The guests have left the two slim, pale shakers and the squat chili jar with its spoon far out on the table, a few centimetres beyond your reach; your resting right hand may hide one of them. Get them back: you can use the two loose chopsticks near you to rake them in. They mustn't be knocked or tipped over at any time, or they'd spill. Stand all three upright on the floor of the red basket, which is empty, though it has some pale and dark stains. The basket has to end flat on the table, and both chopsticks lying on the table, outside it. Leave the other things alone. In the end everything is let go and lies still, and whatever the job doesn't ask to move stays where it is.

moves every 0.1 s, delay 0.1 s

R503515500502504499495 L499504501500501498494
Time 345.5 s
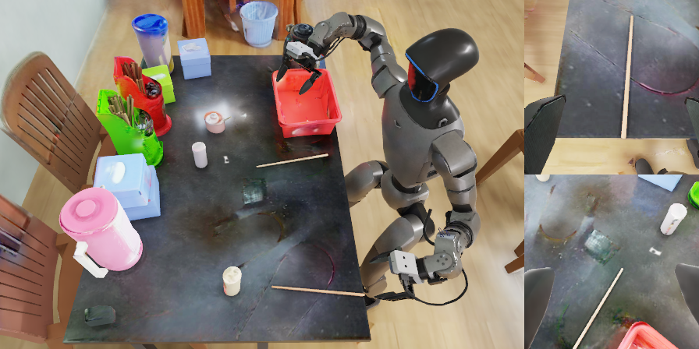C553 R521688469444561444431502572082e585668507 L569729342420560504501496600082e630714373

R505530500503507497495 L497509502499501495494
R507528497503505496500 L497509502499501495500
R508530496503505496492 L497508501499501495493
R509534497504507496493 L497508500499501495493
R512542496504509495500 L497509500498501494500
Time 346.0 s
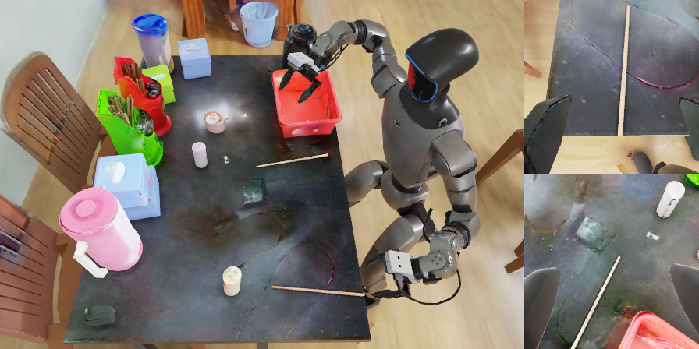C553 R523700470441566454439500579071e588670507 L568733344424565506503495600071e629714373

R509530495502506496500 L498506500498500496500
R512531496502506496492 L497507500498501495490
R513534497503507496492 L496509501498501494490
R517541496504508494500 L495513502498501493495
R513530496502505495500 L497510501499501495500
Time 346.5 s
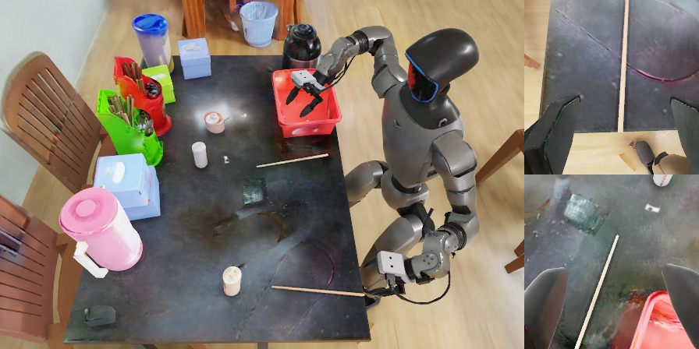C553 R527712469439570464448499586064e590673507 L567736345429570506504496600061e628714371

R515530496502506495493 L497510500499501495492
R517533497503507496493 L497511500498501494492
R522539495503508495500 L496513501497501493495
R517528496502505496500 L497510500498501494500
R519528495502505495494 L497511499498501495492
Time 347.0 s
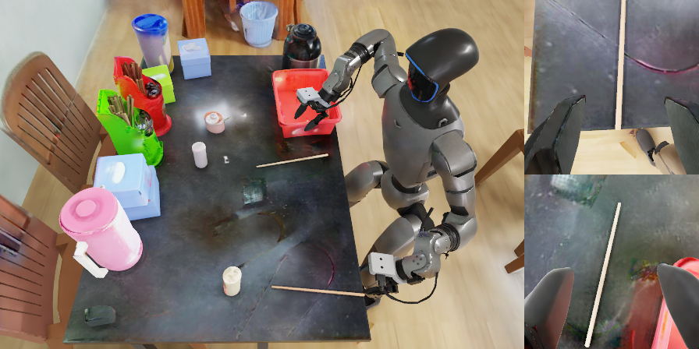C553 R533726468440576474459499591057e590676507 L566741346435576506506497600054e626714371

R521530496502506495494 L497513499498501495492
R526536494502507495500 L497515500498501494495
R522527495502504495500 L497510500498501496500
R524527495502504495494 L498512499498501497500
R526530495502504495494 L498515499498501498500
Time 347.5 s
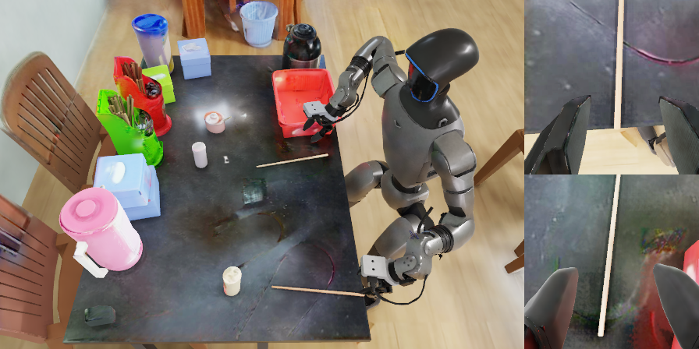C553 R540739468442580483469498595049e591683506 L565747347441581506507498600047e624714370

R529533494501505495500 L497517499
R524526495502503495500 L497513500499501499500
R518522498501501496500 L497511499
R513520499501500497500 L497510499
R512519500 L497510499
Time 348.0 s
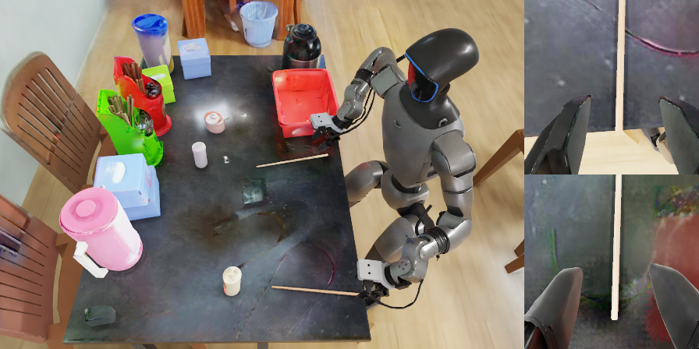C553 R548750468445583490477497597046e595691504 L565754347443582506508498600047e624715371

R510516499 L498508499
R508512498500499499500 L498506499
R507510497 L497504499498500500500
R507508496499499498500 L498504499
R507508497 L497503499
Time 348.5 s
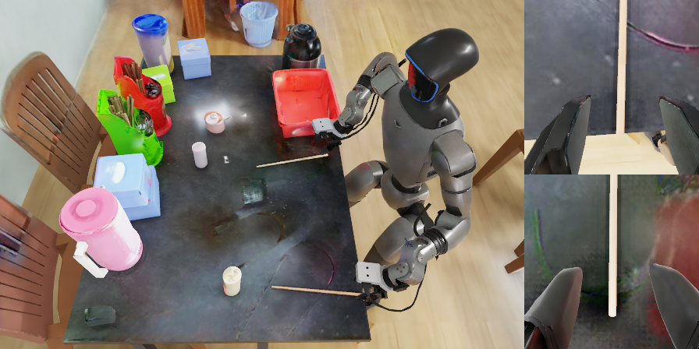C553 R549755469445583491478496597046e597694503 L565757347443582506508499600047e623716372

R506507496 L498503499
R506507496499500499500 L497503500
R505504495 L497502500
R505502495e497499501 L498500500
R504500495e496497502 L498499499
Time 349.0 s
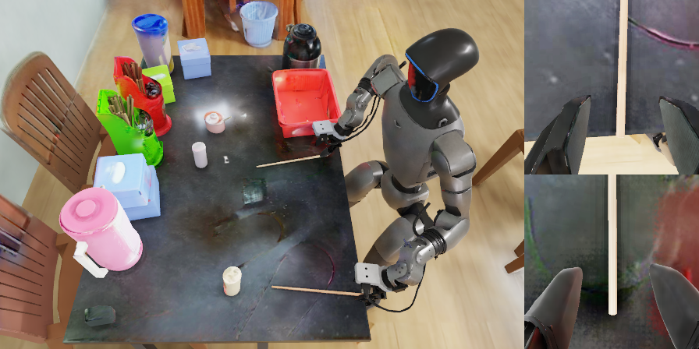C553 R550758470446584492479496598046e598695502 L565759347443582505508499600047e623716373

R504500494 L497499499
R504500494 L498499499
R504499494 L498499499
R504499495
R502499497
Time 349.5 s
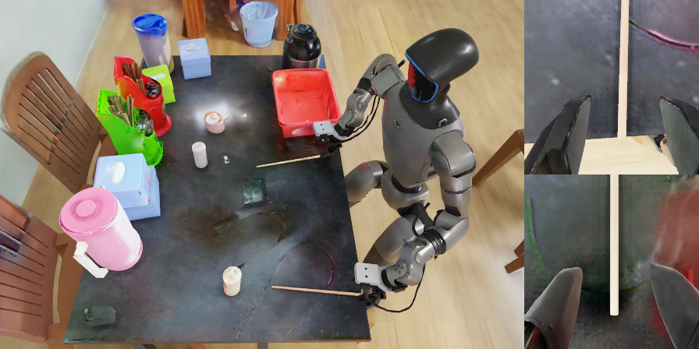C553 R551758469446584491478496598046e597695503 L564758347443582505508500600047e623716373

hold
hold
hold
R502503501500500500480
R503506502500500500480
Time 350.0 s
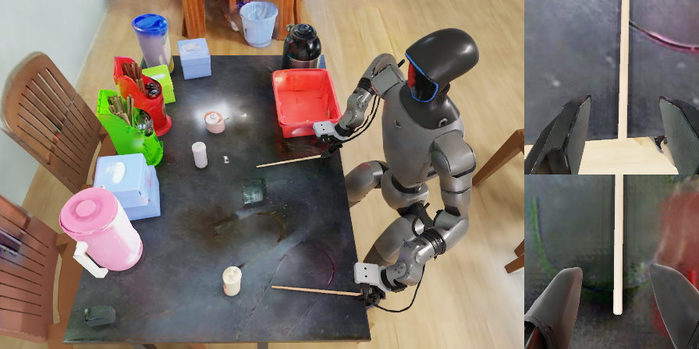C553 R551758468446584491478497597042e597695503 L564758347443582505508500600047e622716372

R503508503500501500489
R503508504
R503508504500502500500
R502508504
R502507503
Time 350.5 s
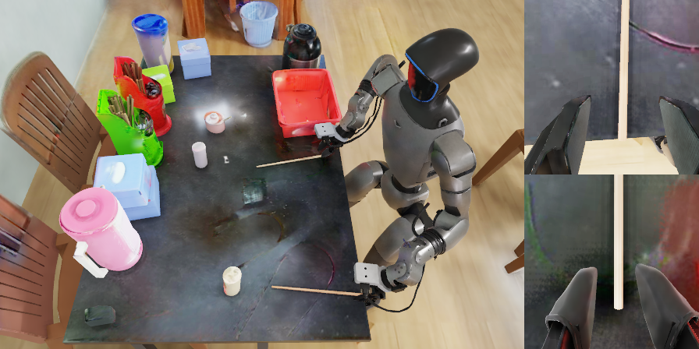C553 R553761469447584491479498598027e598695502 L564758347443582505508500600047e622716372

R501507502
R499508501
R499507501
R499507500
R499508500
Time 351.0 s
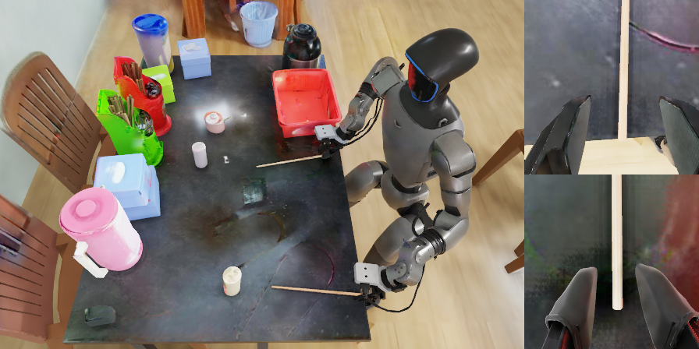C553 R553764470447585491480497598027e599697501 L564758347443582505508500600047e622716372

R499508500
R499505501501500501473
R500500500500500500473
R500500500500500500486
R501500498499500500495
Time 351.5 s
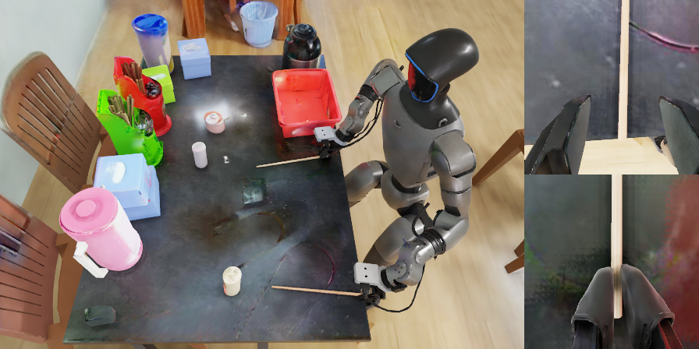C553 R553765469446584490479498598006e599698500 L564758347443582505508500600047e622716372

R499500499500500500495
R500500500500500500495
L501503500500500500482
L501506500500501500482
L501508500500501500489
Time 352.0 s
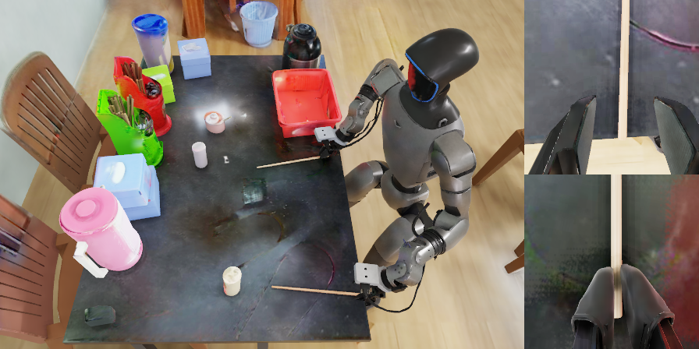C553 R553765469446584490479498598006e599698500 L564759346443582505508500600030e622716373

L501509500
L500508500
L500509501
L500509501
L500506501
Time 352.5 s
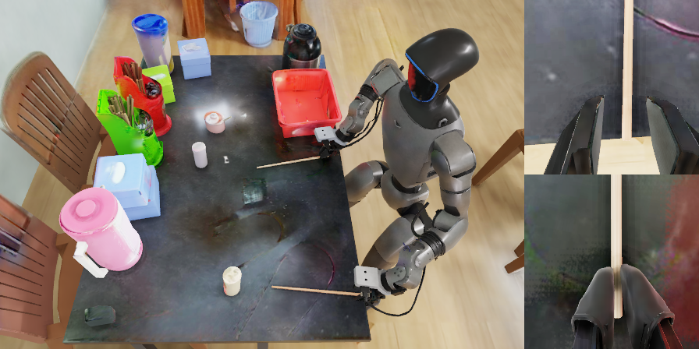C553 R553765469446584490479498598006e599698500 L565762346444583505508500600029e622717373

L499505501
L499506501
L499507502
L499507502
L498508502
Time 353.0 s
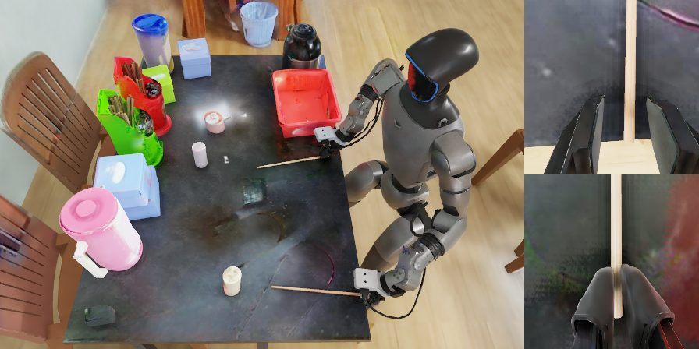C553 R553765469446584490479498598006e599698500 L565765346444583505508500600029e621717373

L498507501
L500500500
L500500500500500500500
hold
hold
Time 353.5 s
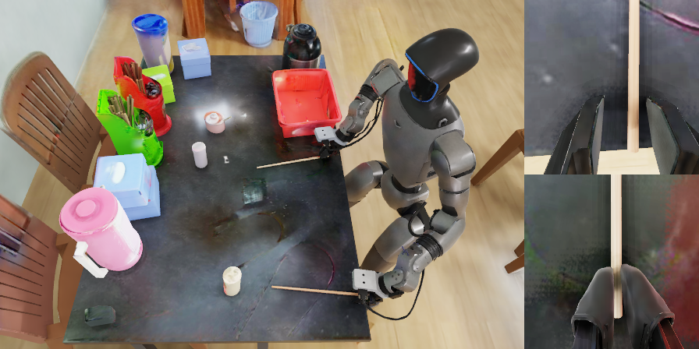C553 R553765469446584490479498598006e599698500 L564766345443582504509501600029e621717373

L500500501500500500472
L501501501500500500472
L501501500500500500485
L501500500500500500495
L501500501500500500495
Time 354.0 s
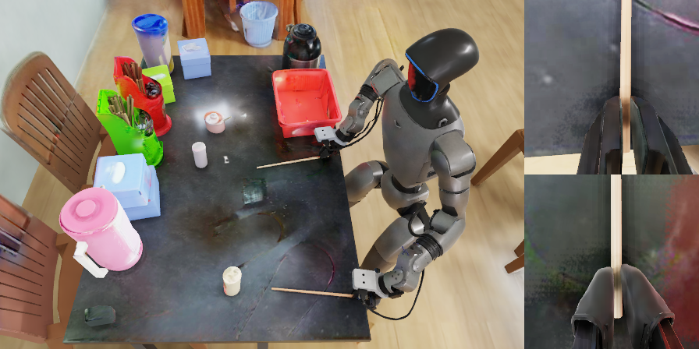C553 R553765469446584490479498598006e599698500 L564766345442582504509501600006e621717373

L501500500500500500495
hold
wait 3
R496488497 L499491500
R493476494 L498482500
R483468495503499501495 L493476497497500500495
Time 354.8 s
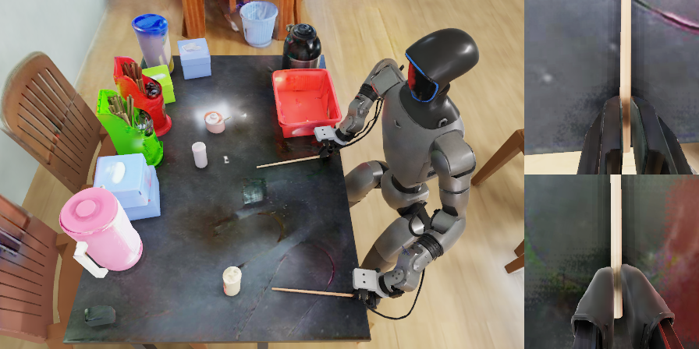C553 R552762469446584491479497598006e597697501 L564764346443582505509501600006e620717373

R476468500506498501495 L487477493494499500495
R472470503508497501495 L485480493493499500495
R469473506509497501495 L481481492492500500495
R467476509510496501495 L479481490490500500495
R466478512511496501495 L476481489489499500495
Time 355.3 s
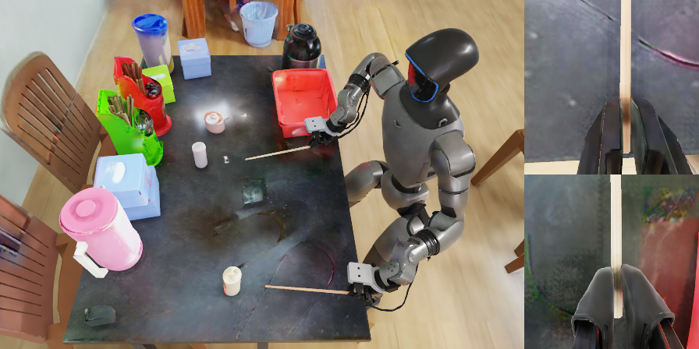C553 R541751470445583497475487596006e588693504 L558756344443582499509508599006e618716371

R464480514511497501495 L476482490488499500495
R463480515511497502495 L476483490488499499495
R463481516512497502495 L477484490488499499495
R462482517512497503495 L477484491488499499495
R461483517512497503495 L478485492488499499495
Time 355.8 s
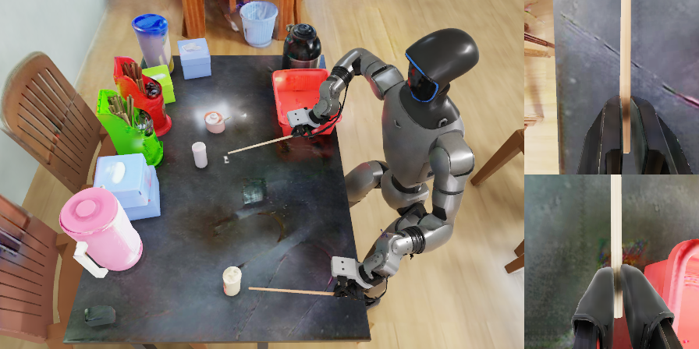C553 R526743475443582507469471591006e575689503 L548749340443581486508523597006e610715369

R462485518512497502495 L478484492488499499495
R461485519513497502495 L478484492488499500495
R461486520513497503495 L478484493488499500495
R460486522514497504495 L477484494488499500495
R460486524514497504495 L477484496488499499495
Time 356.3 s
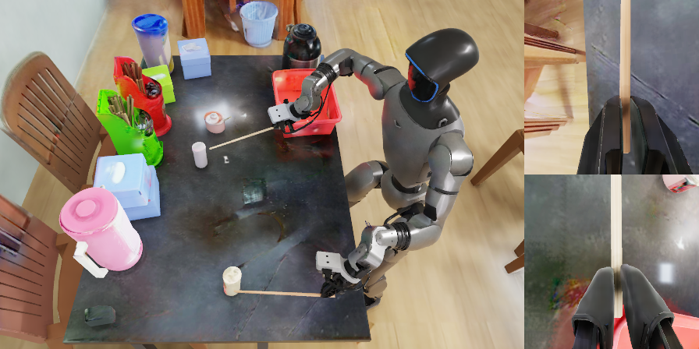C553 R509738480440578515463456582006e564686499 L537742337443577471507540591006e601713368

R458485524514497504495 L478484496488499499495
R461487523514497504495 L480485497489499499495
R472490518510499504495 L485488498492499500495
R477491517509499504495 L487489498493500500495
R477490513507499504495 L487489498493500501495
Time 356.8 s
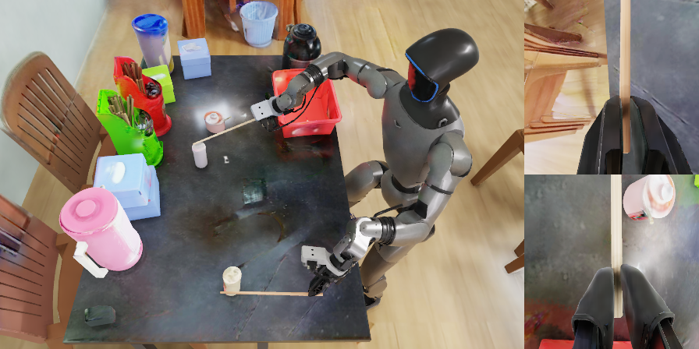C553 R497736486437574523460444572006e557686494 L531738336445574461507550586006e594710368

R474487511506499505495 L486488499493500501495
R478489510505499504495 L488489500494500501495
R482489510504500504495 L490489499495500501495
R484489507503500505495 L491490499496500501495
R484489506503500505495 L491490499496500502495
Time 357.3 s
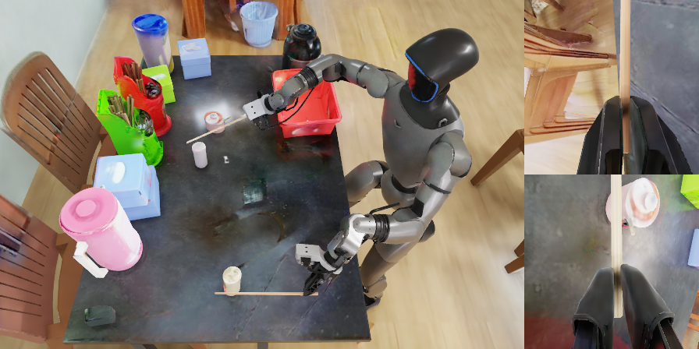C553 R490735490435572527459438567006e554686492 L528736336446572456507556583006e590709369

R484488505503499505495 L491490500496500502495
R484487505503499505495 L491490500496500502495
R485487505502500505495 L490489500496500501495
R487488503501500504495 L492491499497500501495
R490488503501501504495 L494492500
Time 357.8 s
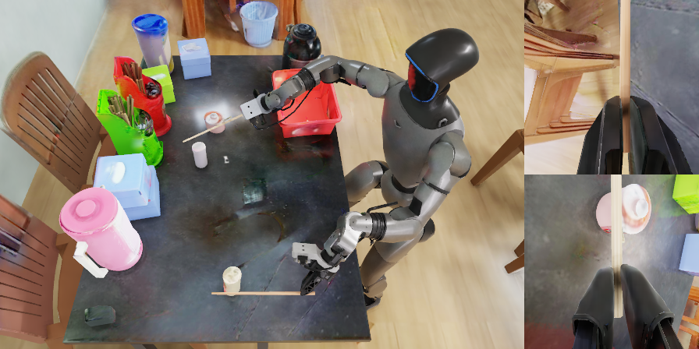C553 R487735491434570528459435564006e553686490 L526735336446571454507558581006e589708369

R492488502501501504495 L495493500
R492488501500501504495 L495492500498501502495
R492488501500501504495 L495492500498501502495
R492488501500500504495 L495492500498501502495
R494491502500500503495 L495493500
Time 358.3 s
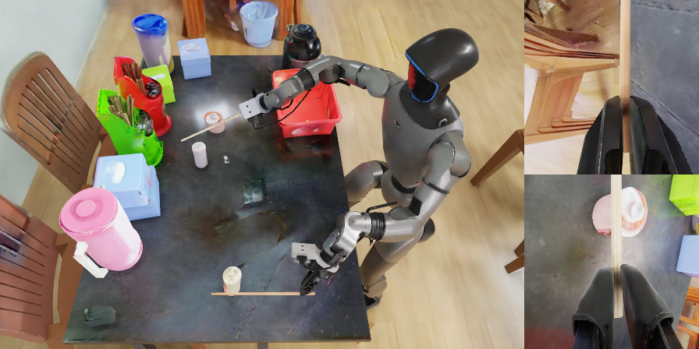C553 R486734491433569528459435564006e553686490 L526735336446570453507559581006e588708369

R496493501 L497495501
R497495502 L498497501
R499497501
R499498501
hold
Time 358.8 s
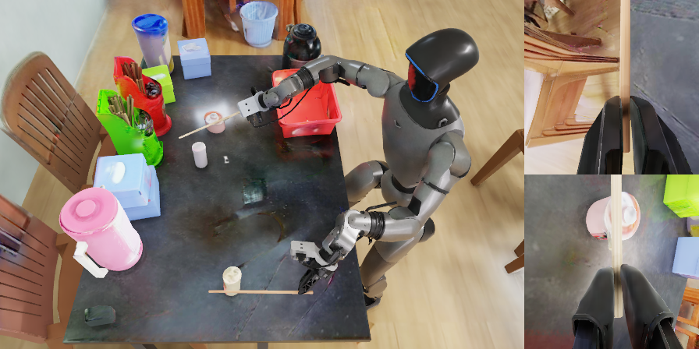C553 R485732492432568528461434564006e552686490 L525733336445569453507560580006e588708369

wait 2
R500513500501501498495 L500513500500500497495
R499527500502501496495 L499524500500500494495
R499539500504501493495 L498535500500500492495
R500544502504500492495 L498538500500500491495
R500538503504500493495 L499535500501500492495
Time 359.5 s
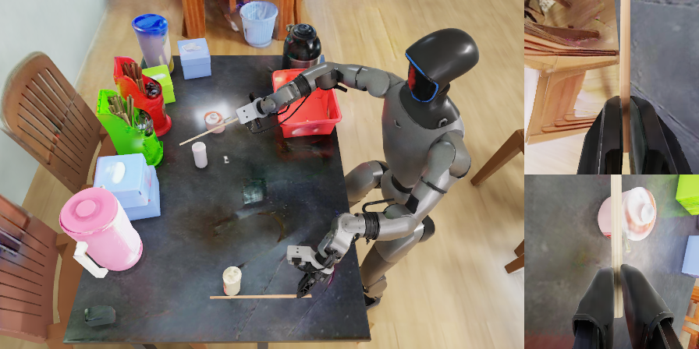C553 R484741491435570529459435564006e551690486 L524740336450572451511561579006e586708371

R500530501504497495495 L498530499501504493495
R500524498504494496495 L497526498501508494495
R502516492503490497495 L494518498501514496495
R503509489502487498495 L494510497501518498495
R507504483501486499495 L496503502501519500495
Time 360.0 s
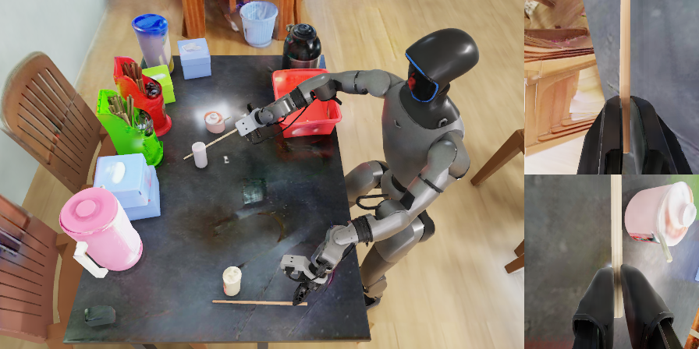C553 R483751490437572528451435558006e549695481 L522751335452576456525560577006e582705372

R510504480500486499495 L496501511501518500495
R513504475500486499495 L498501518501517500495
R515504474500487499495 L500500520501516500495
R517504475500487498495 L502499521501516501495
R518504476499488498495 L503498522501515501495
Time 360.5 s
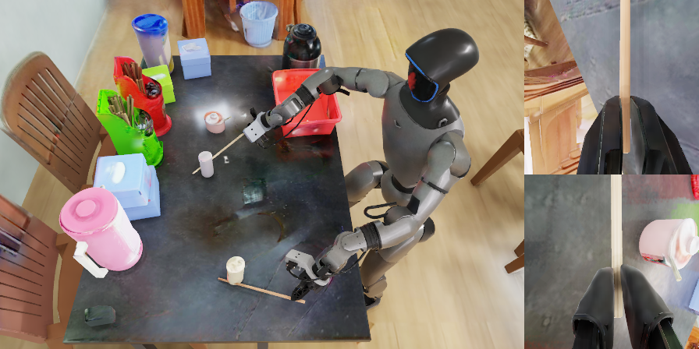C553 R488751481432572515440434546006e553693487 L522752340443577472545558568006e588707369

R519505477499488498495 L504498521500515501495
R519505477499488498495 L505499521500515501495
R520505478500487498495 L506499520500515500495
R520505479500487499495 L507499519501515500495
R521504480500487499495 L508500519501515500495
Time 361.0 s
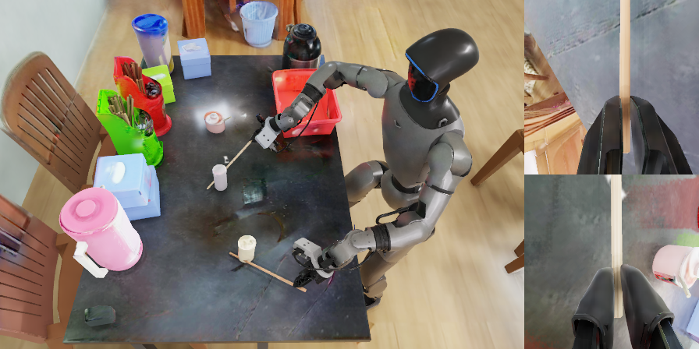C553 R495751473431572503433434535006e556692491 L524751349437576485558559557006e595710367

R521504480500487499495 L510501519501516500495
R522503481500487499495 L510501519501516500495
R523504482499486498495 L511500518501516500495
R523504484499488498495 L511501518502515500495
R522504485500489498495e508501506 L512501517503515500495
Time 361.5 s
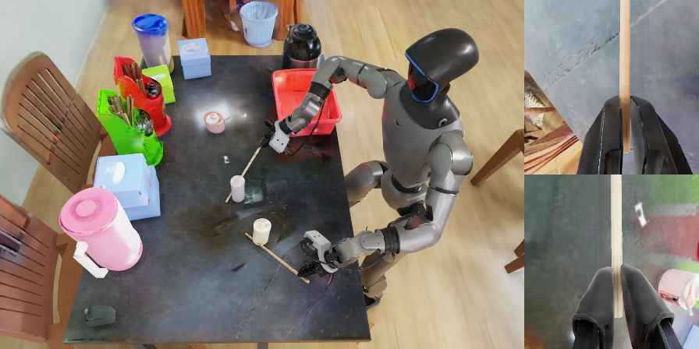C553 R502750467431572491428434523006e558690493 L527751355436576497568560542006e600710365

R523503489500502498495 L510500512503511500495
R521499495500514499495 L508499507502507500495
R521493497497522500495 L504499496504496498495
R524490501496523500495 L503499487506488497495
R520478506494522503495 L508503485511482494495
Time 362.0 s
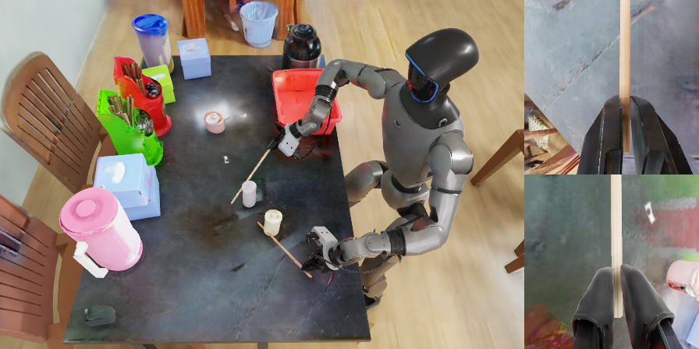C553 R509749464430571498432434532006e560693494 L530751359436577504573558536006e603710363

R516469510492521505495 L512506488515481494495
R503472521495518504495 L514508492515483494495
R494481528498515502495 L514508494514486495495
R488488536501514500495 L513508495513487495495
R494496527501510499495 L510506496510491497495
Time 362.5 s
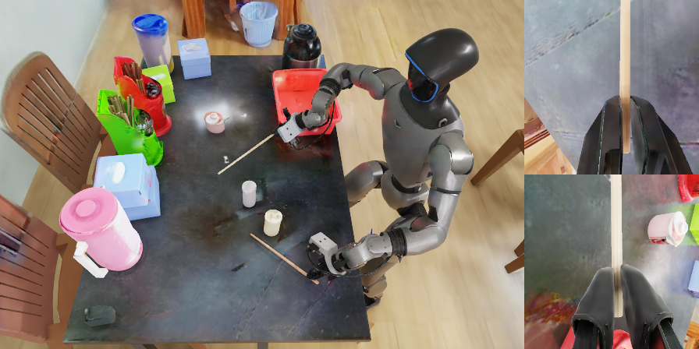C553 R510737474427566517450431553006e564695496 L534753354442581503566544561006e603711364

R495498527501510498495 L511507496510491497495
R494498530501510498495 L512508496511491496495
R492496539503512497495 L513508496512489496495
R494497531502510497495 L511507497511491497495
R495497532502510498495 L510507497511491498495
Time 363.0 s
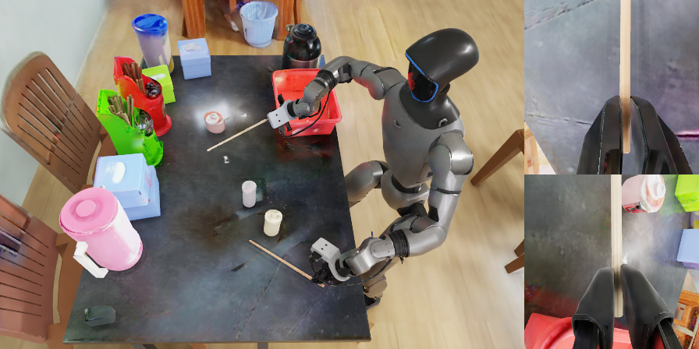C553 R506735486431566529457430557006e564691498 L537755353445583506560534572006e603711365

R495495535502511498495 L511507496512491497495
R494492541503512499495 L513508497513489497495
R497496532502510498495 L511507498510491498495
R497495532501510499495 L511507497511491498495
R498494536502510498495 L511507497512491498495
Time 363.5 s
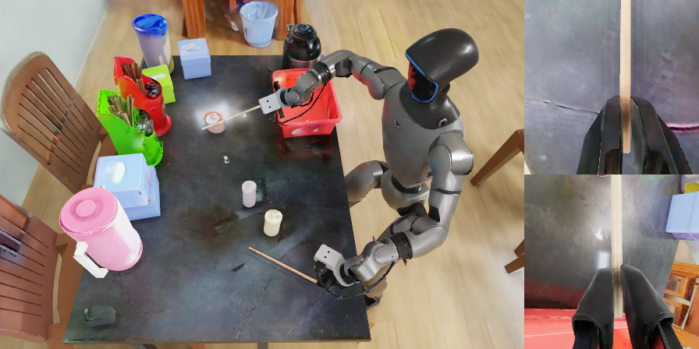C553 R503732501438566542465429561006e563686499 L540757351446584511551522583006e604712365

R497492541503511498495 L513508496513490498495
R498494534502509498495 L511506497511492499495
R501497529502508498495 L509510498509493499495
R502497527502508498495 L508512499508494499495
R502497524502507498495 L507513499507495500495
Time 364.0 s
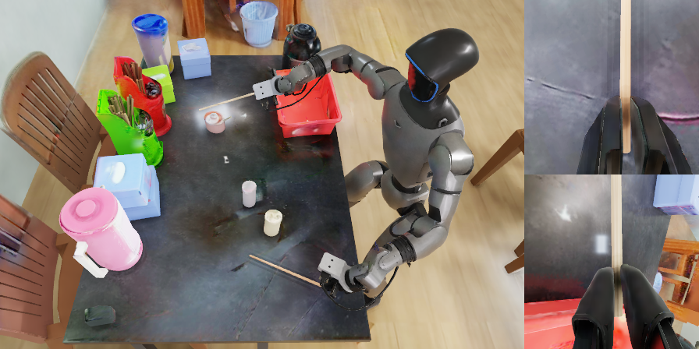C553 R501729514444566551472428564006e563683499 L543760350447583516543510590006e605712365

R502498522502506498495 L505510499506496500495
R503499518502504498495 L504508499505496501495
R503499515502504498495 L503506499504497501495
R503499513502503498495 L503505500504497501495
R502499512502503498495 L503505500504497500495
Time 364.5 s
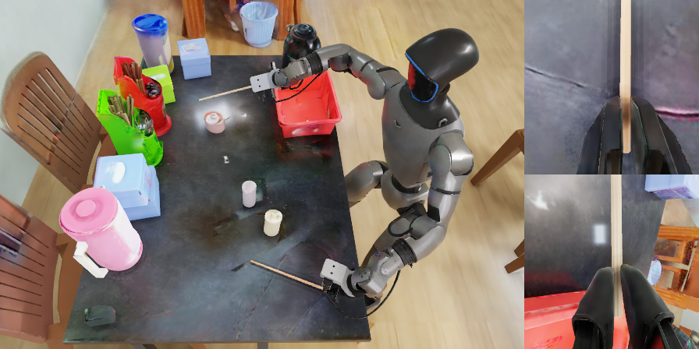C553 R501727521449566555477427565006e561682498 L545764349447583518539505592006e604712366

R503500512502503498495 L502504500504497501495
R502499512502503499495 L503505499504497501495
R503501510501502498495 L503505500503498501495
R503501507 L503503500
R503501505 L502502500
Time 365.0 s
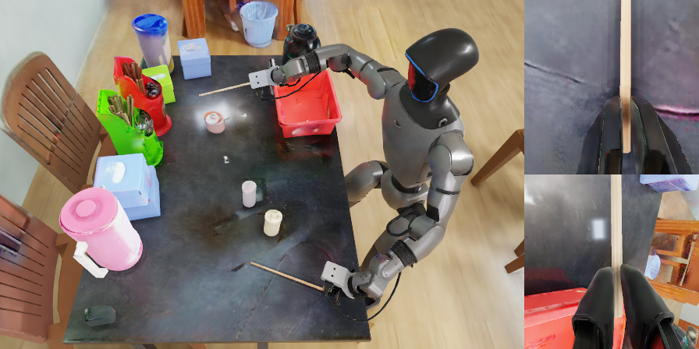C553 R501727525451566557478427565006e561681498 L545765349446582519538503593006e604712366

R503501503 L502501500
R503501503 L503501500
R503501503 L502501500
R503501503 L502501500
R503501503
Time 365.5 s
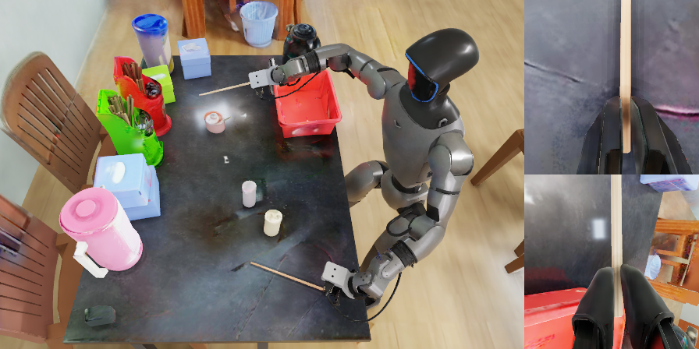C553 R501727525451566557477427565006e561681498 L545765349446581520537502593006e604712366

R502501503
R502501502
hold
hold
hold
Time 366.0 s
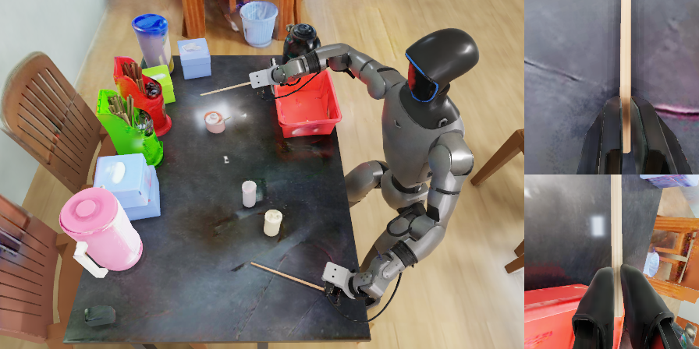C553 R502727526452566558477427564006e560681498 L546766350445581520536501593006e604712366

hold
R497509499500500496495 L501500499500500499519
R494518500501500492495 L500500499500500499519
R493531502502501486495 L500500500500500499514
R495539505504501482495
R496534503505498484495 L500491501
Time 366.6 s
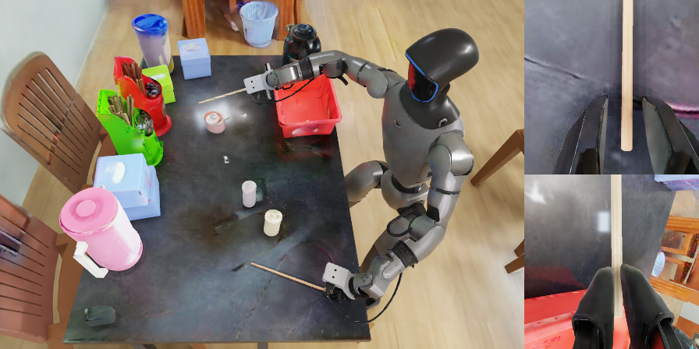C553 R498733523458571556471430566006e556685493 L546766349446582520536502593023e604712366

R499524503506495487495 L500482501
R499511497504491492495 L502471500500499501510
R497505488502488496495 L505466498501497502510
R496501481501486499495 L511464497501495503514
R496502475500486500495 L514464496502494504509
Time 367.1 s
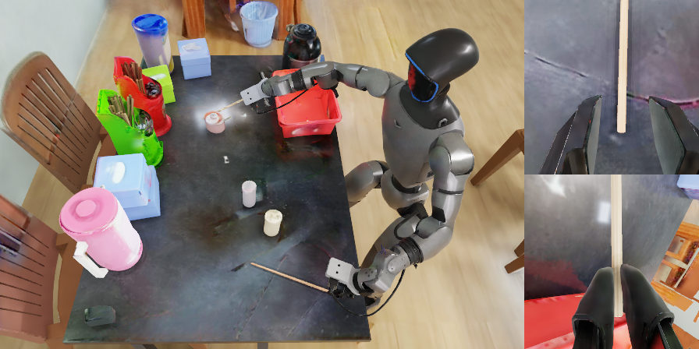C553 R497741522460573556455431557006e552689488 L549756349445582519534501594036e610712365

R497501473499485500495 L518465496502493505514
R497502471498485500495 L519465494502492506510
R498501473498485500495 L521467494502491506515
R498502472498485500495 L521466493501491506511
R500501473498484500495 L513476495500494504506
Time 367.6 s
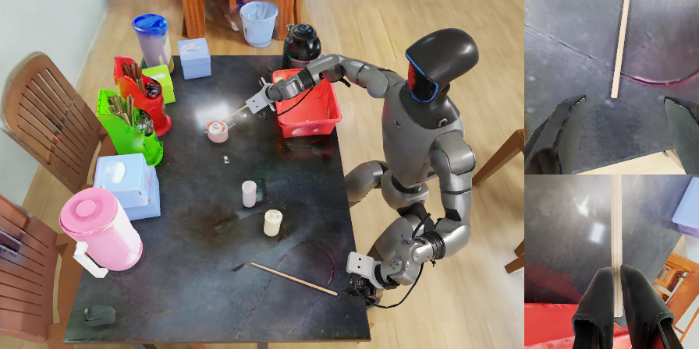C553 R497741514450573548444431546006e556686493 L558743347439578515523499597059e619711364

R500502472498484500495 L505486496500497502500
R501502473497484500495 L501496497
R502502473498484500495 L501498498
R503501474498483500495 L501499498
R504502474498483500495 L501499498
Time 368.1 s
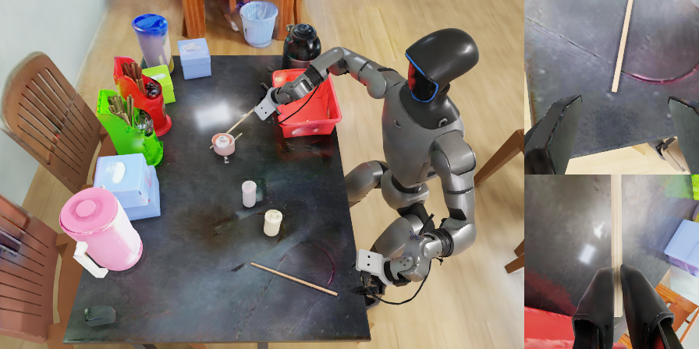C553 R499741505441573535435432533006e560683497 L559740347437577514521499598059e622711364

R505502475497483500495 L500499498
R505502475498483500495
R506501476498483500495
R507502477498483500495
R508502480499484500495
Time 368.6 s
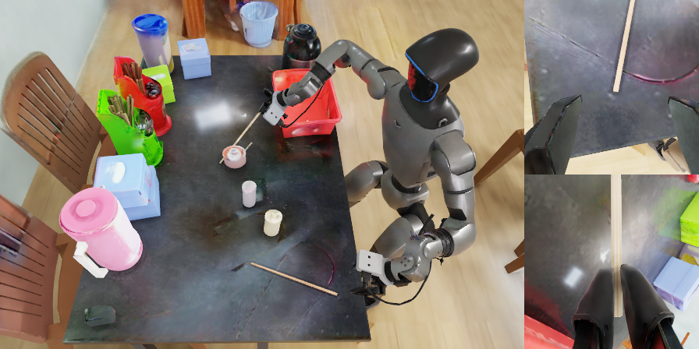C553 R501740498435573521429432519006e562679499 L559739346437577513520499598059e622711364

R508503480498484500495
R506499494499496499495
R504496507499507499495
R502489510499511499495
R500483506499507500495
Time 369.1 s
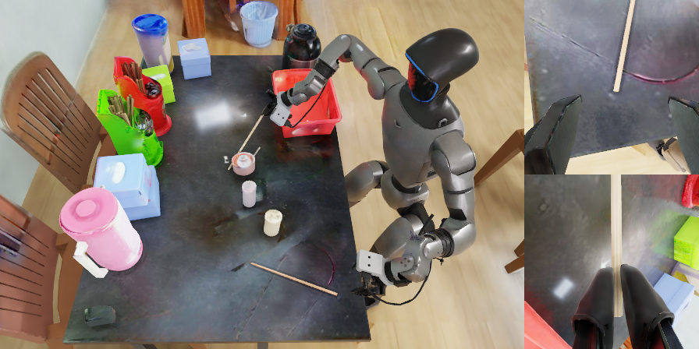C553 R504739496434573515428432513006e564675500 L559739346437577513520499598059e622711364

R500482501499503500495
R501487499
R501490498
R501493499
R501494498498501499495
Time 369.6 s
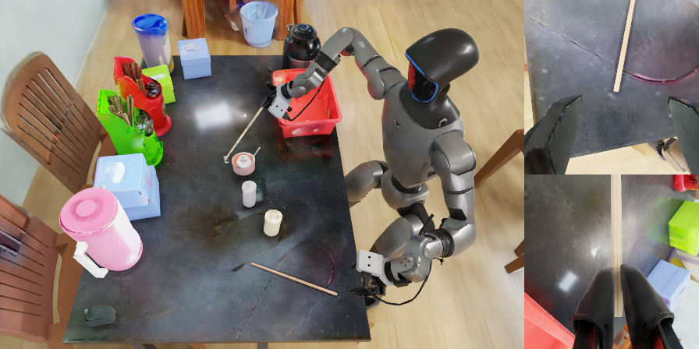C553 R503732497434573518429432516006e564670499 L559739346437577513520499598059e622711364

R501494499
R501494499
R501494499499501500495
R501498499
hold
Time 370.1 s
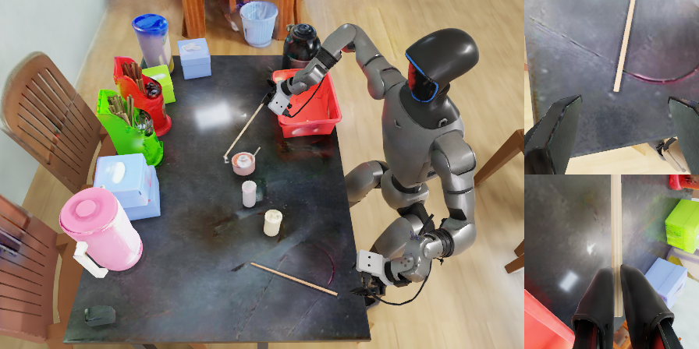C553 R503729497434573518429432517006e565667499 L559739346437577513520499598059e622711364

hold
hold
hold
hold
R502505496496506498495
R503508493493511498495
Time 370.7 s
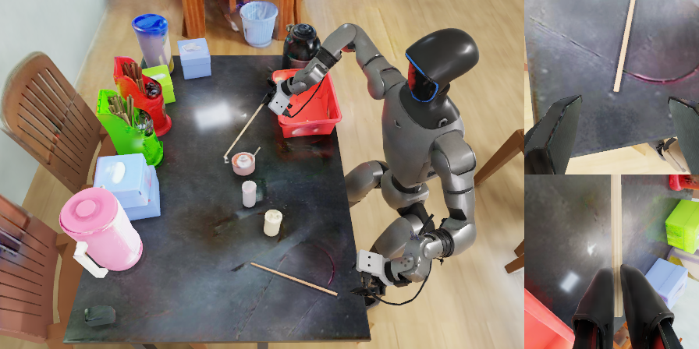C553 R503729497435573518429432518006e564667499 L559739346437577513520499598059e622711364

R505512489490517497495
R507513488490519497495
R508514486489520497495
R508513488489521497495
R507513488488521498495
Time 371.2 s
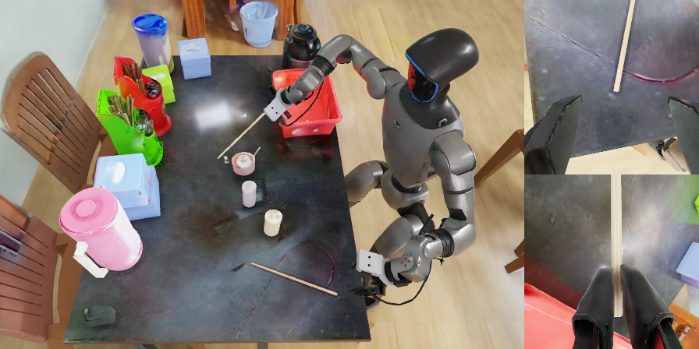C553 R506735492443579523434440545006e562676498 L559739346437577513520499598059e622711364

R506512487488521498495
R506512486487520499495
R505512484486520500495
R505512484486520502495
R506513483486520502495
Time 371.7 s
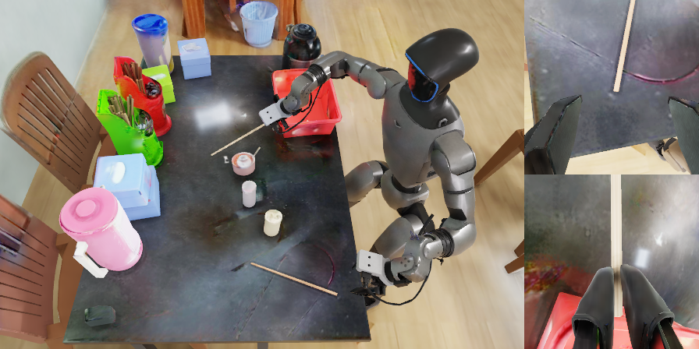C553 R508741486451584525452451573006e559687495 L559739346437577513520499598059e622711364

R506512484486520502495
R505512483486520503495
R504512482486520504495
R504512481486519505495
R504512481486519507495
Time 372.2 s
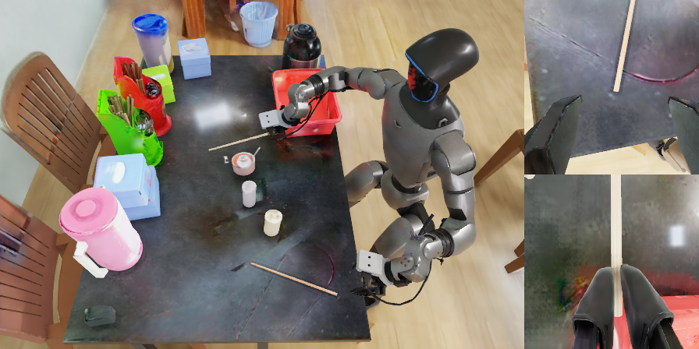C553 R511747480456587523479465591006e561698492 L559739346437577513520499598059e622711364

R504512481485519508495
R503512479485519509495
R502511479486519509495e516528485
R502511479487519510495e518528483
R502510482489518511495
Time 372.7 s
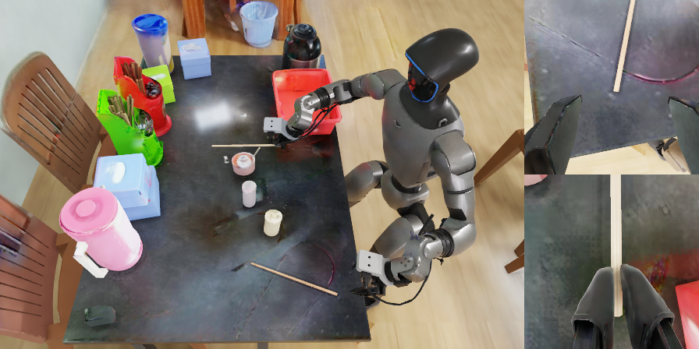C553 R515755471455588518514487598006e567708488 L559739346437577513520499598059e622711364

R499510489493513510495
R498512490495507507495
R498513493497503505495
R501514492498501503495
R501511492
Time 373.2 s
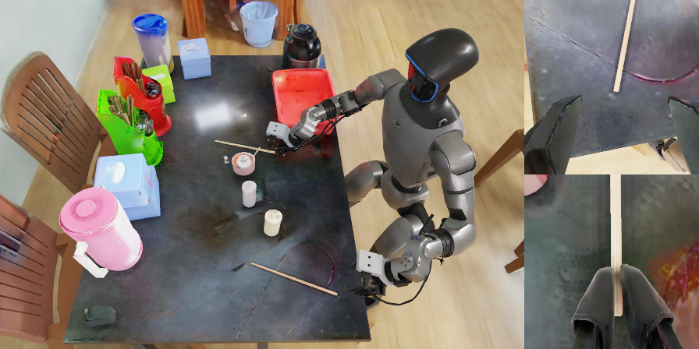C553 R515760469450585520529494596006e572714484 L559739346437577513520499598059e622711364

R500509492498500502495
R501509492
R501508492498500502495
R501508492
R501506492
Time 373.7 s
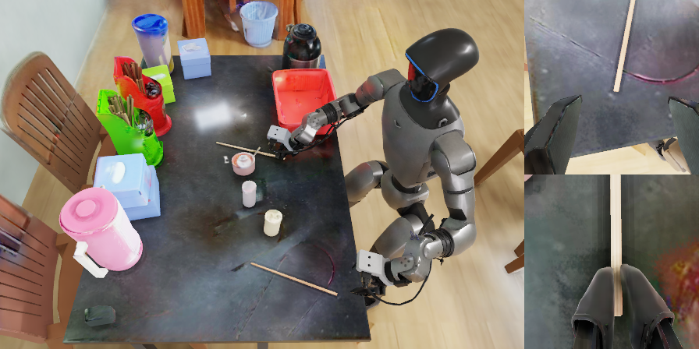C553 R515764469449584520532496595006e573715482 L559739346437577513520499598059e622711364

R501504492
R501502492
R501501492
R501501491
R501501491
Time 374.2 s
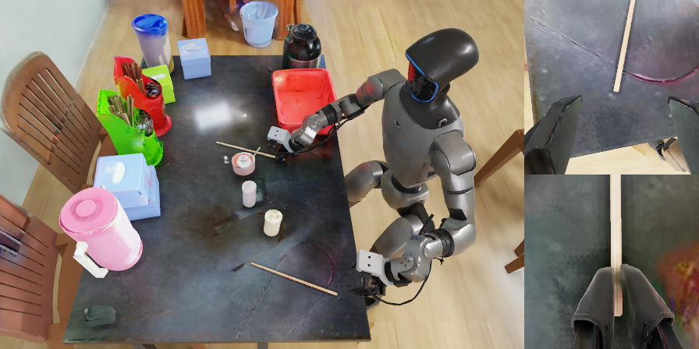C553 R515765469449583521532496595006e573715482 L559739346437577513520499598059e622711364

R501501492
R502501493
R502501495
R501500497
hold
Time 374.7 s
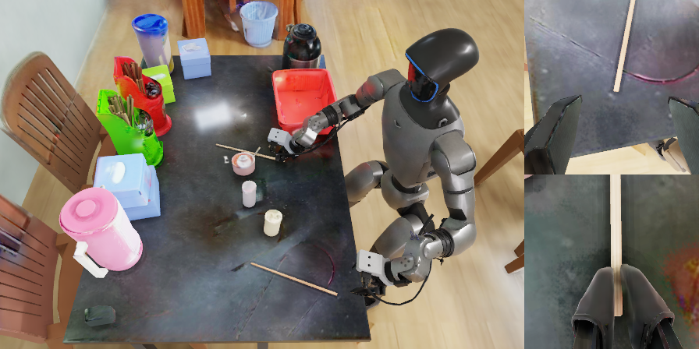C553 R515765467448583519531497595006e573716481 L559739346437577513520499598059e622711364

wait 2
R500500501500501500519
R500500501500501500519
R500500501500501500514
R499500501
hold
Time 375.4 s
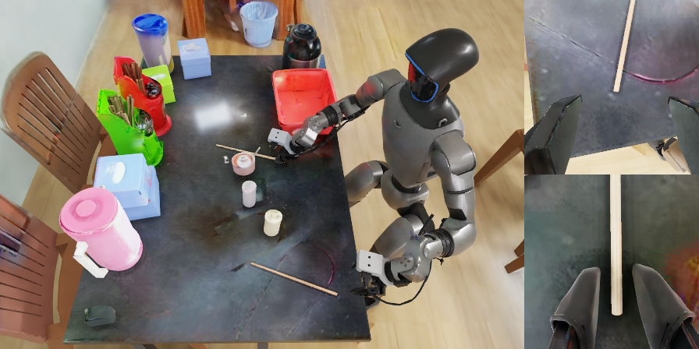C553 R515765467448583519531497595023e573715481 L559739346437577513520499598059e622711364

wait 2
R498484501500500500505
R497469501500499500505
R482453495499492501525
R468448492498485501523
R459451489498480500531
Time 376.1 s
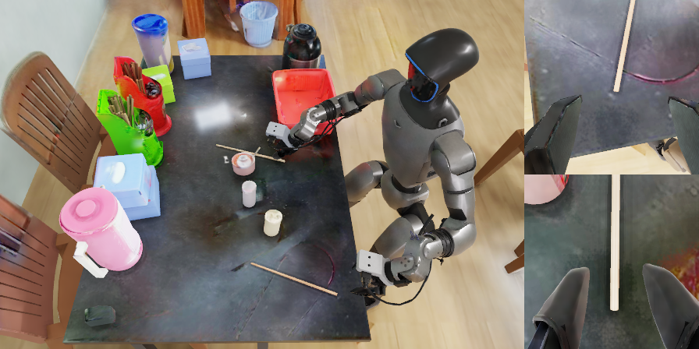C553 R509753466446583515523497597048e568711483 L559739346437577513520499598059e622711364

R460459489498479499520
R465471490499480498521
R472481492500483498512
R479489495500486497506
R484493499501491499500
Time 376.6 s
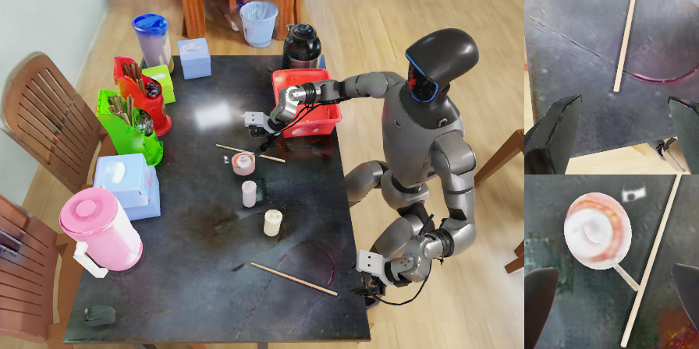C553 R495740460446584497495501600077e554701483 L559739346437577513520499598059e622711364

R486495500501493499500
R486495499501494500500
R485494501501494501500
R487495502501495501500
R488495502501496501500
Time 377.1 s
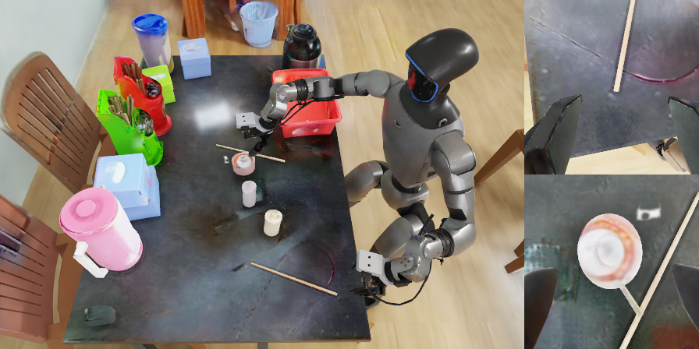C553 R490739458449585490483502599077e549695480 L559739346437577513520499598059e622711364

R488493501501497502500
R488493501501497502500
R488493501501497502500
R490493502501498502500
R493494504
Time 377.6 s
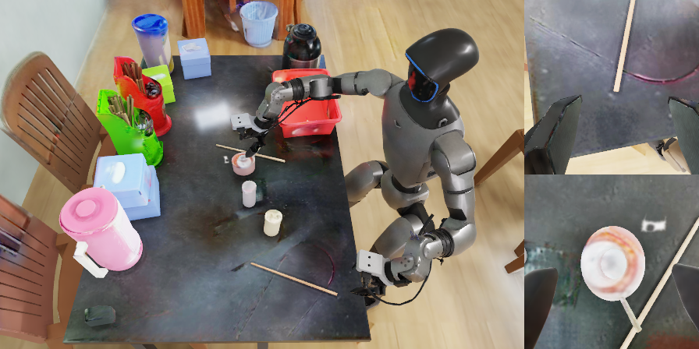C553 R487739456450586486476502597077e546692478 L559739346437577513520499598059e622711364

R494493504
R494492503500501503500
R494492503500501503500
R493491502500501503500
R495493501
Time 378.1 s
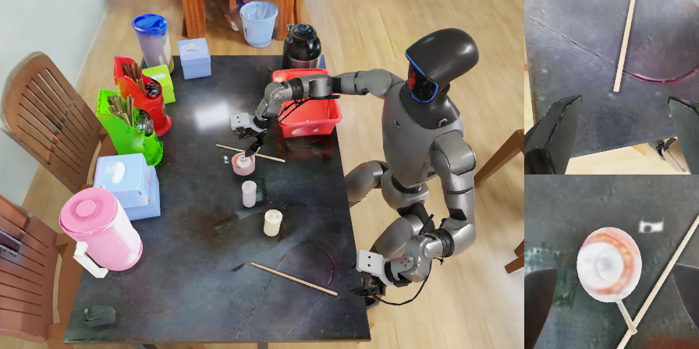C553 R487739457450586486476501597077e546692477 L559739346437577513520499598059e622711364

R497496501
hold
hold
hold
hold
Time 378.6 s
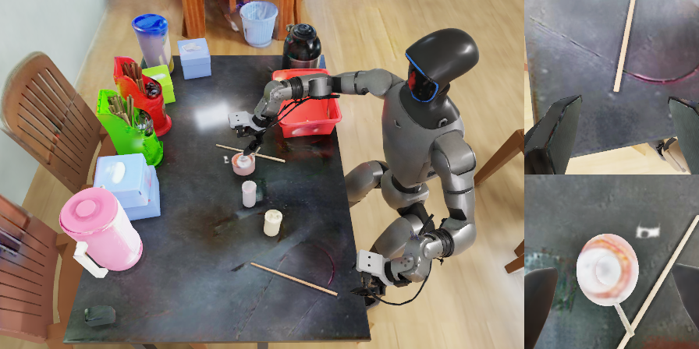C553 R486738457449585487476501597077e546691477 L559739346437577513520499598059e622711364

R499509498
R499518496500499500500
R500532497
R502541498
R501531500
R501531502
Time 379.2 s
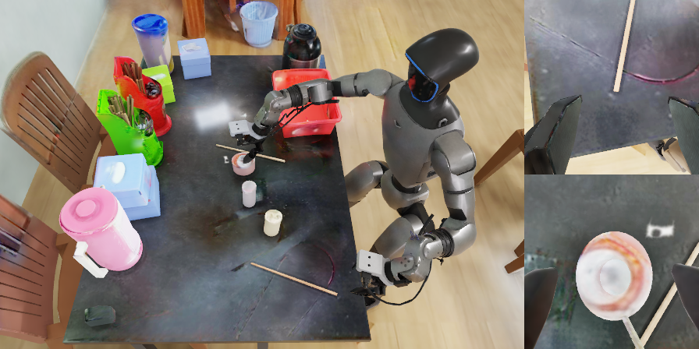C553 R485747456448584486476502597077e546694475 L559739346437577513520499598059e622711364

R501535502
R502535500
R502527503
R500513503
R501507501
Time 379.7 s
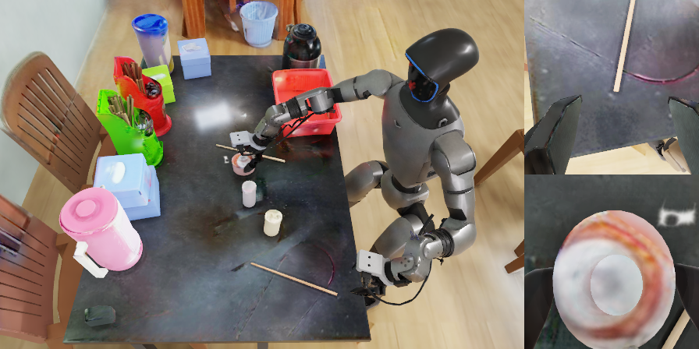C553 R485759456448584486477502597077e546698469 L559739346437577513520499598059e622711364

R501503499501499500460
R501502497501498500460
R502502498501498499460
R502502498501498499460
R502503499501499499460
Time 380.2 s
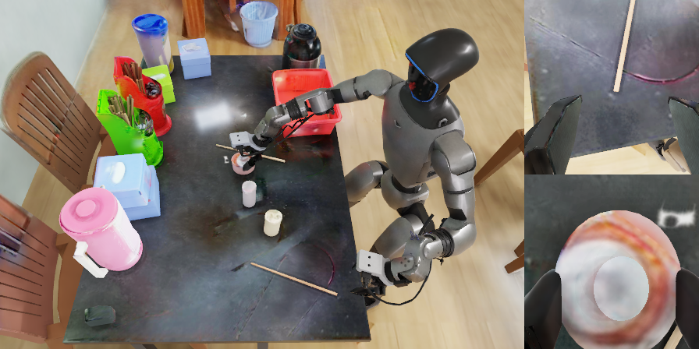C553 R485759456448584486476501597059e546698469 L559739346437577513520499598059e622711364

R502502499500500499460
R502492500
R502481500
R500465506499503500490
R496451510498506502490
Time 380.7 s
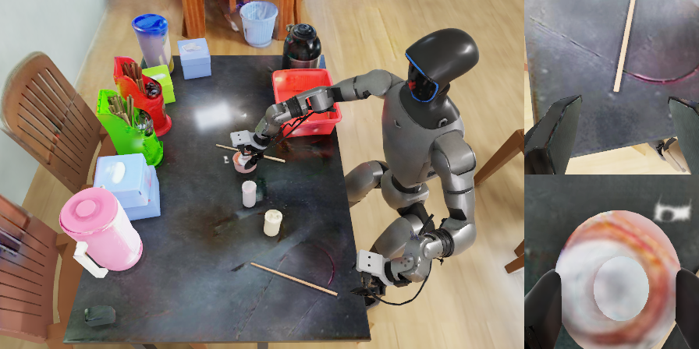C553 R486755458449585488476499597059e546696472 L559739346437577513520499598059e622711364

R496447519498510501490
R496448524498513501490
R496450530498515501490
R495447530497515502490
R495462520497510502490
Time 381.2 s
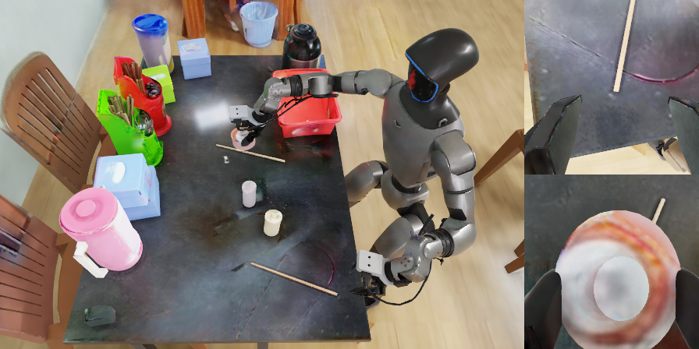C553 R485735470448585499494497600059e546690479 L559739346437577513520499598059e622711364

R497480508497505502490
R498493501498502501490
R497493501498502502490
R497494501
R497494500498501502490
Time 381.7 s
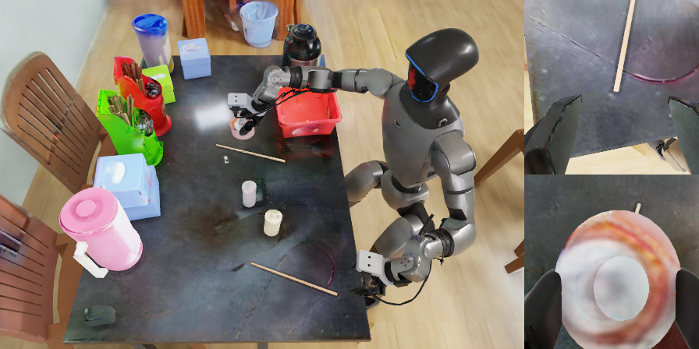C553 R485731472448586501498498600059e546688481 L559739346437577513520499598059e622711364

R497495500
R498496500
R498497500
R499498500
hold
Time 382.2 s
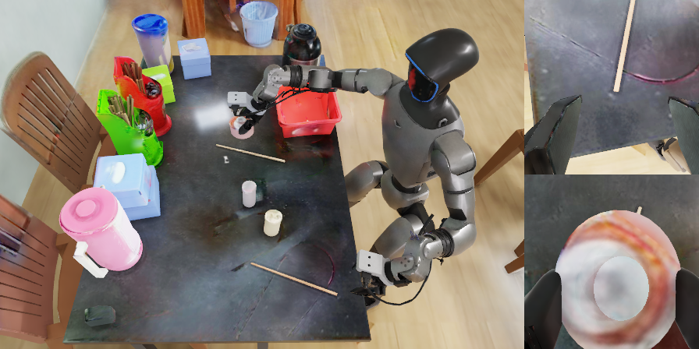C553 R484730472447585500499500600059e546687481 L559739346437577513520500598059e622711364

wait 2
R506499514500503500490
R511498528500507500490
R511498526500506500490
R512498524499506500490
R515498527499507500490
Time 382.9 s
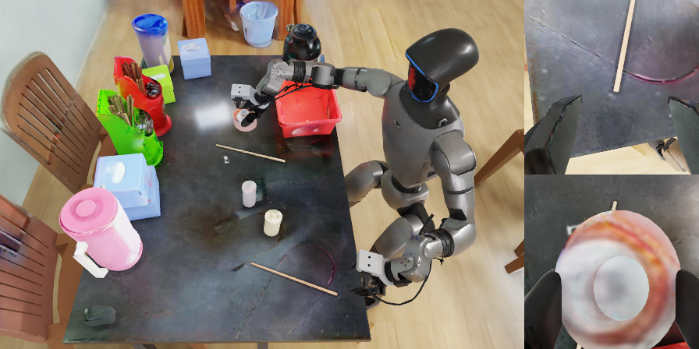C553 R487729480447585504506499600059e549688486 L559739346437577513520500598059e622711364

R518498537500510500490
R511497524499507501490
R511496524498508501490
R515497528499509501490
R520497538500511500490
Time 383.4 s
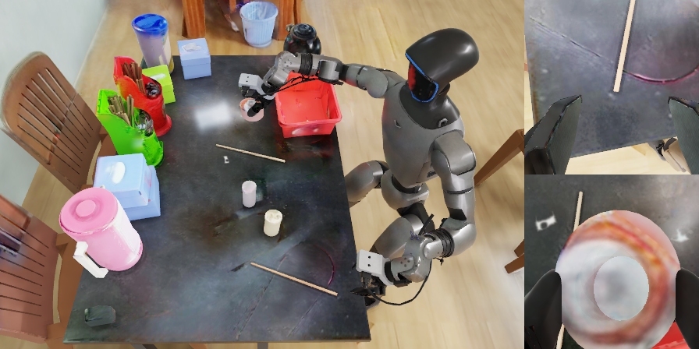C553 R494729494449585511520499598059e556688493 L559739346437577513520500598059e622711364

R513496525499508501490
R513496524499508502490
R517498528499510501490
R522497537500512500490e518505510
R514495525499509501490e511506505
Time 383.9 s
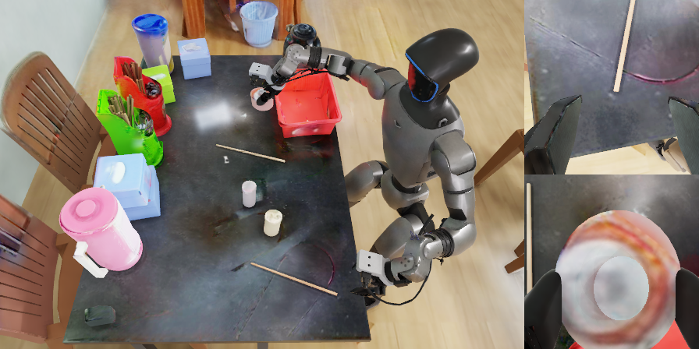C553 R502729506451585517532499595059e563687498 L559739346437577513520500598059e622711364

R517497526500509501490
R524501533501512499490
R528502537501513499490
R519499525500510500490
R520499524499510501490
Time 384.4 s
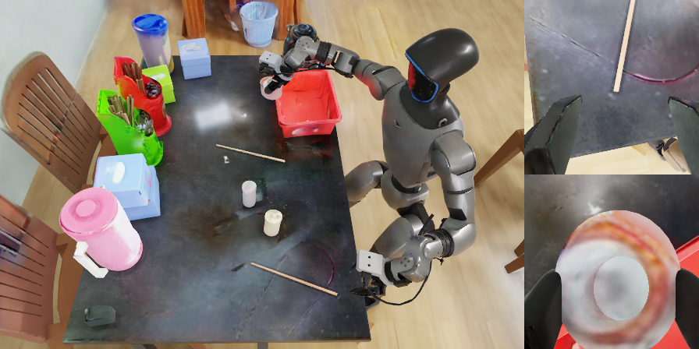C553 R510728518453585525546499589059e569688501 L559739346437577513520500598059e622711364

R524501526499512500490
R531503534500514499490e517506505
R522501524500510500490
R526502525500511499490
R532503529501513498490
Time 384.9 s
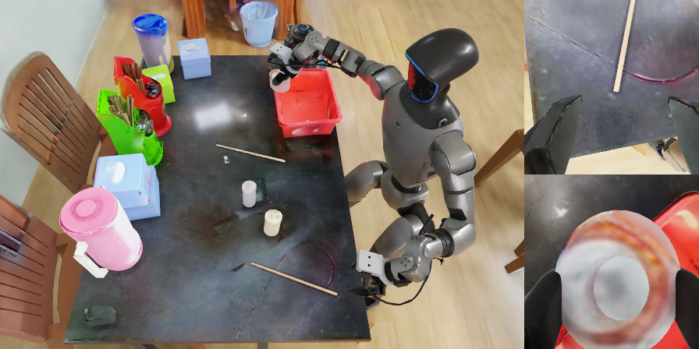C553 R518728527455584530559503581059e575690503 L559739346437577513520500598059e622711364

R537504533501515498490
R527502524501511498490
R524512520501510499490
R526523519501510498490
R529529521501511497490
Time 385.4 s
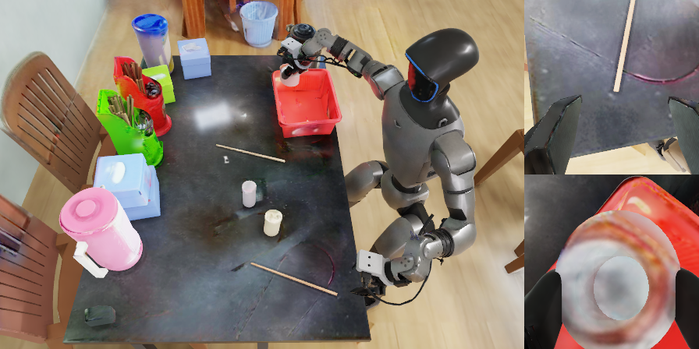C553 R529732537462585537573503569059e581692504 L559739346437577513520500598059e622711364

R520532515502507498490
R514539508502504497490
R513544504502502496490
R511532504502501497490
R512528505502501496490
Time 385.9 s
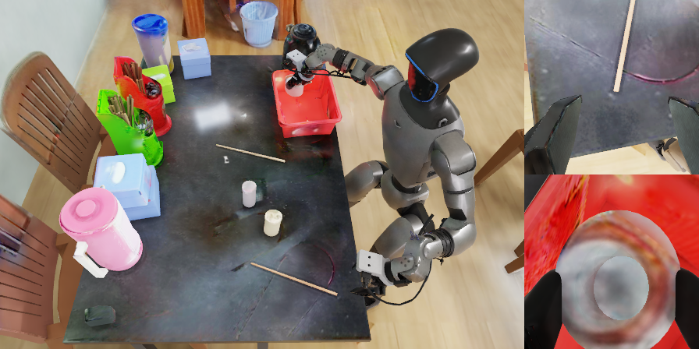C553 R532746539463584539576504564059e583698502 L559739346437577513520500598059e622711364

R511525505502501496490
R511525504502501496490
R513522504502500496490
R512518504502500497490
R511515504502500497490
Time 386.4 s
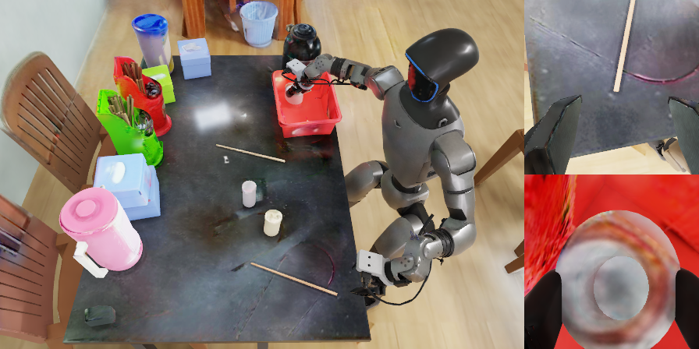C553 R532753539463584539576503564059e583701500 L559739346437577513520500598059e622711364

R511514504501501497490
R511513505501501496490
R512513505501501496490
R512513504502500496490
R512510505502500496490
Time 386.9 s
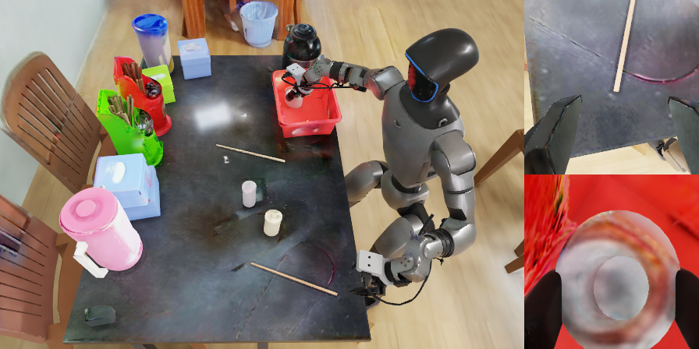C553 R532757538463584539577504564059e582702499 L559739346437577513520500598059e622711364

R511507504501500496490
R511505504501501496490
R512505504501501496490
R512505503501500496490
R512505503501500496490
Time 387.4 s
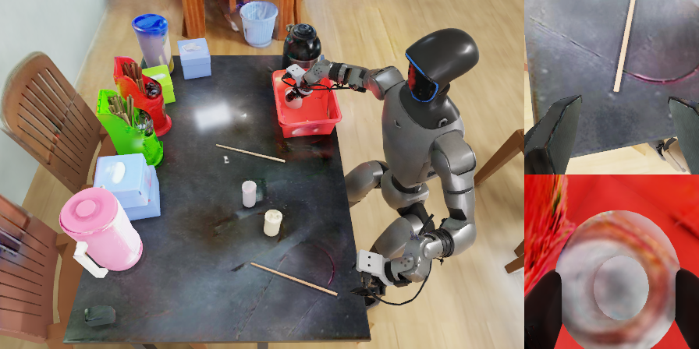C553 R532758539463584540577504564059e581702499 L559739346437577513520500598059e622711364

R511505503501500496490
R509504502501500497490
R508504501
R507504500
R504503499
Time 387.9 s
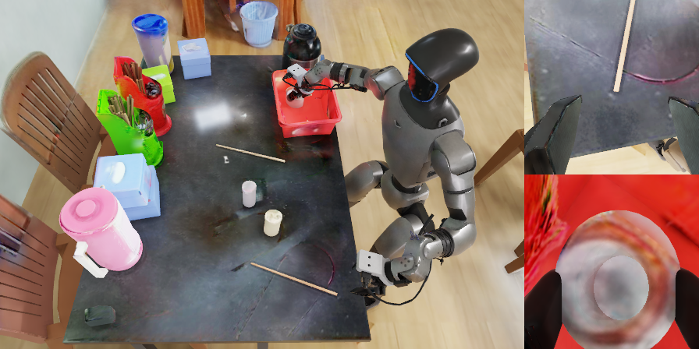C553 R533758540463584541576502565059e582702499 L559739346437577513520500598059e622711364

R504503499
R504503499499501498524
R503503499499501499524
R503502499499501499520
R493495502501499503500
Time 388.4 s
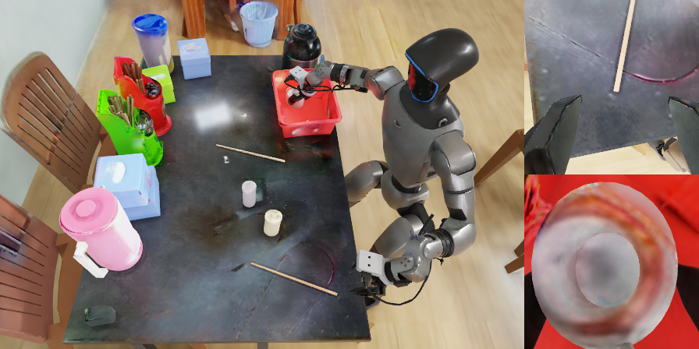C553 R537761539468586540577499564079e582702499 L559739346437577513520500598059e622711364

R492493502501499503500
R493495502
R495496501
R497481501
R499466500
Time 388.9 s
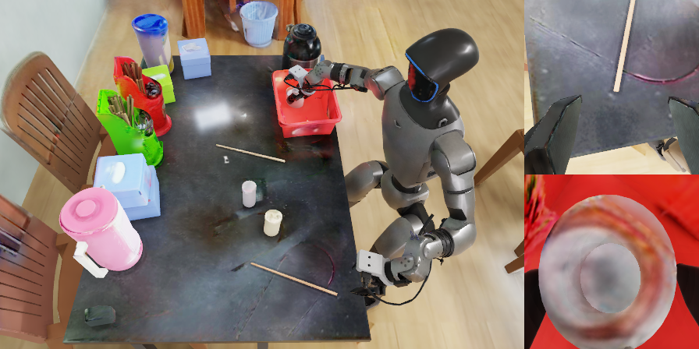C553 R536759540466585541577500564081e583702499 L559739346437577513520500598059e622711364

R497447498
R494437495
R484450485499494502500
R477468475499490502500
R475482470499489502500
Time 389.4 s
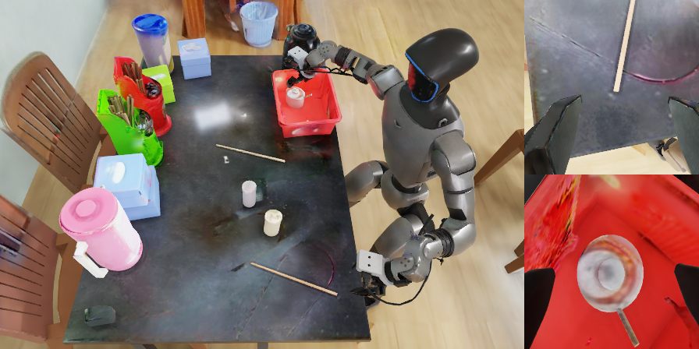C553 R532738537465584541574499567081e584696502 L559739346437577513520500598059e622711364

R472489468500488502500
R472495467500487501500
R472500466501486500500
R481501475500490500500
R481501474500490500500
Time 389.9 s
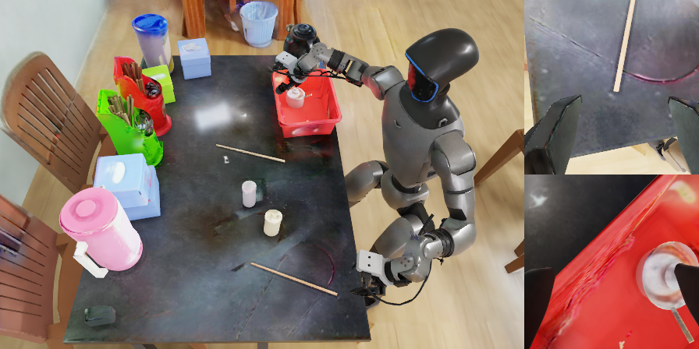C553 R521735526457583535562500578081e579698501 L559739346437577513520500598059e622711364

R478501471500489501500
R473500465500487501500
R482501475501491500500
R483501474501491500500
R481501470501489501500
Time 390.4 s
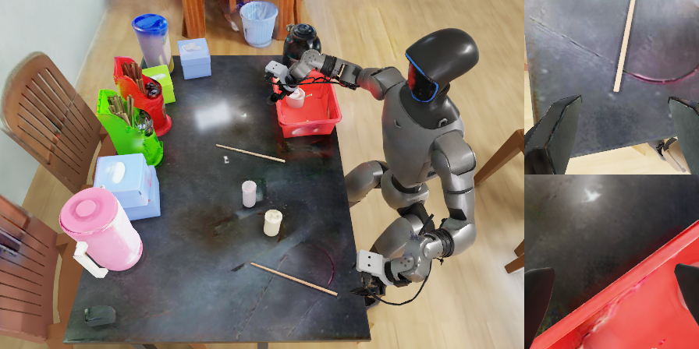C553 R512736513451583527549500587081e573699498 L559739346437577513520500598059e622711364

R477501463501486502500
R484502473500490501500
R485502471500490501500
R484502467500489501500
R480502460500487501500
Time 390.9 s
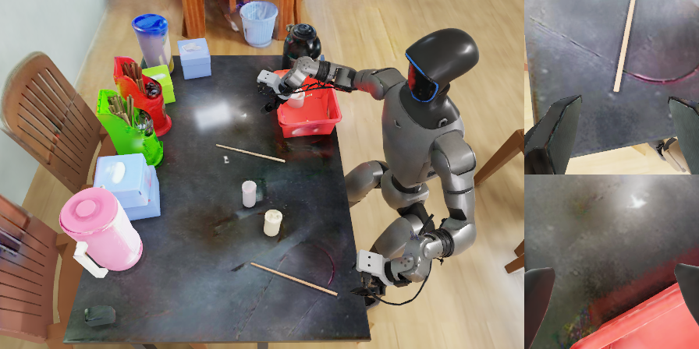C553 R505736501446581520536500593081e568700496 L559739346437577513520500598059e622711364

R486502470500490500500
R488502469500490500500
R488503465500489500500
R485502457500487501500
R489501468500490501500
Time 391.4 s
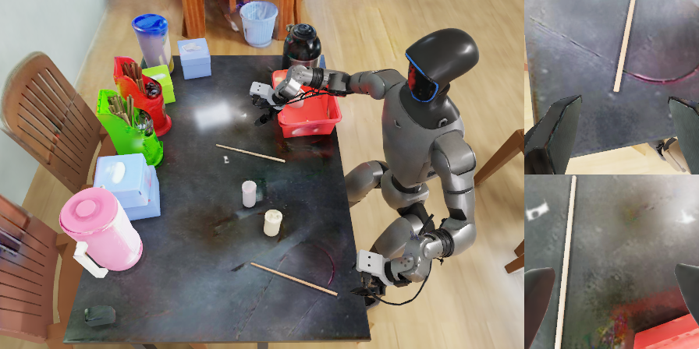C553 R497736485442580511518500598081e562701491 L559739346437577513520500598059e622711364

R491501468500490501500
R490500463499488501500
R488500454499486502500
R491500466500489501500
R493501466500490501500
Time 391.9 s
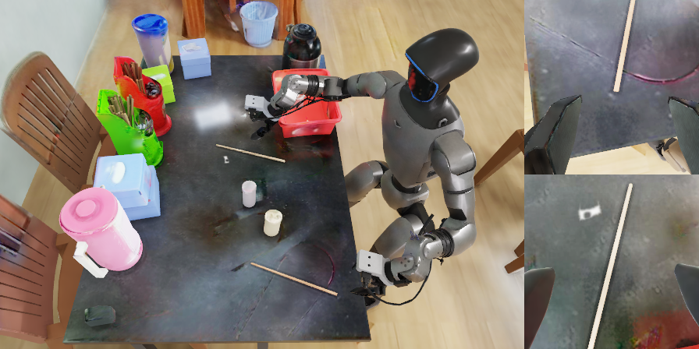C553 R494737471439580501502501600081e557702486 L559739346437577513520500598059e622711364

R493499462500489501500
R492500454499487501500
R494500466499490501500
R496500466500490501500
R496498461499489502500
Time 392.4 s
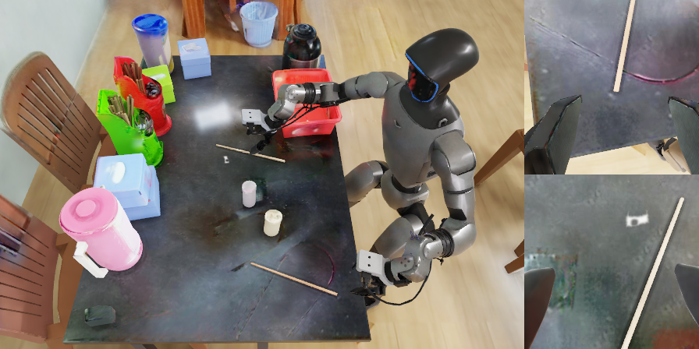C553 R492738458439579493488500599081e553702480 L559739346437577513520500598059e622711364

R495497451499487502500
R496498465499491502500
R498498464499490502500
R498497461499489502500
R498496453499487502500
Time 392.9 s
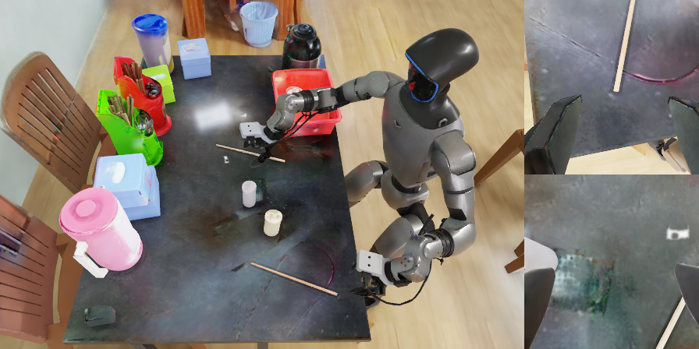C553 R491738443440578483473501596081e551702474 L559739346437577513520500598059e622711364

R498497464499490502500
R499497469499492502500
R498496471499493502500
R498495470499493502500
R498495475499494501500
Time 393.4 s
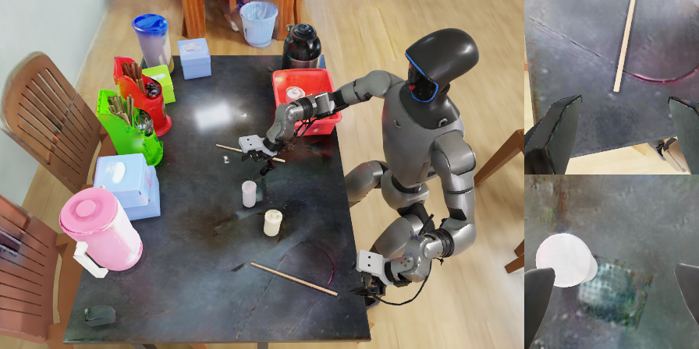C553 R491738432441577476463501593081e548702469 L559739346437577513520500598059e622711364

R499495478499494501500
R499494480499495502500
R499494482499495502500
R499493482499496502500
R498493482499496502500
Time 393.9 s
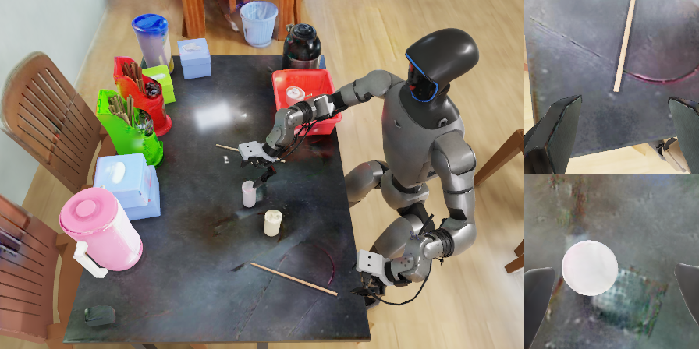C553 R491739427442577474459500591081e547701466 L559739346437577513520500598059e622711364

R499493481498496502500
R498493485498496502500
R498493488498497502500
R498492490
R498491491
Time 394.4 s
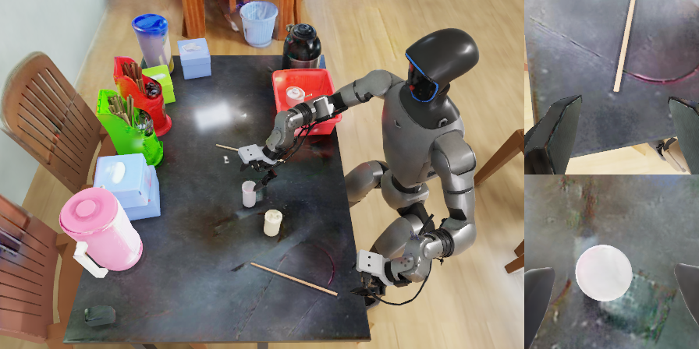C553 R491739424443577472456501590081e547701464 L559739346437577513520500598059e622711364

R498491491
R498491490
R499494492
R500497495
R501499498
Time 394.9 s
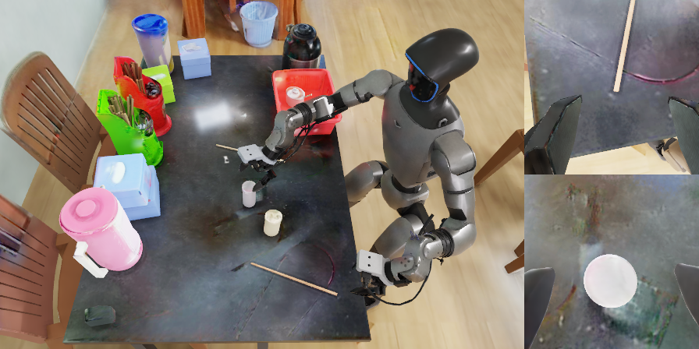C553 R491737422442576470455501589081e546700463 L559739346437577513520500598059e622711364

hold
hold
hold
hold
R500510500
R501520500
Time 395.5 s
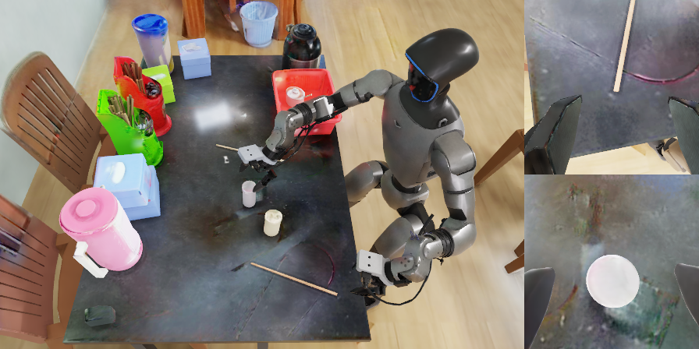C553 R491737421442576469454501589081e547701463 L559739346437577513520500598059e622711364

R501532501
R502539503
R500533503
R500526503
R499515503
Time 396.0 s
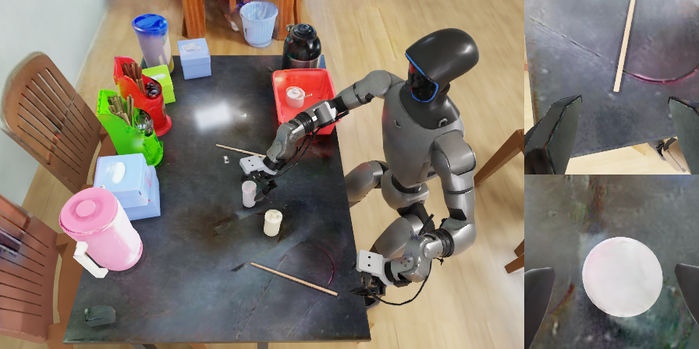C553 R491749421442576469455502589081e548704462 L559739346437577513520500598059e622711364

R500509503
R501505504501500499460
R501503502501500499460
R501503502501500499460
R501502503501500500460
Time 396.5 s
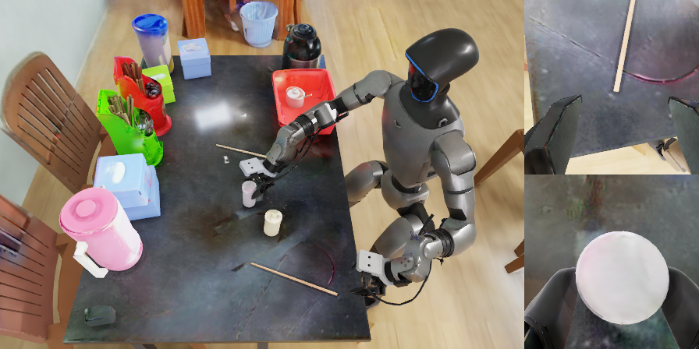C553 R491751421442576469455502589043e549704462 L559739346437577513520500598059e622711364

R500501501501500500463
R500500500500500500467
R500501501500500500467
R500500501500500500467
R500487502
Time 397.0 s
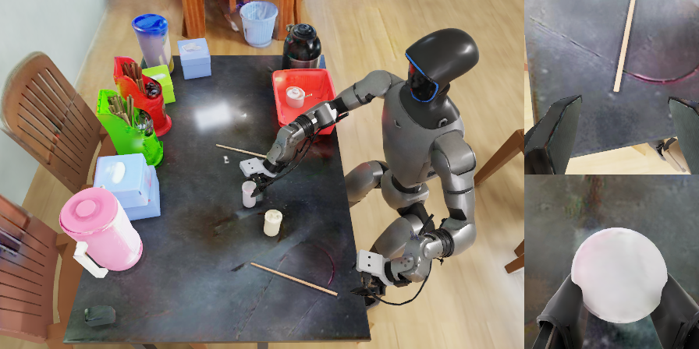C553 R491752421443576470455501589034e549704462 L559739346437577513520500598059e622711364

R499474503
R494458513499503500490
R490449520498505500490
R484446532498508501490
R483449537497509501490
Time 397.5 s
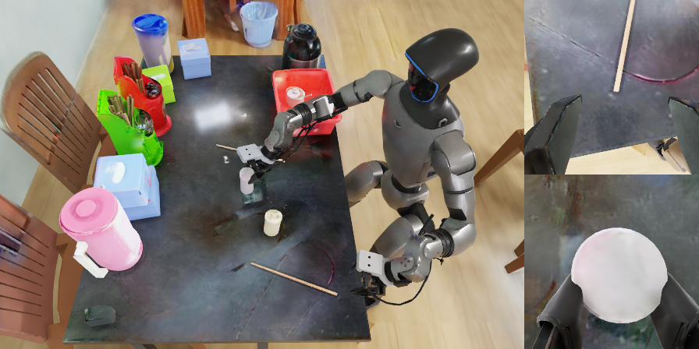C553 R488737430441577475459498591033e547700466 L559739346437577513520500598059e622711364

R488467525497506500490
R494482509497502500490
R499493498
R498494499
R497493499
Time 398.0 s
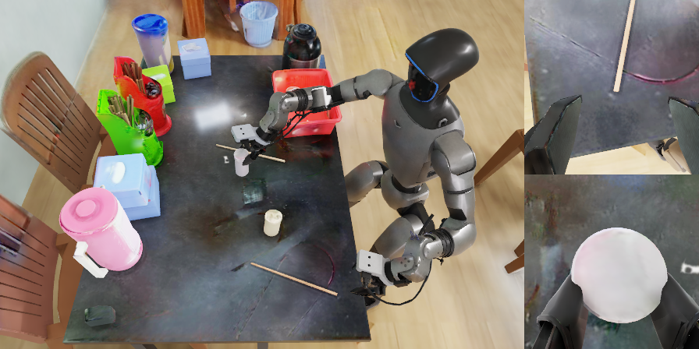C553 R486731437441577478464499593033e545696469 L559739346437577513520500598059e622711364

R497494499
R498495499
R498497500
R499497500
hold
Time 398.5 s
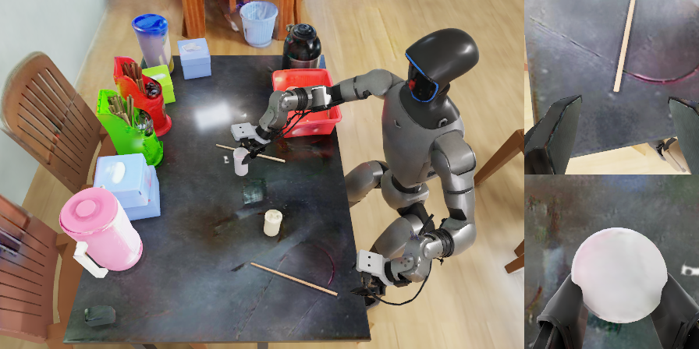C553 R485729436440577477464500593033e545696470 L559739346437577513520500598059e622711364

hold
hold
hold
R504497514500502501490
R508495528500503500490
R508495525
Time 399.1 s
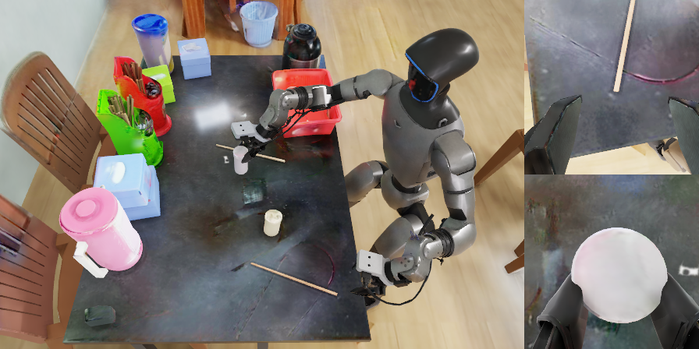C553 R486728439439576477465500594033e545696471 L559739346437577513520500598059e622711364

R509495524500502500490
R512496528499503499490
R514494539500505500490
R509494524
R510494523499502500490
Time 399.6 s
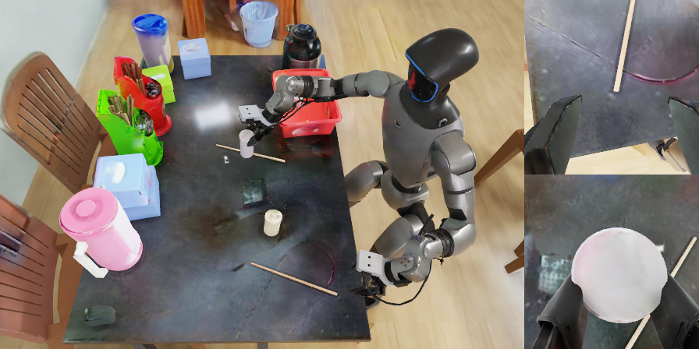C553 R490726454437576482471499596033e551696482 L559739346437577513520500598059e622711364

R512496528499503499490e515492524
R516496539500505499490e520489531
R510495523499503500490
R511495521498503500490
R513495528498504500490
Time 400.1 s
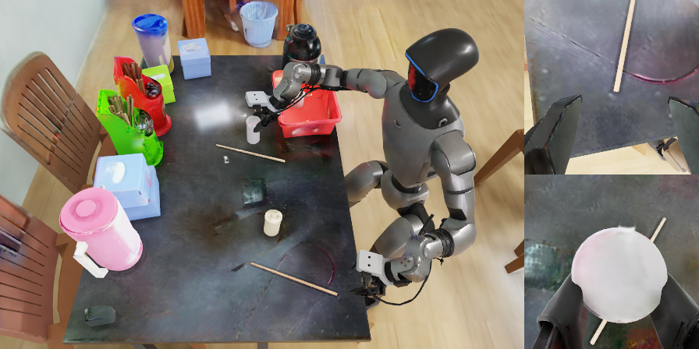C553 R495724465437576483475500597033e558693492 L559739346437577513520500598059e622711364

R517495540500506500490
R510494524499504501490
R511493524498505502490
R515495529498505501490
R520495539500507500490
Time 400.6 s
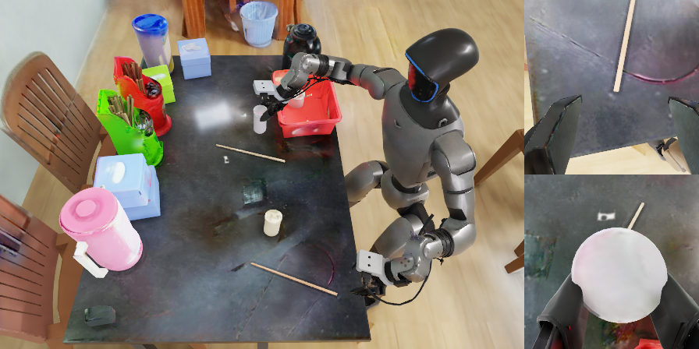C553 R501723477437577487481501598033e564692497 L559739346437577513520500598059e622711364

R511492526500505502490
R512493526500505502490
R518496531500506500490e524493511
R524499540501508499490e531492512
R514496527501505501490
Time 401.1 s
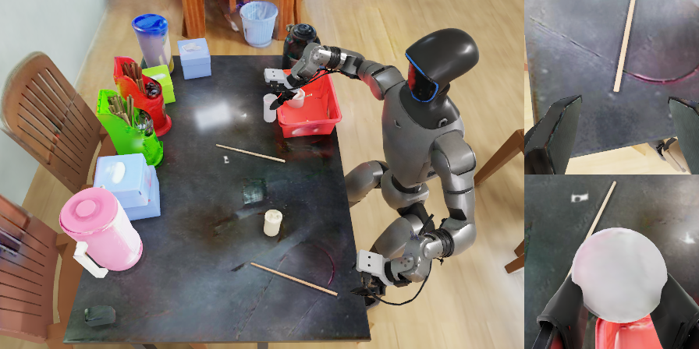C553 R509722489437577491489502599033e575690503 L559739346437577513520500598059e622711364

R513493525500505503490
R519497530500507501490
R528501539501509500490
R518499527501506500490
R520499527502507500490
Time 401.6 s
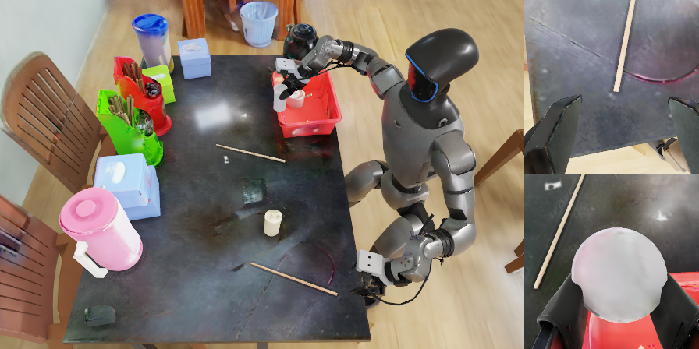C553 R518721501435576496497503600033e586689505 L559739346437577513520500598059e622711364

R524501529501507500490e527492502
R533503537502509499490e535491501
R521500527502507500490
R517508523501506501490
R520520523501506500490
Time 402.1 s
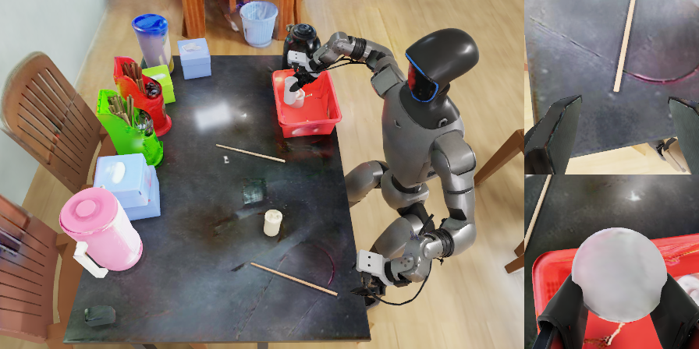C553 R526722509434575500504503600033e595688505 L559739346437577513520500598059e622711364

R525528527502507498490
R518534519503505497490
R511539513503503498490
R509543510502503497490
R509533509502502497490
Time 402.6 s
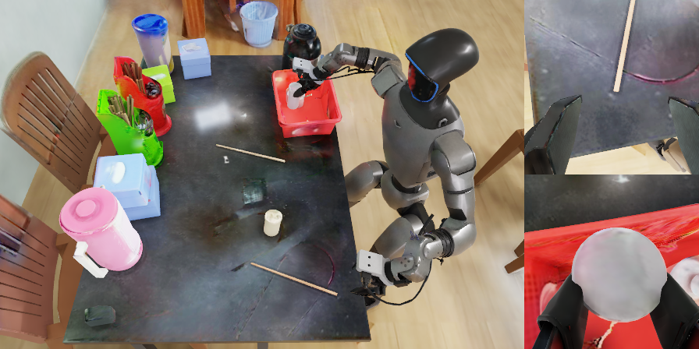C553 R530735514433574503509504600033e600693503 L559739346437577513520500598059e622711364

R509528509502502496490
R510526509502502497490
R510525509502502497490
R511522509502502497490
R510518508502501497490
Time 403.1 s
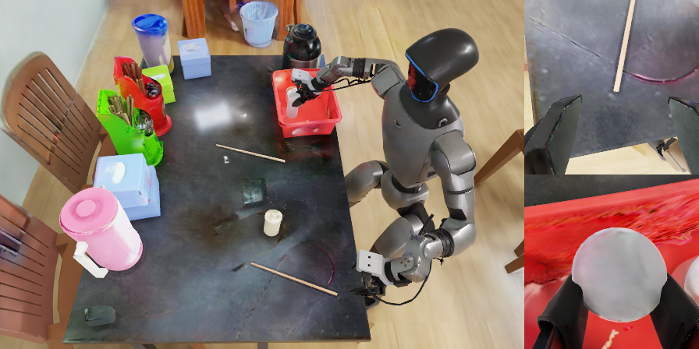C553 R529744514433574503509504600033e600697501 L559739346437577513520500598059e622711364

R511516508502502496490
R511515508502502496490
R511514508502502497490
R511514508502502497490
R510513507502502497490
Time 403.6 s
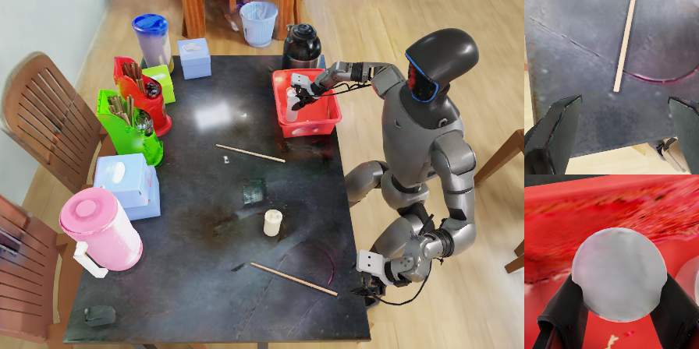C553 R529748514433574503509504600033e599699500 L559739346437577513520500598059e622711364

R510510507502501497490
R511508508502501497490
R511506508501502497490
R511505508501502497490
R511505507501502497490
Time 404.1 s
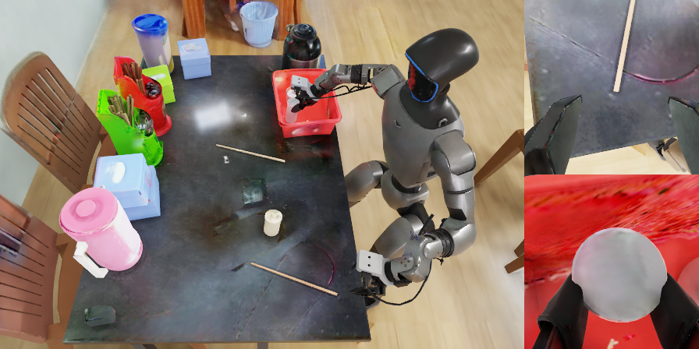C553 R529750514433574504509503600033e599700499 L559739346437577513520500598059e622711364

R511504507501502497490
R509503506501501497490
R506502505
R504502503
R503502503
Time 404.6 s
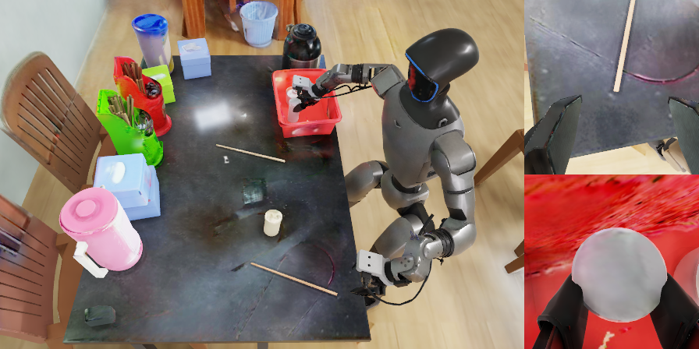C553 R531751515434575504509503599033e600700499 L559739346437577513520500598059e622711364

R503502502
R503502502
R502501501
R502501501
R502501500
R502501500
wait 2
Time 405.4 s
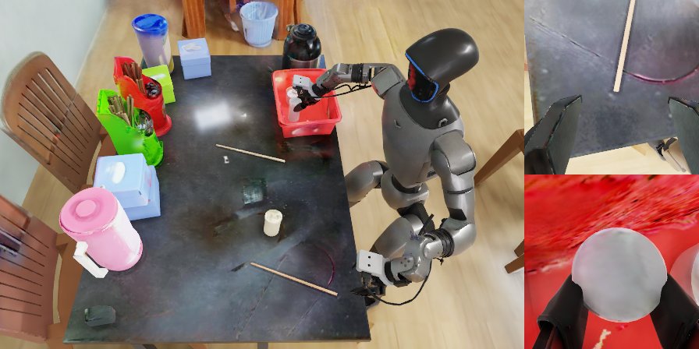C553 R531751516434575505510502600033e600699500 L559739346437577513520500598059e622711364

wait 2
R500501499500500500530
R500501499500500500530
R499500499500500501525
R496497499500500502506
R496497499
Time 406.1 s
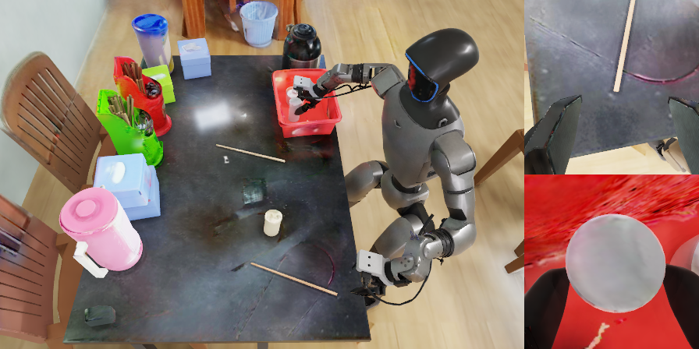C553 R533752516436577505511502599061e600699500 L559739346437577513520500598059e622711364

R497498499
R497498498
R497482499
R498466499
R493454489500496500500
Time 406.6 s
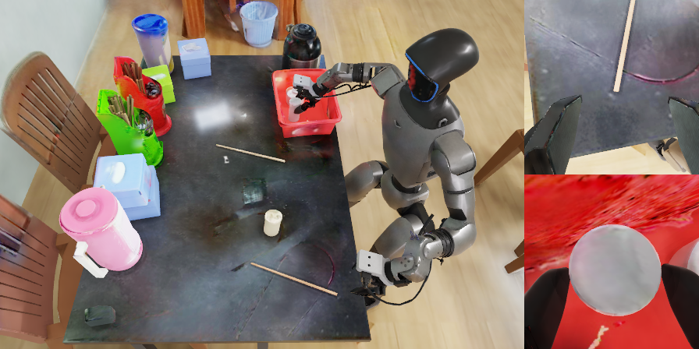C553 R532749516435576506510501599061e600698500 L559739346437577513520500598059e622711364

R486449477499493501500
R481465467499490500506
R482483463499490499506
R482496462500489499500
R488501472500492499500
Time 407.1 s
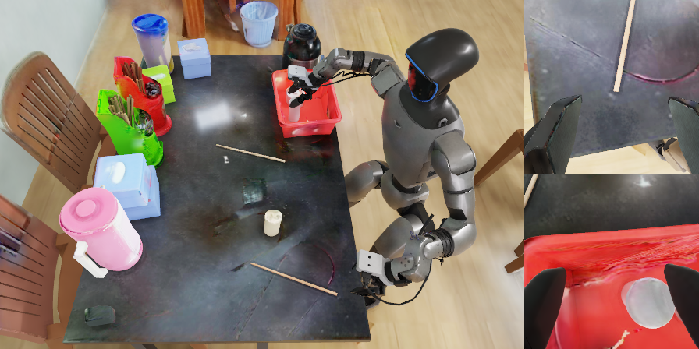C553 R524733504434575497497501600067e595694503 L559739346437577513520500598059e622711364

R489502472500492498500
R487501468500491498500
R484500461500488499500
R491502472500491498500
R492503471500491498507
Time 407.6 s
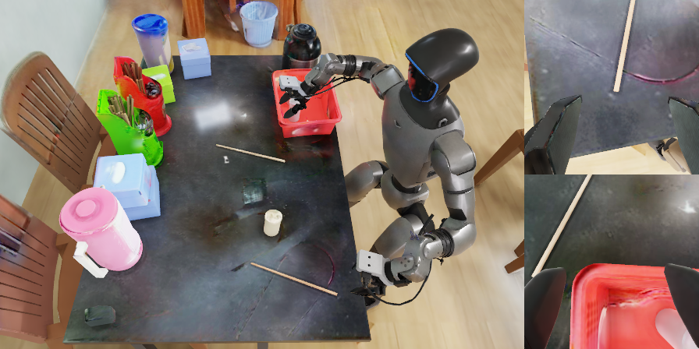C553 R518733491435575488484501599067e587696502 L559739346437577513520500598059e622711364

R490502467500490498507
R486501459500488499500
R492502471500492498500
R494504471501492498500
R493503467501491498500
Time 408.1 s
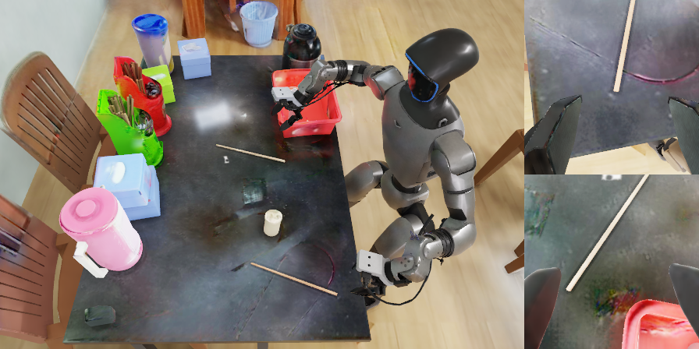C553 R514733478437575480472501596073e579698501 L559739346437577513520500598059e622711364

R490502460501488498500
R495503472501491498500
R497505472501492498505
R495504467501491498505
R492502458500489499500
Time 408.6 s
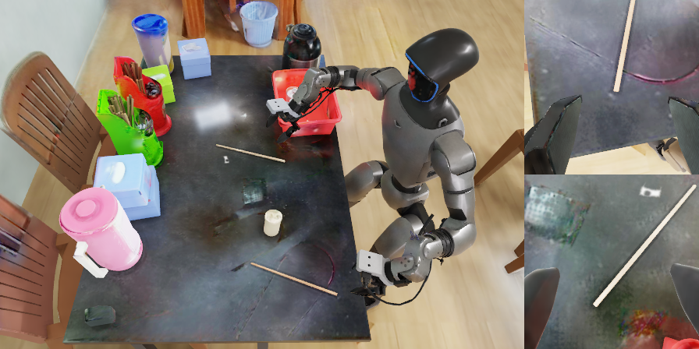C553 R509733462440575471457501590078e570700496 L559739346437577513520500598059e622711364

R497505471501492497500
R499506471501492497500
R497504466501491499500
R496503457501489499500
R498503470502492499500
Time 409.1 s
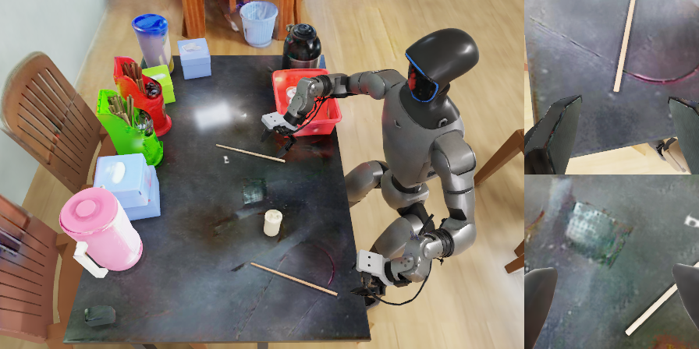C553 R507734445447576462445503583078e561702489 L559739346437577513520500598059e622711364

R499504472502492499500e484497486
R499503467501491500500e484497484
R498502457500489500500
R498502469501493500500
R499502470502493500500
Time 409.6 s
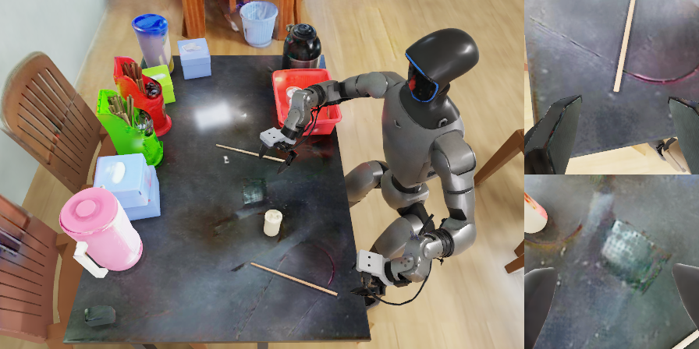C553 R507735433452576457436503576078e554702482 L559739346437577513520500598059e622711364

R500501466501492500500
R500501458501489500500
R500501470501492500500
R500501469501492501500
R501500464501492502500
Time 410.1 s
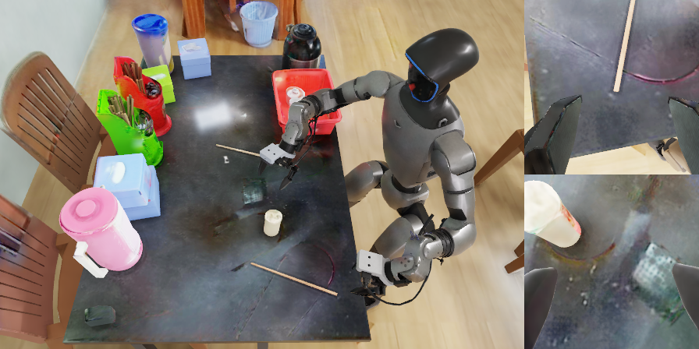C553 R508736418458577452427503568078e549702471 L559739346437577513520500598059e622711364

R501499458501490502500
R500499469501493501500
R500499475501494501500
R500498476500494501500
R500496475500494502500
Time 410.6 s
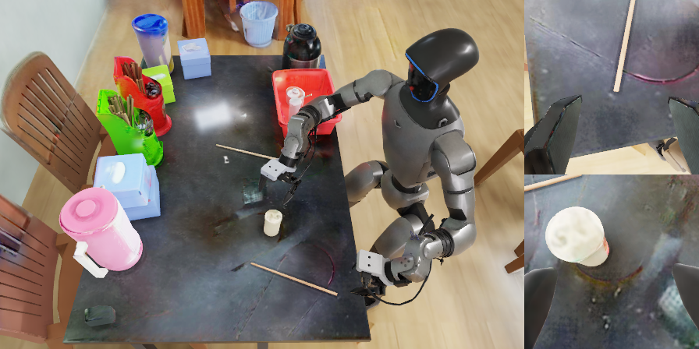C553 R509738406464578449421503561078e547701463 L559739346437577513520500598059e622711364

R499496479500495502500
R499496482500496502500
R498495485500496502500
R498494486500496503500
R498494486500497503500
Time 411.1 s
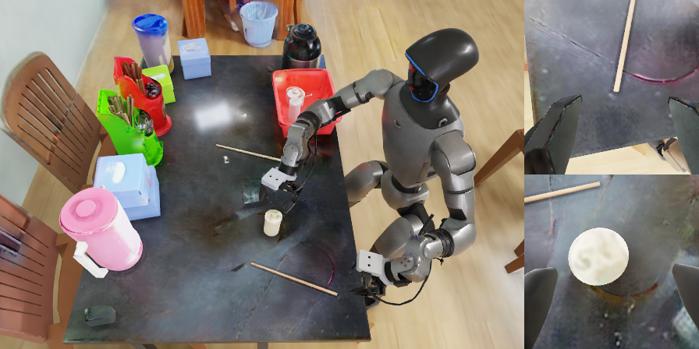C553 R510738400467578447418503557078e545699458 L559739346437577513520500598059e622711364

R499493486500497502500
R499493486500497502500
R498493490500497502500
R498493492499498503500
R498492494499498503500
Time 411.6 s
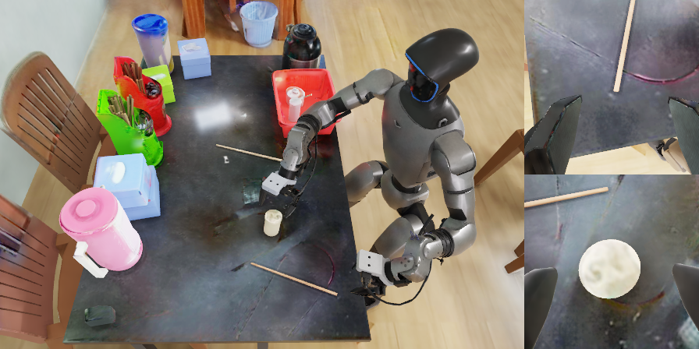C553 R510739396468578447416503555078e545699455 L559739346437577513520500598059e622711364

R498492494499499503500
R498493495
R498493495
R498494496
R499496497
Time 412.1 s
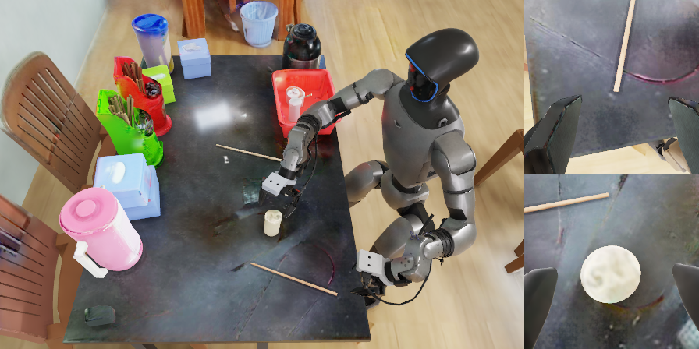C553 R510738395467577446416502554078e545698455 L559739346437577513520500598059e622711364

R500498498
hold
hold
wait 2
R500510500
R501520500
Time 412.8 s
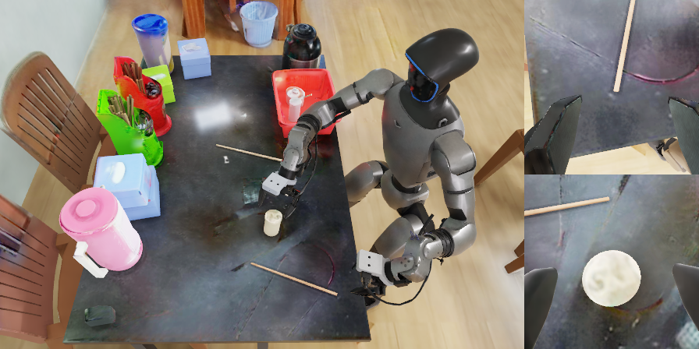C553 R510737395467577446416501554078e545698454 L559739346437577513520500598059e622711364

R501531499
R501537500
R500532500
R499525501
R500514502
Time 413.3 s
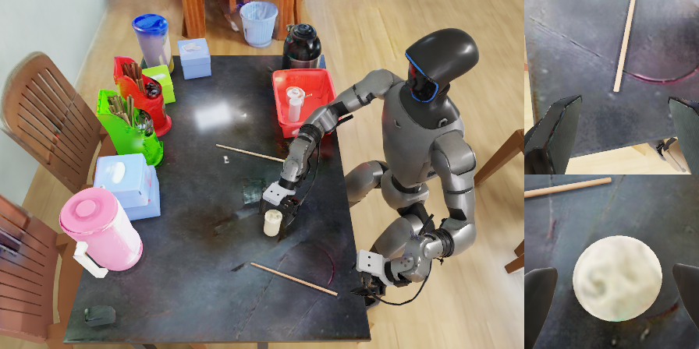C553 R510749394466577446416501554078e547702453 L559739346437577513520500598059e622711364

R501508502
R501504501500499499460
R501503501500499499460
R501503502500499500460
R501501500500500500460
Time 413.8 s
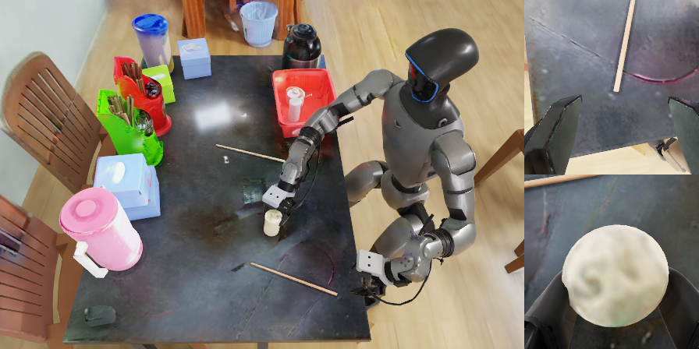C553 R510751395467577446416501554035e548702453 L559739346437577513520500598059e622711364

R501500500500500500466
R500501501500500500466
R500501500500500500466
R499487501
R498473503
R490456512500504500490
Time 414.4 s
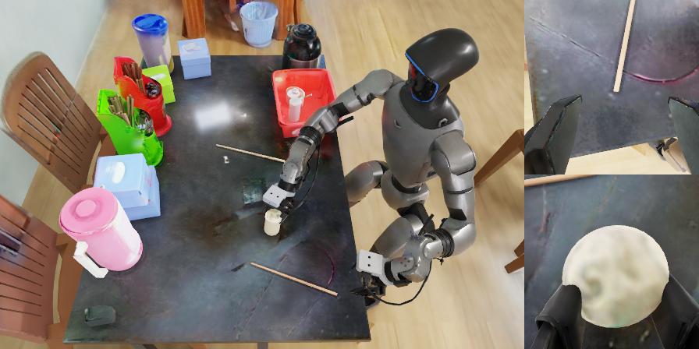C553 R509749396466578447415500553035e547701455 L559739346437577513520500598059e622711364

R482447519498507500490
R474448531498511499490
R471451536498512499490
R480467524498508499490
R491483509498503500490
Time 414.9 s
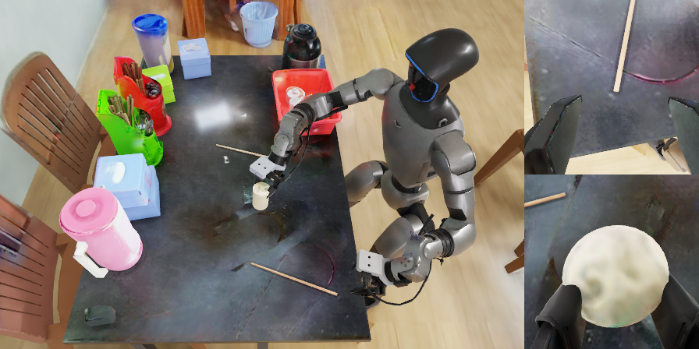C553 R500731407459578452423499564035e543695460 L559739346437577513520500598059e622711364

R500494499
R498495499
R498495499
R498496500
R498496500
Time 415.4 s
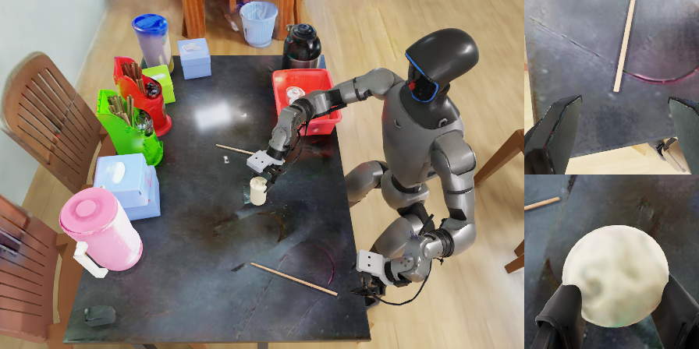C553 R499730408460578452423500564034e542693461 L559739346437577513520500598059e622711364

R499497499
R499498499
R499498499
hold
hold
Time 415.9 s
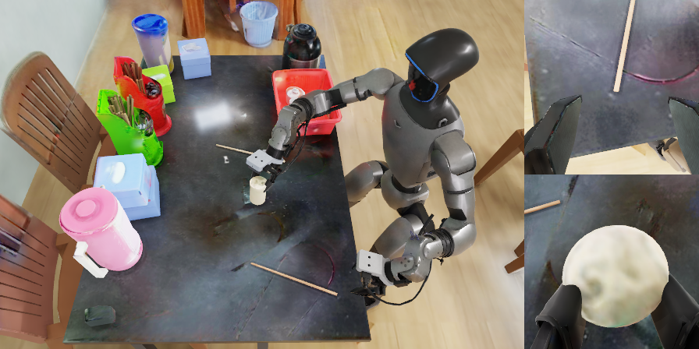C553 R499729408459577451424501564034e542693462 L559739346437577513520500598059e622711364

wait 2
R501498515500501500490
R503496530500502500490
R504496526
R507496525500501499490
R507496529
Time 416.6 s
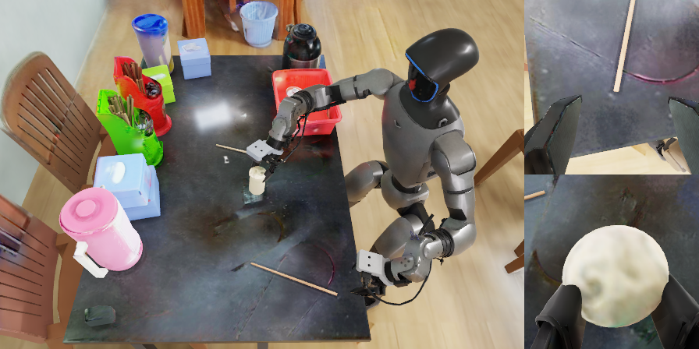C553 R499727416457577452425500567034e543693468 L559739346437577513520500598059e622711364

R506496541501503499490
R506496525
R508495523499501499490
R507496530499502499490
R507496542500503500490
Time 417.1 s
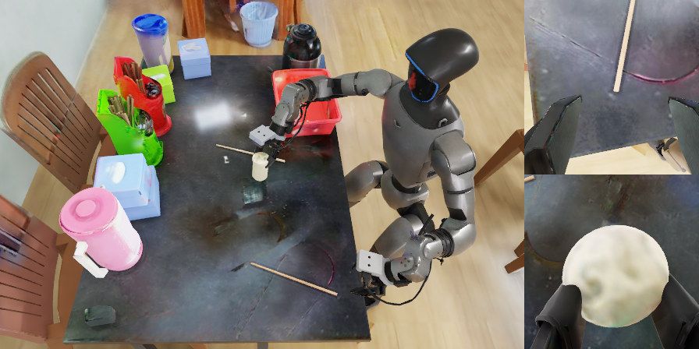C553 R501725430456577454428500569034e547692478 L559739346437577513520500598059e622711364

R506496525e512490524
R507494524498502501490e514489523
R509496528498503499490
R512497539500505499490
R506494524499503500490
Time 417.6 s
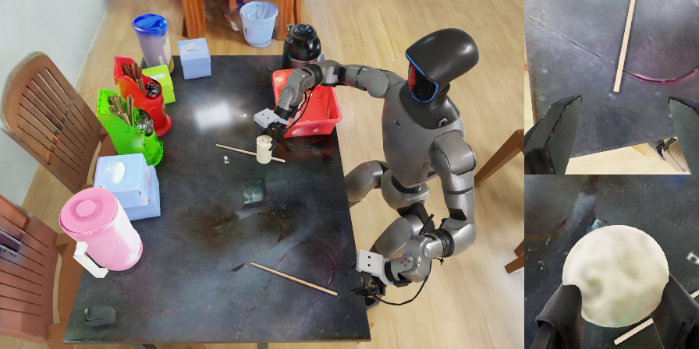C553 R504725445455578457431500573034e554688491 L559739346437577513520500598059e622711364

R507493523498504501490
R510495528498505501490
R513495540500507501490
R506490523498504502490
R504487522498505503490
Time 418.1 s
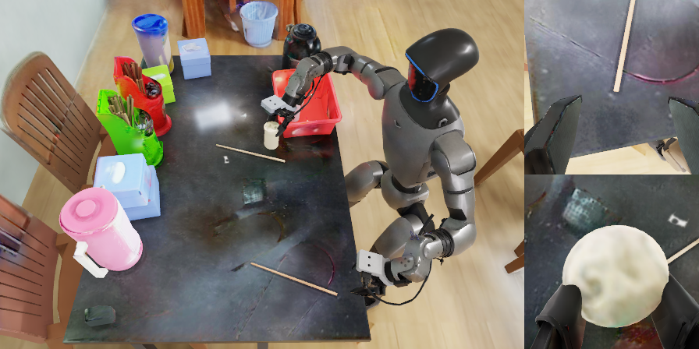C553 R509725459453579461437501578034e564684500 L559739346437577513520500598059e622711364

R509490527498506502490
R516494539500508501490
R508492526500506503490
R507490527501507504490
R514494531501508502490
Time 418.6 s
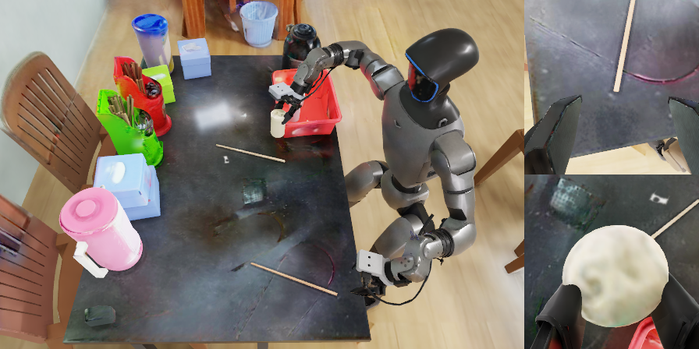C553 R514722470449577462444503583034e575683504 L559739346437577513520500598059e622711364

R521499540502511500490
R513496529502507501490
R514497528502508501490
R520499531502509500490
R527502539502512499490
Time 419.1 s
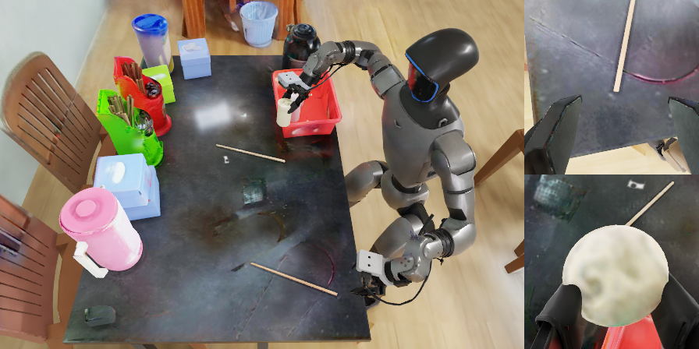C553 R521720481444576467453504588034e585685506 L559739346437577513520500598059e622711364

R518500528503508499490
R519500527502509500490
R524501529502511499490
R533503537502514498490
R522501526503509499490
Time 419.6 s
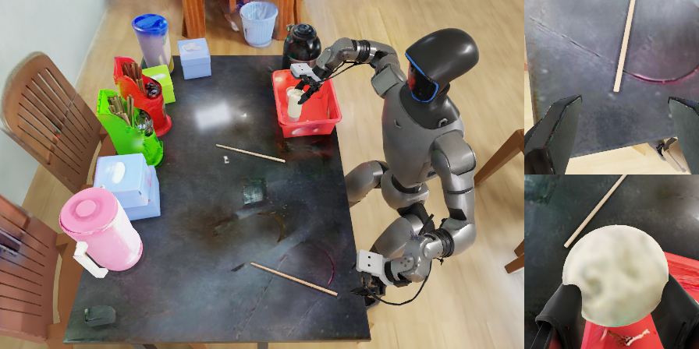C553 R531721493439576476469504595034e599686505 L559739346437577513520500598059e622711364

R523501525503510499490
R527502527502511499490
R537505534502515497490
R526503525503510498490
R523510522503509498490
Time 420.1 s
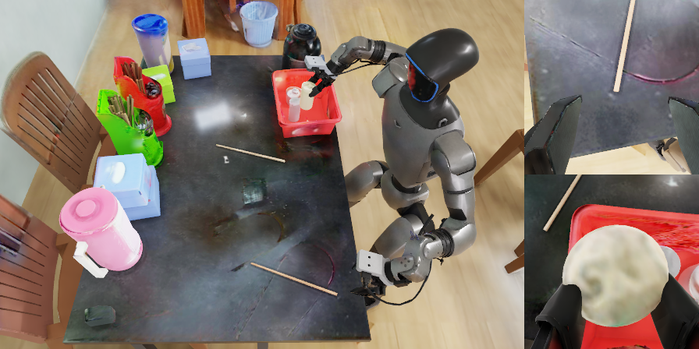C553 R540721502436575485482504598034e610687501 L559739346437577513520500598059e622711364

R525520523503509498490
R531527526502512496490
R523534519503508496490
R514540513503504496490
R510543509502502495490
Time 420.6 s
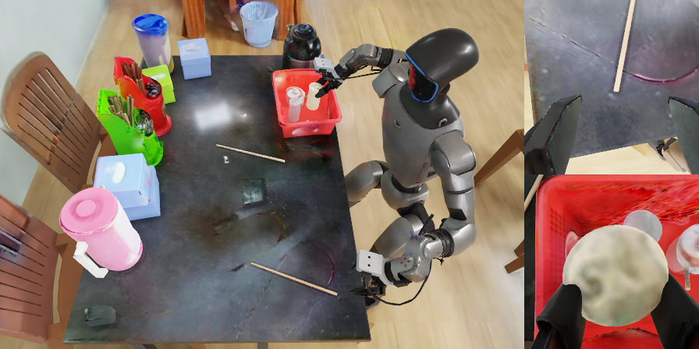C553 R546729508433574493494504600034e616690496 L559739346437577513520500598059e622711364

R511533508502501495490
R512528507502501495490
R511525507502501496490
R511525506502501496490
R512522507502501496490
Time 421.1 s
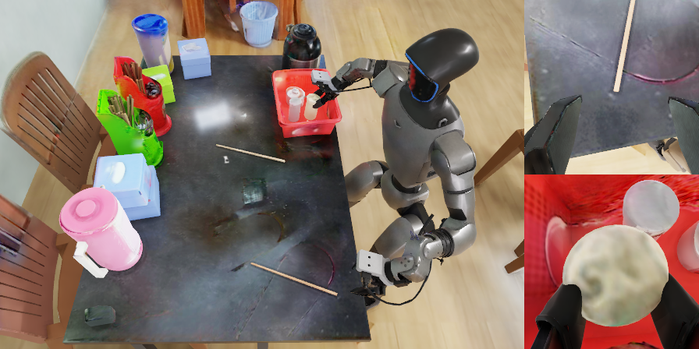C553 R546742509433574493494504600034e615695494 L559739346437577513520500598059e622711364

R512518506502501496490
R511515506502501496490
R512513505502501496490
R512512506502502496490
R512512506501502496490
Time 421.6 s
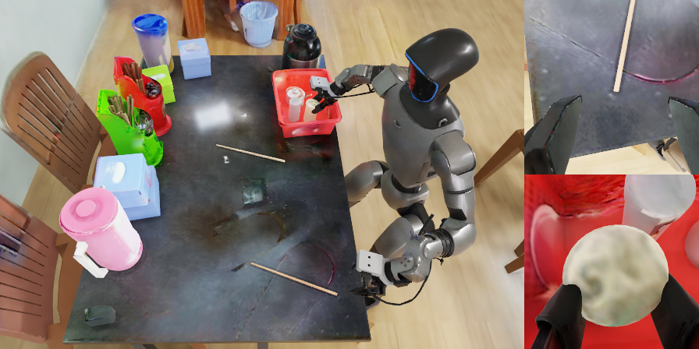C553 R546747509433574493494503600034e614698494 L559739346437577513520500598059e622711364

R511512506501501496490
R512509506502501496490
R512507505502501496490
R512504505502501496490
R511503505501501496490
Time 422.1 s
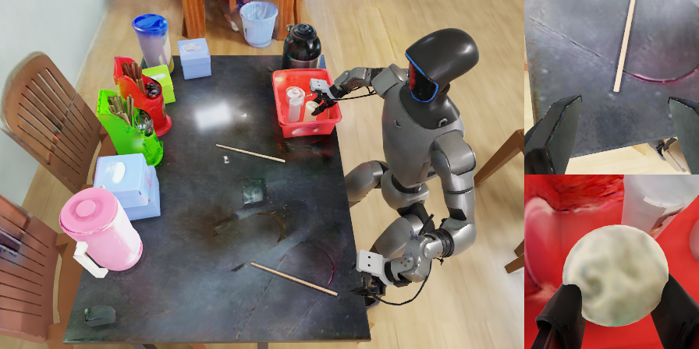C553 R546750509433574493494503600034e613699493 L559739346437577513520500598059e622711364

R512503505501501496490
R512503505501501496490
R509503504502501497490
R506502502
R504502501
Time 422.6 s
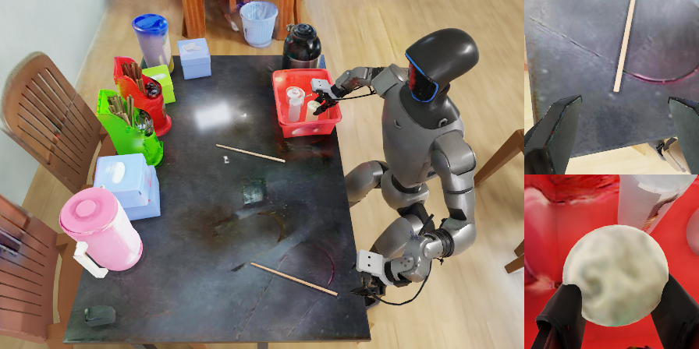C553 R548750510435576495495502600034e614698493 L559739346437577513520500598059e622711364

R504501501
R502501501
R502501500
hold
hold
R501501500499500499528
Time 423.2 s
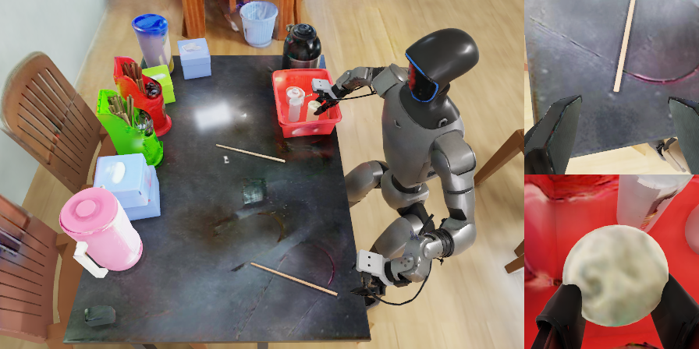C553 R548750510435576495495502600034e614698493 L559739346437577513520500598059e622711364

R501501500499500500529
R500501500500500500524
R498498500500499501506
R498499500
R498498500
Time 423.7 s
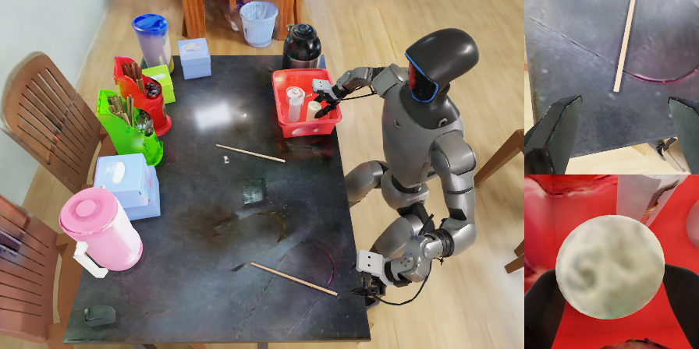C553 R549751510436577495495502600061e615698493 L559739346437577513520500598059e622711364

R498499501
R499486500
R499473500
R499456500
R497447499
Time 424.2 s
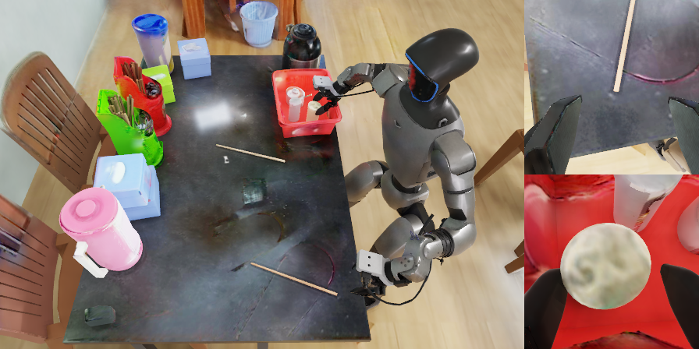C553 R549744511437577495494501600061e615694495 L559739346437577513520500598059e622711364

R497441498499501501520
R497440498499501501520
R498460498499501501512
R499480499
R500495500
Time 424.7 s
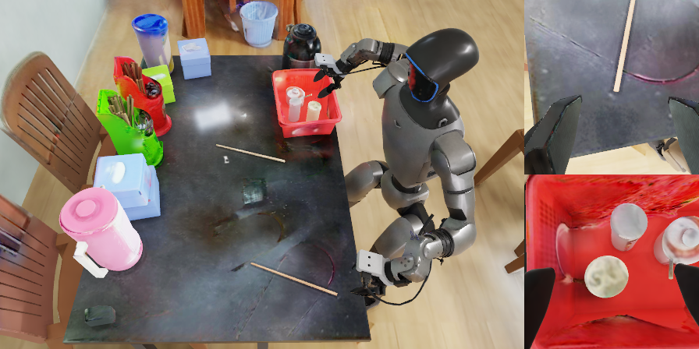C553 R548725511436577495494501600081e616685498 L559739346437577513520500598059e622711364

R501498501
hold
hold
hold
hold
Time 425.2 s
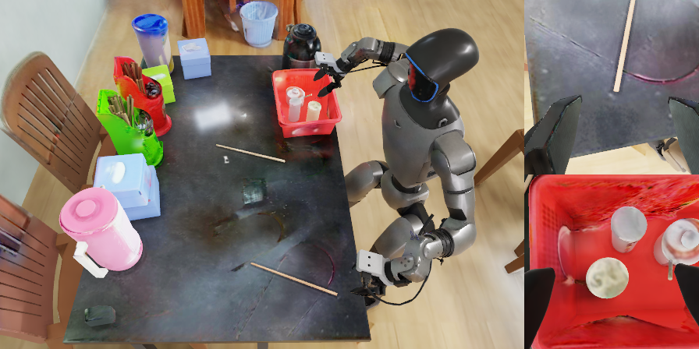C553 R548724511436577495495501600081e617685498 L559739346437577513520500598059e622711364

hold
hold
hold
hold
hold
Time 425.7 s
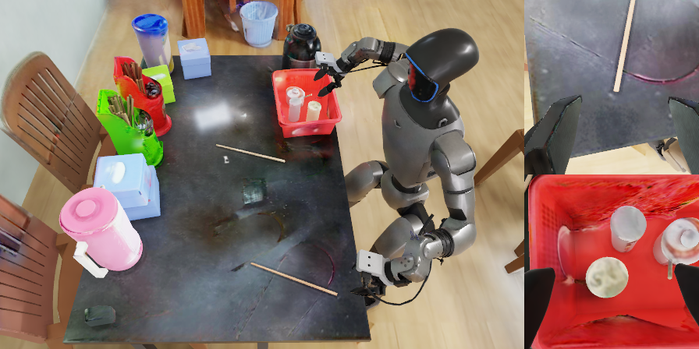C553 R549724511436577496495502600081e617685498 L559739346437577513520500598059e622711364

hold
hold
hold
hold
hold
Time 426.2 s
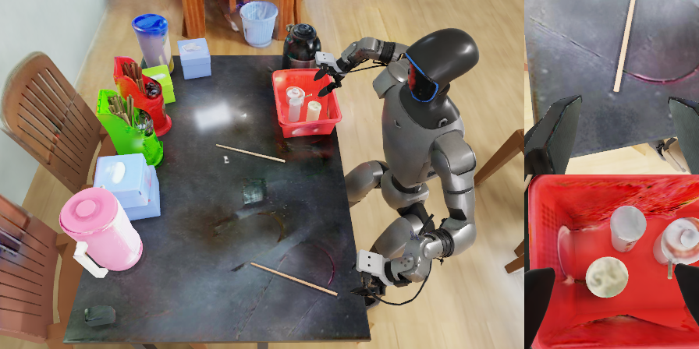C553 R549724511436577496495502600081e617685498 L559739346437577513520500598059e622711364

hold
hold
hold
hold
hold
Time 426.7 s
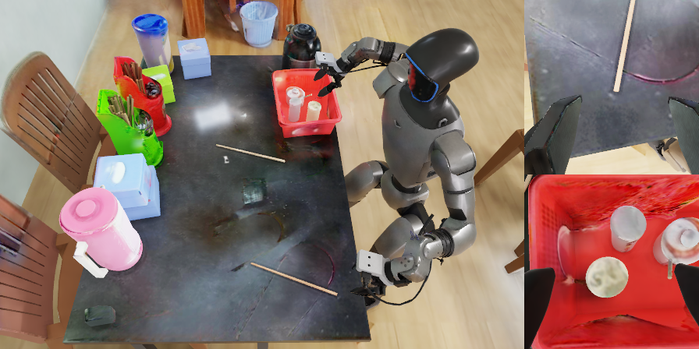C553 R549724511436577496495502600081e617685498 L559739346437577513520500598059e622711364

done
